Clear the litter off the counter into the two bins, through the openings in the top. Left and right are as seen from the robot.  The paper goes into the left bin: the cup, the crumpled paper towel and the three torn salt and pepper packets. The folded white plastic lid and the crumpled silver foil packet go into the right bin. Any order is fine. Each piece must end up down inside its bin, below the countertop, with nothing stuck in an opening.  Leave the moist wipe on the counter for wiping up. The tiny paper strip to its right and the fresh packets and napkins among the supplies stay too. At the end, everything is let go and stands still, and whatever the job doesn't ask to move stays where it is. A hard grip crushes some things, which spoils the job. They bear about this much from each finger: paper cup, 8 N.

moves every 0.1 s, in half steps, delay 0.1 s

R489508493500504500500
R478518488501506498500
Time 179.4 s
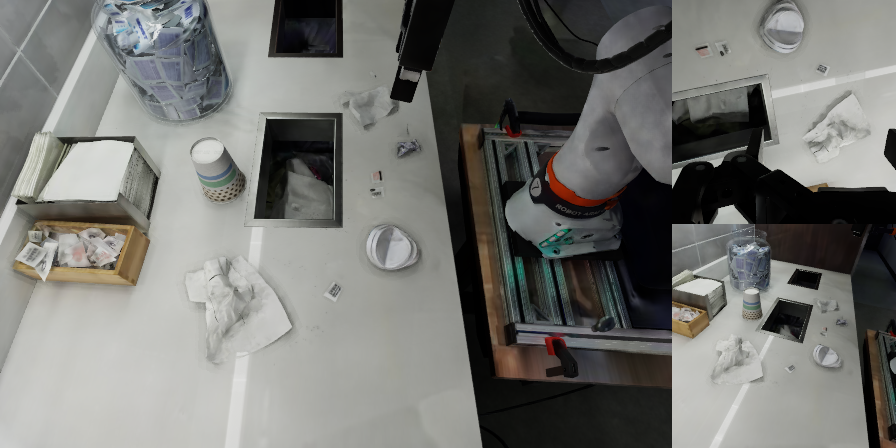C563 R516567329487598482484480403088e645510341

R448544469501518496500
R420566451504530495500
R392592433505544491500
R374608422504556487500
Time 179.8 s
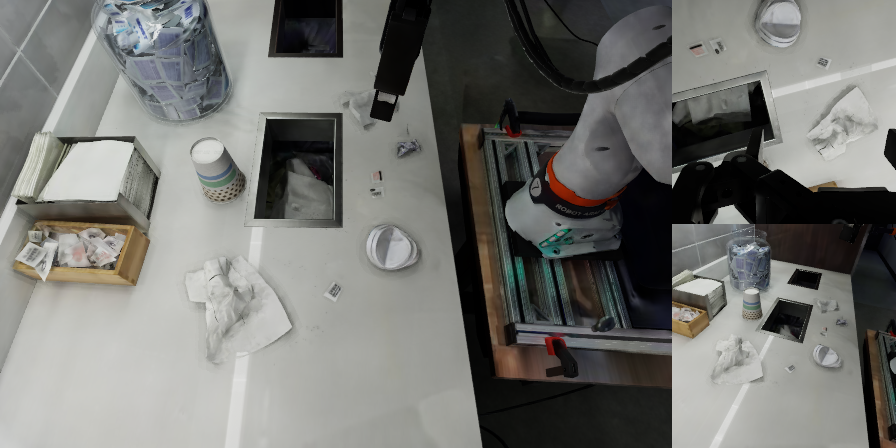C563 R510572325486598485476482404088e639508340

R363616419504564485500
R356614419503570482500
R351610417503574482500
R346606420505574483500
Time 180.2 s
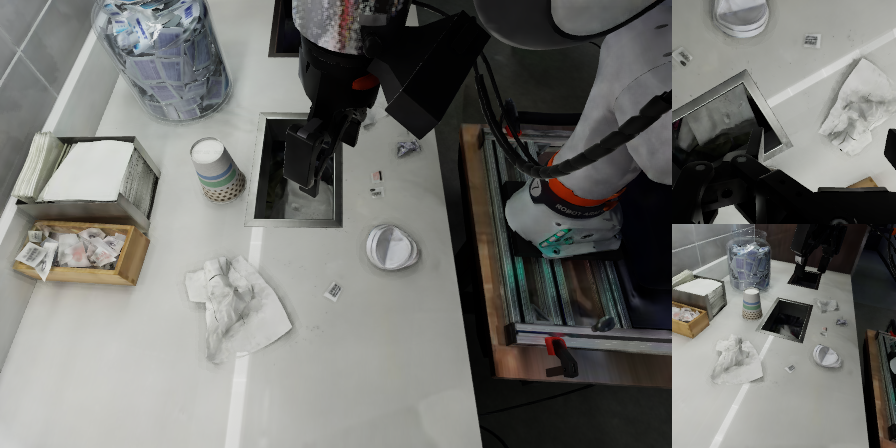C563 R495590314490599492447488416088e618502335

R341606421504572485500
R340608418504570485500
R346616420504564487500
R350622421501558488500
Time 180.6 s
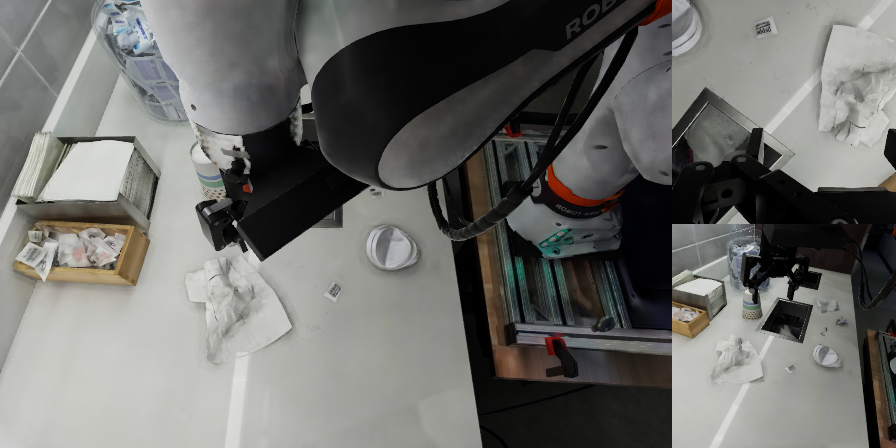C563 R476606303496600499421496439088e589502335

R377622435500540492500
R403620446499524496500
R435592465499514498500
R458564480500508500500
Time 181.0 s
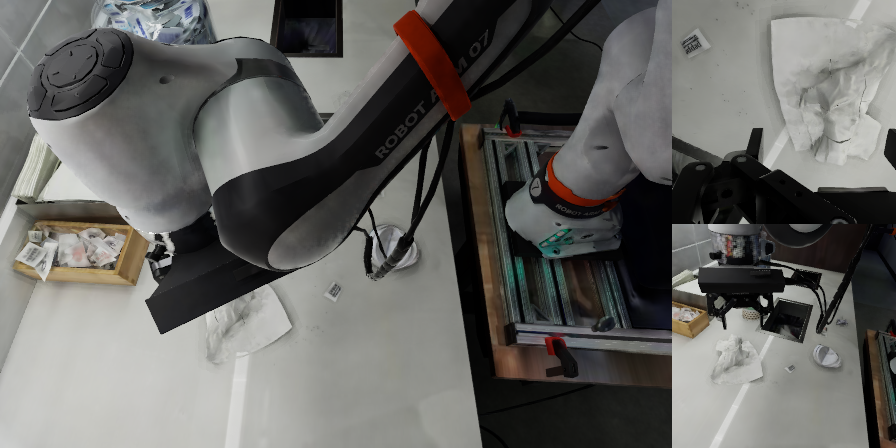C563 R462624294501600500411501455088e564511337

R471530492
R478506496
R482494497503504505500
R484492498503502505500
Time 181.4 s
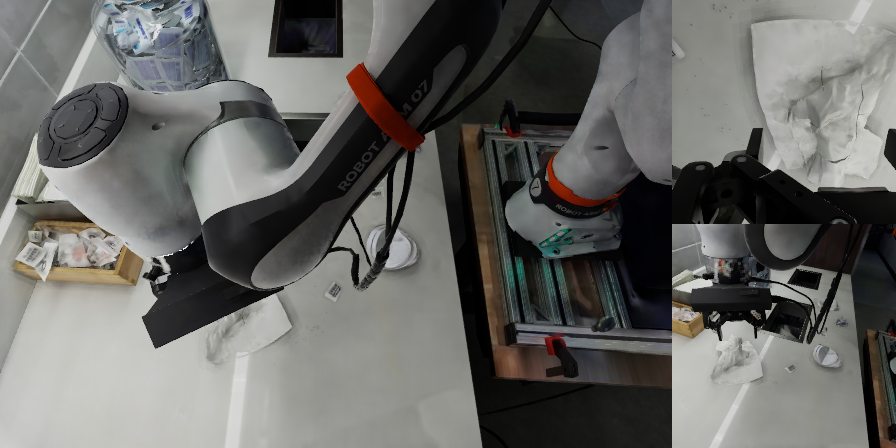C563 R459631293502600499410502456088e558515337

R486494498
R490496499
R492498500
R496500501
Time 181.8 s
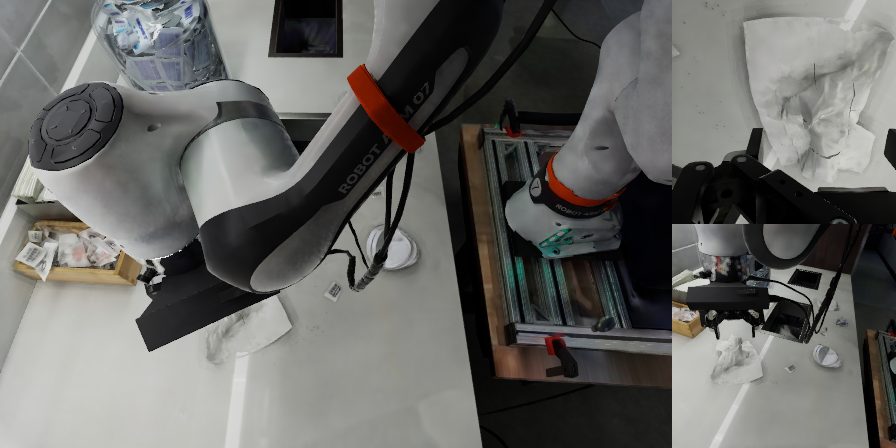C563 R458630292500600500410500457088e558515337

hold
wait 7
R497506489
R493514479
R491538473
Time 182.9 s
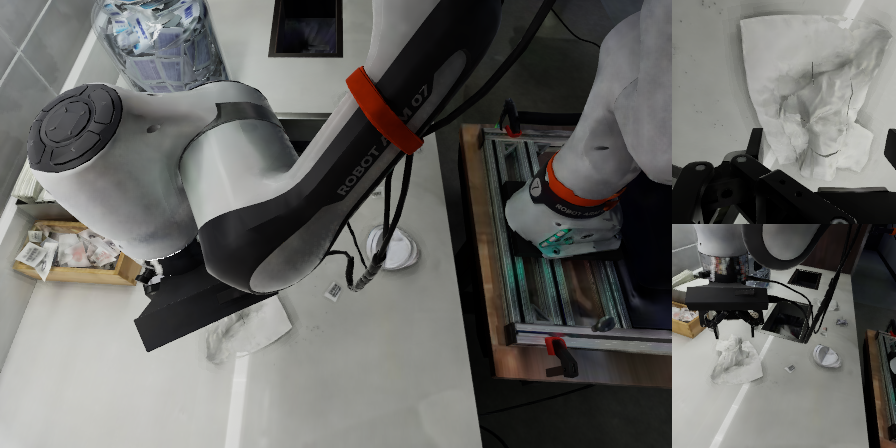C563 R457630292500600500410500457088e557515336

R491560471
R493574479
R494574490
R495556496
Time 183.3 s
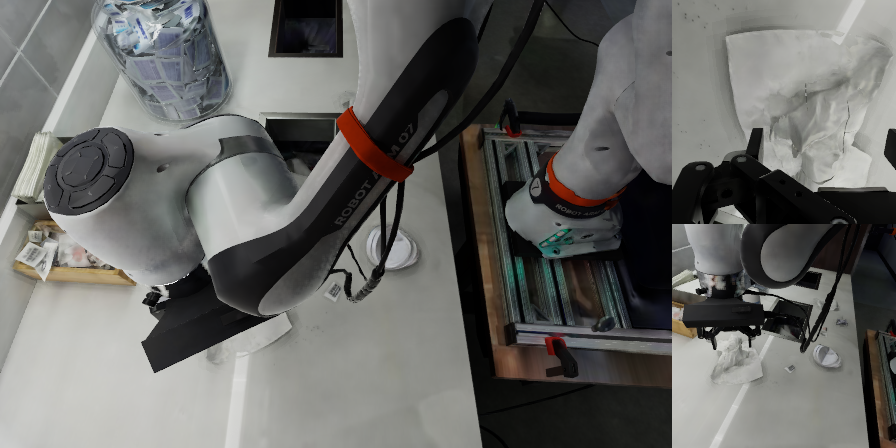C563 R457638288500600500410500457088e553518335

R494542500
R494530500
R496524501
R498522499
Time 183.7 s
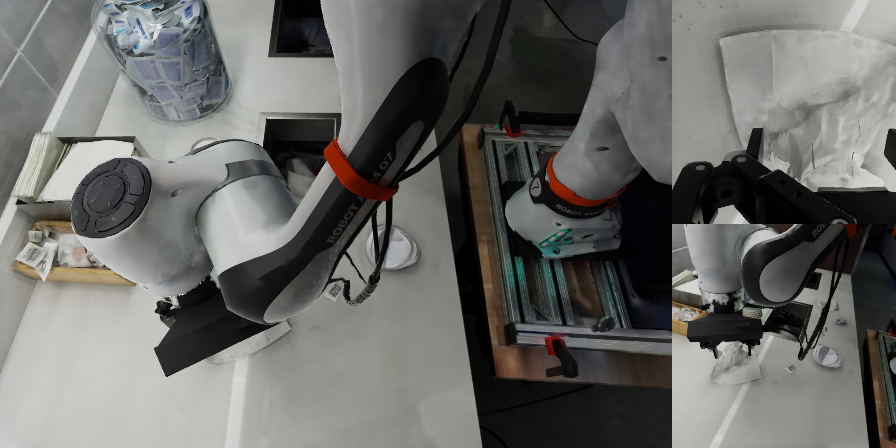C563 R456646288500600500410500457088e549521335

R498520499
R498518499
R498514501
R498512501
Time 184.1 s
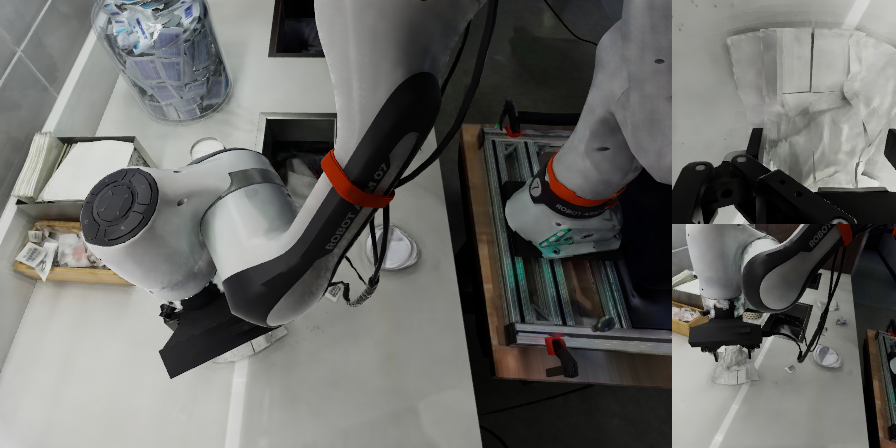C563 R456649288500600500410500457088e548523334

R498508501
R499506502
R499502502500500500460
R499502502500500500460
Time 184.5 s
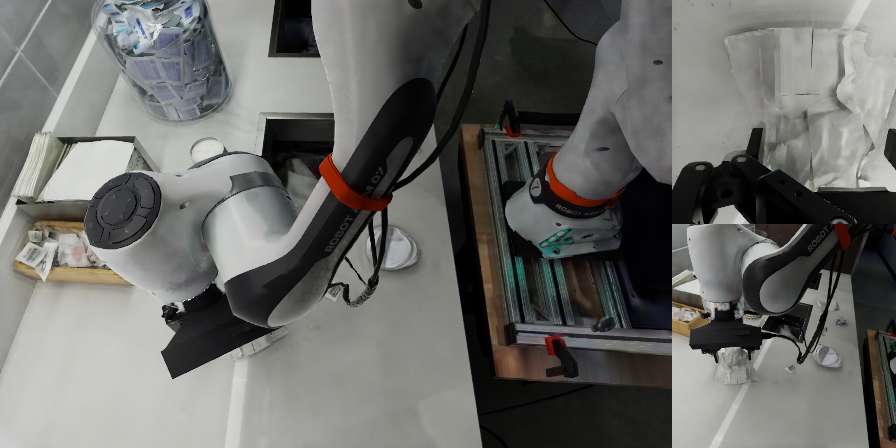C563 R456650288500600500410500457087e547523334

R499500502500500500460
R501504502500500500460
R507506504501500498460
R510504503501500498460
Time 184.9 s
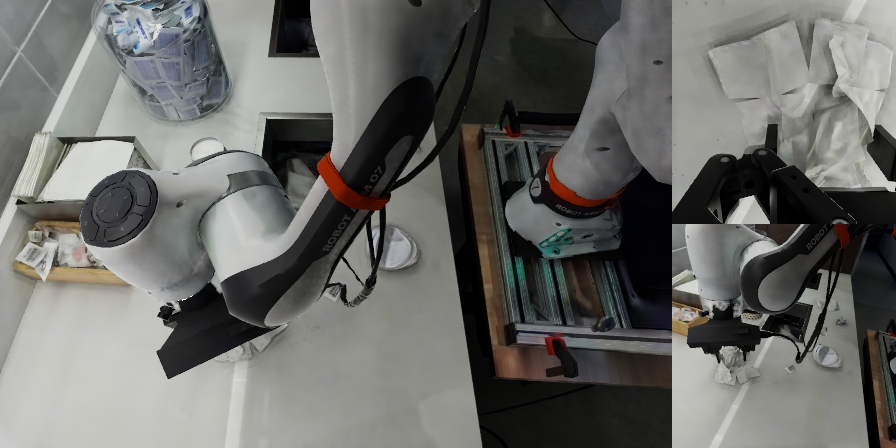C563 R455649288500600500410499457068e547523334

R508500502501500498460
R508496502501500498460
R508496502
R508496502
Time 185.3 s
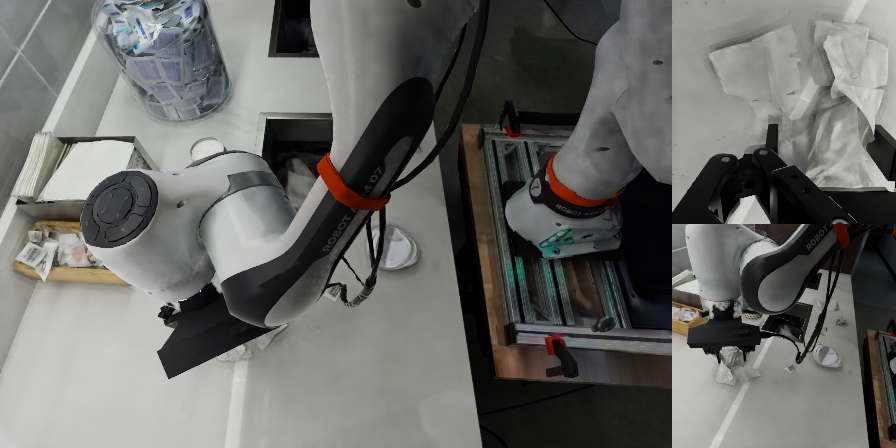C563 R455649288500600500410500457068e547523334

R508496502
R508496502
R508496502
R508496502
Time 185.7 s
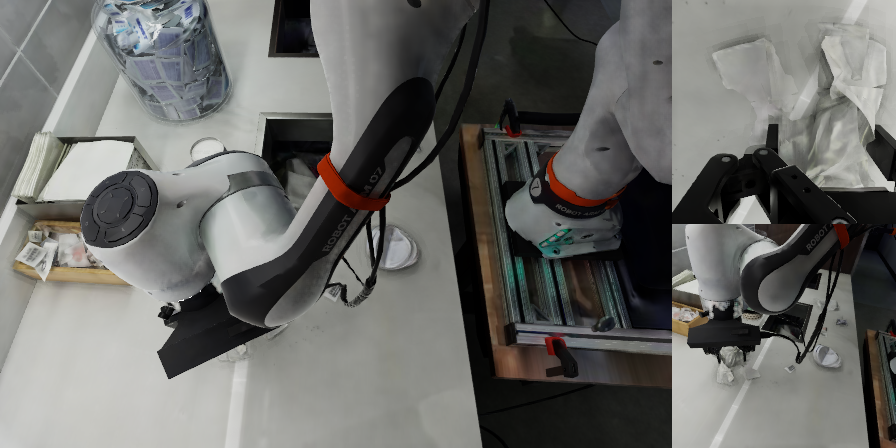C563 R455649288500600500410500457068e547523334

R508496502
R508496502
R508496502
R508496502
R506496502
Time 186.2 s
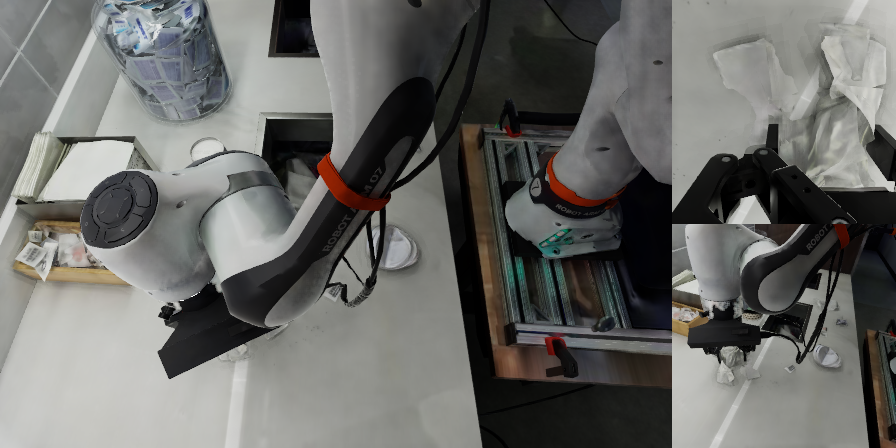C563 R455649288500600500410500457068e547523334

R504496501
R502496501
hold
hold
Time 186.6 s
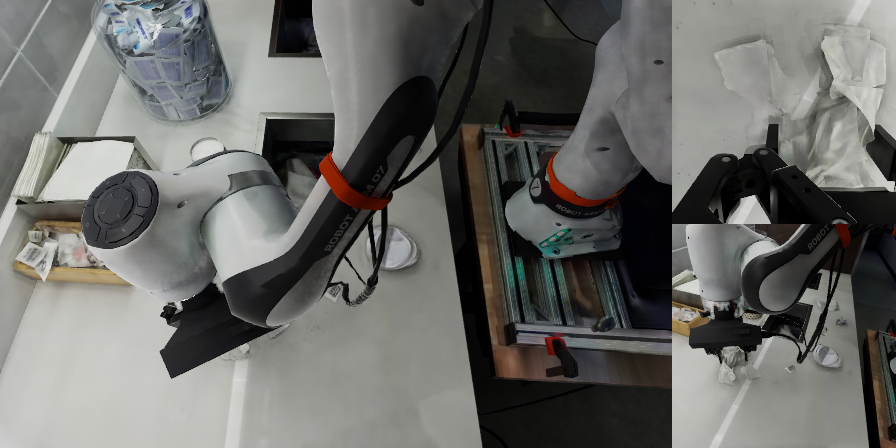C563 R456649288501600500410501457068e548523334

hold
hold
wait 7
R498484499
R499468502
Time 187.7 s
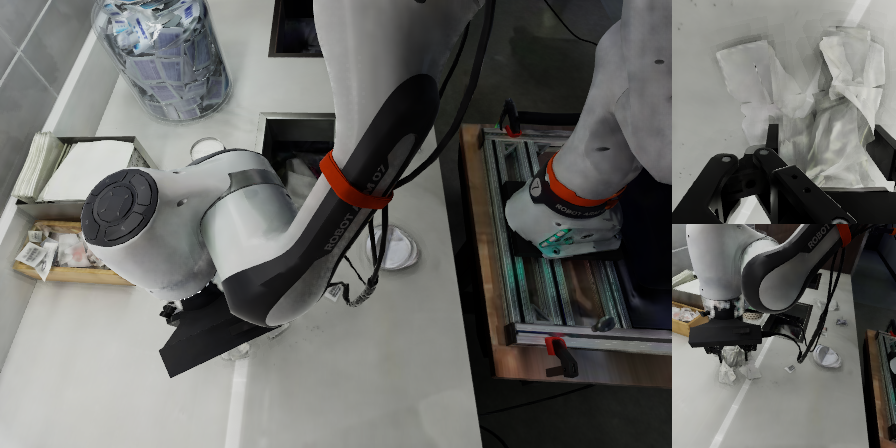C563 R456649288501600500410501457067e548523334

R501424504
R502382507
R504340509500502500490
R504314509499506502490
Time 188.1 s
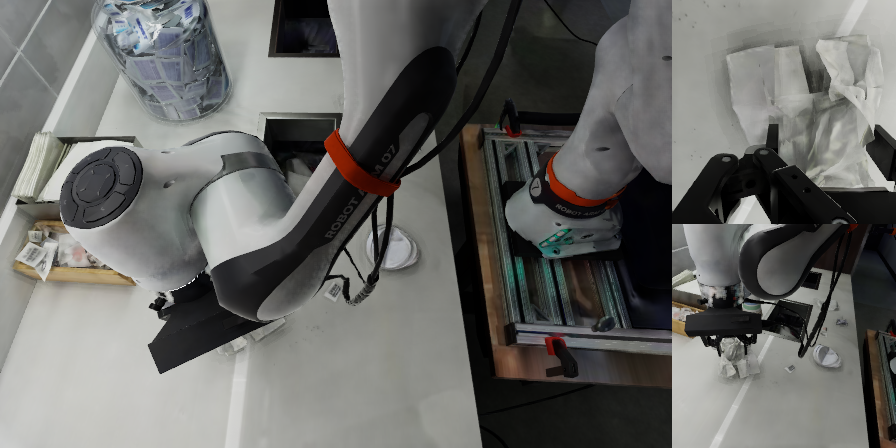C563 R456639289501600500410501457067e552519334

R510326525499510502490
R517348544500512500490
R529404589501516498490
R538446625501520498490
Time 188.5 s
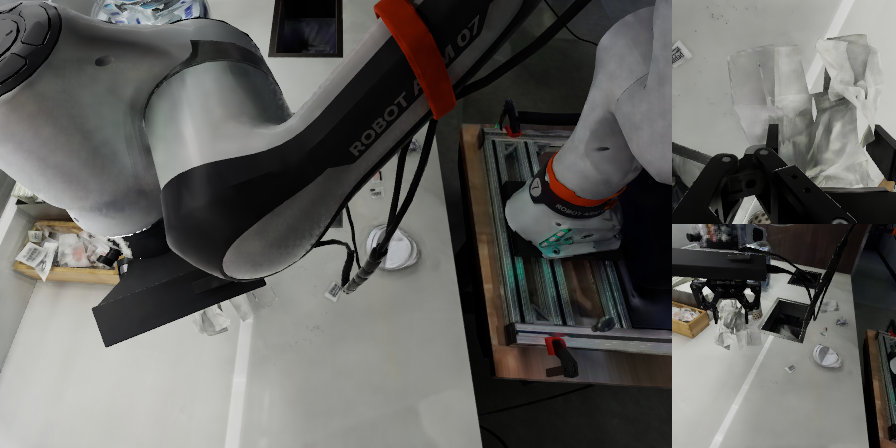C563 R457613293499600500407500462067e564511335

R549484661501524498490
R558502680500526500490
R565506684500526500490
R566504682499526504490
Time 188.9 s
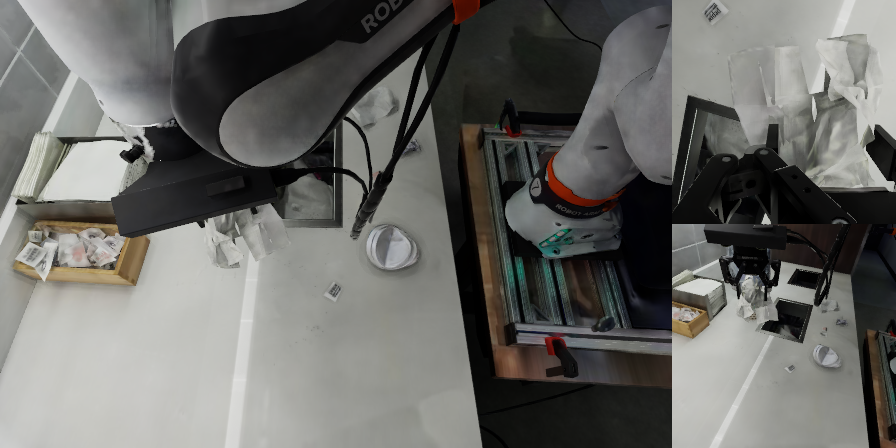C563 R463608315502600500404502474067e575506339

R563504677500526506490
R561504677500526506490
R557514663502524507490
R550522649502522507490
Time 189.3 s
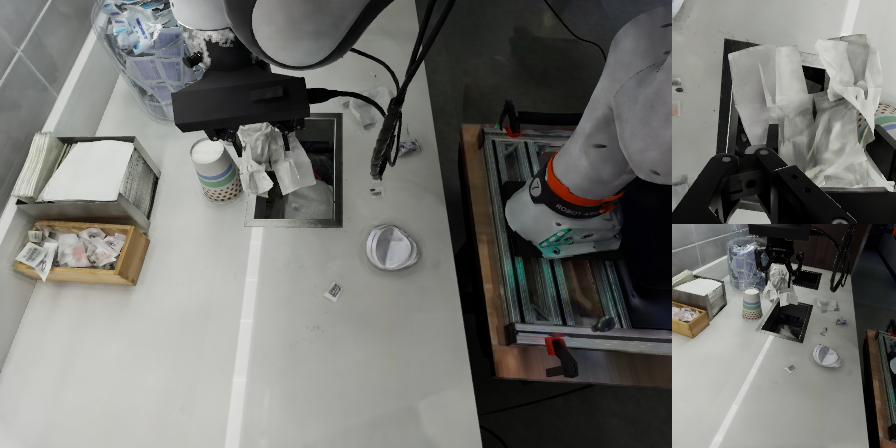C563 R473608343503600499401503488067e584502342

R535562607502518507490
R522598572501516504490
R507644535501512504490
R496678513501508502490
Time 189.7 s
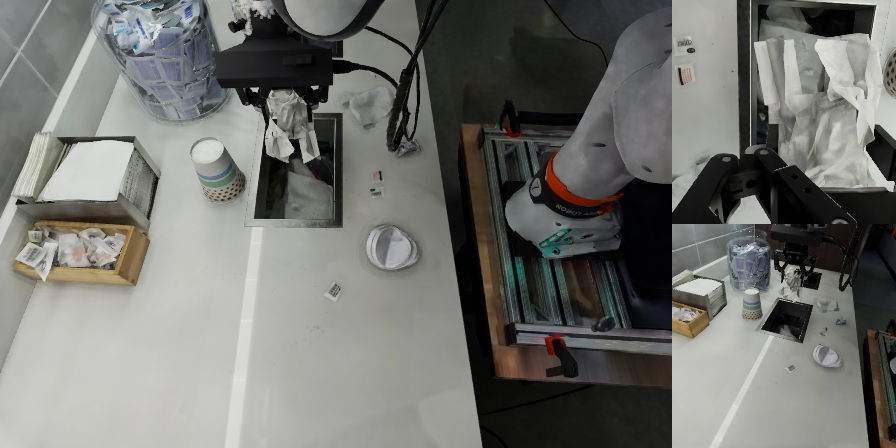C563 R480616361501600499400501498067e587502344

R486698505501506502490
R482708503
R480690505
R479670507
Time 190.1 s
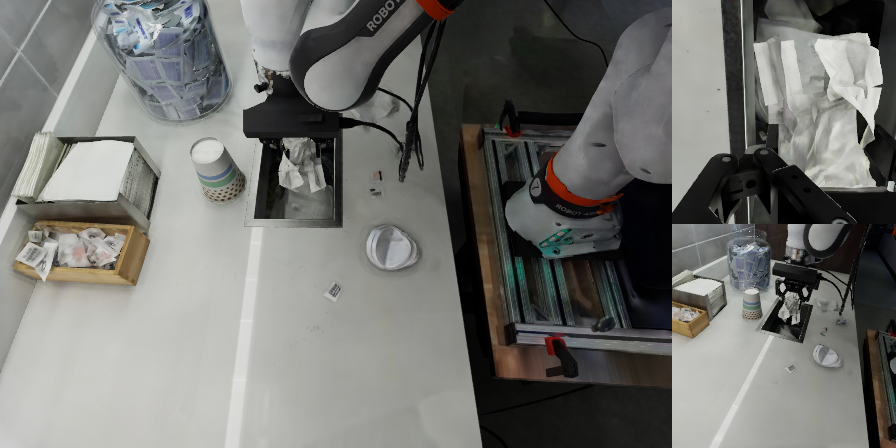C563 R482642361501600498400501500067e576505347

R478628504
R477592502
R475554499505502504521
R473528499505500504521
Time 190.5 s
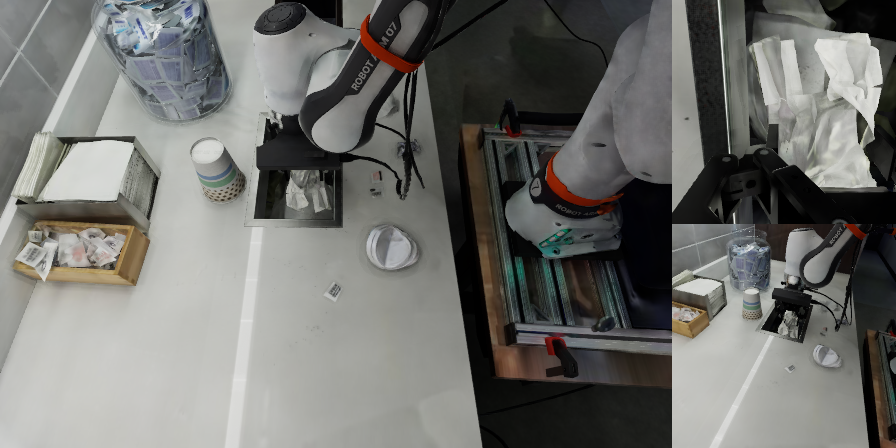C563 R482660362501600498400501501067e563511351

R473514501505500504521
R475510499503500503515
R479512500503500503507
R479512500
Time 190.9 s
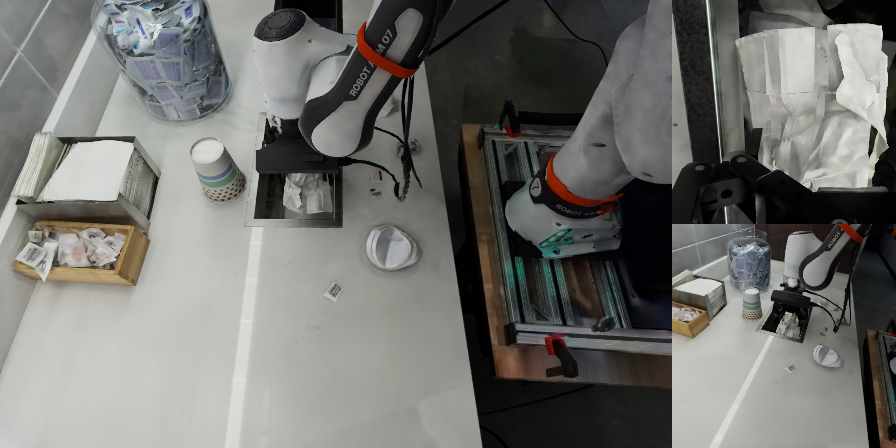C563 R481661362501600498400501501088e562512351

R482512499
R486512498
R490510497
R496504499
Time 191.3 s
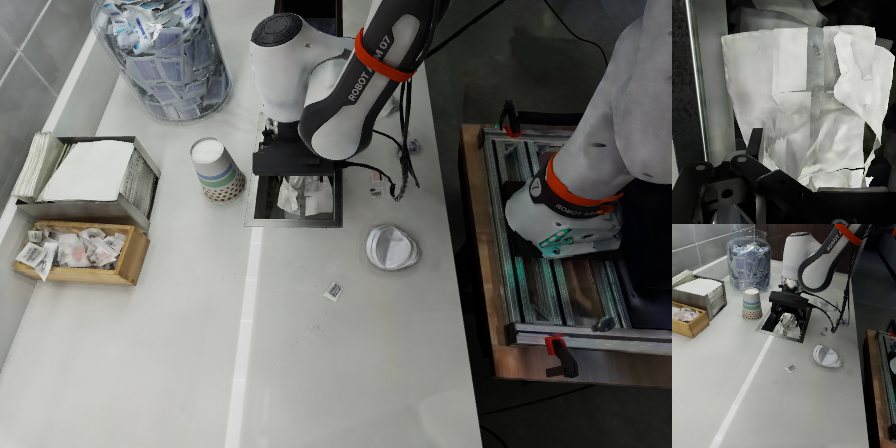C563 R479662362500600500400500501088e560513352

hold
hold
R502496499
R502496499
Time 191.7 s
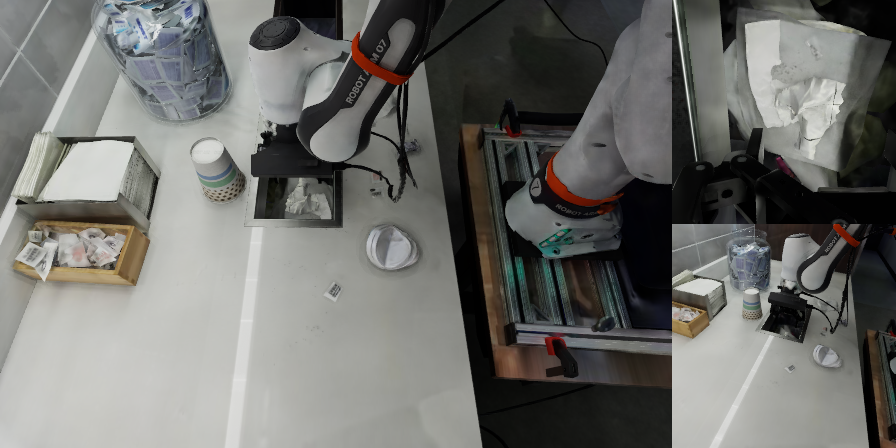C563 R479663362500600500400500501088e559514352

R502496499
R502496499
R502496499
R502496501
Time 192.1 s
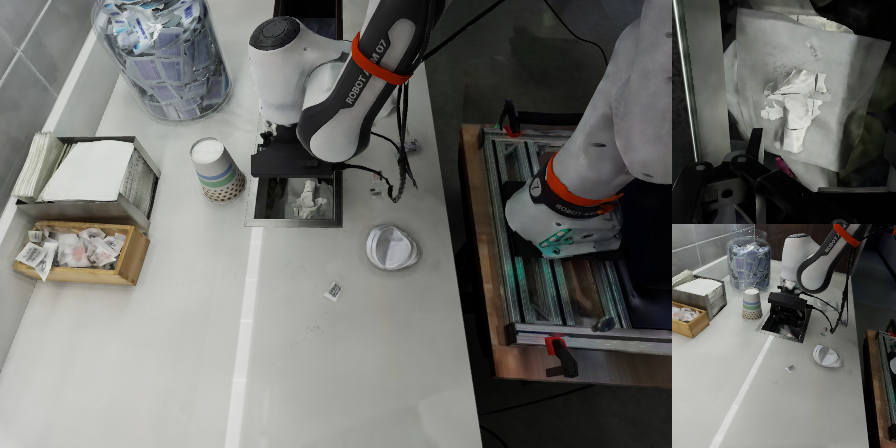C563 R479663362500600500400500501088e559514352

R504496501
R504496501
R504496501
R504496501
R504496501
R504498501
R504498501
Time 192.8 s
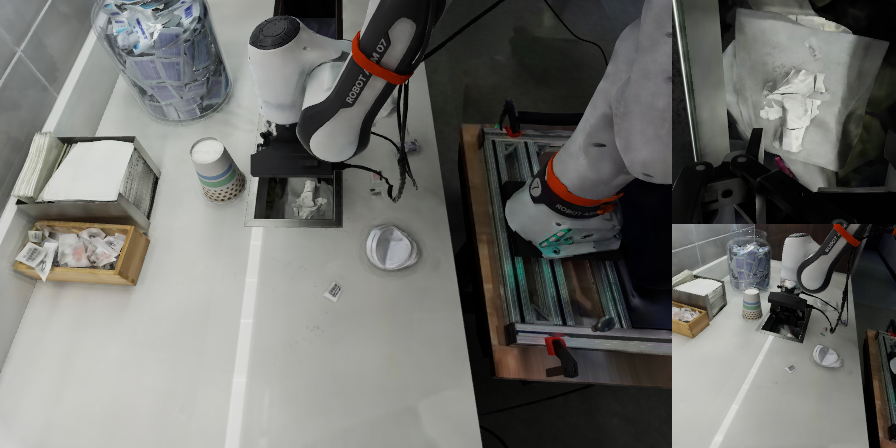C563 R479663362499600500400499501088e560514352

R506500500
R504500499
R504500499
hold
hold
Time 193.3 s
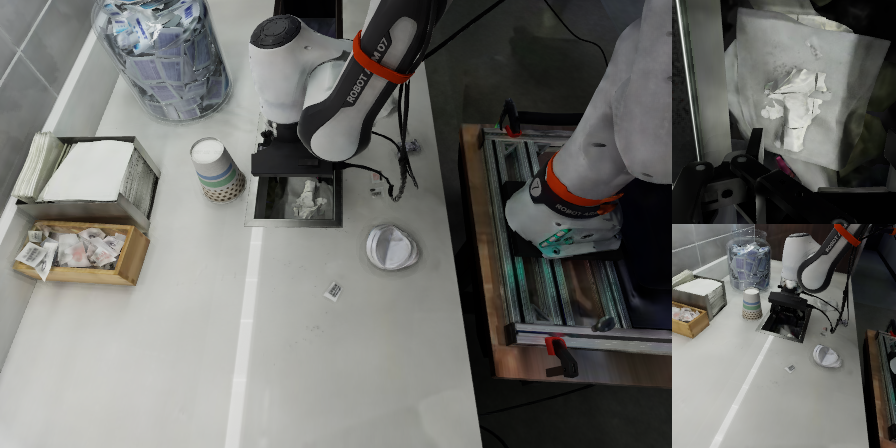C563 R479663362499600500400499501088e560514352

R501486498
R500472500
R500430500501496498500
R501392498501490498500
R501350498501470498500
R499322498499452498500
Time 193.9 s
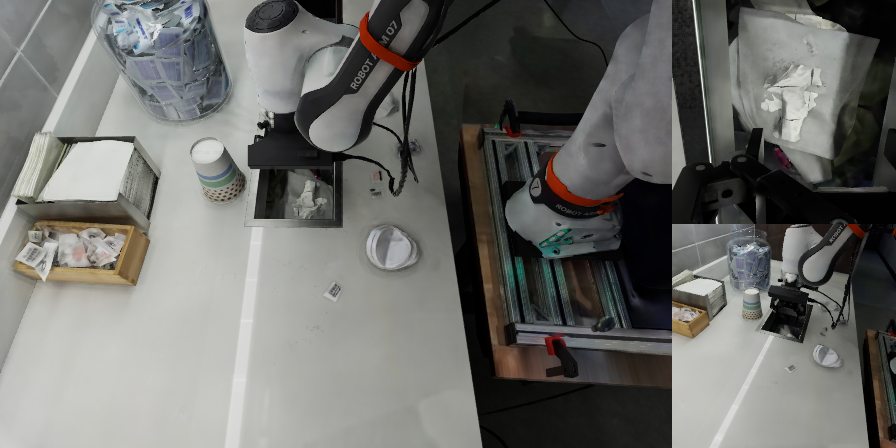C563 R478654362499600501400499498088e566510350

R489318493497440497500
R480326490496434499500
R445364483496434499500
R412400474494434498500
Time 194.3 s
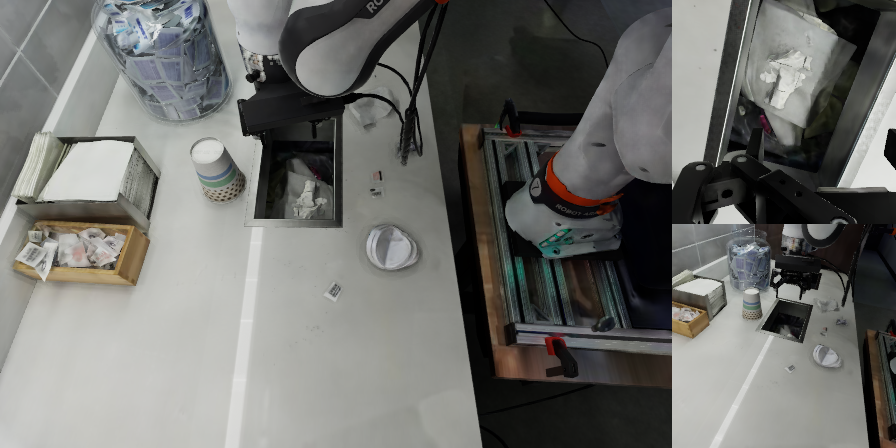C563 R477628362499600502404500471088e579504346

R370446466495436496500
R336482461493436494500
R332512462493452494500
R337532467496468493500
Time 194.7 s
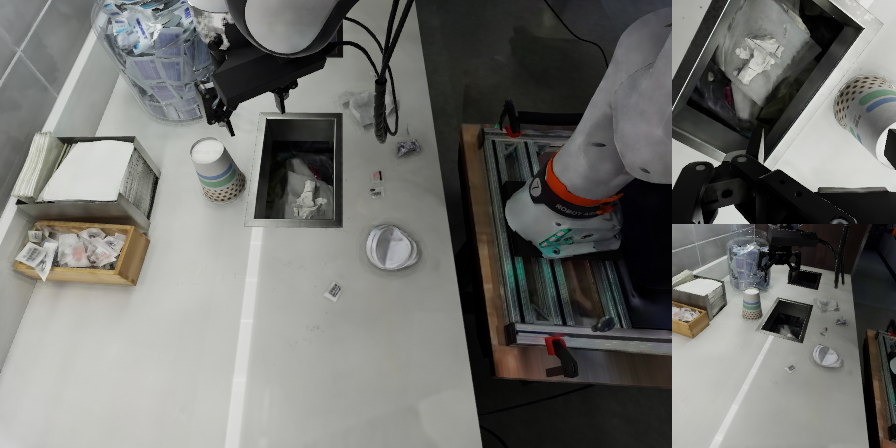C563 R463614358497600502417498444088e577505346

R372542481498480493500
R406542488498488493500
R439532496500492494500
R461520500500494494500
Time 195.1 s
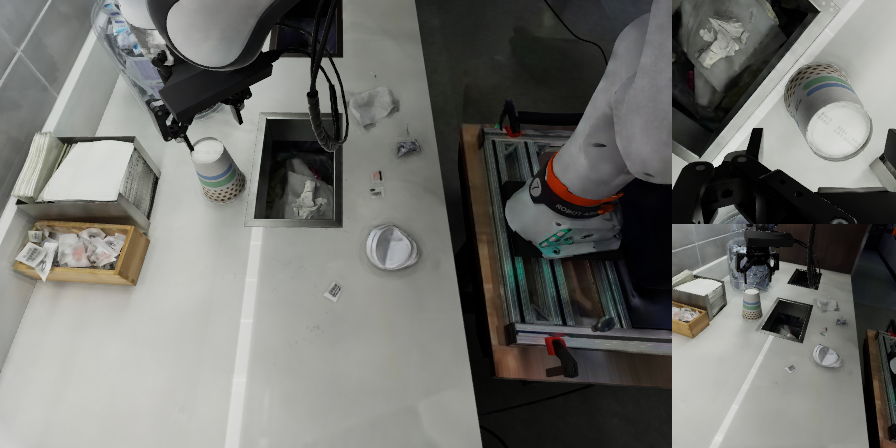C563 R448618354498600500422498437088e563512349

R473512501501494496500
R480508499501494496500
R484508500501494496500
R484510498501494496500
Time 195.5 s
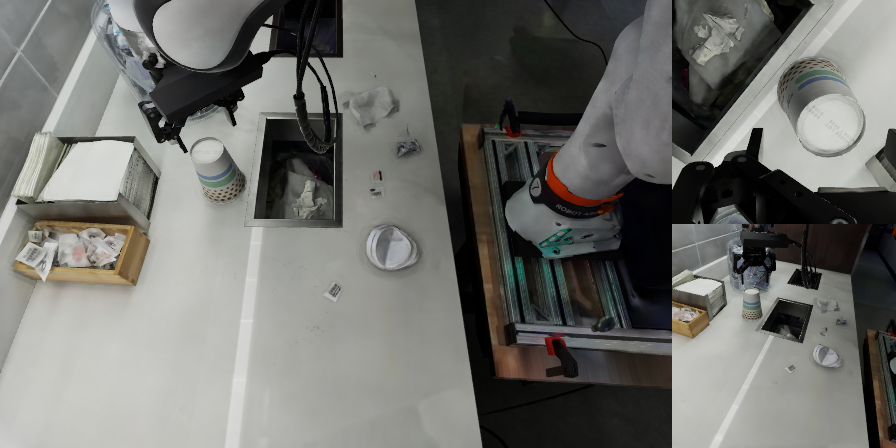C563 R446619354498600500423499437088e560513349

R485512500501494496500
R487510501
R493508504
R496502505
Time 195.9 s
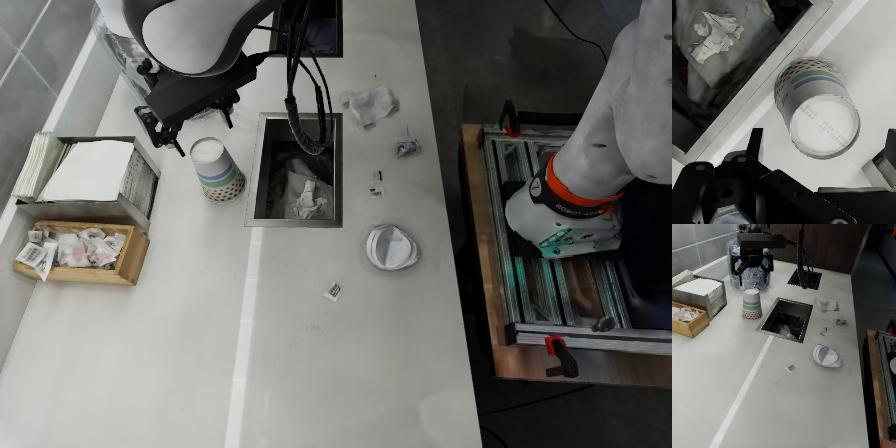C563 R444620354500600500424500435088e558515349

R501498504
R504496501
R504496499
R505496497
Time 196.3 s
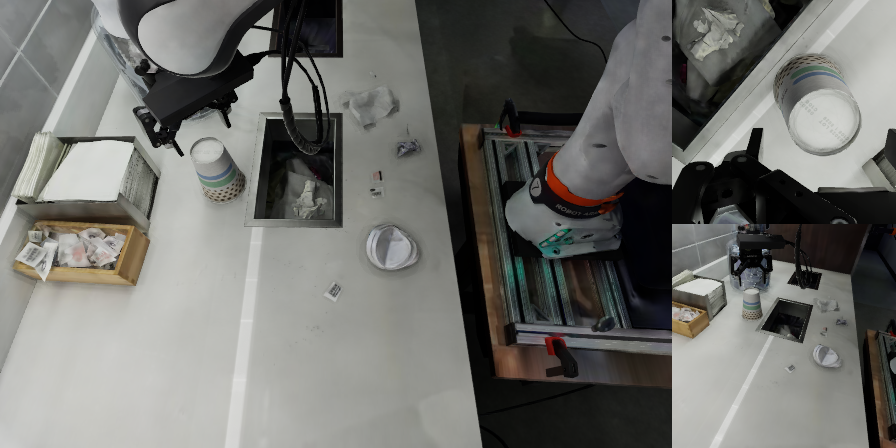C563 R443621354500600500425500434088e557516349

R504496499
R504496499
R504496499
R504496499
R504496499
R503508497
R502520494
R502538492
R500552492
R495554495499502502477
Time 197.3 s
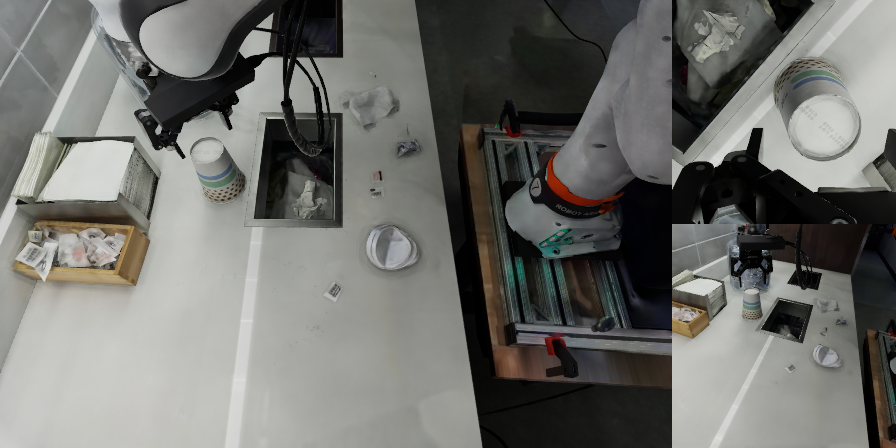C563 R444622353501600500425501434088e557516349

R490550497499502504477
R487542501501502504479
R485536500500502506489
R485534500500502506500
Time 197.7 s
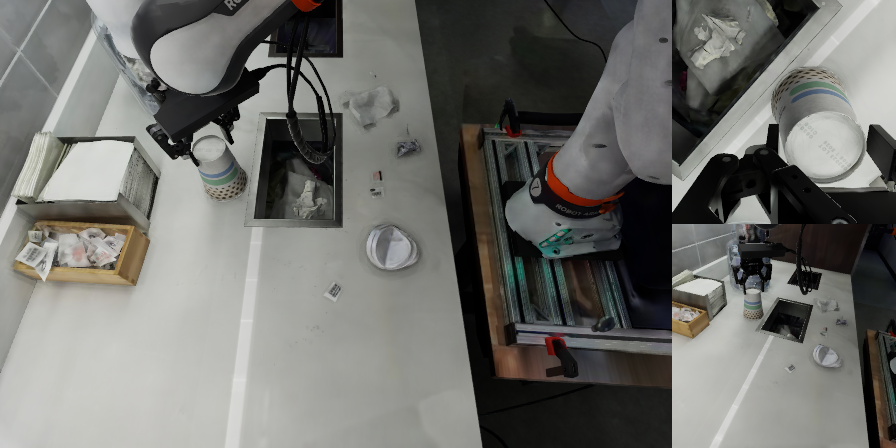C563 R445627353503600500425502434066e555517349

R486532498500502506500
R488534499
R488534499
R488538499
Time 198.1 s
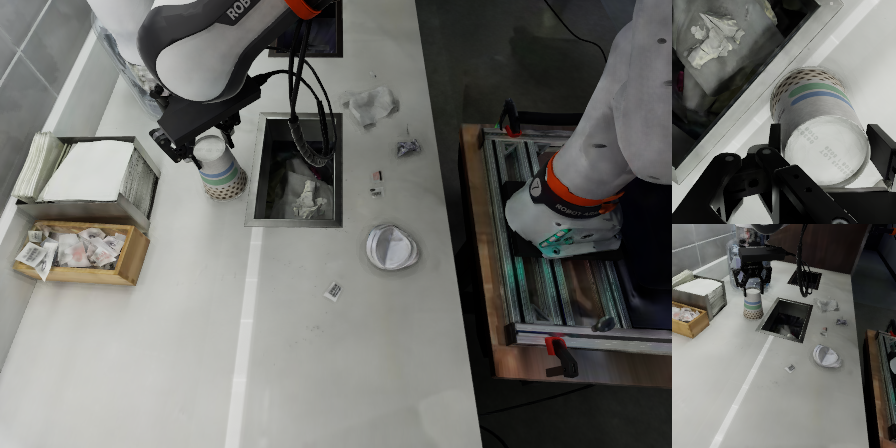C563 R445629353502600500425501434065e554517349

R488538499
R488536499
R487534501
R485528500
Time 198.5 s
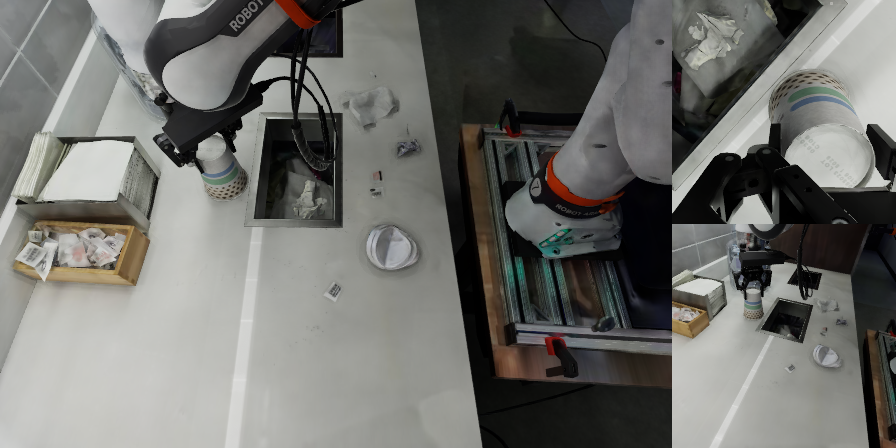C563 R445632353502600500425501434065e554518350

R487524501
R488514499
R488504499
R488482499
R488462499
R488454499
R494456498
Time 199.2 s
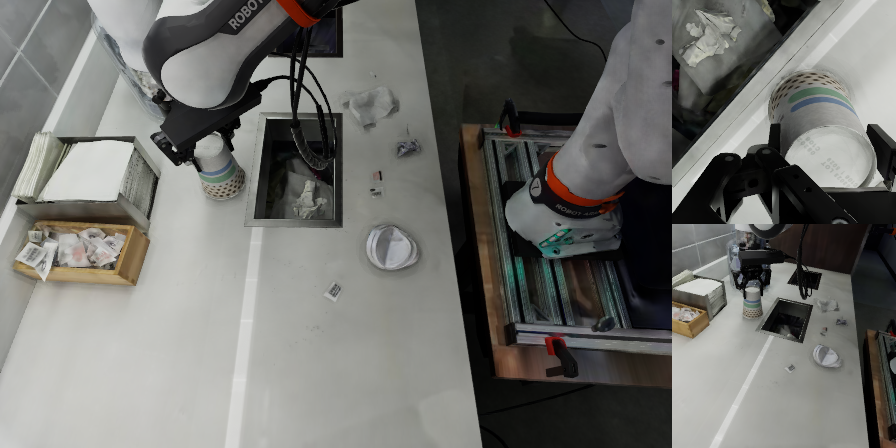C563 R444630353501600500425500434065e554518349

R497472497
R499486498
R499498496
R499502496
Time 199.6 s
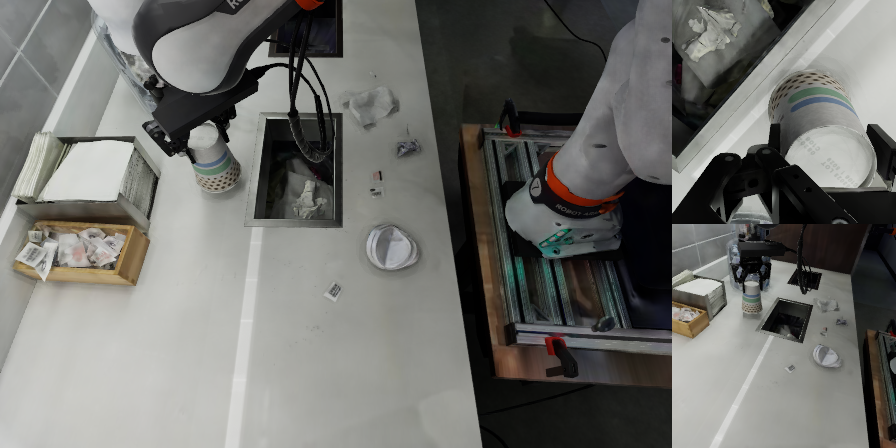C563 R443625353500600501425500434065e556516349

R499502496
R497502495
R497502497
R497502497
R497502497
R497502497
R497502497
R497502497
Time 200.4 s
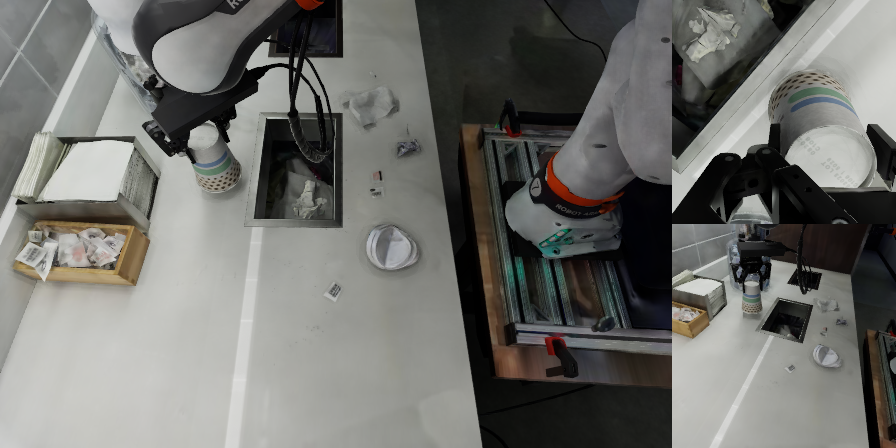C563 R443625353500600501425500434065e556516349

R497502497
R505490497
R513478497
R556472499500492500500
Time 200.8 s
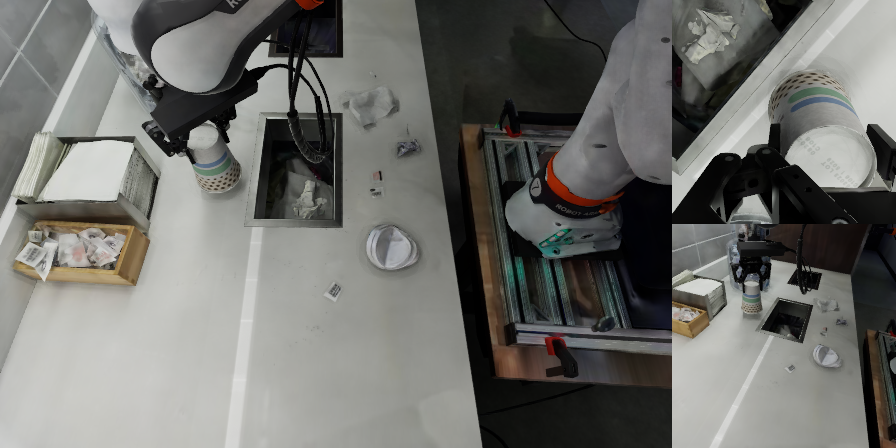C563 R443625353500600500424500435065e557516349

R600466499500484500500
R649472500500456500500
R684478501500432500500
R688500504499416504500
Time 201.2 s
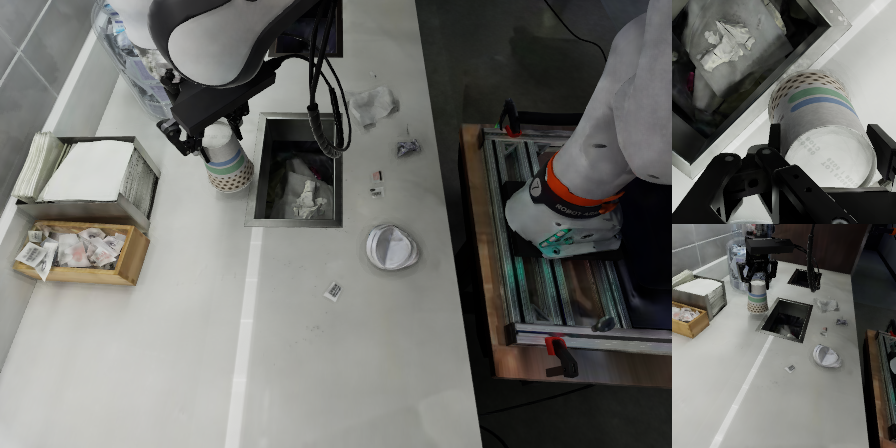C563 R453622352502600500431501427065e563512348

R677522505500410506500
R636572504500408508500
R596612504500406508500
R557648503500416508500
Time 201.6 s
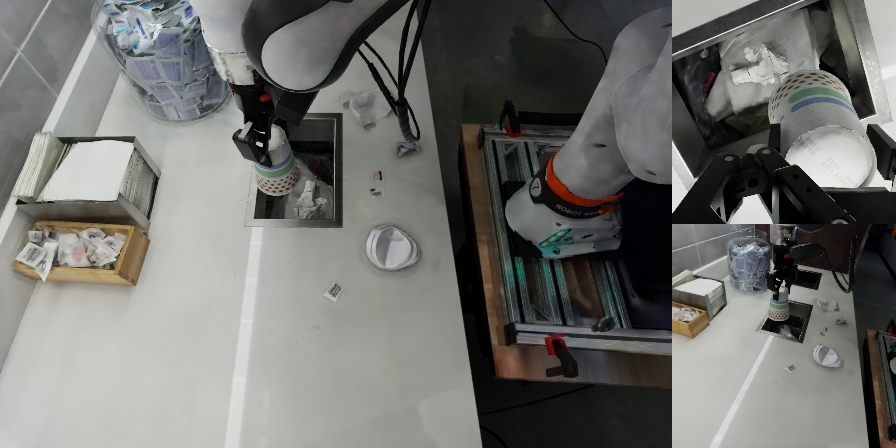C563 R475626352503600499467500405065e577505345

R530670504500426506500
R513668506500450506500
R502660509501468504500
R497622510501480504500
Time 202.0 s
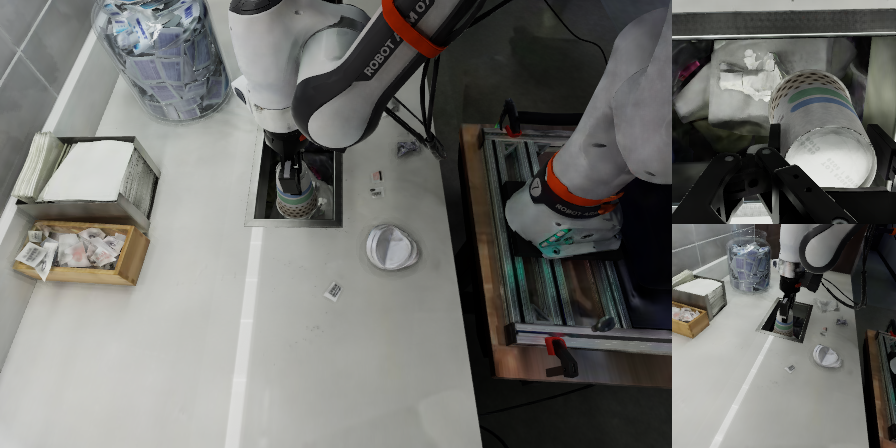C563 R481648351502600499497499400065e570508347

R493588511503486505500
R491546510502488507513
R487518509502490507513
R487502509502492507511
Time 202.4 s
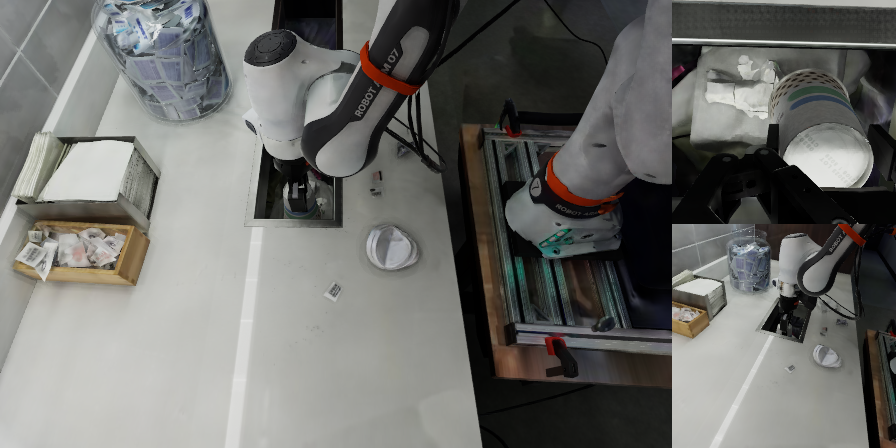C563 R482662352503600498501498400071e561513350

R489498509502492507500
R492500508502492507500
R494500507502492507500
R498502508503492505500
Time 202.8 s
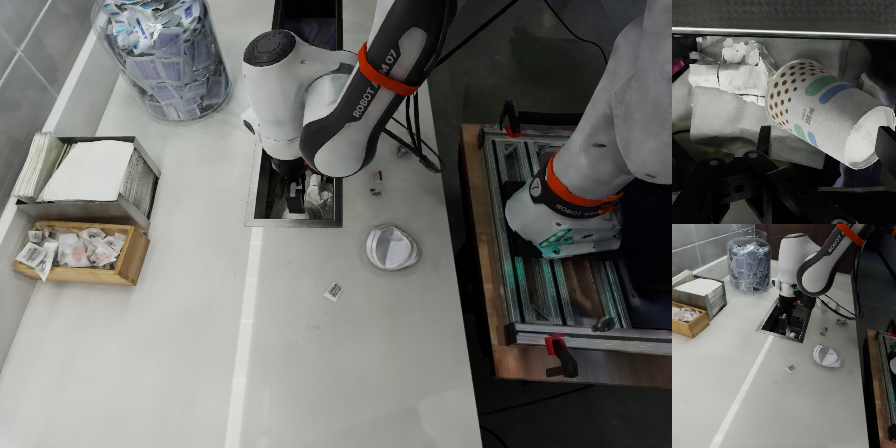C563 R480662352502600499501499400078e560513350

R502502507501494502500
R505504504
R506504502
R502502499
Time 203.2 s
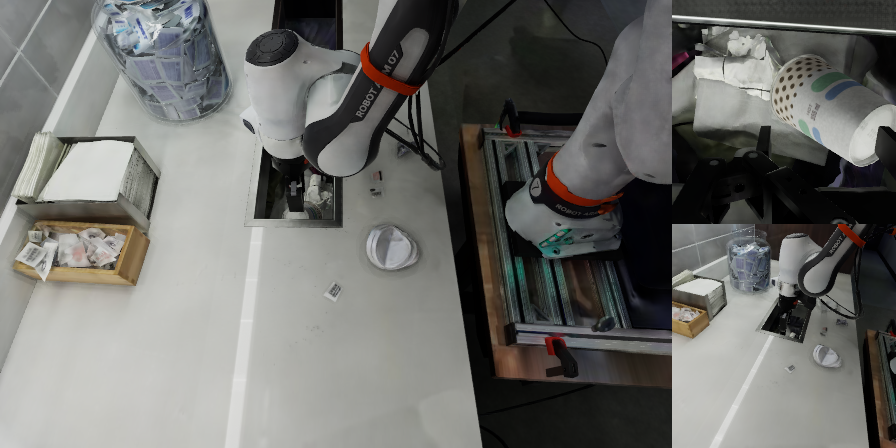C563 R480662353500600500504500400078e560513350

hold
hold
hold
hold
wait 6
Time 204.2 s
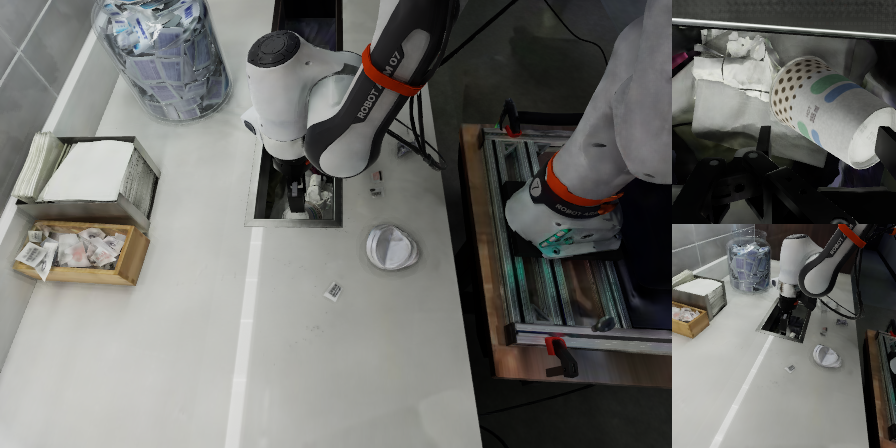C563 R480662353500600500505500400078e560513350

R486498498501502504470
R470498496500502506470
R448498492500504515473
R429498487499506518482
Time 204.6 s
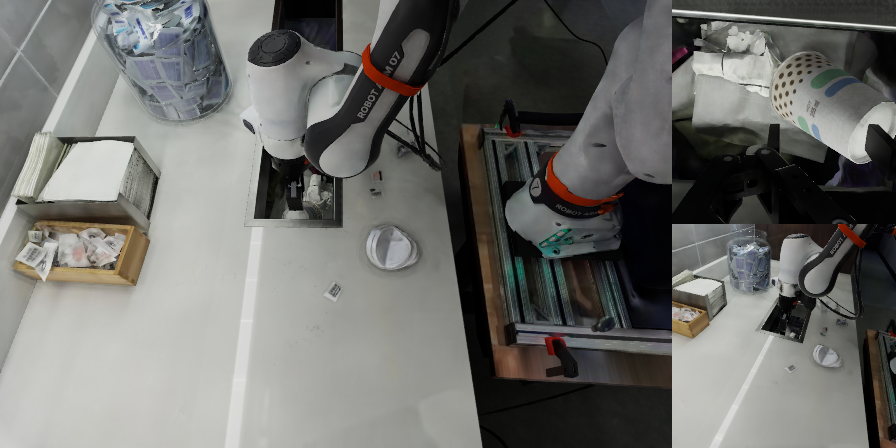C563 R478662353498600500505500400061e560513350

R427518486499508520491
R434536484499508518500
R456548488501506513500
R474554491500504506500
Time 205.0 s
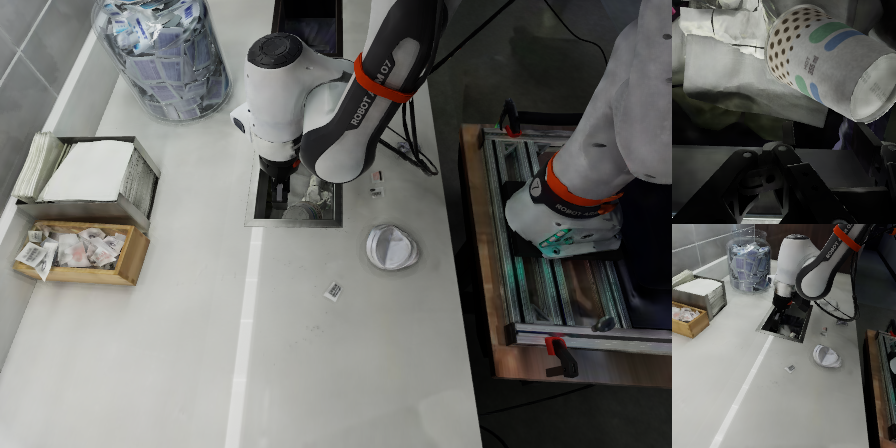C563 R470663351488599499503499400048e557515351

R495540496502504499500
R508524502502504494500
R520510503503504490500
R528502504504504487500
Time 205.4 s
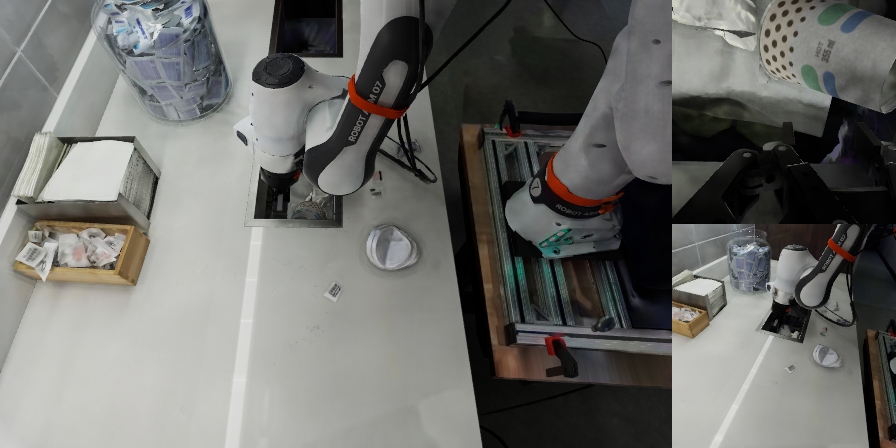C563 R469669350488599498503499400048e553519351

R528500504504504487500
R531498502504504487500
R531494502504504487500
R532492503504504487500
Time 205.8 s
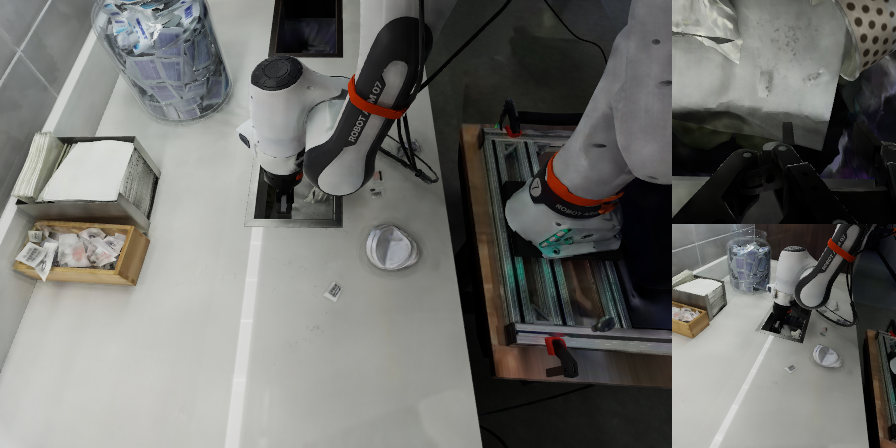C563 R472670350492600498503498400048e553519351

R531490502504504487500
R531488502503504488500
R531486502503504488500
R531484502503504490500
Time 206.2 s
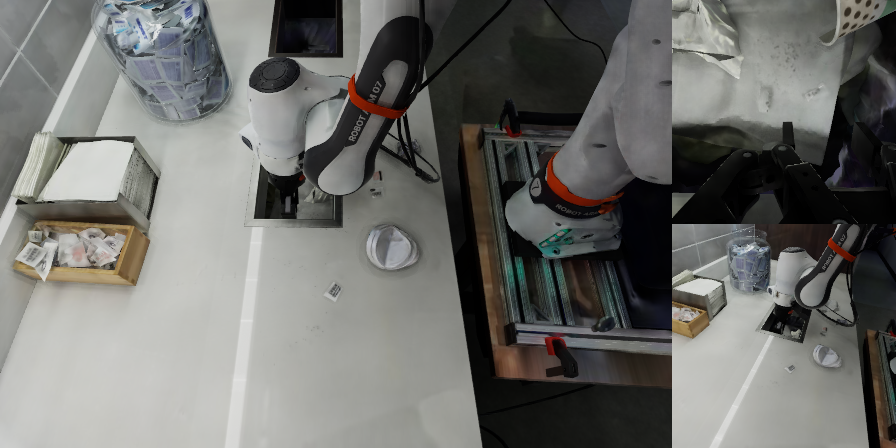C563 R475671350496600498503498400048e553519351

R529484502503504490500
R525484501504504493500
R520484501504504495500
R518484501504504495500
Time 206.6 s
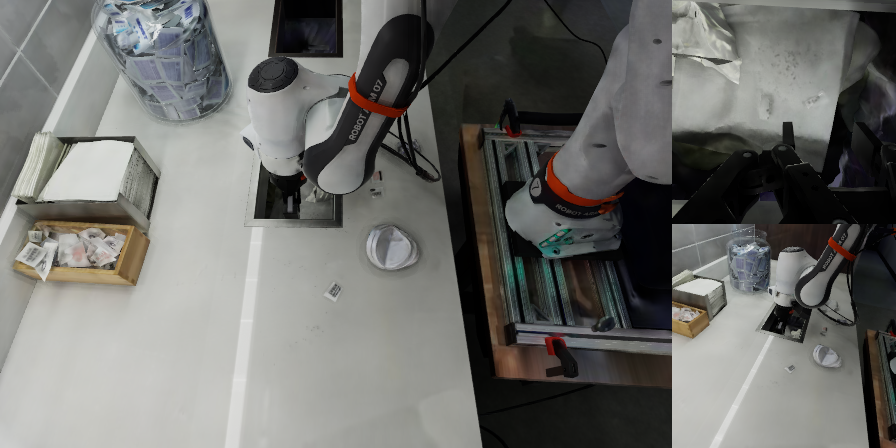C563 R477671350498600499503499400048e553518351

R518486501504504495500
R518486501504504495500
R515486500
R510488501
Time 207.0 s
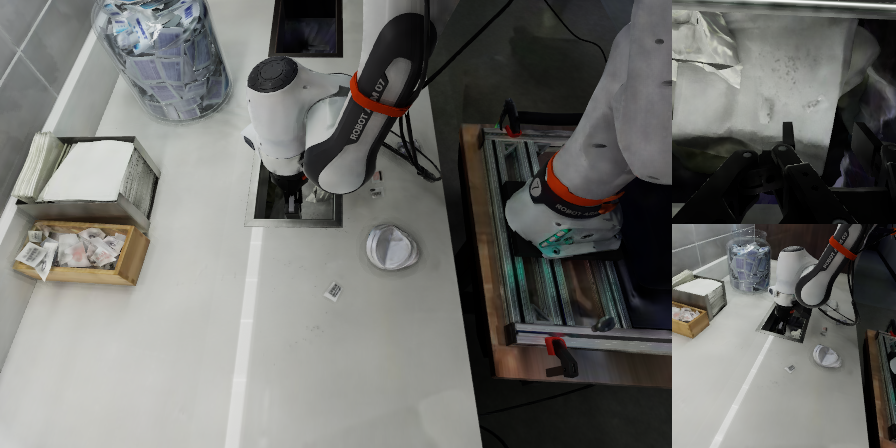C563 R478670350500600499502499400048e554518350

R506494502
hold
hold
R500504500
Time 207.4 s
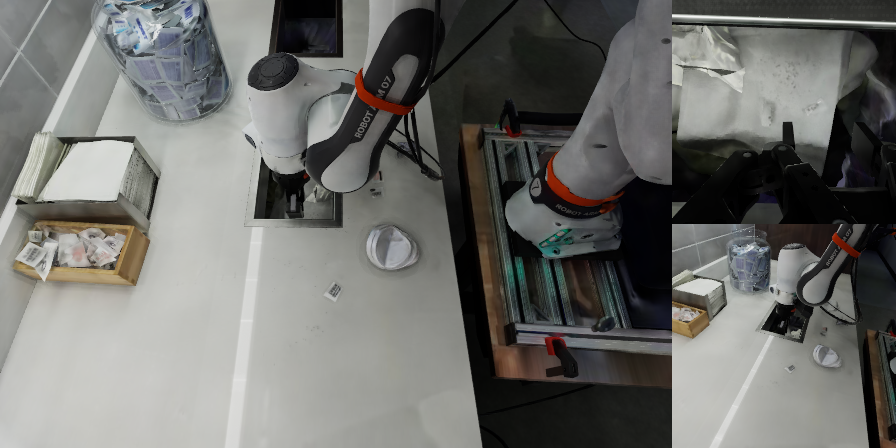C563 R479668350500600500501500400048e556516349

R498504499
R496504499
R496504499
R496504499
R496504499
R496504499
R496504499
R497488497
R497472497
R497426495498492499500
R500380492498486499500
R506350477498468501500
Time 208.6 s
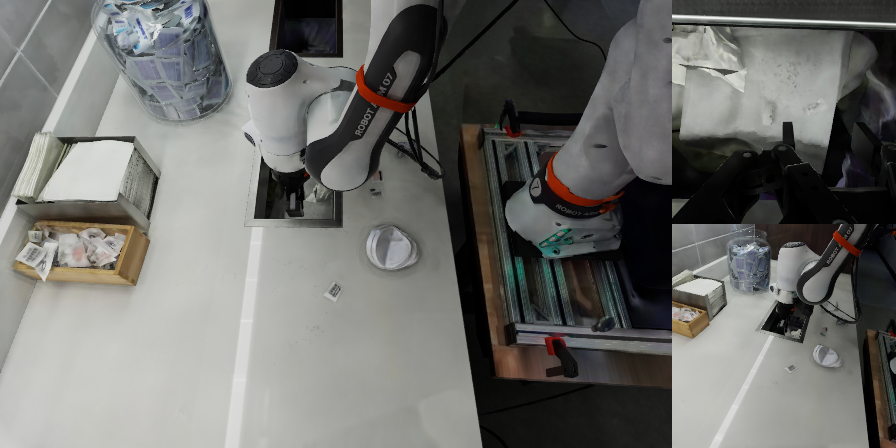C563 R479665350501600501502501400048e558515349

R517336467498454501500
R540368430498438501500
R559406398498428499500
R579450364500416500500
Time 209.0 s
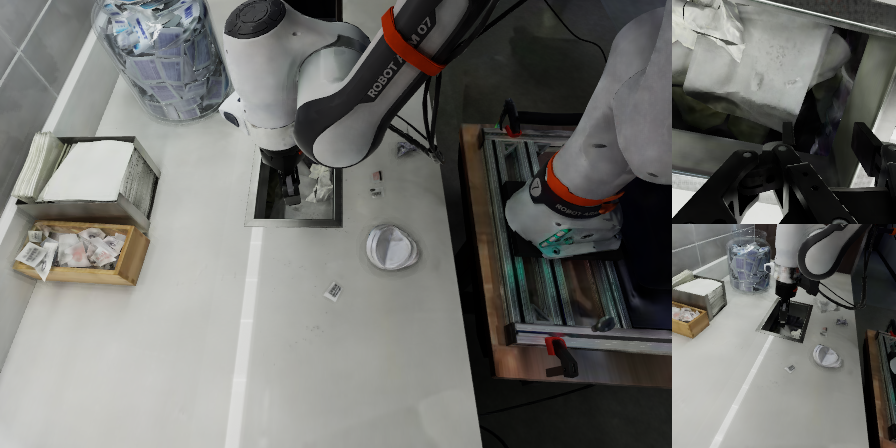C563 R479645344500600500524500403048e571507345

R587478342500408500500
R590490332498410499500
R586492331498412499500
R573502354498432501500
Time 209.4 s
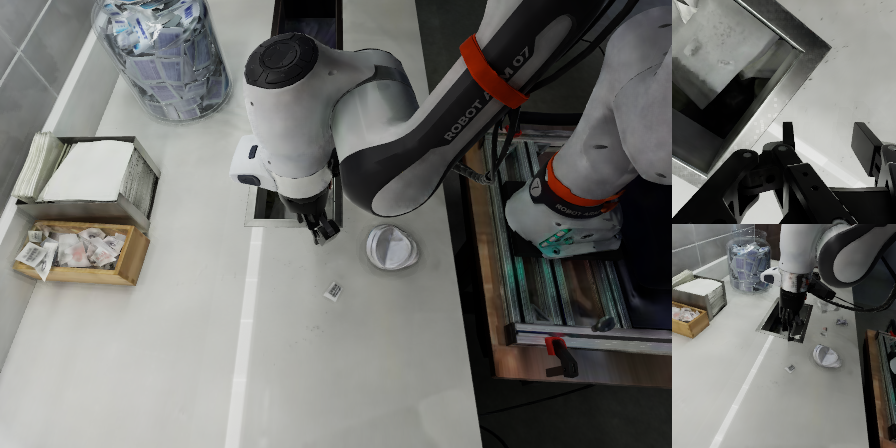C563 R490642319502600501563500422048e580504339

R562512374499452504500
R541532420497472503500
R520548456496484505500
R504548485496492505500
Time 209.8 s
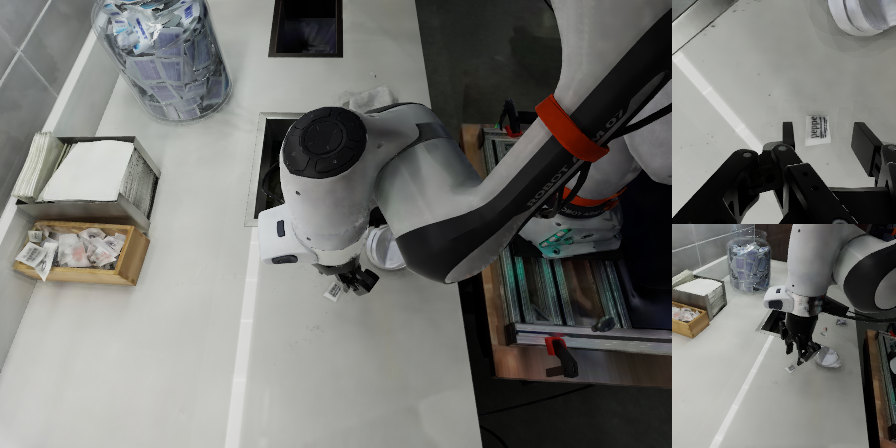C563 R500644300502600501580499440048e582503335

R495546496
R490536497
R488528499
R487520501
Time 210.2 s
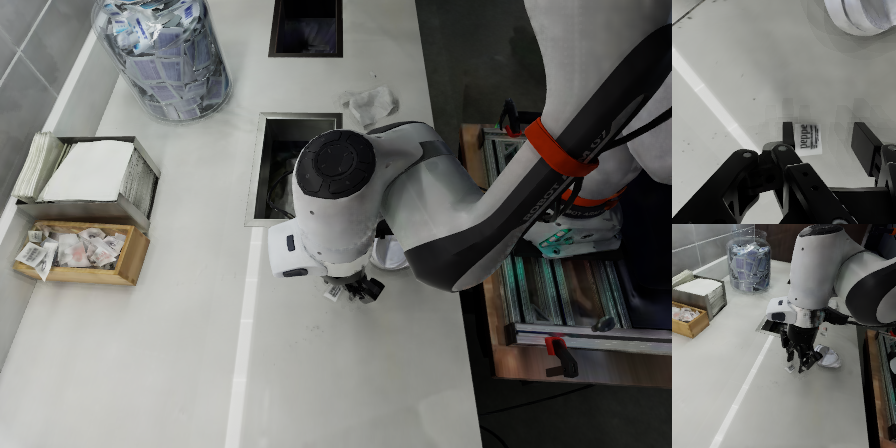C563 R501649299502600500581498442048e578504334

R487516501
R487512501
R487510501
R487508501
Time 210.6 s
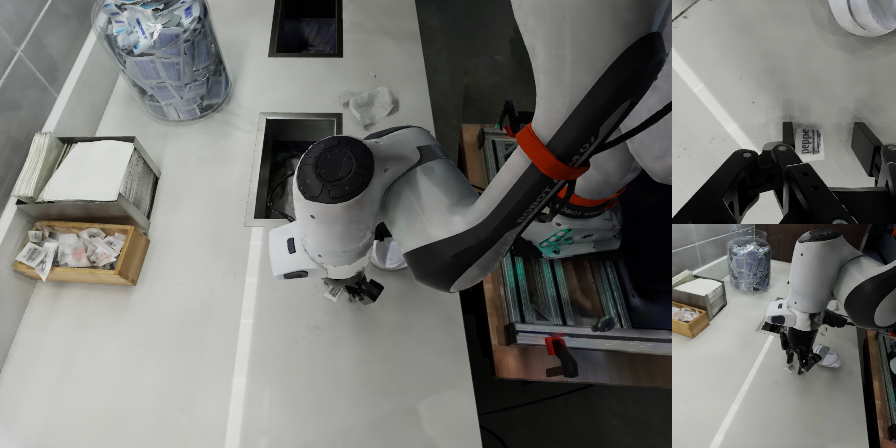C563 R501651299502600500581498442048e577505335

R487508501
R487506501
R488506499
R492506500
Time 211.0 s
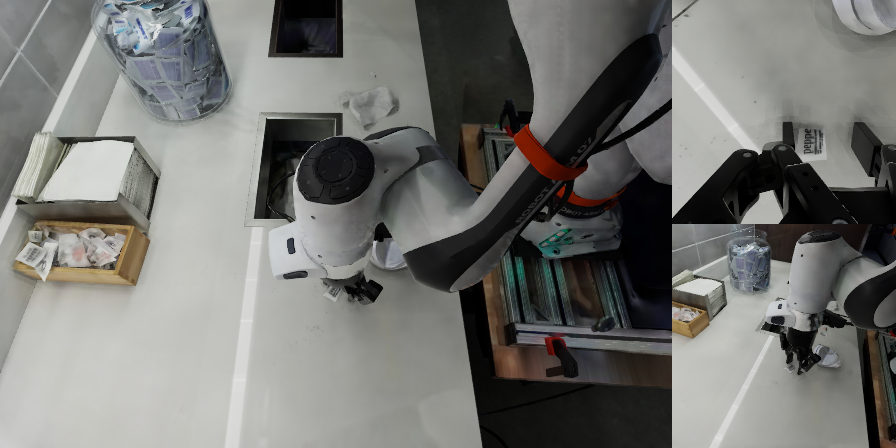C563 R501651299501600500581499442048e576505335

R494504500
R498502501
hold
hold
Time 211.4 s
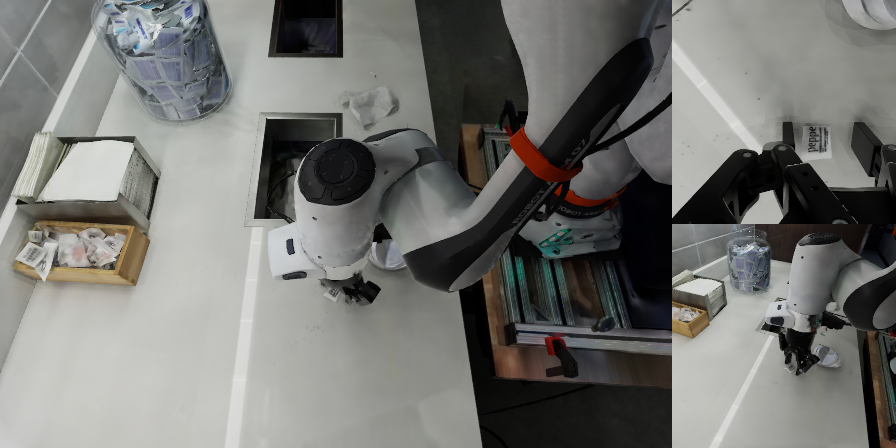C563 R500652299500600500581500442048e575506335

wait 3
R498498501500498500500
R495498505500494500500
R495498505500494500472
R495498503500494500472
R498498501500494500474
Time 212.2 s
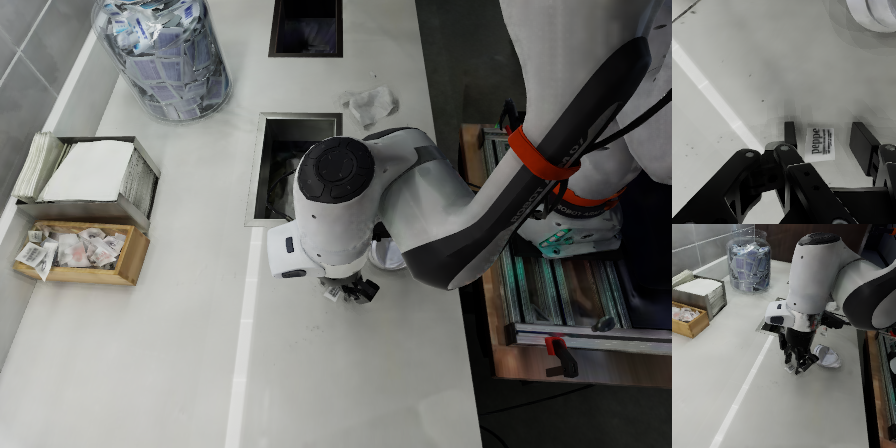C563 R499652300500600500581500442041e575506335

R500498500501494498483
R502494499501496498493
R502494501
R502494499
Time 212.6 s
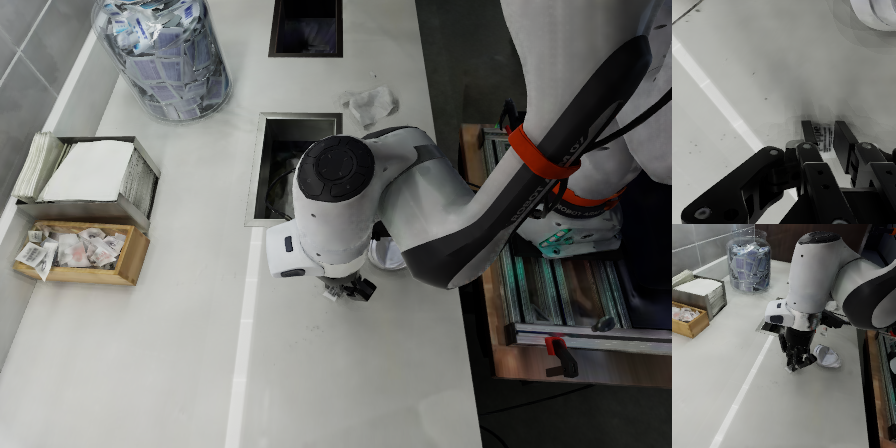C563 R499652300499600500582500442021e575506335

R502494499
R502494499
R502494499
R502494499
R502494499
R502494501
R502496501
R502496501
R502496501
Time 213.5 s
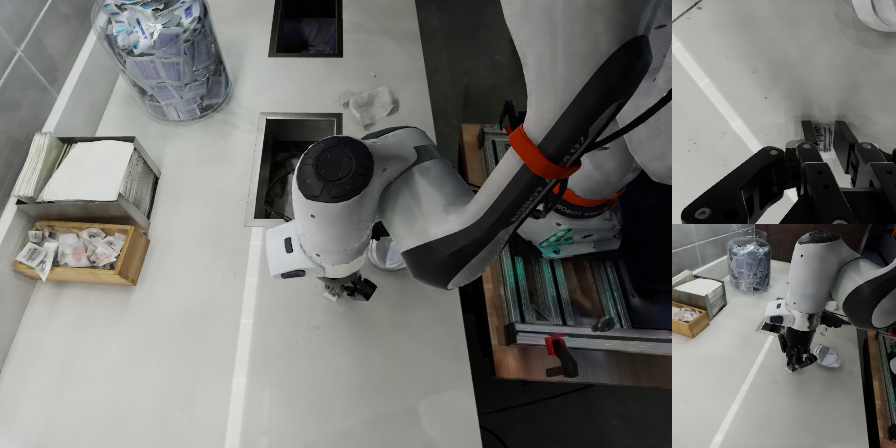C563 R499652300500600500583500443021e575505335

R502496501
hold
hold
hold
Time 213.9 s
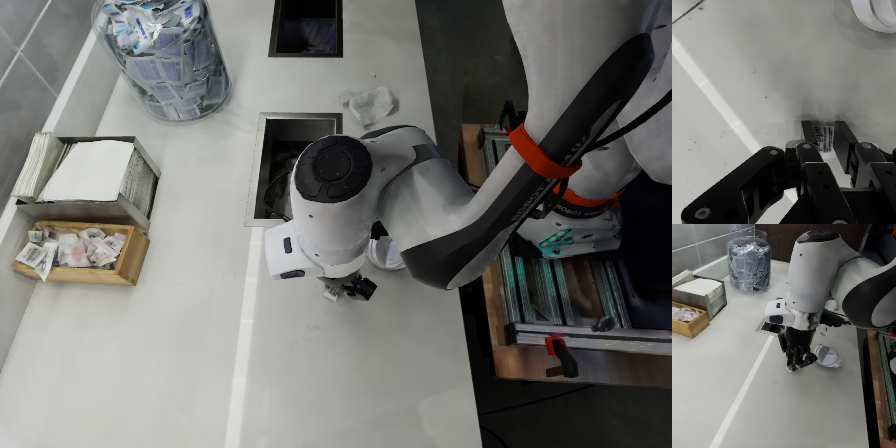C563 R499651300500600500583500444021e576505335

hold
hold
R501486502500500500479
R500472506500500500479
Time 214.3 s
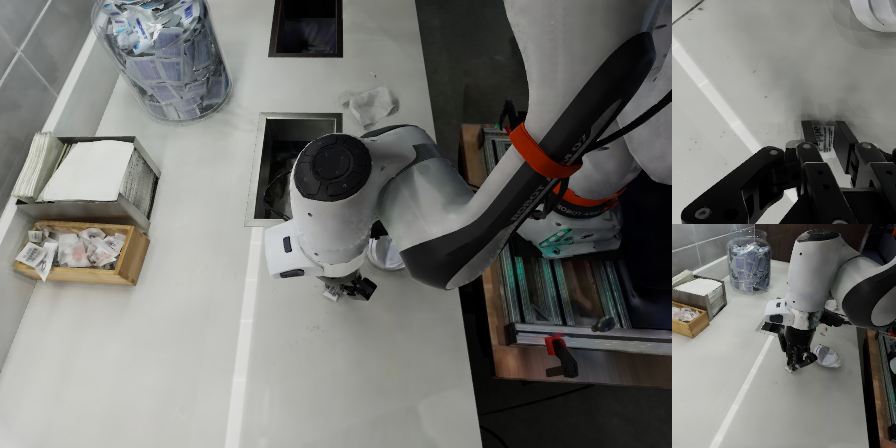C563 R499651300500600500582500443021e576505335

R494448529500498500479
R485430554
R474436601501490502490
R464452637501484502490
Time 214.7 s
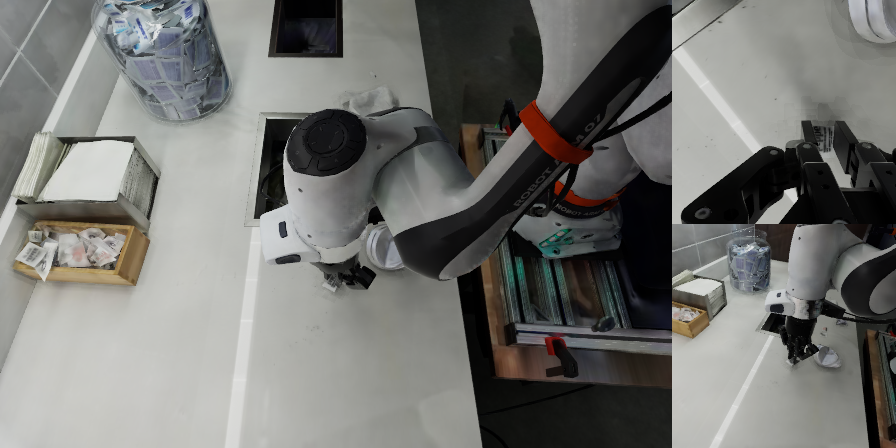C563 R498645304501600499583499444021e581504336

R460476667501476502490
R459494679500472500490
R461504680500468500490
R458508675500466500490
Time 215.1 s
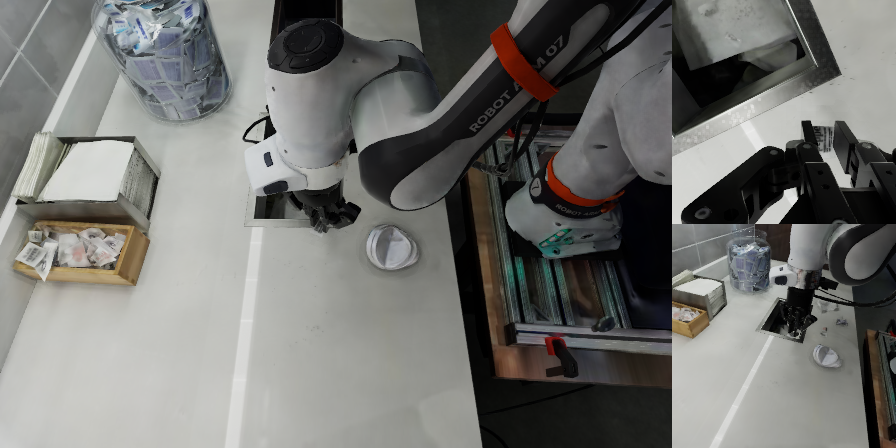C563 R492639328500600500589500454021e585502339

R453510670498468499490
R448514666499470498490
R450542644499478498490
R454570620501486498490
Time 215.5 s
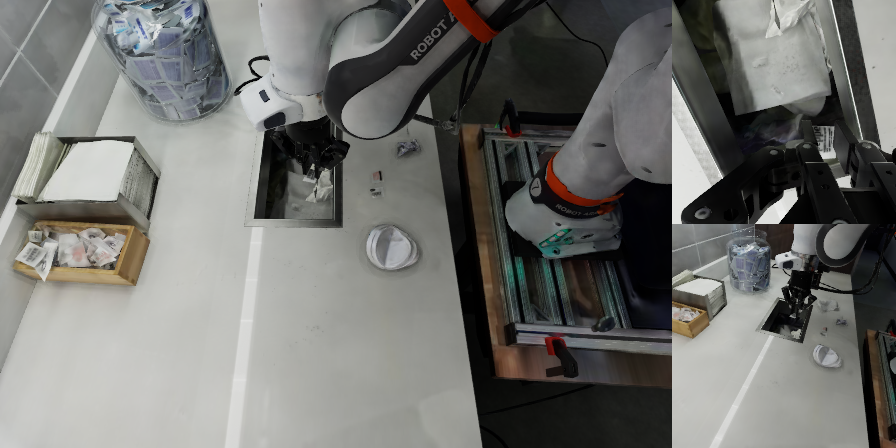C563 R487638354499600500595501468021e582503344

R464604577501492496490
R468626547
R471616523
R475598516
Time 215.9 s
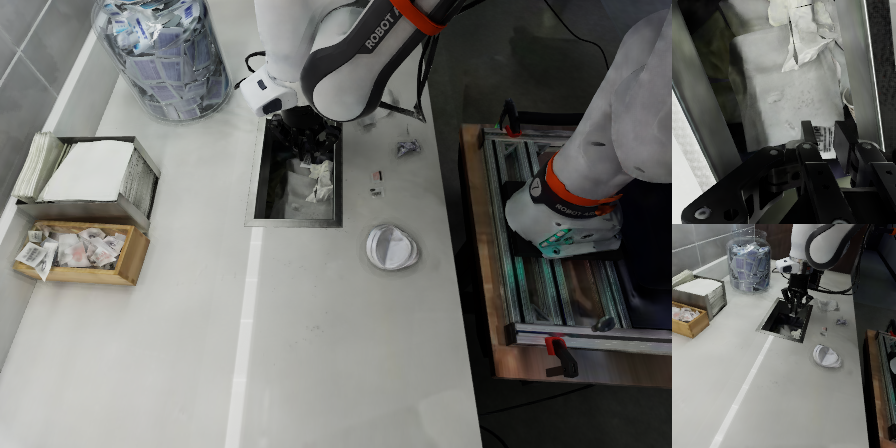C563 R485648365501600498596498472021e573507350

R477564514503498503529
R479538515505498504529
R481522516505498504529
R481516516505498504522
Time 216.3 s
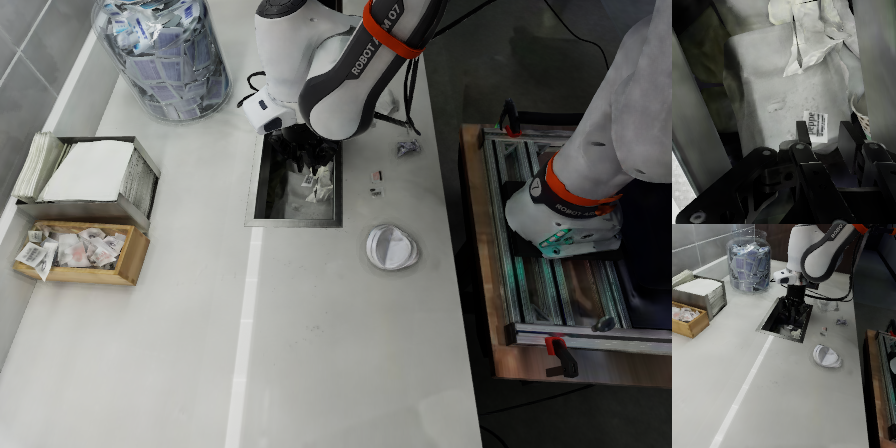C563 R484656365502600498596497472033e566510352

R484516514505498504513
R486518513505498504500
R489518511
R492516506
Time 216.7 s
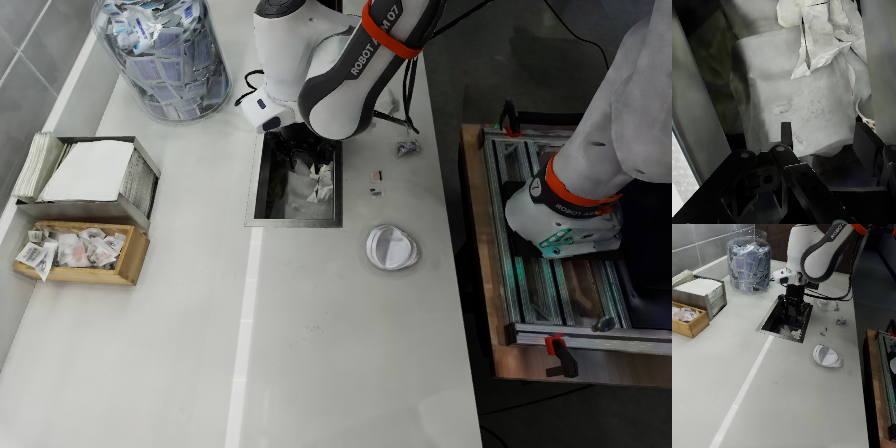C563 R483657367501600499596499473050e565511352

R494510500
R497504497
R497498497
R501494498
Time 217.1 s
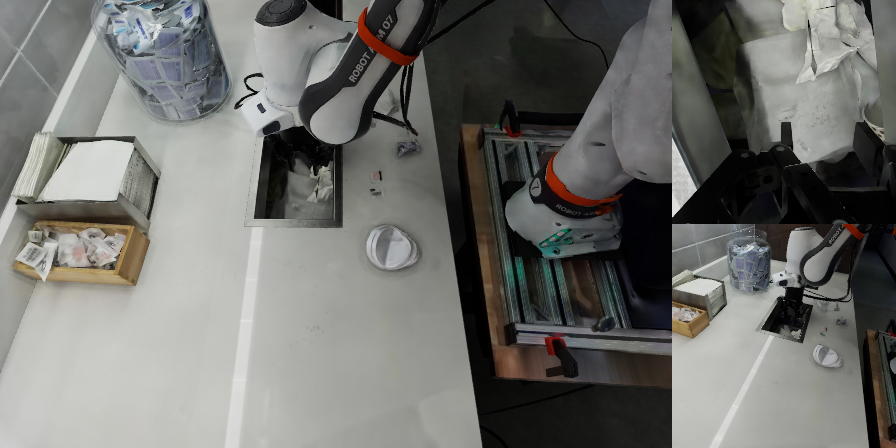C563 R482659367501600500596499474050e563512353

R502494501
R504496501
R504496501
R504496499
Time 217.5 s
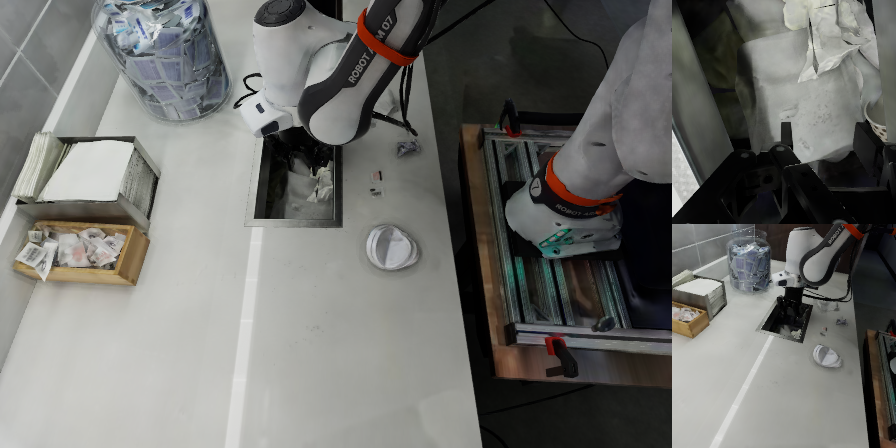C563 R481659367500600500596500473050e563512353

R504496499
R504496499
R504496499
R504496499
R504496499
R504496499
R504496499
R504498499
R506500500
R506500500
R504500499
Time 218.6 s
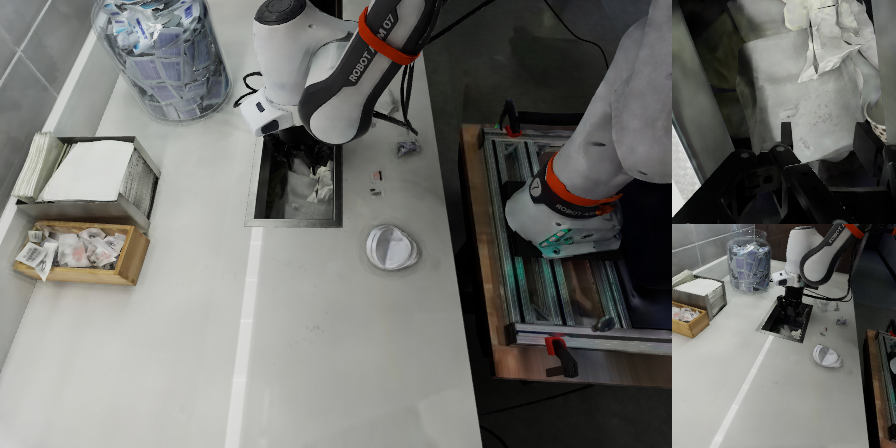C563 R482658367500600500596500473050e564512353

hold
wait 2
R502484501
R502466499
R516428496500494500500
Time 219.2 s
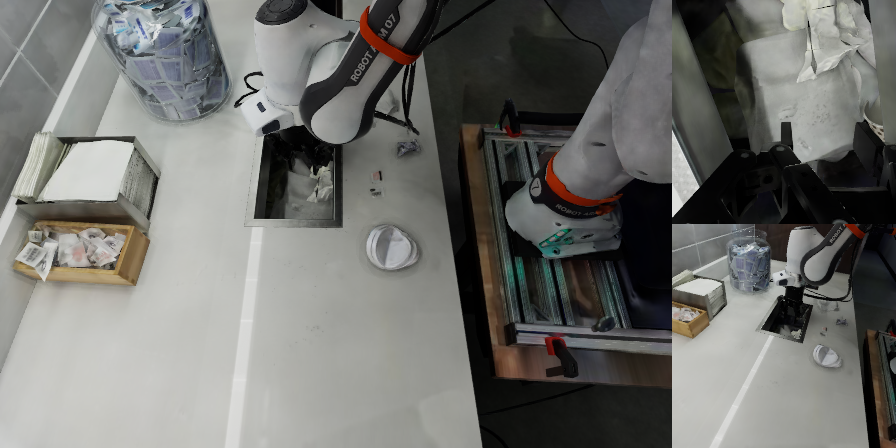C563 R482658367500600500596500473050e565511352

R527396493500490500500
R570398480498478499500
R608412470498470501500
R655446458496460501500
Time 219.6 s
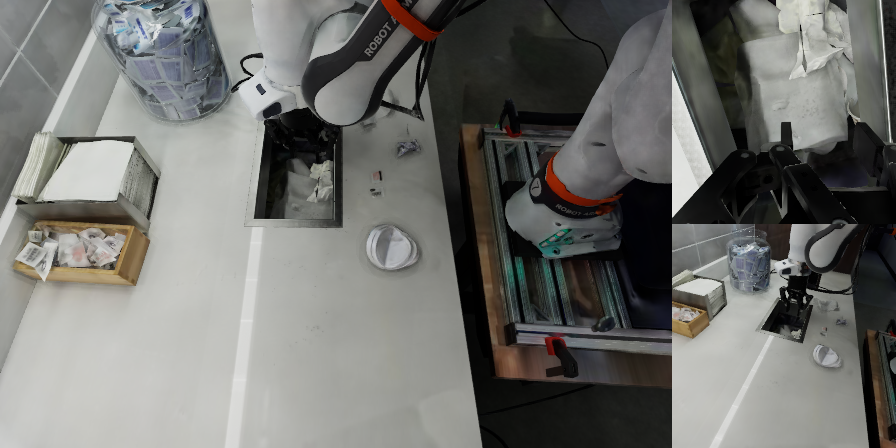C563 R486646367501600502598500478050e575506349

R684472451496456501500
R681498452496460501500
R664510456497466503500
R609530466498478508500
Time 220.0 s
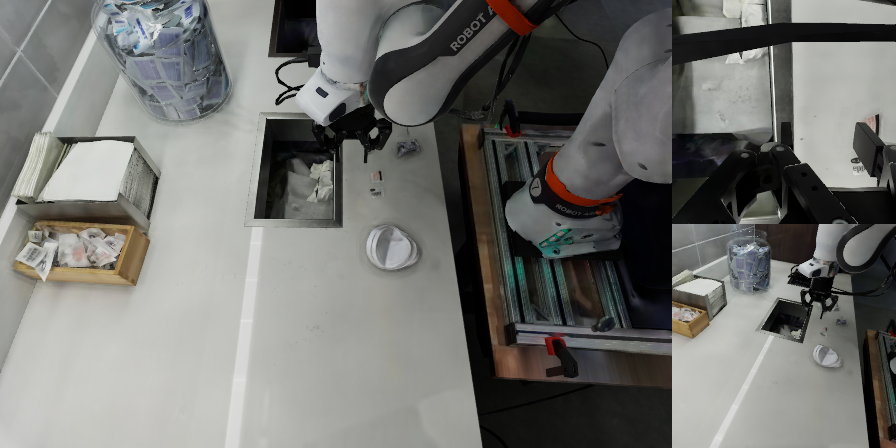C563 R510643361504600501600496497050e594501342

R563546476497486510500
R523544486497492510500
R500538492496496507500
R485530494496496505500
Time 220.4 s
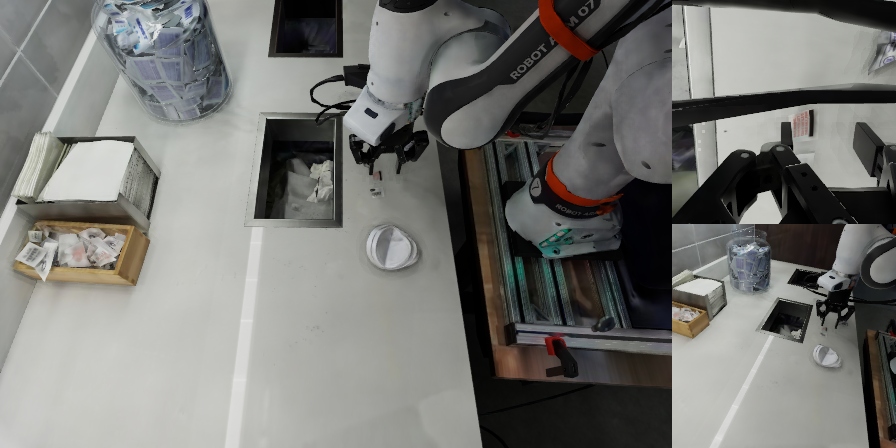C563 R523648358502600502600498503050e602500340

R481524495495496505500
R478522496495496503500
R480518497495498503500
R478514496
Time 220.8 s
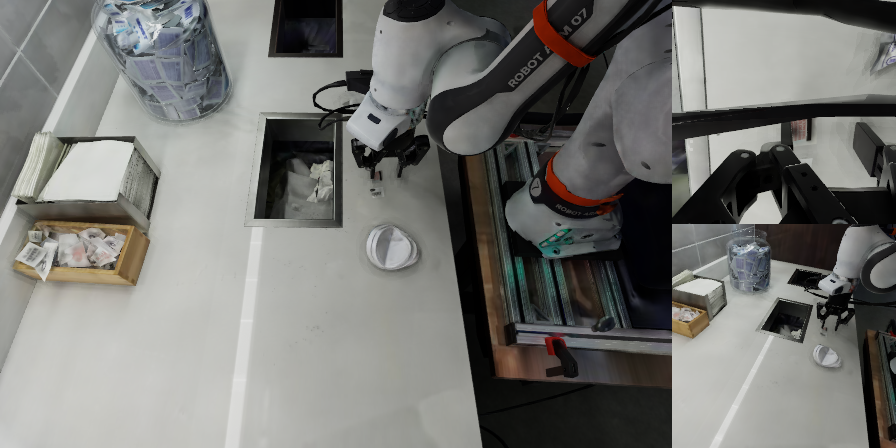C563 R524650358502600502600498504050e600500340

R478512498496498505500
R478510498496498505500
R478508498
R480508497
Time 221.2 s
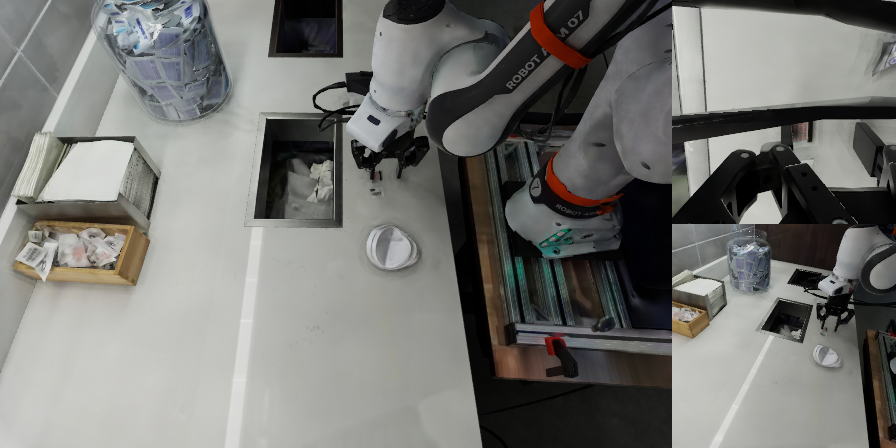C563 R523651358501600502600499504050e599500341

R482508497
R486506498
R488504497
R492502498
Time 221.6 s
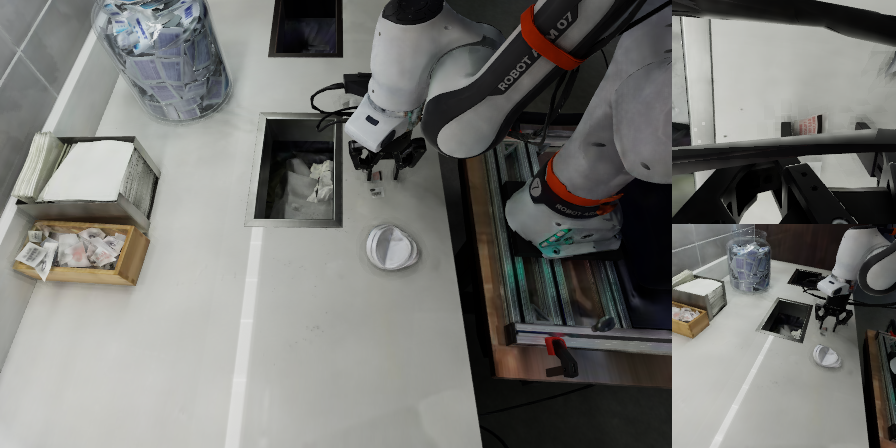C563 R522652358500600500600500504050e597500341

R496500499
hold
hold
hold
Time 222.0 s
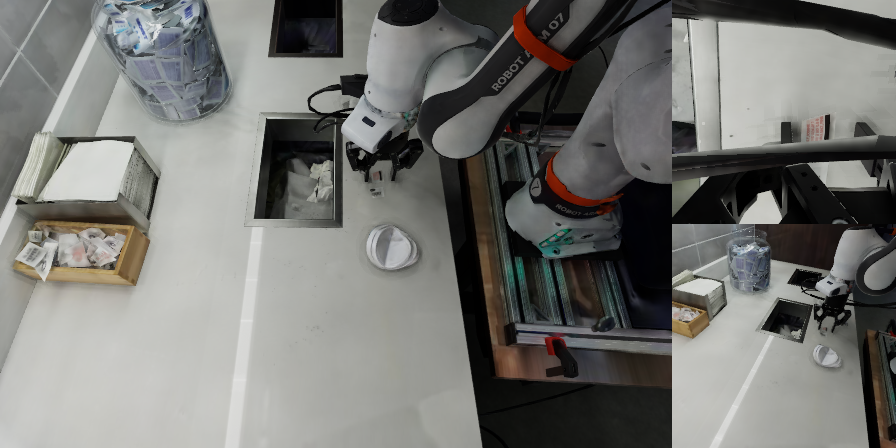C563 R521652358500600500600500505050e596500342

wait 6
R499498504500496500500
R494498507500494500500
R494496507500494500471
R495498505500496500471
R497498503501498498474
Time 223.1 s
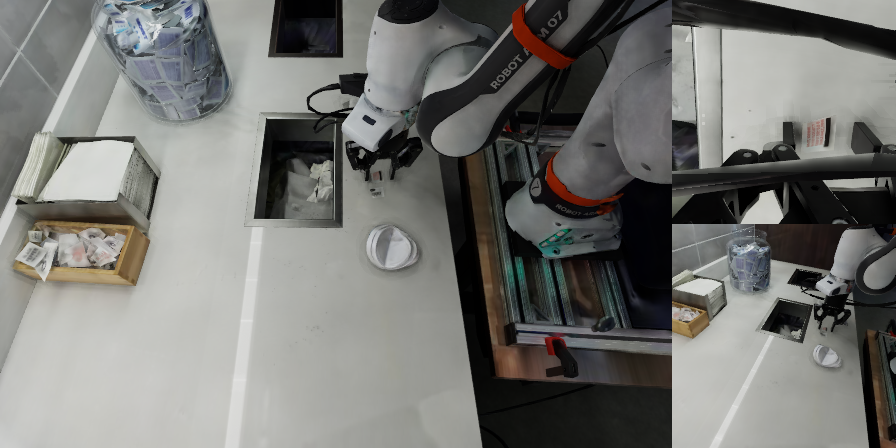C563 R520652358500600500600500507043e596500342

R498500501501498498483
R500500500501500498492
hold
hold
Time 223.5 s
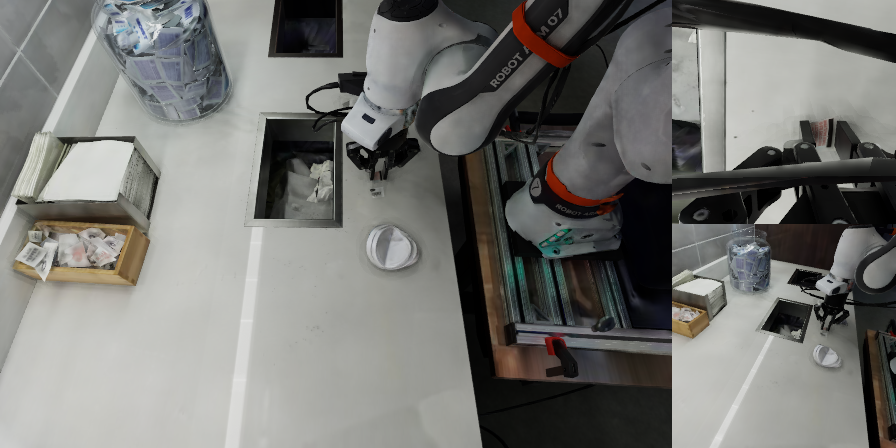C563 R520652358499600500600501507023e596500342

hold
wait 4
R500502500
hold
hold
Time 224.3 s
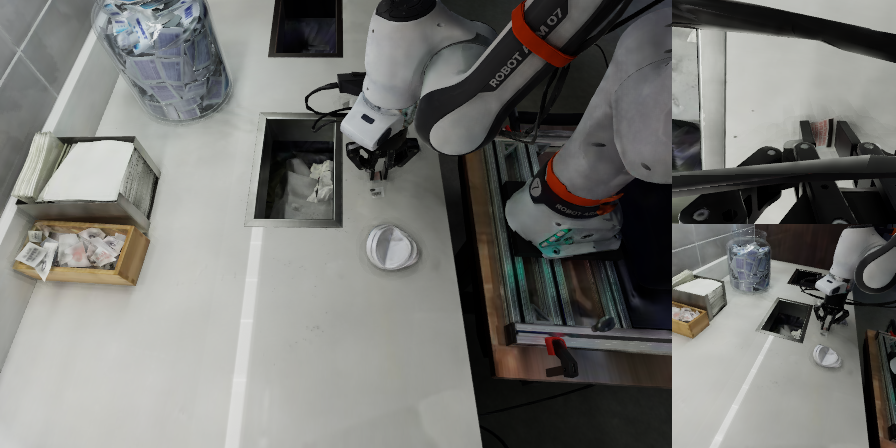C563 R520652358500600500600500508023e596500342

hold
hold
hold
R499486502500500500477
R498470501500500500477
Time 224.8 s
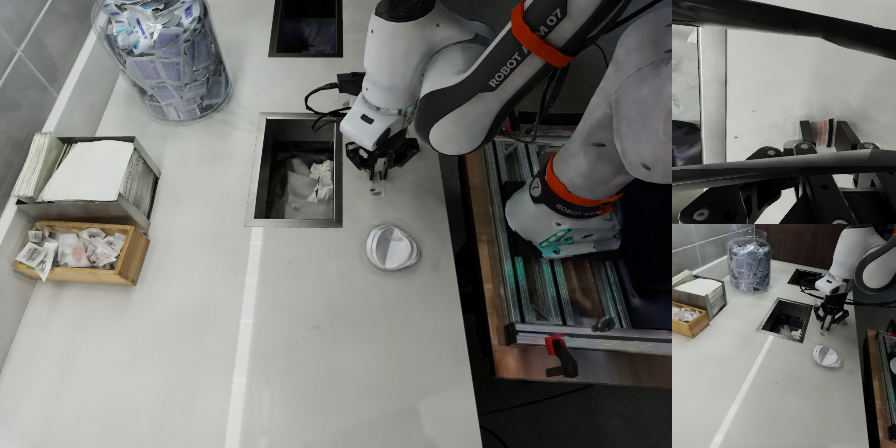C563 R520652358500600500600500507023e596500342

R471446509500510500477
R446424514499522502490
R406428524501548502490
R379444533501572502490
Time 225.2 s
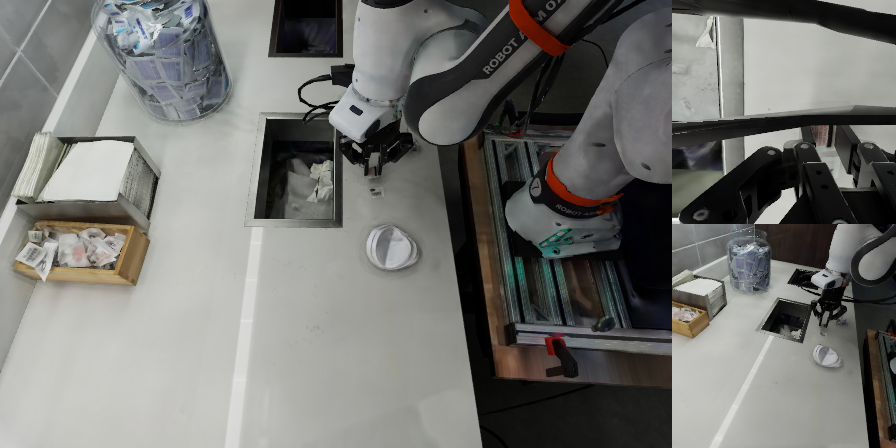C563 R515647359501600500600499500023e596500342

R361468538501588502490
R352494540500594500490
R359532536499586498490
R369562532497576497490
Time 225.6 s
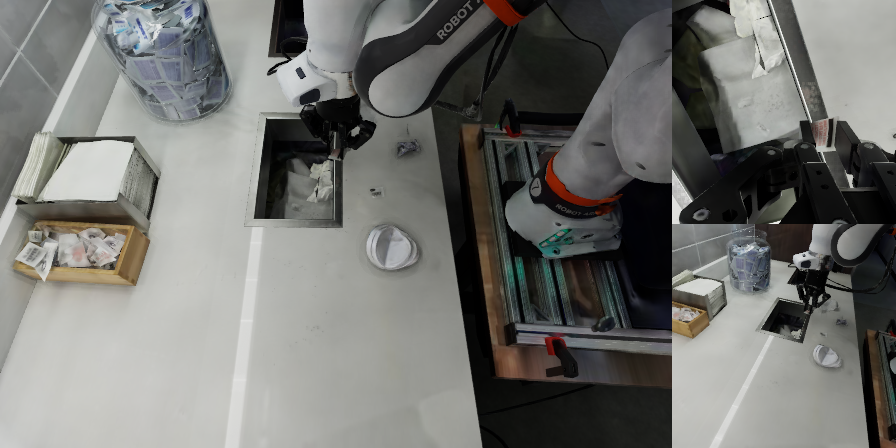C563 R497639364499600501591502459023e589502344

R402596523497550497490
R431616516497528497490
R457604513498514501490
R472582511499506504490
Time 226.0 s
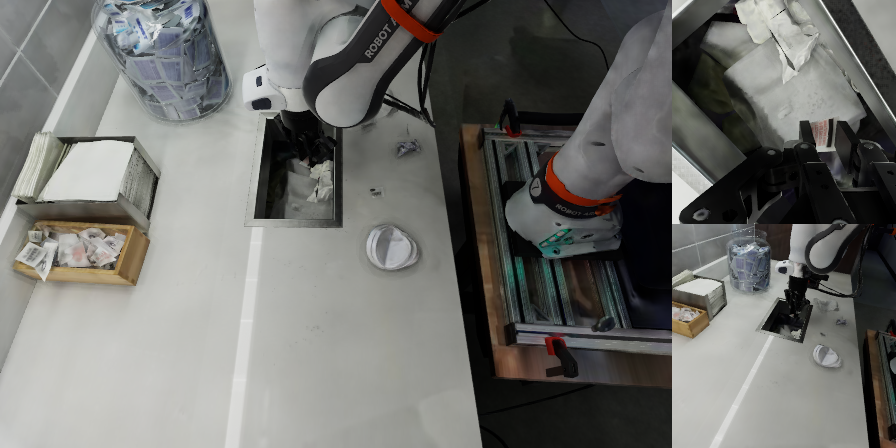C563 R485651366502600500578498437023e571508351

R480544511501504504525
R482514512502502507525
R484496512502500507525
R487490511502500507517
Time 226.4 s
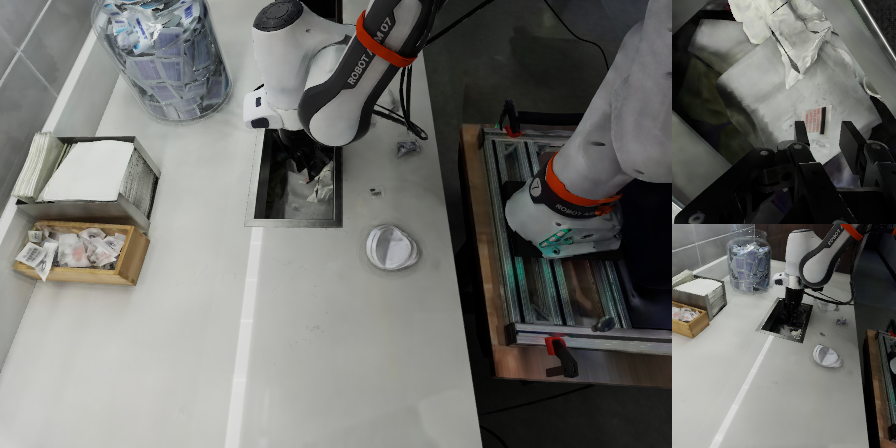C563 R483660366503600499576497436035e563512354

R489490509502500507509
R491492510502500507500
R496492507
R499494504
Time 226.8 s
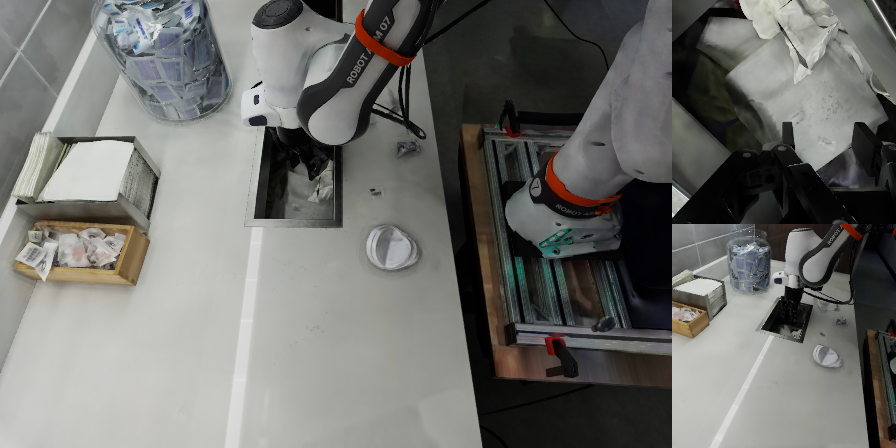C563 R482660367501600499576499436048e563512354

R504496501
R504496499
R507496498
R507496498
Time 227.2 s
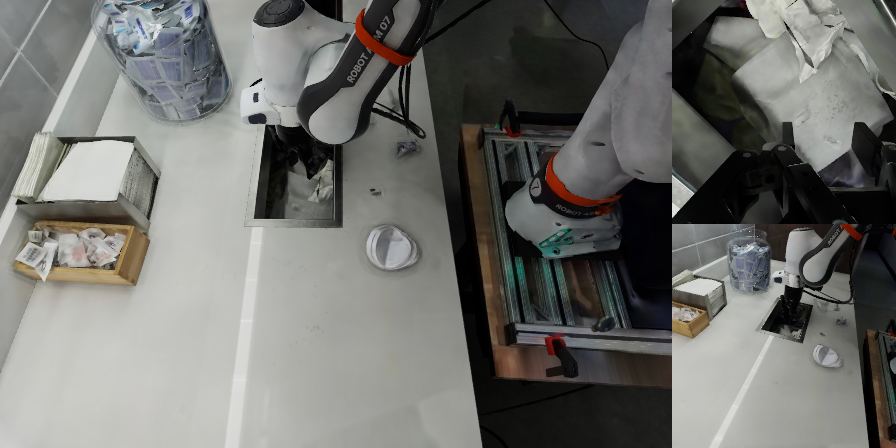C563 R481660368500600500576500435048e563512354

R507496498
R504496499
hold
hold
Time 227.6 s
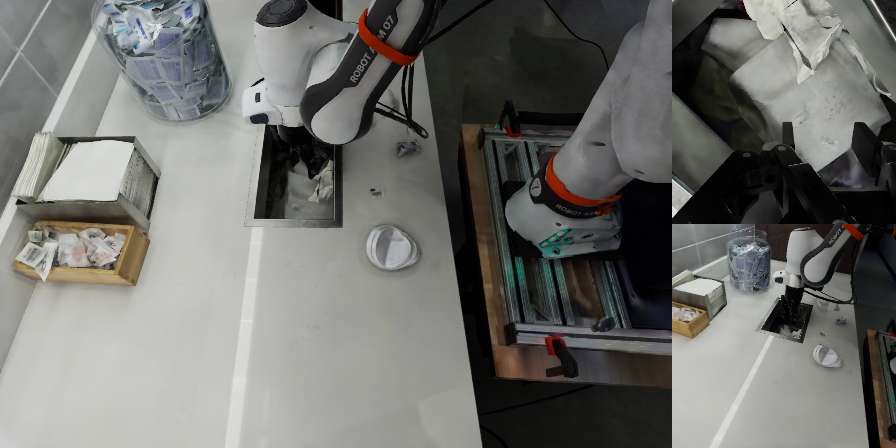C563 R482659368500600500576500435048e563512354

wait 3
R500488500
R501474498
R507438496500508500500
R517406492499516498500
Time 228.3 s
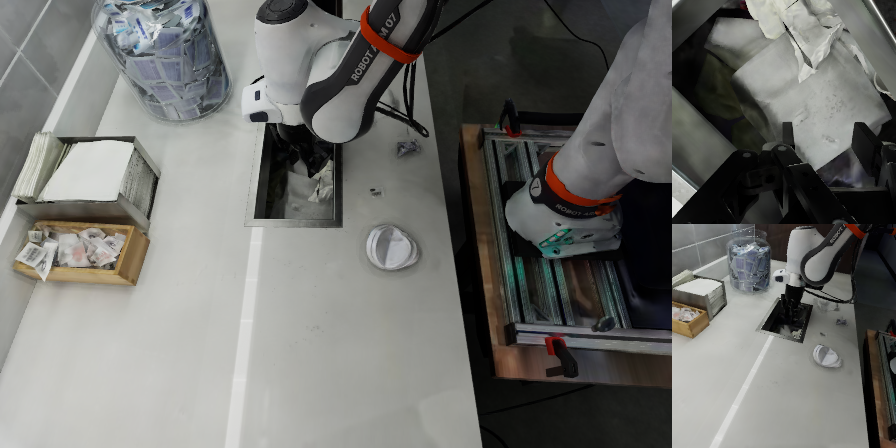C563 R481658368499600500576501435048e565511353

R548398476499534496500
R575400461497550497500
R612430440497568497500
R641458427497582497500
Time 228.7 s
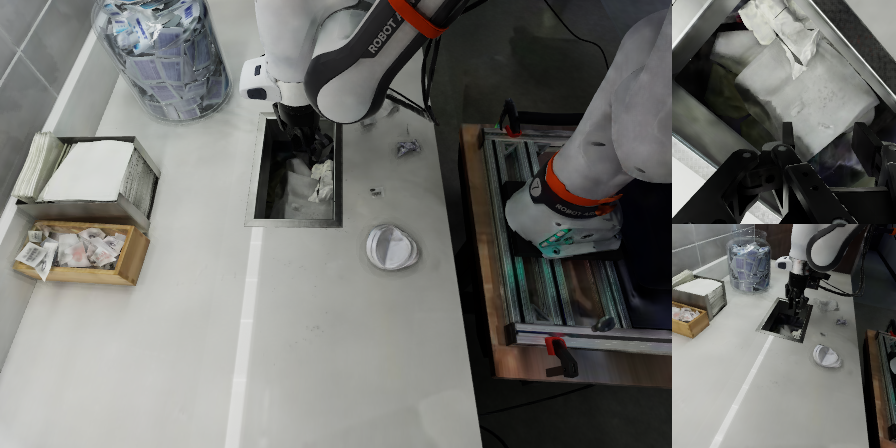C563 R485645366499600501566502425048e576506349

R659480419497588497500
R666490417496590499500
R647502426498574501500
R625514437499558504500
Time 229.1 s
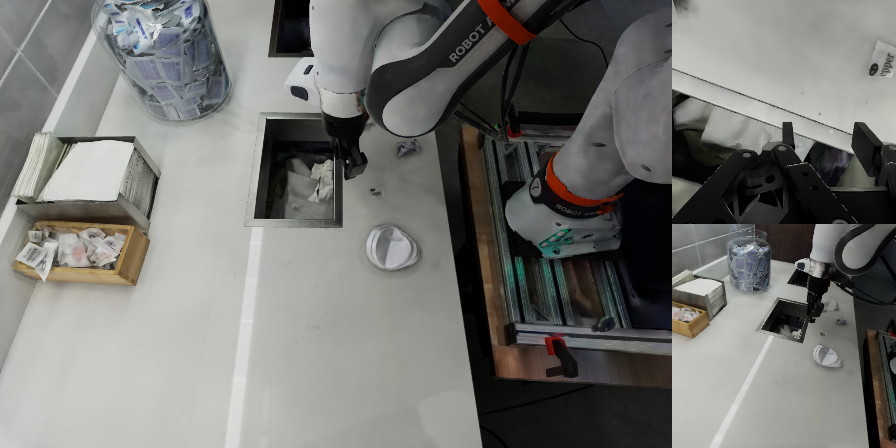C563 R506643356502600500530500405048e592501342

R585530457499538504500
R549544472499522504500
R519542484498514501500
R503538488498508499500
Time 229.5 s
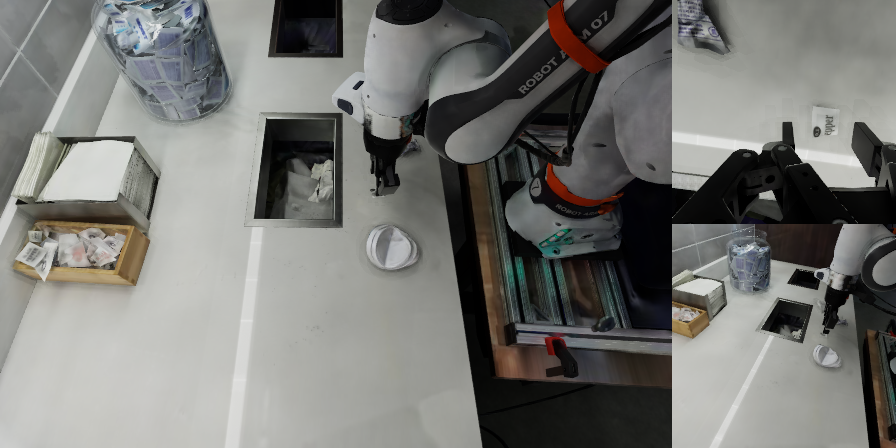C563 R520647350500600501513501401048e602500338

R492530490496506499500
R488526490496506499500
R488522490498506499500
R489518493498506499500
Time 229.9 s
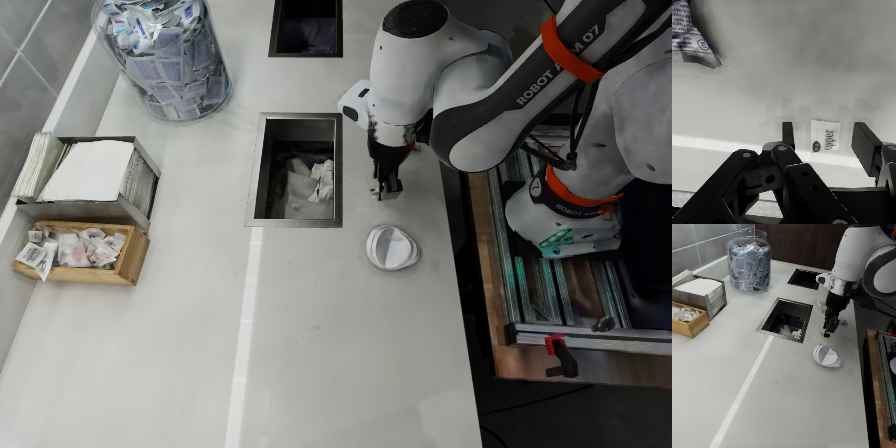C563 R521650350499600501512501401048e600500339

R489514493
R491512493
R491510493
R491510493
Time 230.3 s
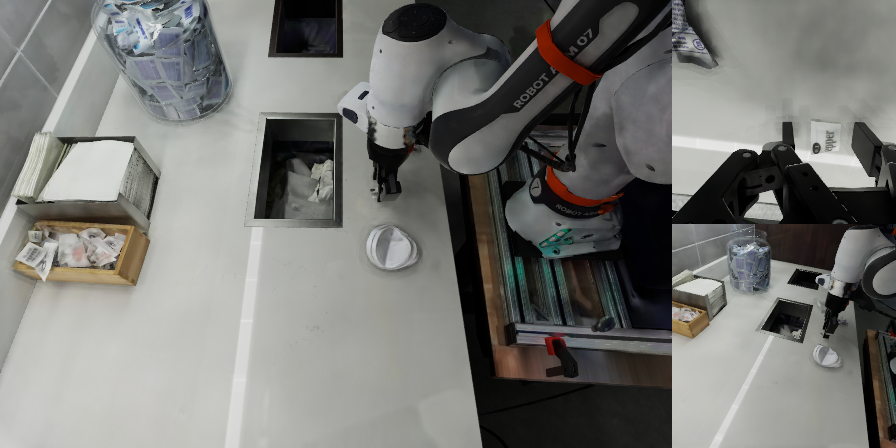C563 R521651349499600501512501401048e598500339

R491508495
R492506498
R492502500
R492500500
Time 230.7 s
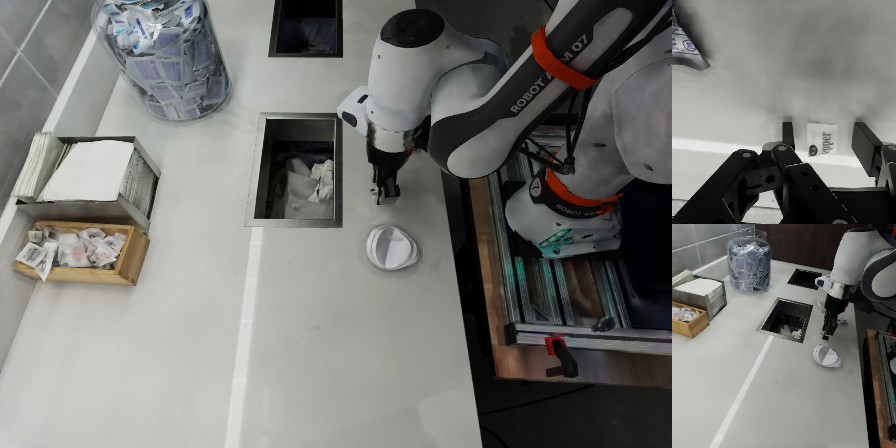C563 R521652349500600501510501401048e597500339

R494498500
hold
hold
hold
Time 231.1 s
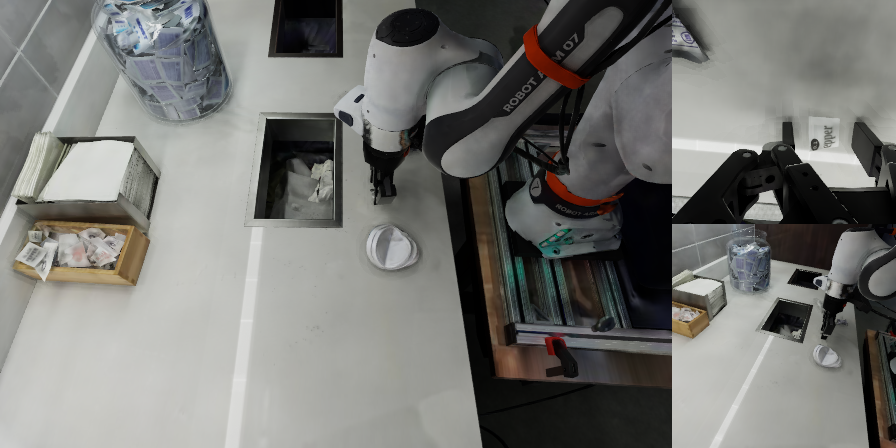C563 R519652349500600500509500400048e596500340

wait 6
R504498501
R504498501501498498471
R504498501501498498471
R504498501501498498474
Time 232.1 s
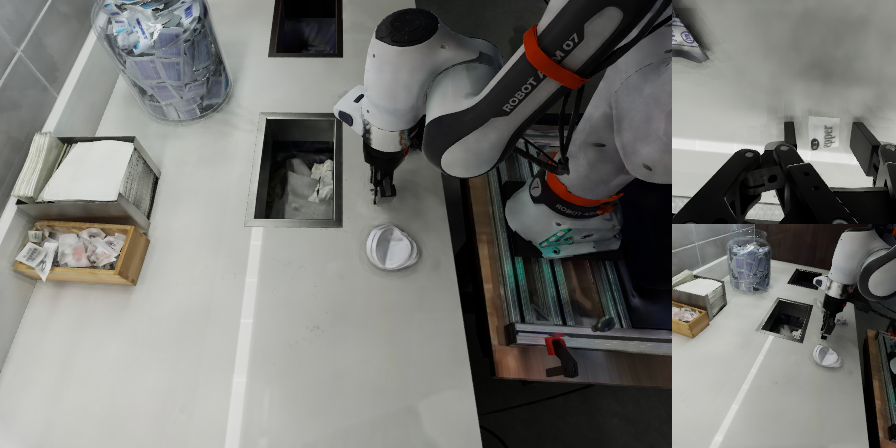C563 R519652349500600500509500400041e596500340

R506494502499498498483
R506496502499498498492
R504496501
R504496501
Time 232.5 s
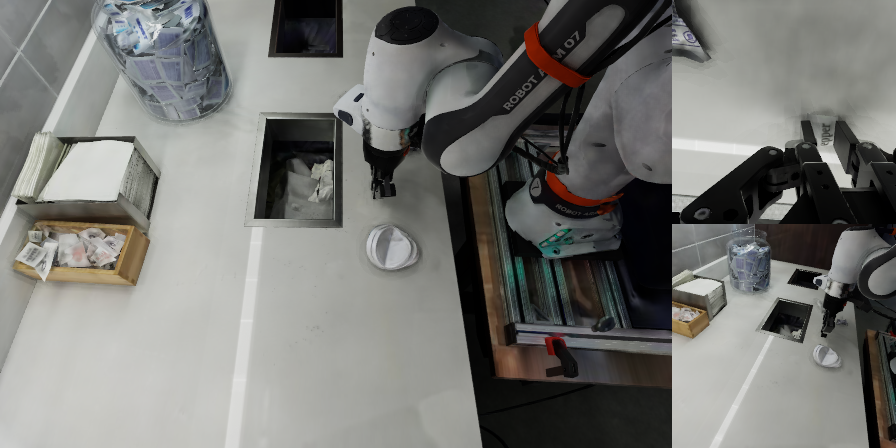C563 R519652349500600500510500401022e596500339

R504496501
R504496501
R504496501
R502496501
hold
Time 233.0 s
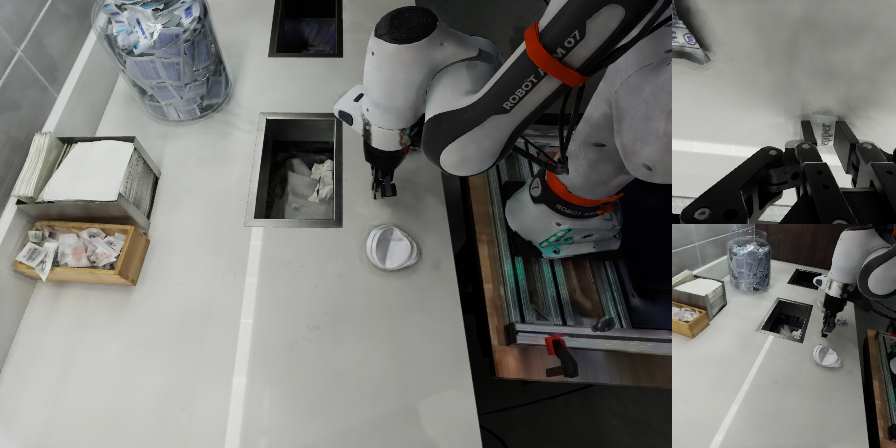C563 R520652349501600500510500401022e596500339

hold
R498498501
hold
hold
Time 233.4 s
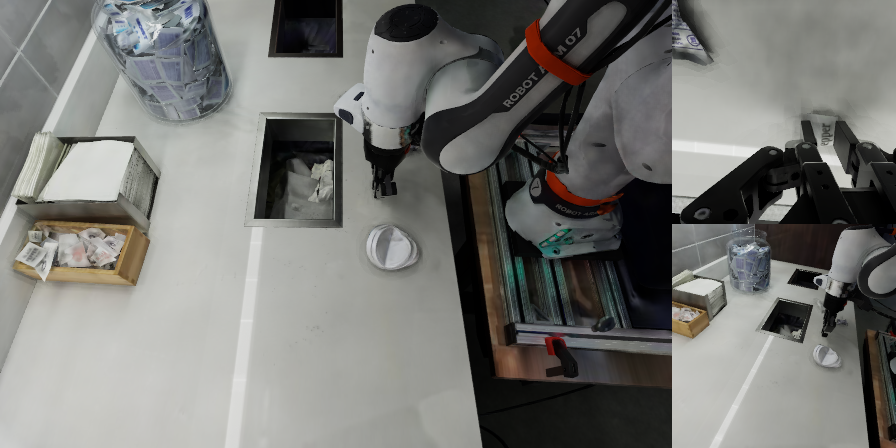C563 R520651349501600500510500401022e597500339

hold
hold
R498486499500500500479
R496470501502500501479
R474446511501506502479
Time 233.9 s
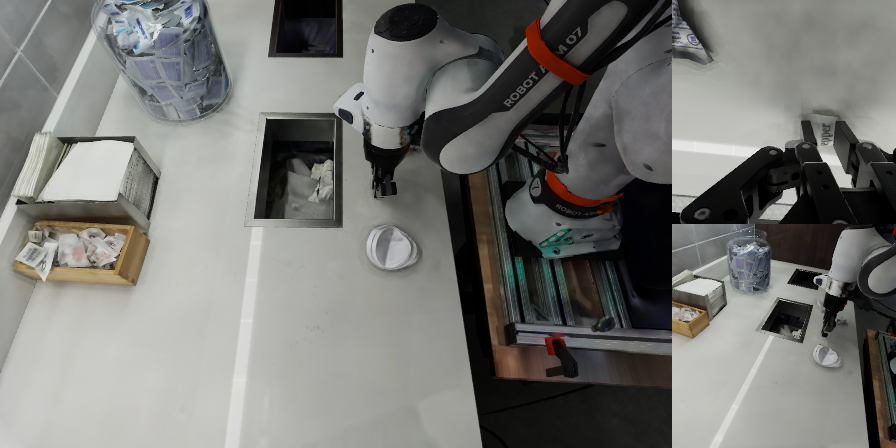C563 R520651349501600500510499401022e598500339

R454428523501512502490
R411438544499530502490
R377456563500548500490
R350484579501562498490
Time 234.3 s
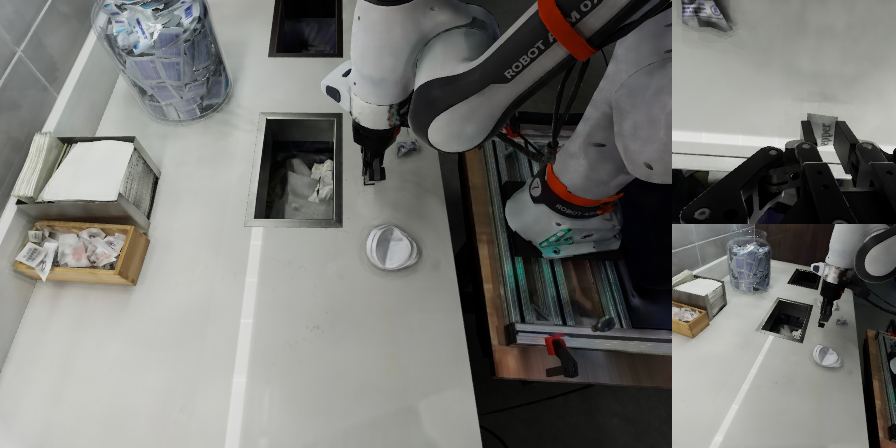C563 R512641352499600499504499400022e600500339

R337510588502568494490
R349554581500558492490
R366588571500548492490
R405622551500532492490
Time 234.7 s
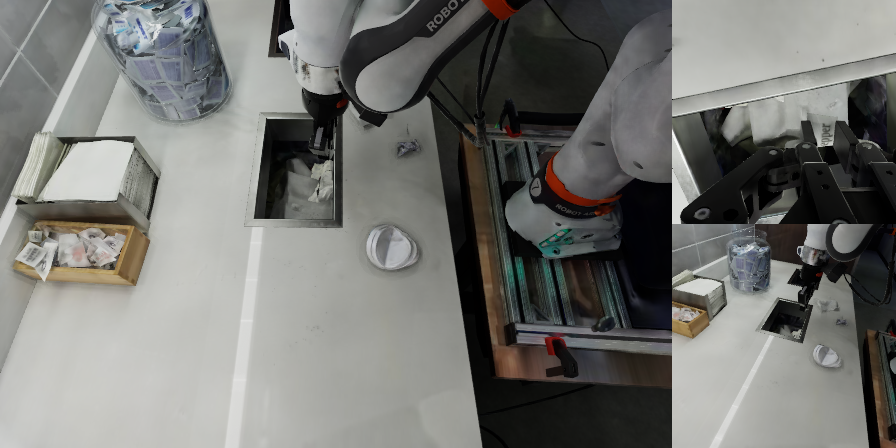C563 R492637362497600500475499403022e588502344

R437640534500520494490
R459624522501510498490
R473602513502506501490
R480566511504506501527
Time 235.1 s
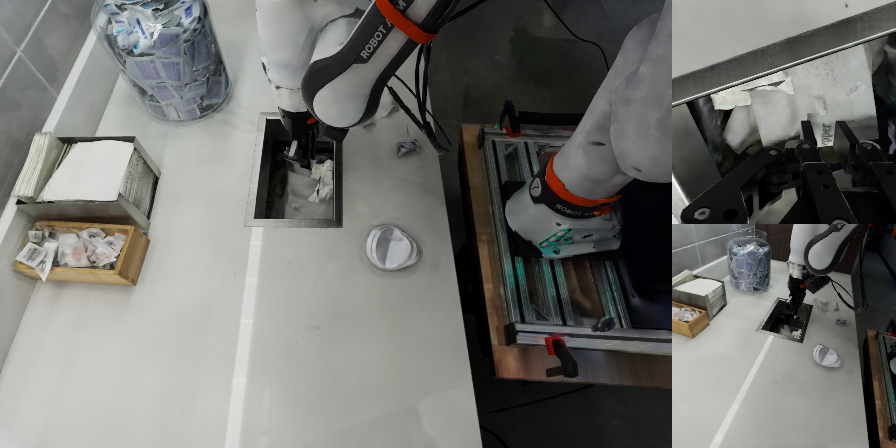C563 R484652366501600498467499406021e570508351

R483538510503504503527
R483522508503504503527
R485516508503504503519
R490516508503504503510
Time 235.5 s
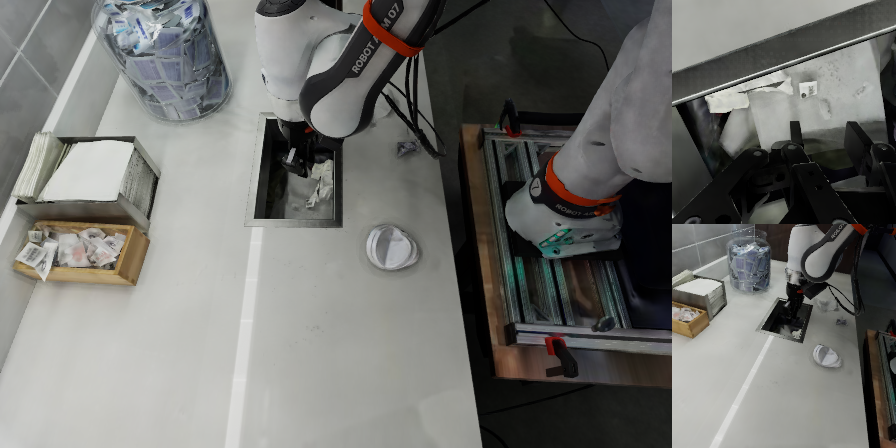C563 R483656367501600498466499406042e566511353

R492518506
R493518504
R495516505
R497510503
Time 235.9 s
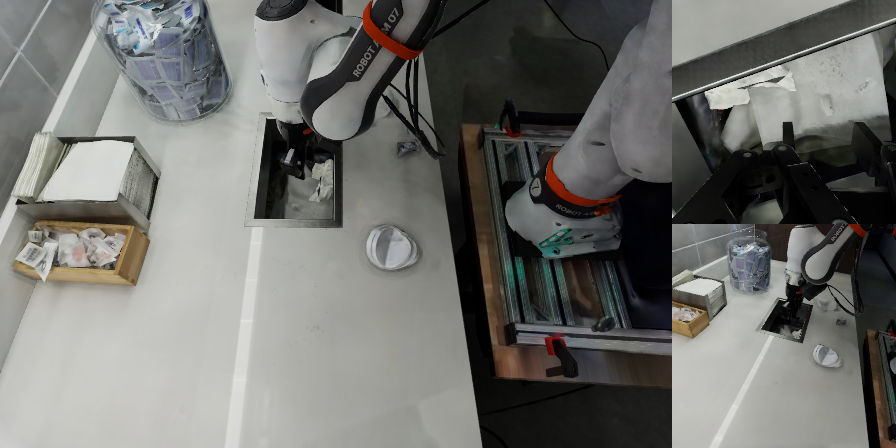C563 R482658367500600499465500406048e565511353

R497504503
hold
R498496499
R501496496
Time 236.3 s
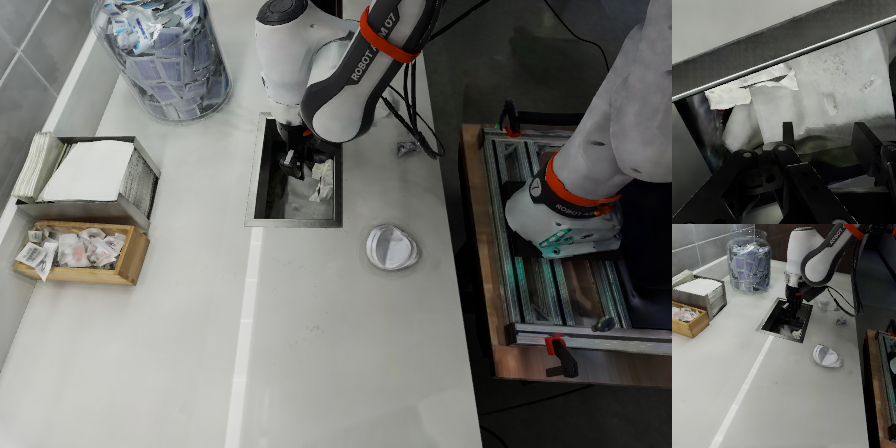C563 R482659368500600500464500407048e564512354

R501496496
R503496497
R502496499
R504496499
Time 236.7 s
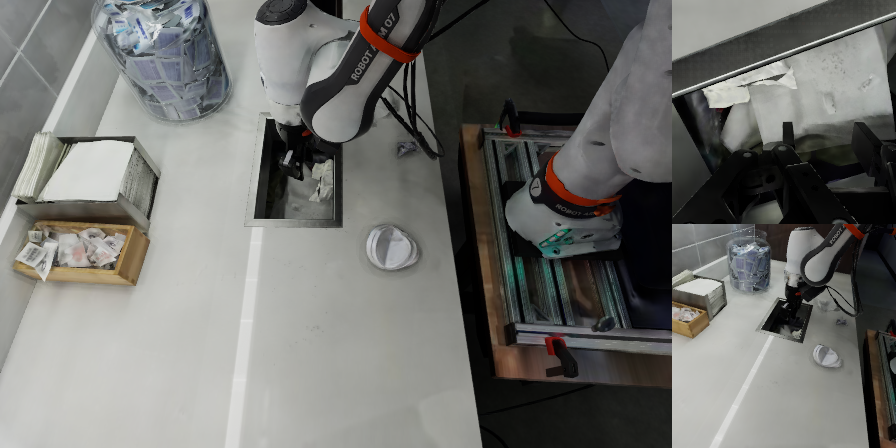C563 R481659368500600500465500406048e564512354

R504498499
R504498499
R504498499
R504498499
R504498499
R504498499
R504498499
R504498499
R504498499
R504482499
R505468497
R511428489501502498500
R519396483501506498500
R541384455500516500540
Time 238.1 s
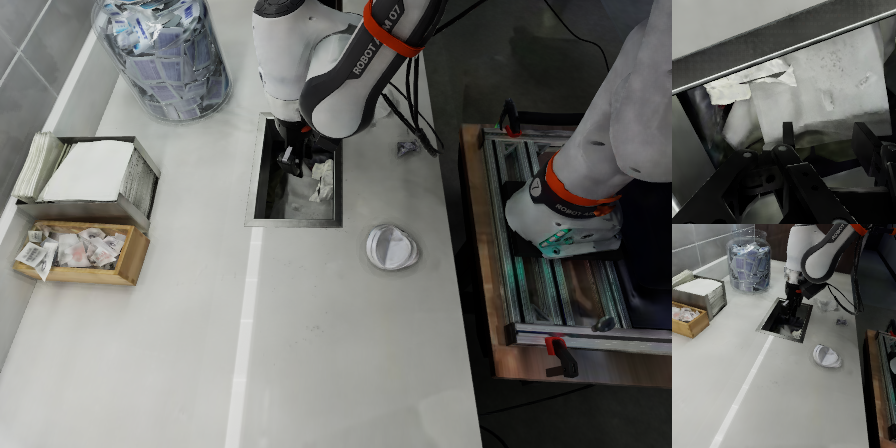C563 R481655367500600500465500406048e567510353

R562386432498524499540
R595420397498534499538
R616450372498540499529
R629476355498546499520
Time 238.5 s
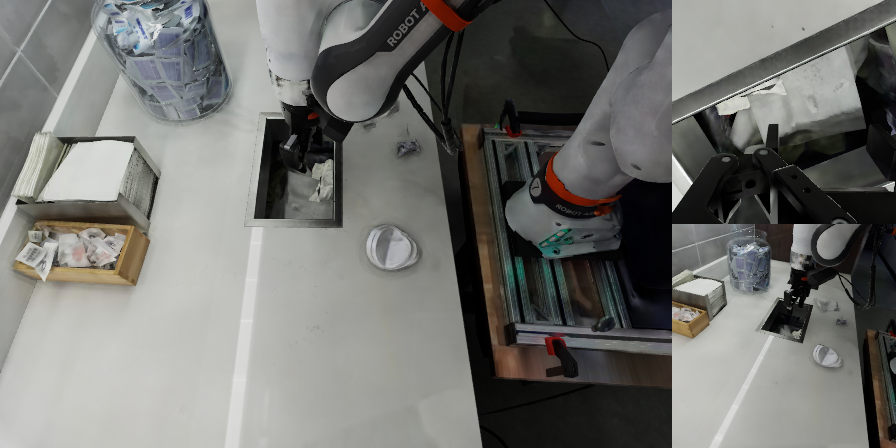C563 R488640359500600501454501411072e581504346

R637488349498548501512
R634492352498546501500
R630490360499544504500
R611492377498532506500
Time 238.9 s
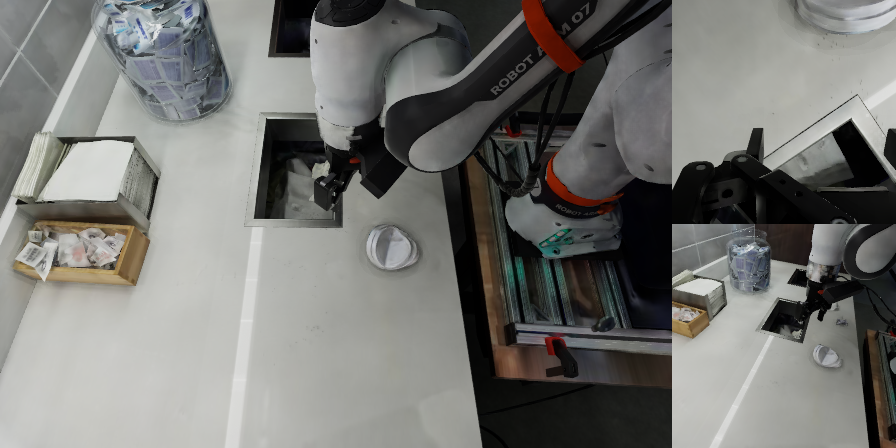C563 R507639337502600500436502424088e598500337

R596492394498522506500
R566498425498512506500
R541504449496508505500
R517502469497504503500
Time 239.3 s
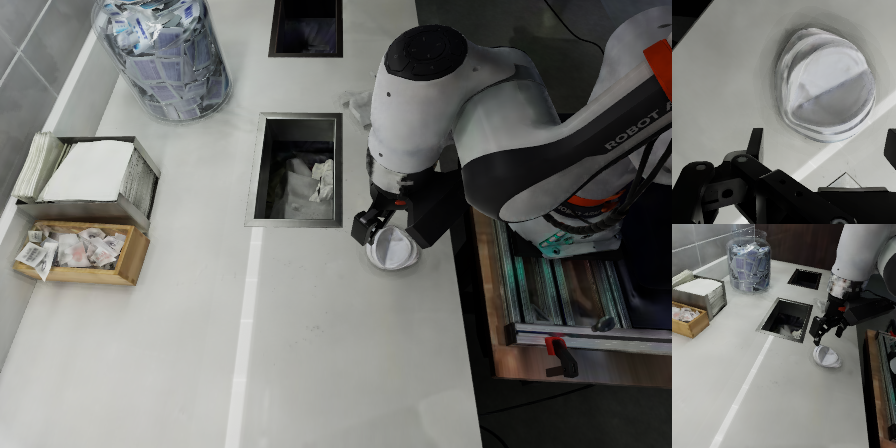C563 R522640323502600502428502431088e612501332

R502502478495504503500
R493500479495502503500
R491498479495502505500
R491498479495502505500
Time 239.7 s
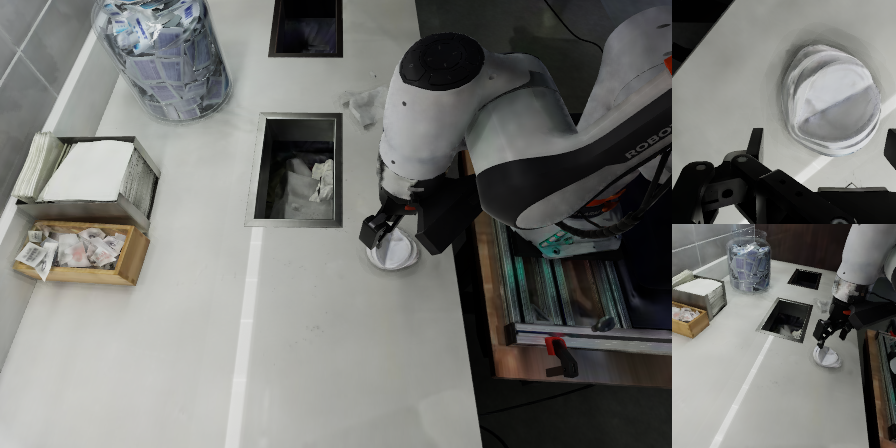C563 R524640322502600503427503431088e615501332

R491498479495502505500
R495500482
R497500487
R498500493
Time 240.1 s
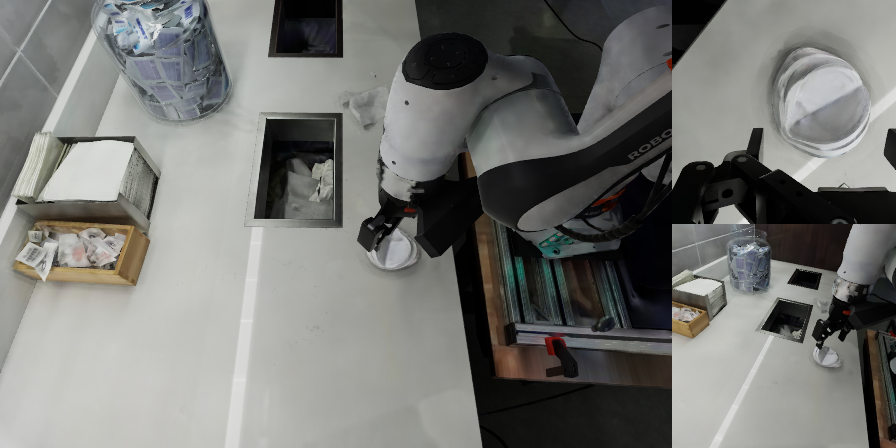C563 R523640320500600501427500432088e615501332

hold
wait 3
R505514495499496498500
R510528488499494498500
R510546486499494498500
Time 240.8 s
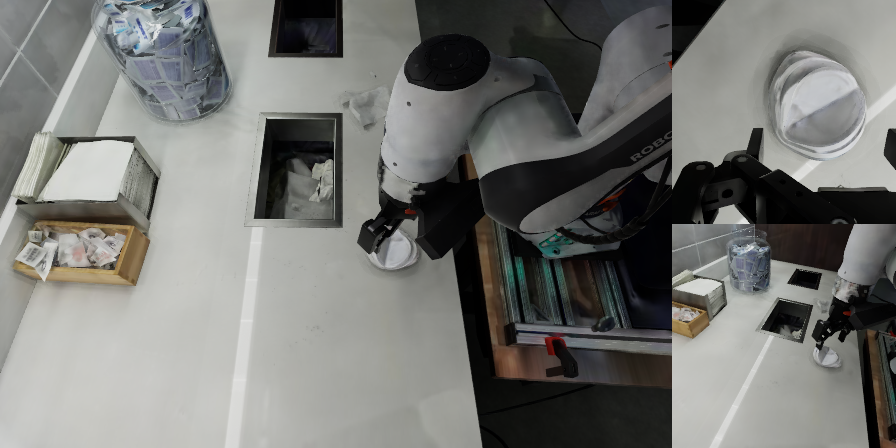C563 R523640319499600500427500432088e614501332

R508554488499494498500
R505556491
R502546492
R499540496
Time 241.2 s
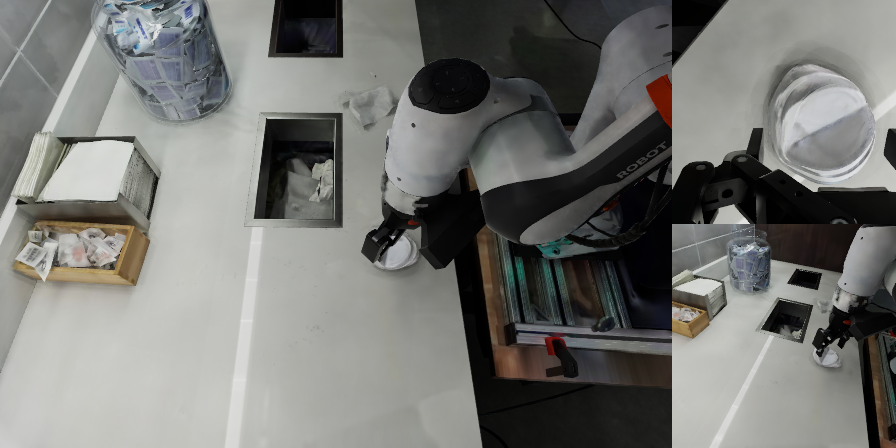C563 R524646318499600500428499430088e609501333

R499532498
R498526501
R497524503
R496524505
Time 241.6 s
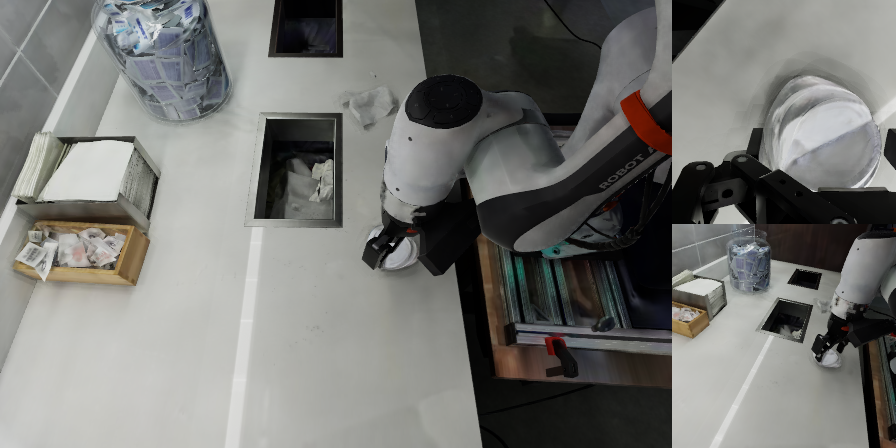C563 R525650317500600499428499430088e603500333

R496524507
R496522507
R496516507502498499460
R496512507502498499460
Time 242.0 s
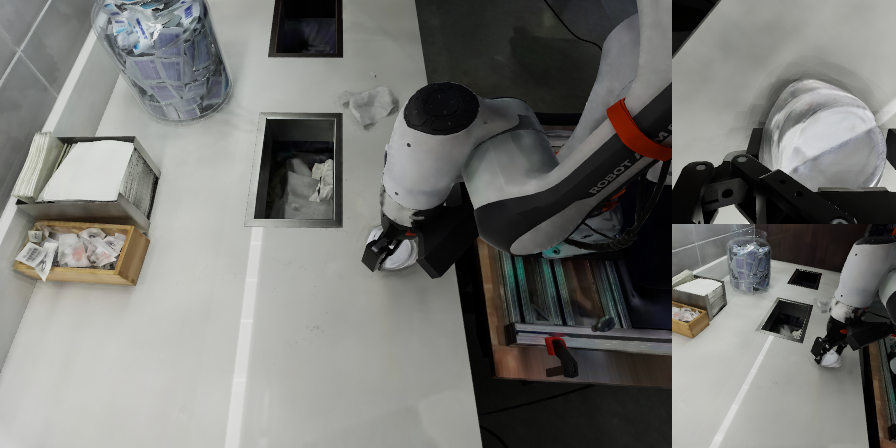C563 R525653316500600498428499430087e600500333

R496508507504498499460
R496506507504498499460
R496506507502498499460
R496506505502498499460
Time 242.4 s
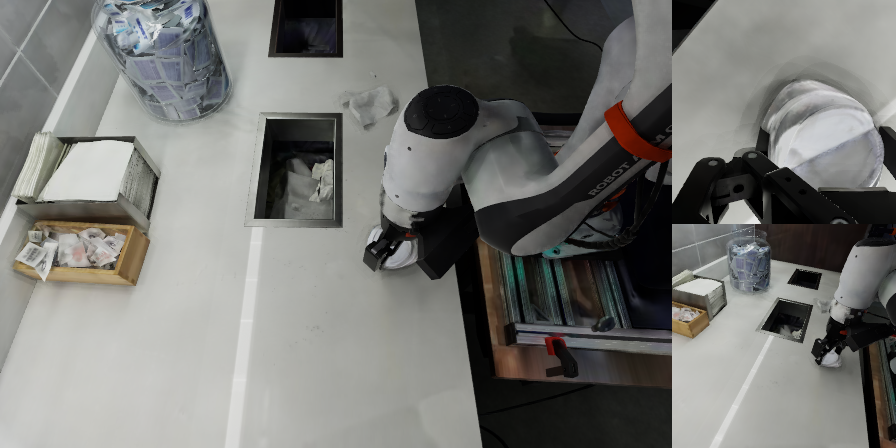C563 R525653317499600499428499430079e599500333

R496506505
R499506502
R500506500
R502506499
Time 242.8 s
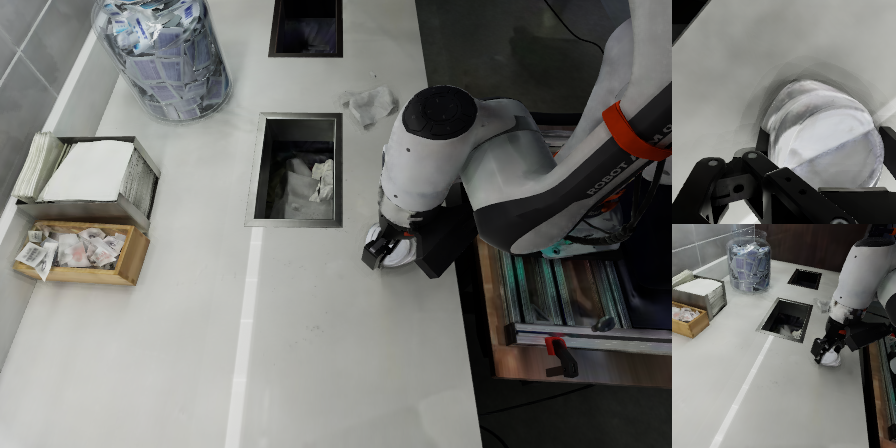C563 R524653318499600500429500430079e599501333

R503504497
R503502497
R503502497
R503502497
R503502497
R503502497
R503502497
R503502497
R503502497
R503502497
R503502497
R503502497
R503502497
R503502497
R503502497
R501486502
R500472506
R495434526
R492396545
R477386585
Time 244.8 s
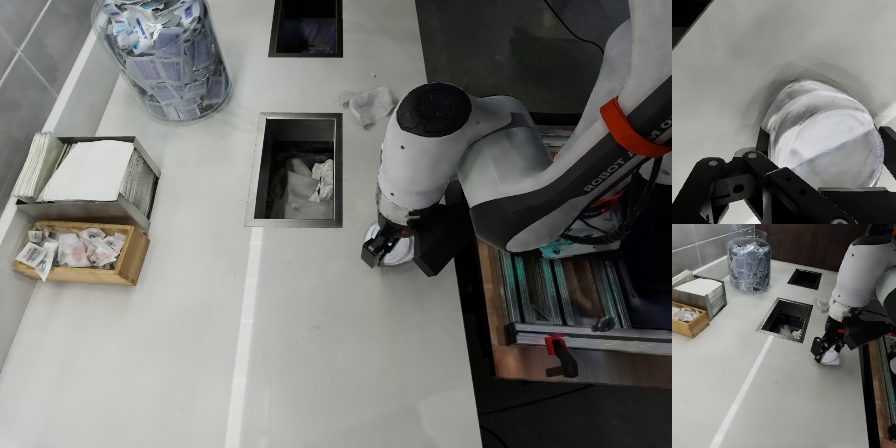C563 R524651319502600501428502430079e600500333

R466390615498494506490
R461420649496488505490
R459448671497482503490
R456470683498476501490
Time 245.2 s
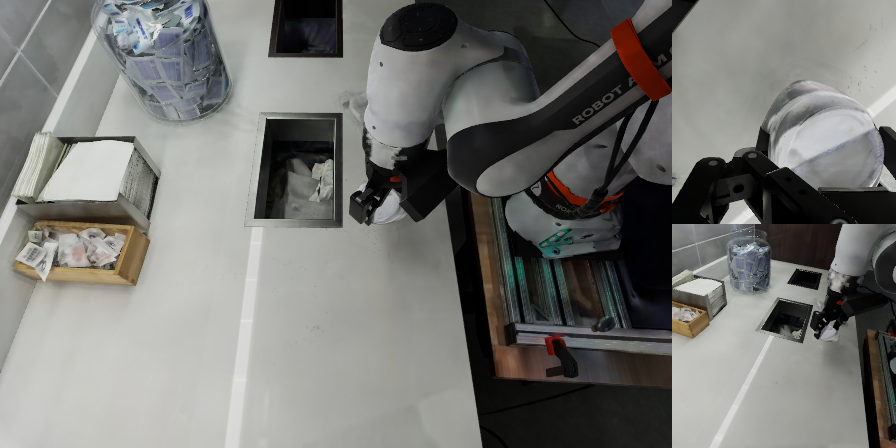C563 R518640336500600501429501430079e609500334

R452480682498474499490
R447486678499470498490
R441490677499468498490
R436492677499466498490
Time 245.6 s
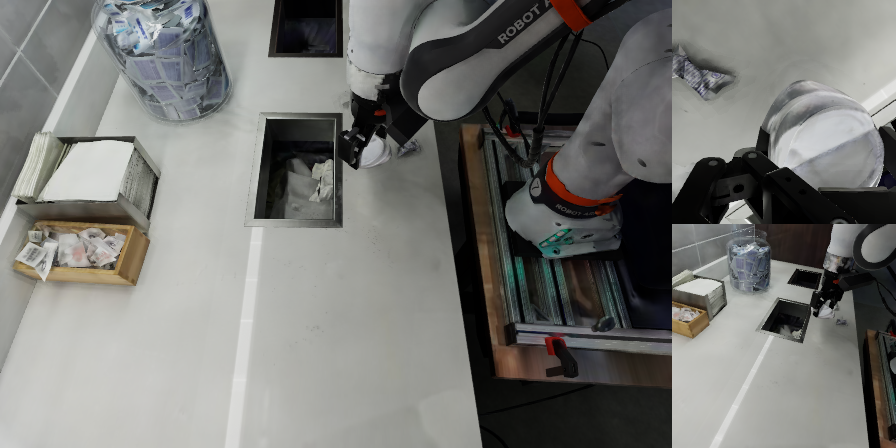C563 R513638364499600501436500423079e603500339

R435492681499464498490
R433492683499464498490
R435490683499464498490
R432488685499464498490
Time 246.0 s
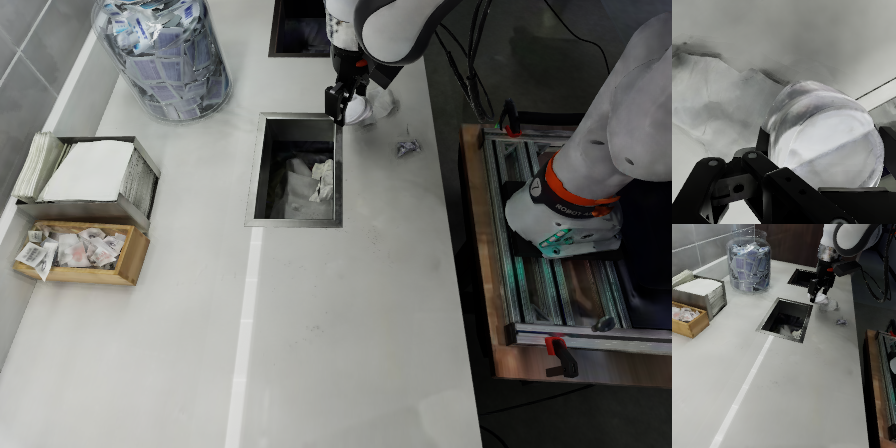C563 R505638391499600501448500415079e590502349

R432488685499464498490
R430486684496464499490
R429486684496466499490
R425484683496470501490
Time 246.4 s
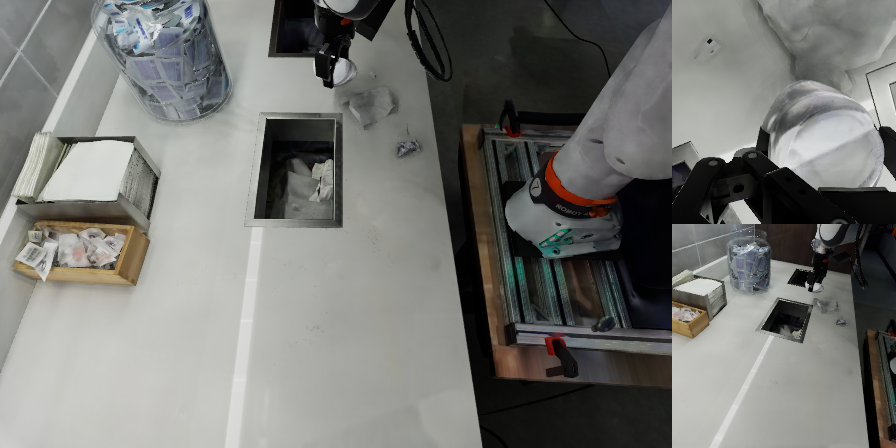C563 R498639419501600502462502408079e577507360

R423482682496472501490
R419480681495476503490
R418478683495480503490
R419486673495486505490
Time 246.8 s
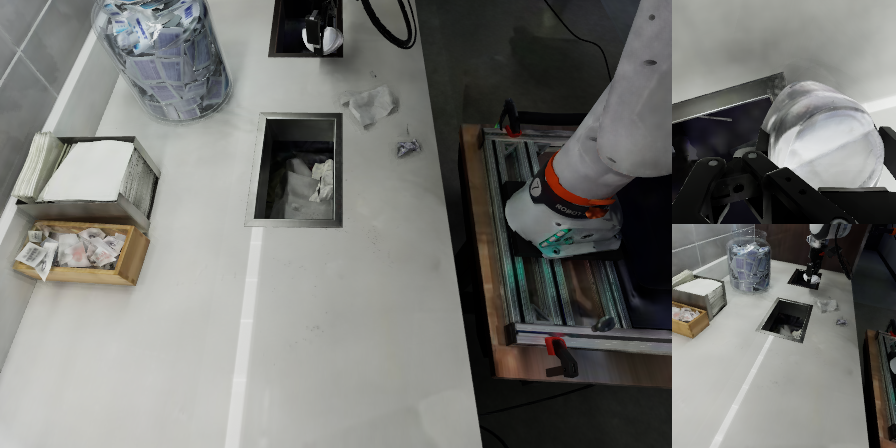C563 R491640446502600502472502404078e566517372

R422494663495488505490
R431530624496490505490
R440562589496492505490
R449584548496492505490
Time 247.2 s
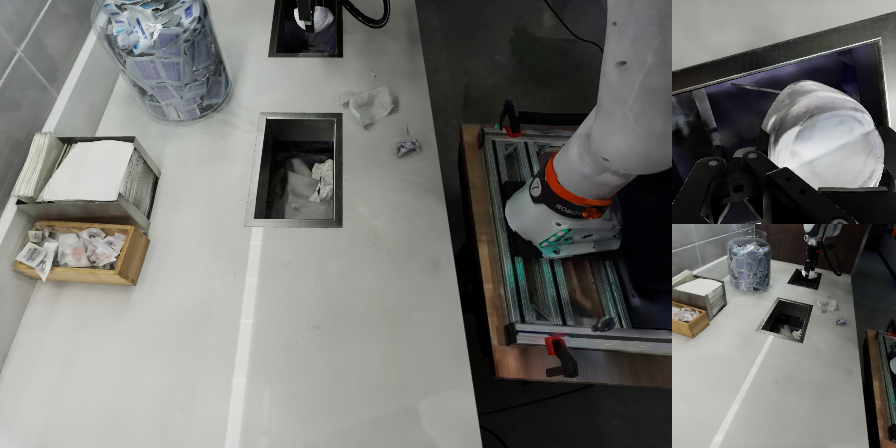C563 R486645468502600501474502403078e557531385

R457592521496492505490
R458564511498492508490
R460532510502494509490
R462494510501494511514
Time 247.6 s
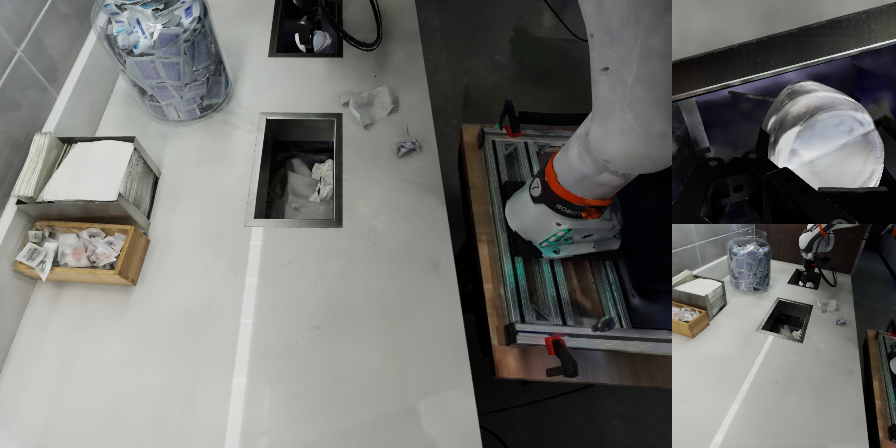C563 R485664471505600499475500403078e552544391

R464468511501494511510
R464454509501494511510
R467452507501494511506
R467454506501494511500
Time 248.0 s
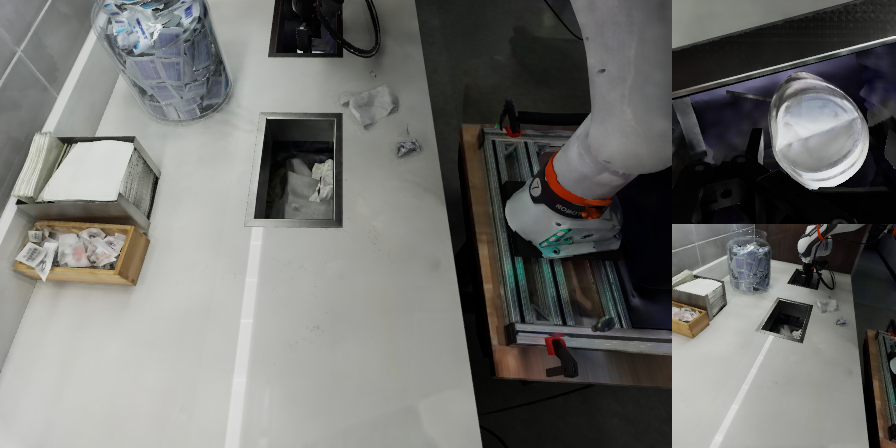C563 R484667472505600499475500403089e551547392

R470458502501494511500
R477462502500496508500
R486470498
R495480495
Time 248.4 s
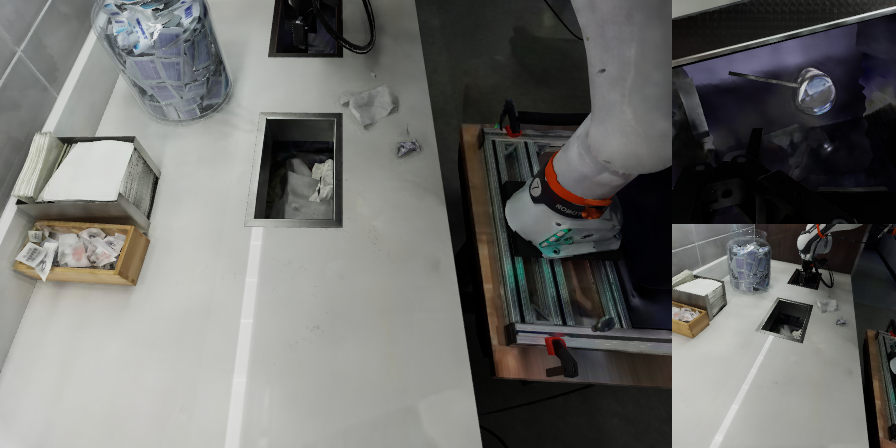C563 R480664474501600500477500403088e551546392

R502490492
R505498491
R507502489
R509504490
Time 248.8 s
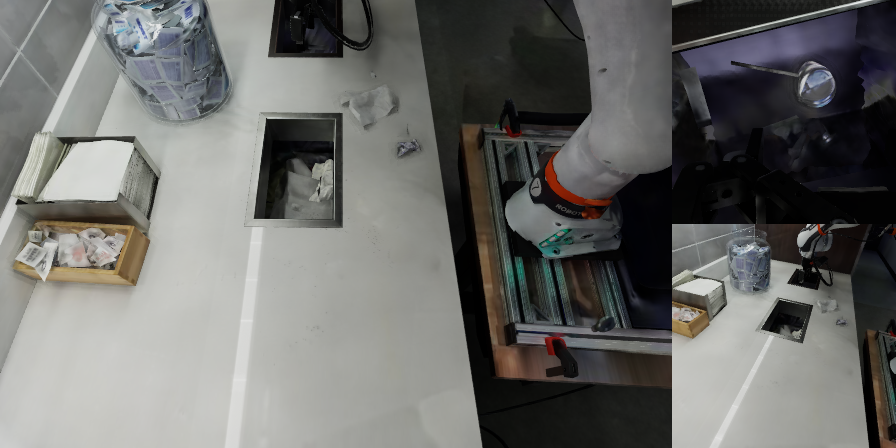C563 R479661474499600500477500403088e551546392

R508502492
R505500495
R505496497
R502496499
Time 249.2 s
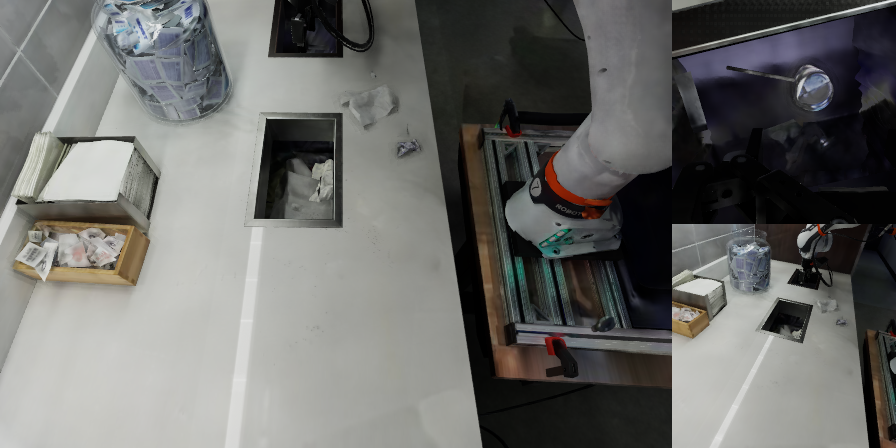C563 R480662473500600499477499403088e551545392

hold
hold
hold
hold
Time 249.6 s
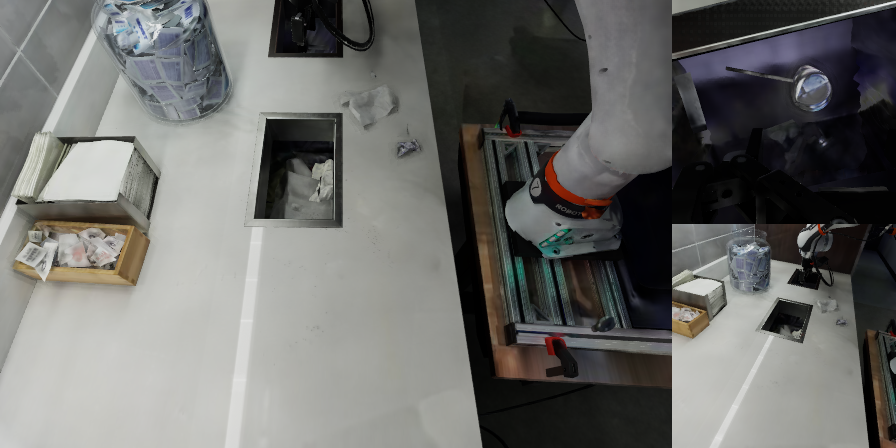C563 R480661472500600499477499403088e551544391

hold
R502484501
R502468501
R506422493
R510382488
R522360467500496500500
R533354447502490499500
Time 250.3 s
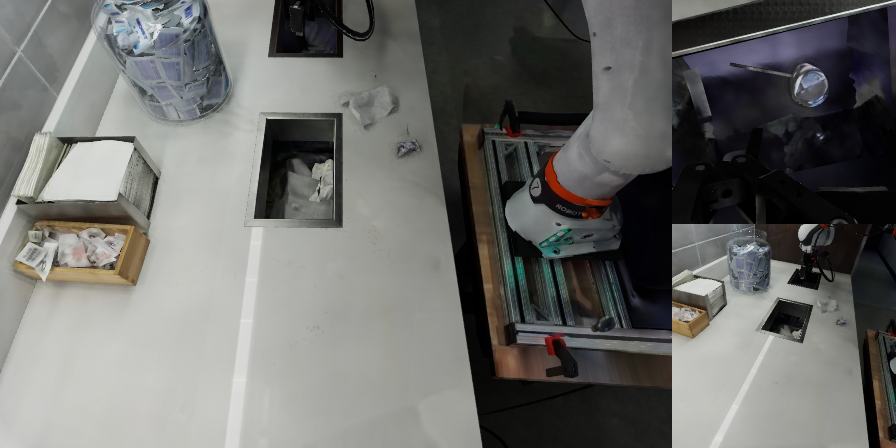C563 R480652472500600499477499403088e553539389

R559388408502484499461
R579424379503478497461
R602462350503472497464
R611486338505468497473
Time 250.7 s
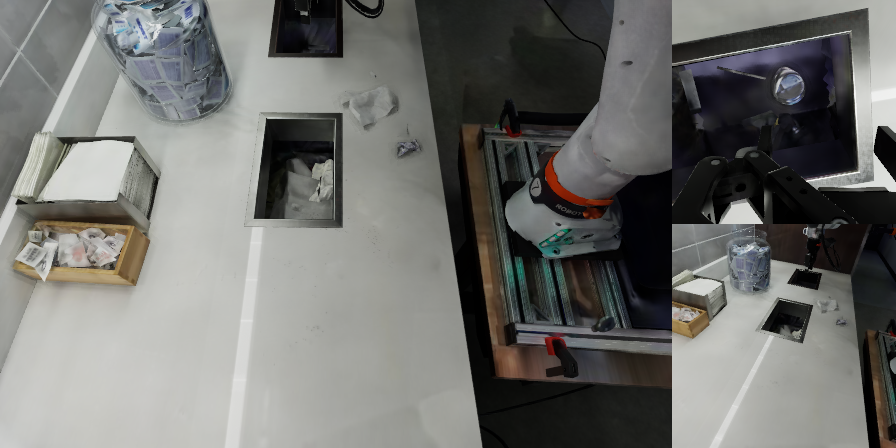C563 R485634460499600497483497401072e561524380

R616496329506464500483
R614498326508460502492
R611494325507458504500
R608490326509458505500
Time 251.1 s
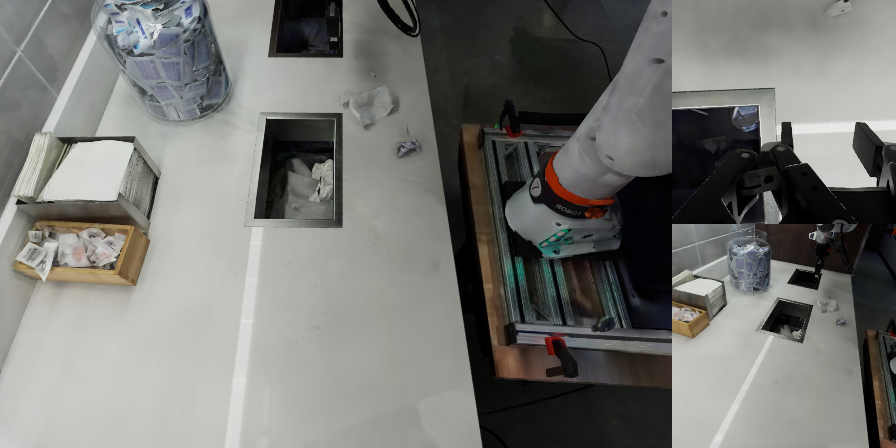C563 R500635435502600496498496400050e574510366

R605486330509460505500
R602484335511460507500
R599482338511462507500
R597482342511464507500
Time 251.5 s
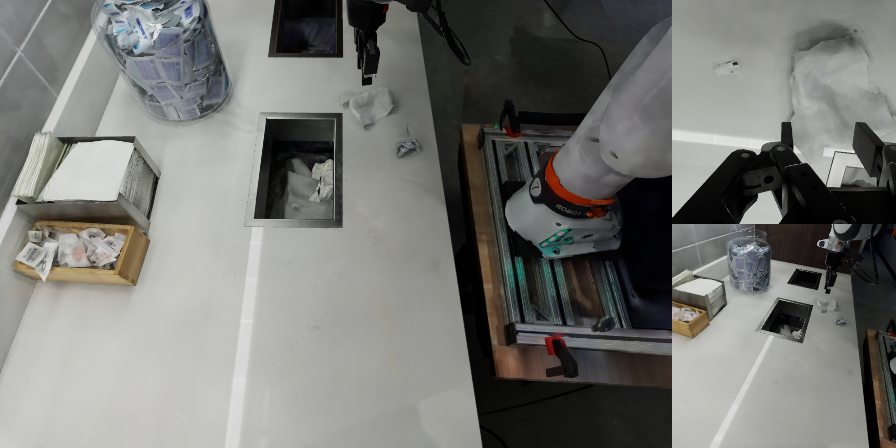C563 R516635408503600495516494401050e591502352

R594486348512470508500
R589488352512476510500
R569510384512484510500
R549530414512492510500
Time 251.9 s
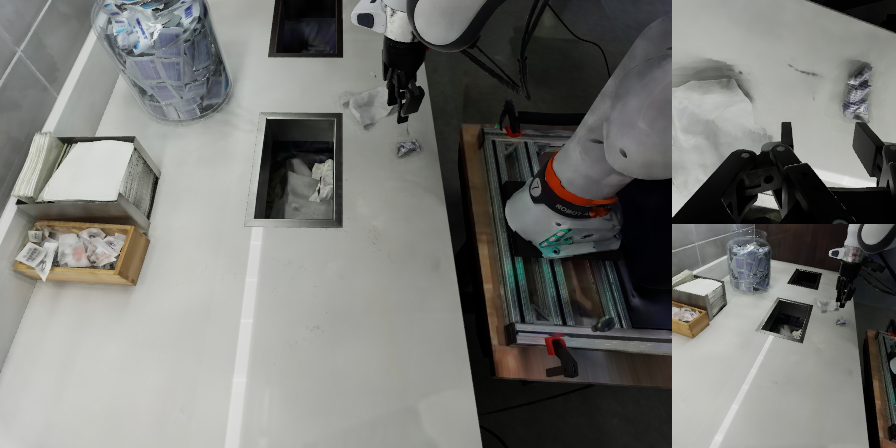C563 R532636383505600495530494405050e610500339

R520538456511498511500
R498538485510500509500
R481522503508502508500
R472508511507502506500
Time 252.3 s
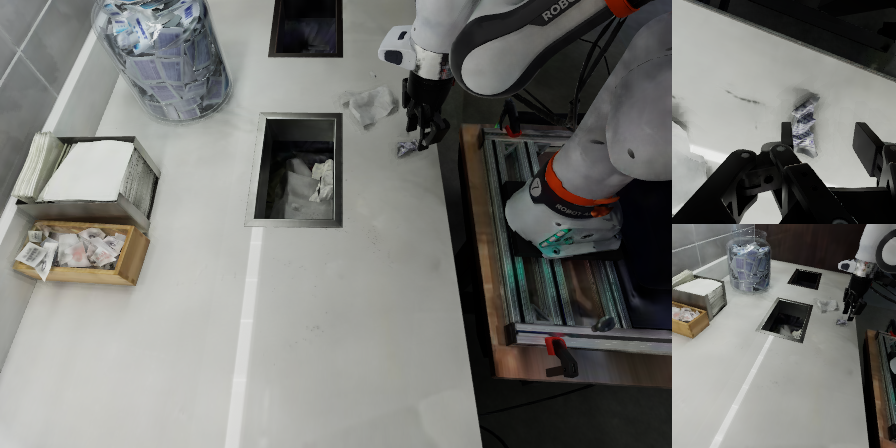C563 R540643373503600497533497406050e619502334

R468500512505502505500
R466496511505502505500
R466496511505502505500
R468496512505500504500
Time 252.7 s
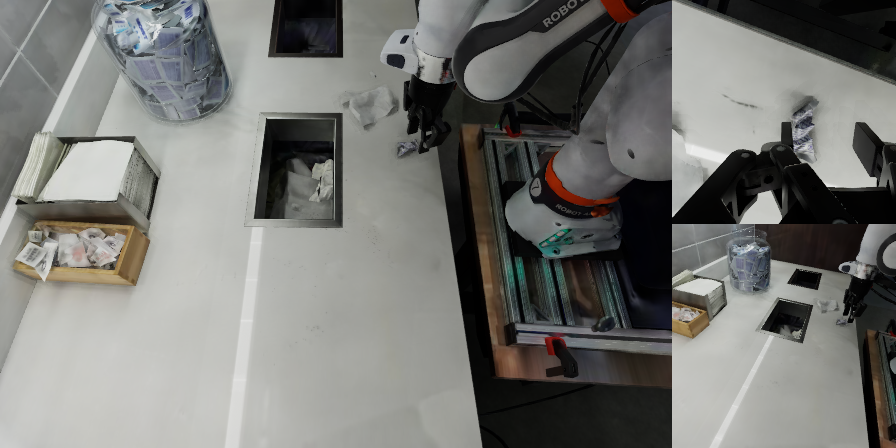C563 R540643373502600498533497406050e618501335

R472496511
R477498508
R486498506
R492500506
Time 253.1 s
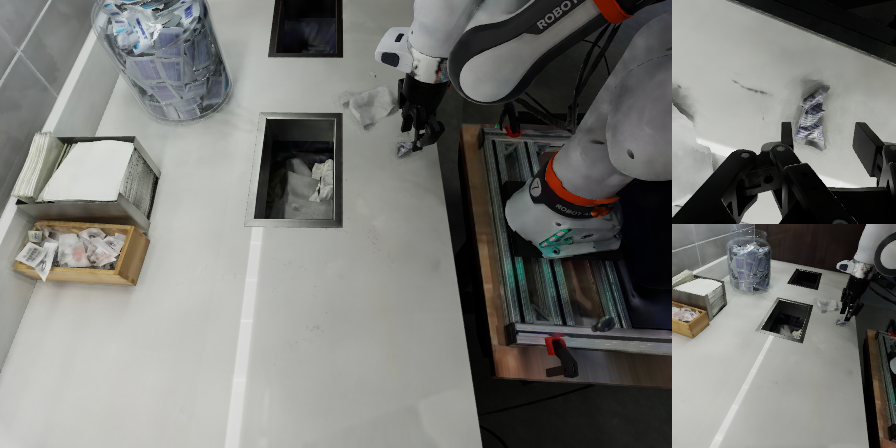C563 R537643374500600500533500406050e617501335

hold
hold
R504498501
R506498502
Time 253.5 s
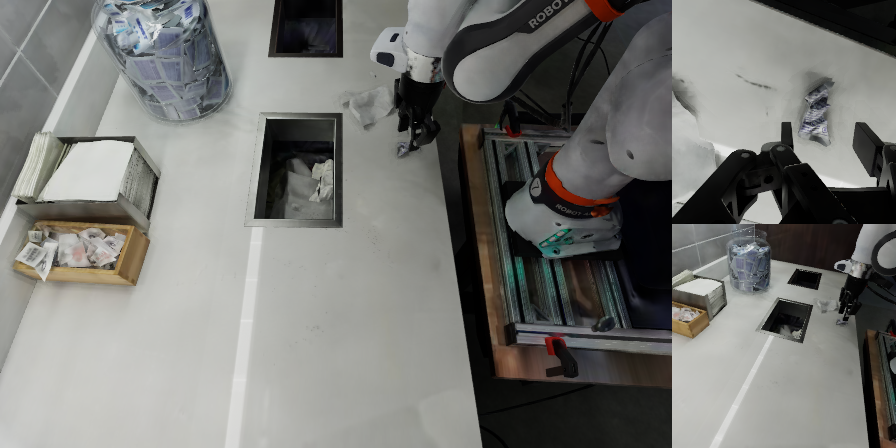C563 R536643375501600499533499406050e615501336

R506498502
R506498502
R506498502
R506498502
R506498502
R506498502
R511508505502506501500
R515520506502510501500
R513530506501510502500
R509536505499506502500
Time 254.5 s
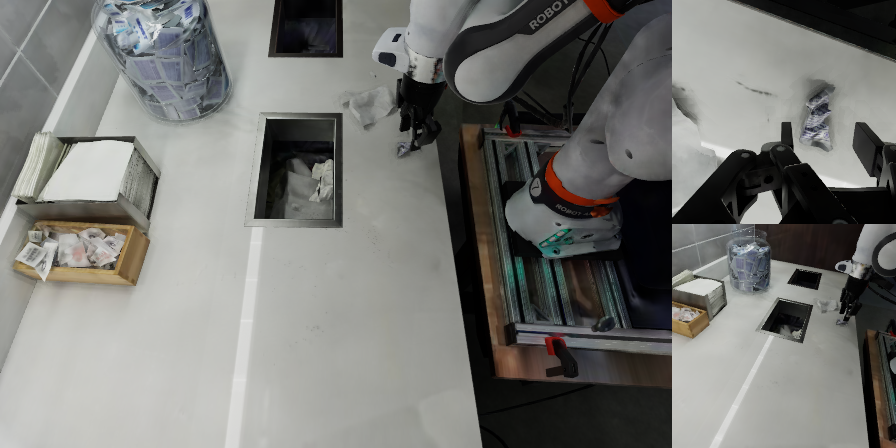C563 R537644375500600500530500405050e614501336

R506538502
R501538502
R499530502
R497528503
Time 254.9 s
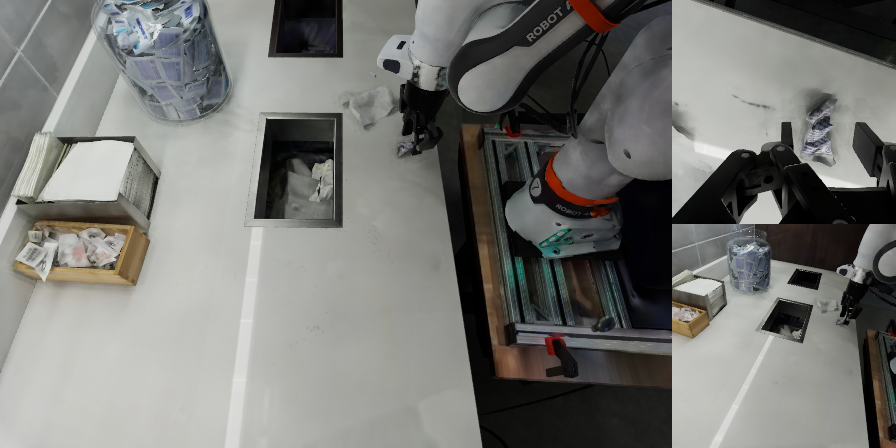C563 R538648375500600500529500404050e612500337

R497528503
R497526503
R497524503
R498520501498502499460
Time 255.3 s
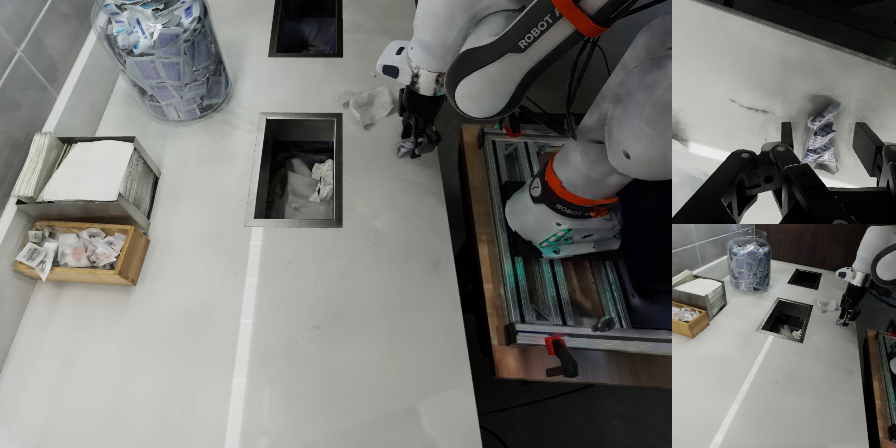C563 R538650375500600500529500404050e608500339

R497514503498502499460
R497512503500502500460
R497508503500502500462
R497506503500502500471
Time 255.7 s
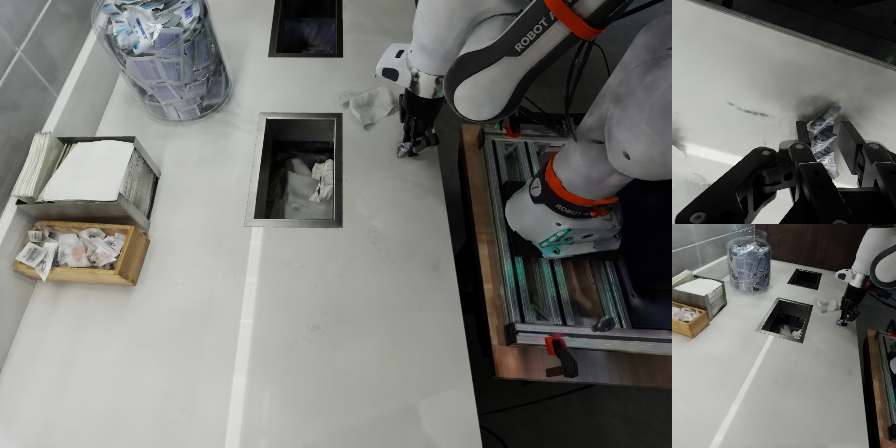C563 R538651375500600500529500404027e607500340

R498504501498502499475
R498502501498500499475
R498502501498500499475
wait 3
R497486503
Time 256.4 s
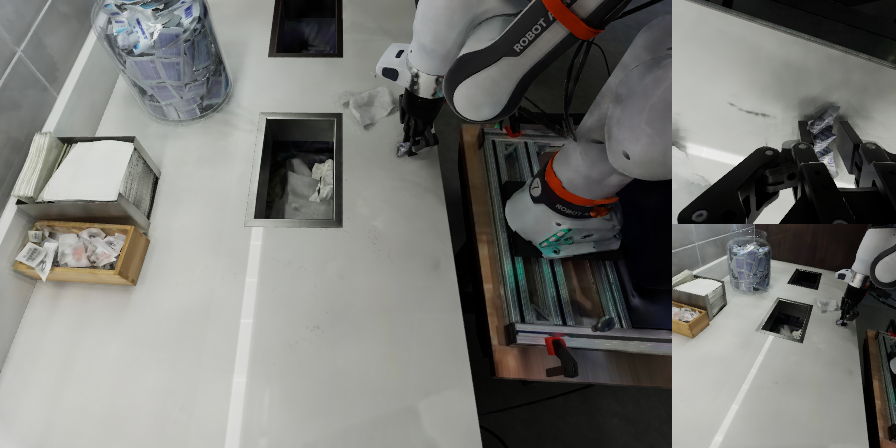C563 R538652376500600500528500404026e606500340

R495470505
R486432519
R479396532
R458392569
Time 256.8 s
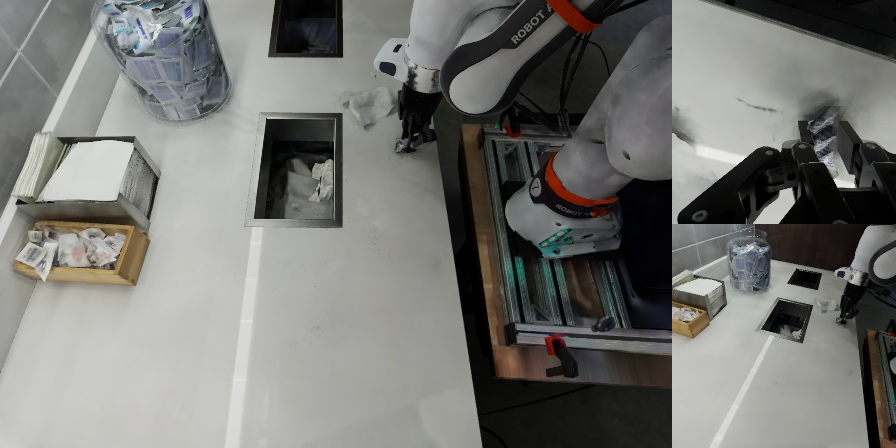C563 R537649377500600499527499404026e608500340

R445400601
R432436633
R423468653
R411494664498496493490
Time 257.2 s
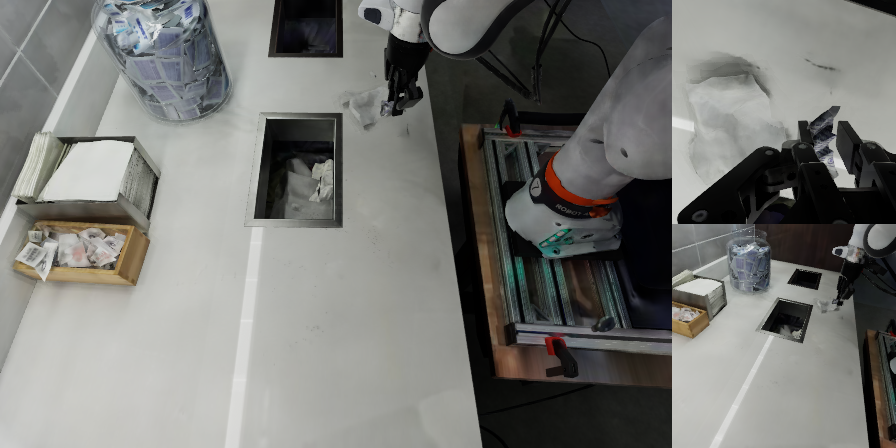C563 R527635391496600501526502403026e610500340

R403510670497496489490
R397516671497494489490
R392516672496494491490
R389514669496494493490
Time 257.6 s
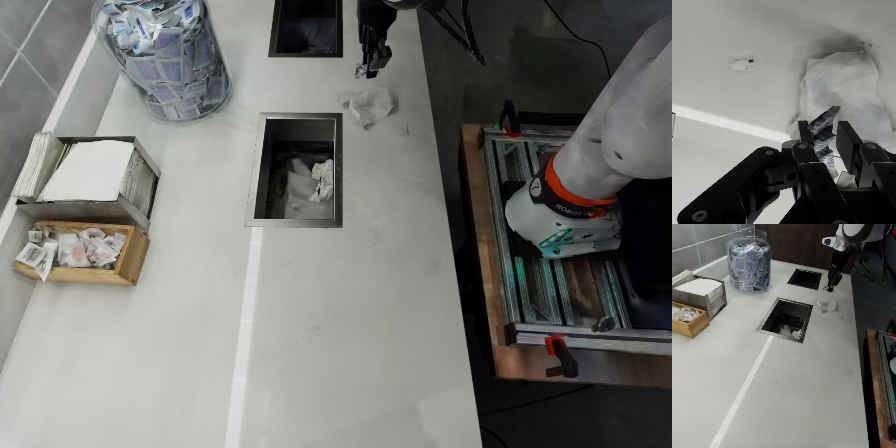C563 R515634416497600502526503403026e592502352

R386510666493496494490
R382506665493496496490
R380504664492496498490
R382510658492496498490
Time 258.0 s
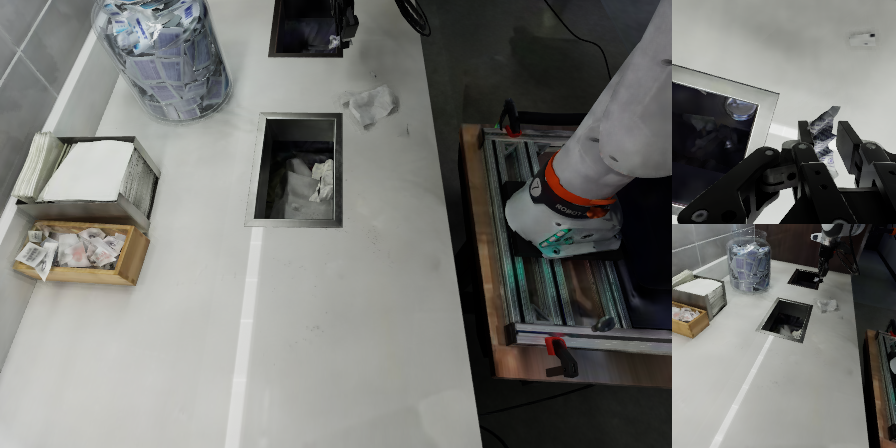C563 R501635441500600503526503404026e574510366

R386518649492496500490
R405554617492496500490
R420586588492494500490
R443612549492494500490
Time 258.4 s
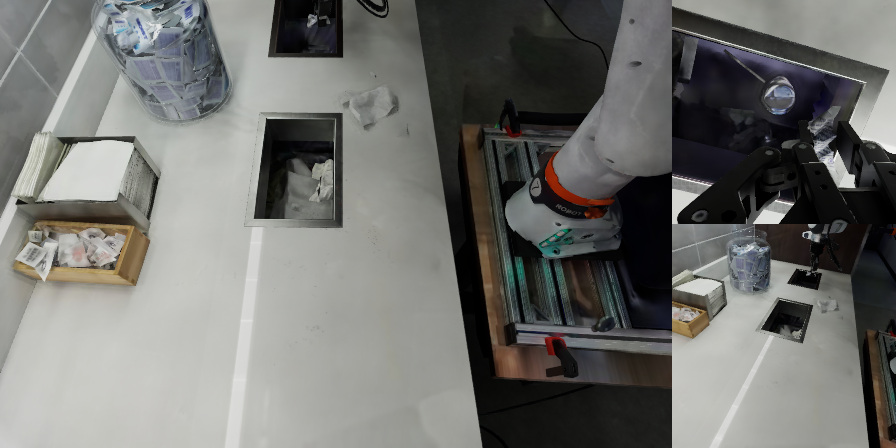C563 R489639463501600503526503403026e561524379

R457622519493494502490
R466596503493496504490
R469564500496496507490
R471524498496498507523
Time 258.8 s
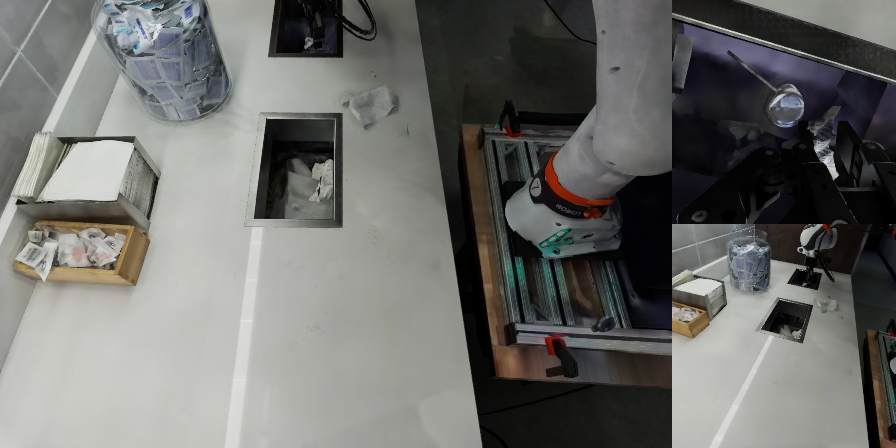C563 R486658467504600501527500404026e553536386

R471496498495498509523
R474482497495498509523
R476480496495498509516
R479482492496496507507
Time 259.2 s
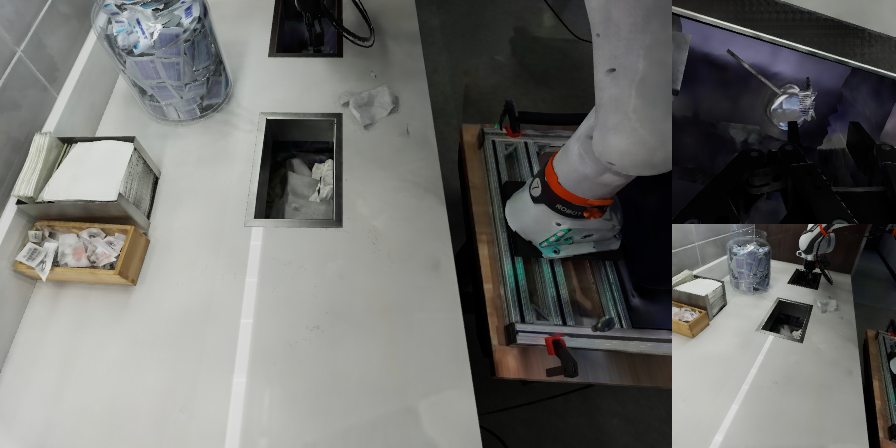C563 R485662468504600502527501404045e552539387

R480486490496496507500
R484486489496498505500
R490490491
R498492493
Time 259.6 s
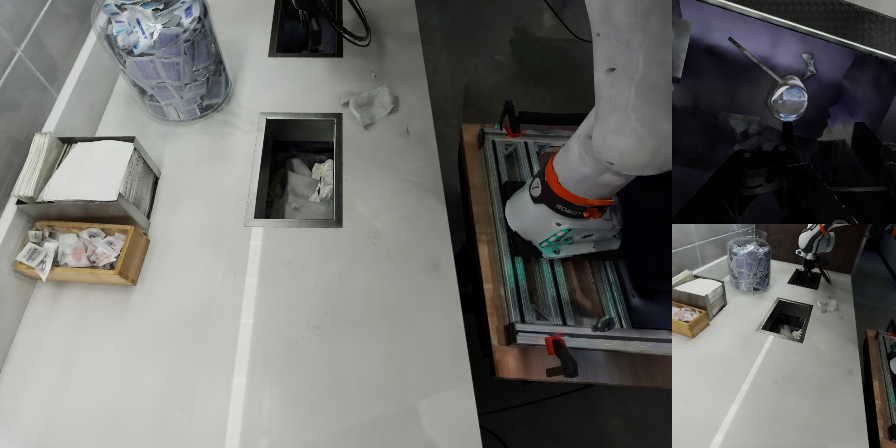C563 R483661467501600501528500404048e552539387

R502494494
R505494495
R505494495
R505496495
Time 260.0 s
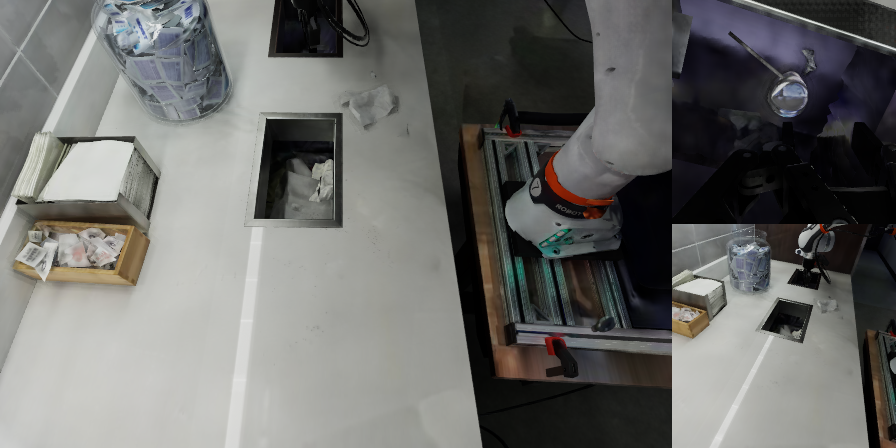C563 R482660467500600500528500404048e552539388

R505498495
R505500495
R505500495
R505500497
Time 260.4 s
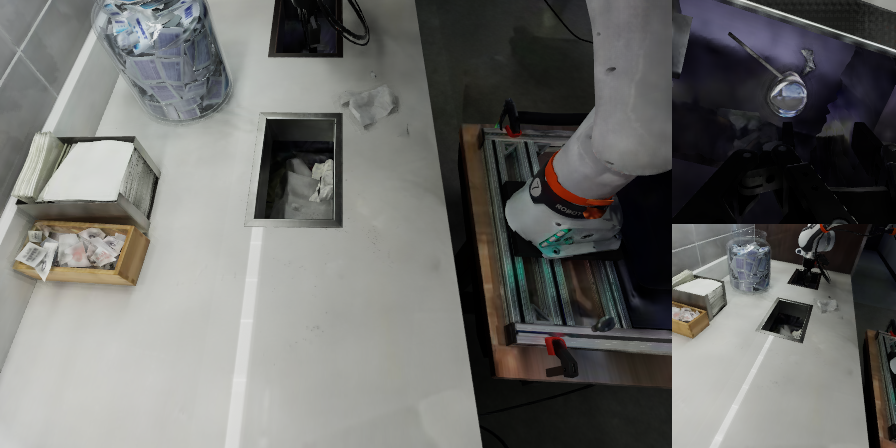C563 R482659467500600500528500404048e552539387

R503500497
hold
hold
hold
hold
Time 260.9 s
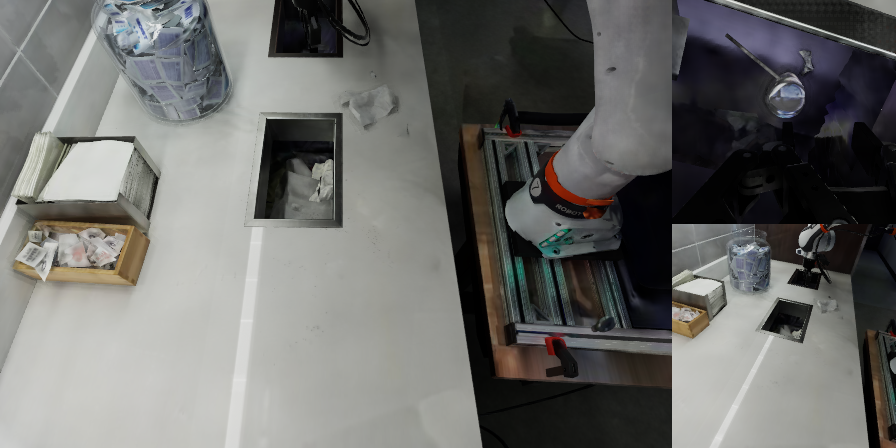C563 R483660467500600500528500404048e552538387

hold
R500488500
R499478502
R500442500
R502412501
R510378501500500500540
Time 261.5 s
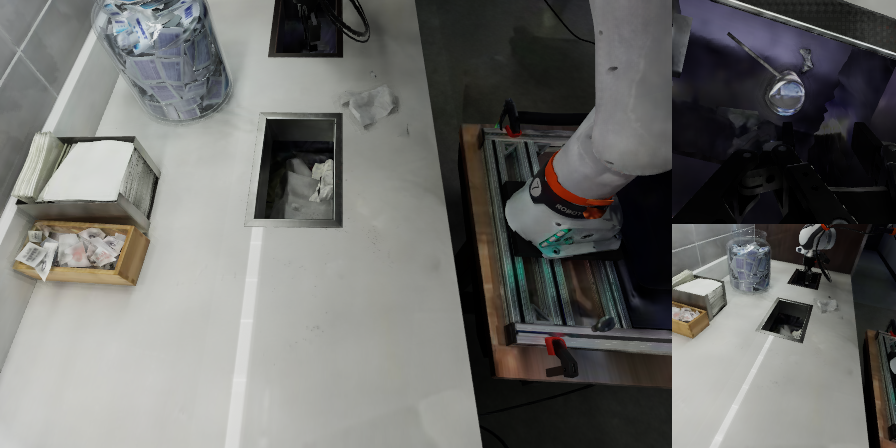C563 R482656467500600499528500404048e553536386

R516356500501500498540
R526364503501500498538
R532382503503498497529
R530420504503498497520
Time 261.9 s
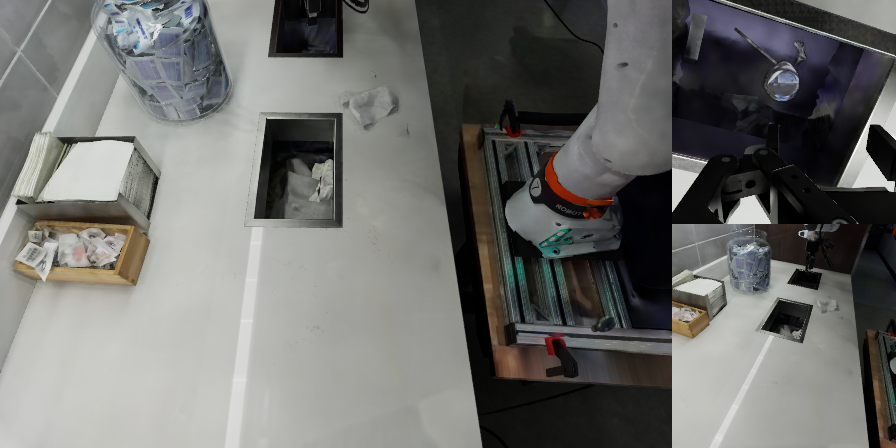C563 R483636466498600498527499404072e558528383

R528452506504498495512
R521482508504498495500
R516498511504498495500
R513506512504498495500
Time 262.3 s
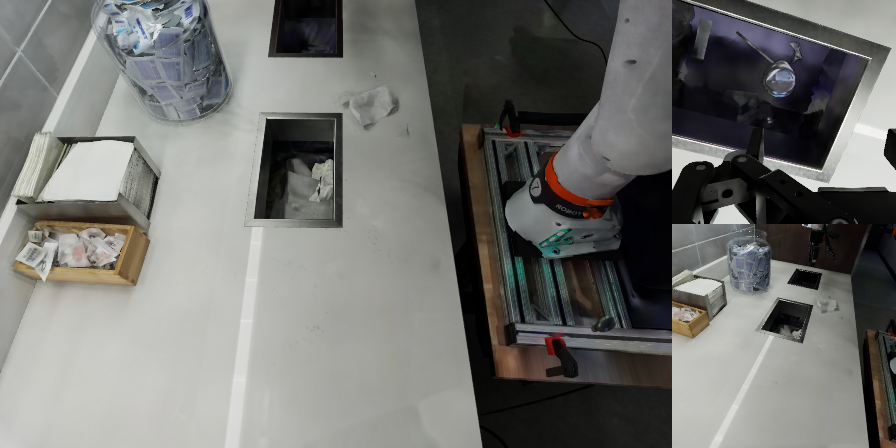C563 R485626465498600498528499404088e562524380

R511506511504500495500
R509504513505500495500
R509502513505500495500
R507502512
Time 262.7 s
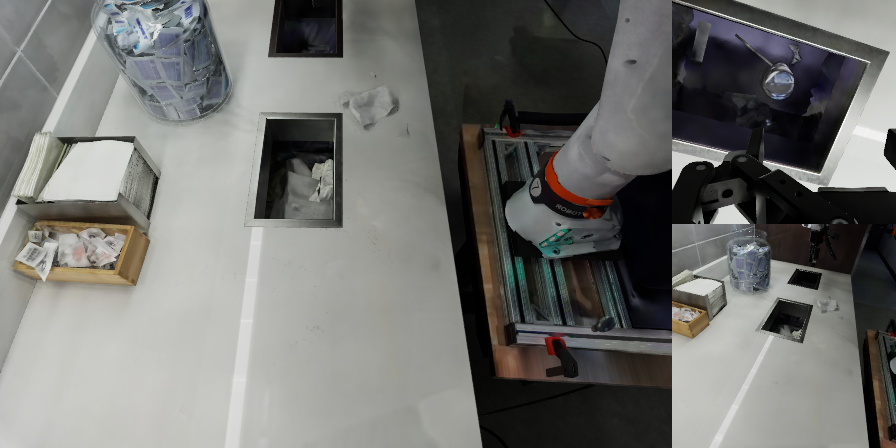C563 R486627465499600498528499404088e562524380

R502502509
R498502506
R495502503
R495502503
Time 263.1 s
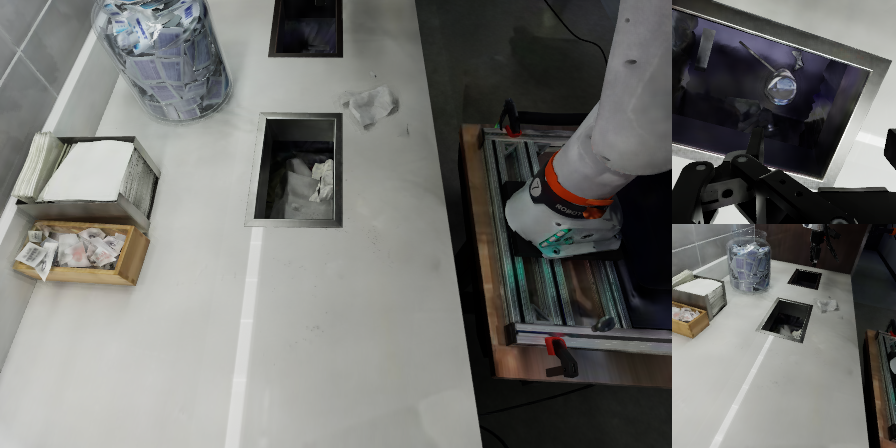C563 R487627466500600499529499404088e562524380

R495502503
R495502503
R495502503
R497502503
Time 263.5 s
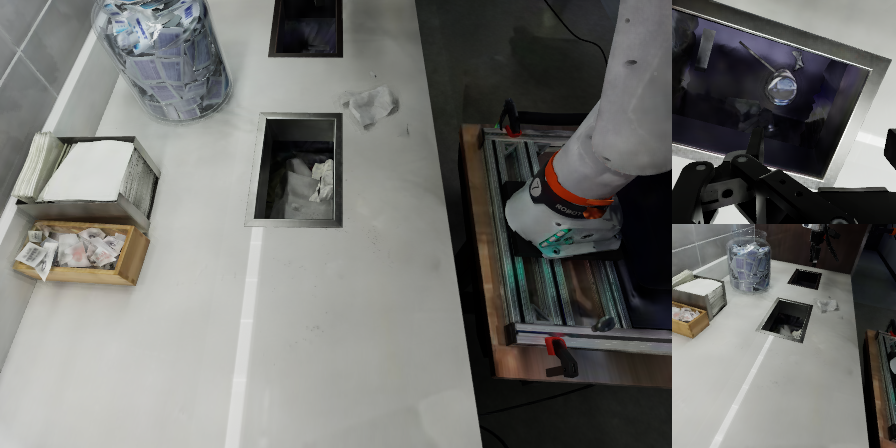C563 R487627466500600500528499404088e562524380

R497502503
R497502503
R497502503
R497502503
R497502503
hold
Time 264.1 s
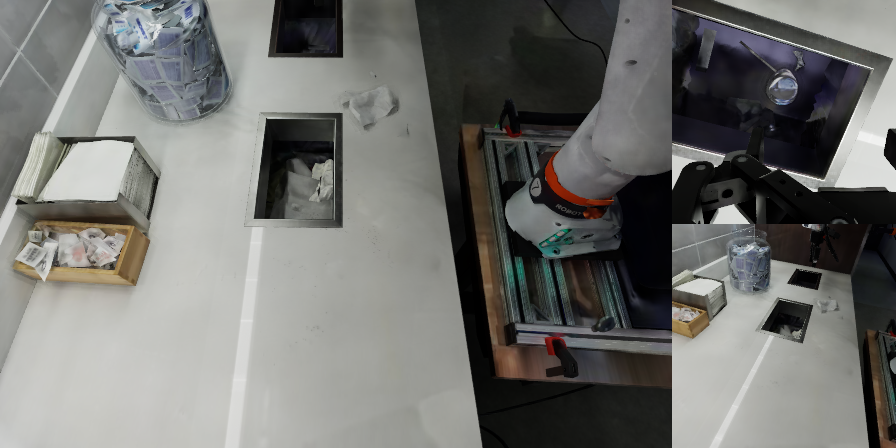C563 R487627466500600500528500404088e561524380

hold
hold
hold
hold
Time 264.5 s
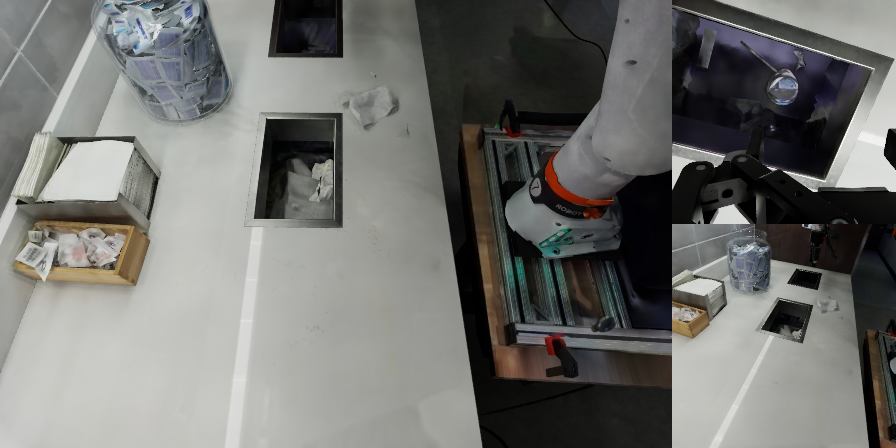C563 R487627466500600500528500404088e561524380

hold
hold
hold
hold
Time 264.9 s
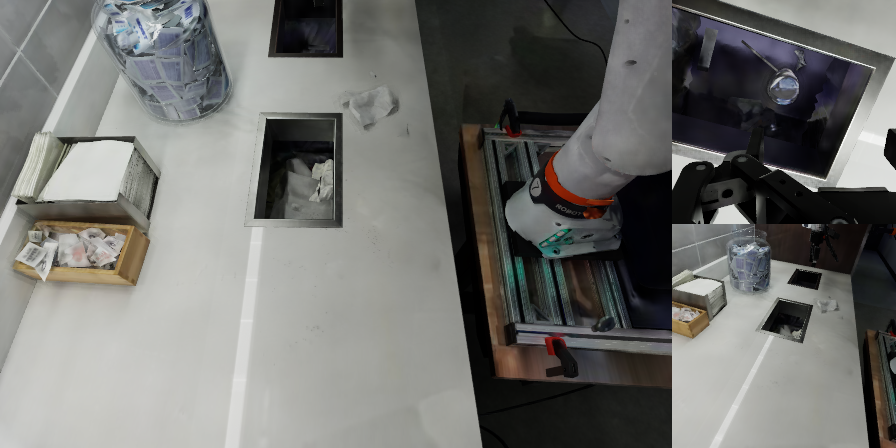C563 R486627467500600500528500404088e561524380

done
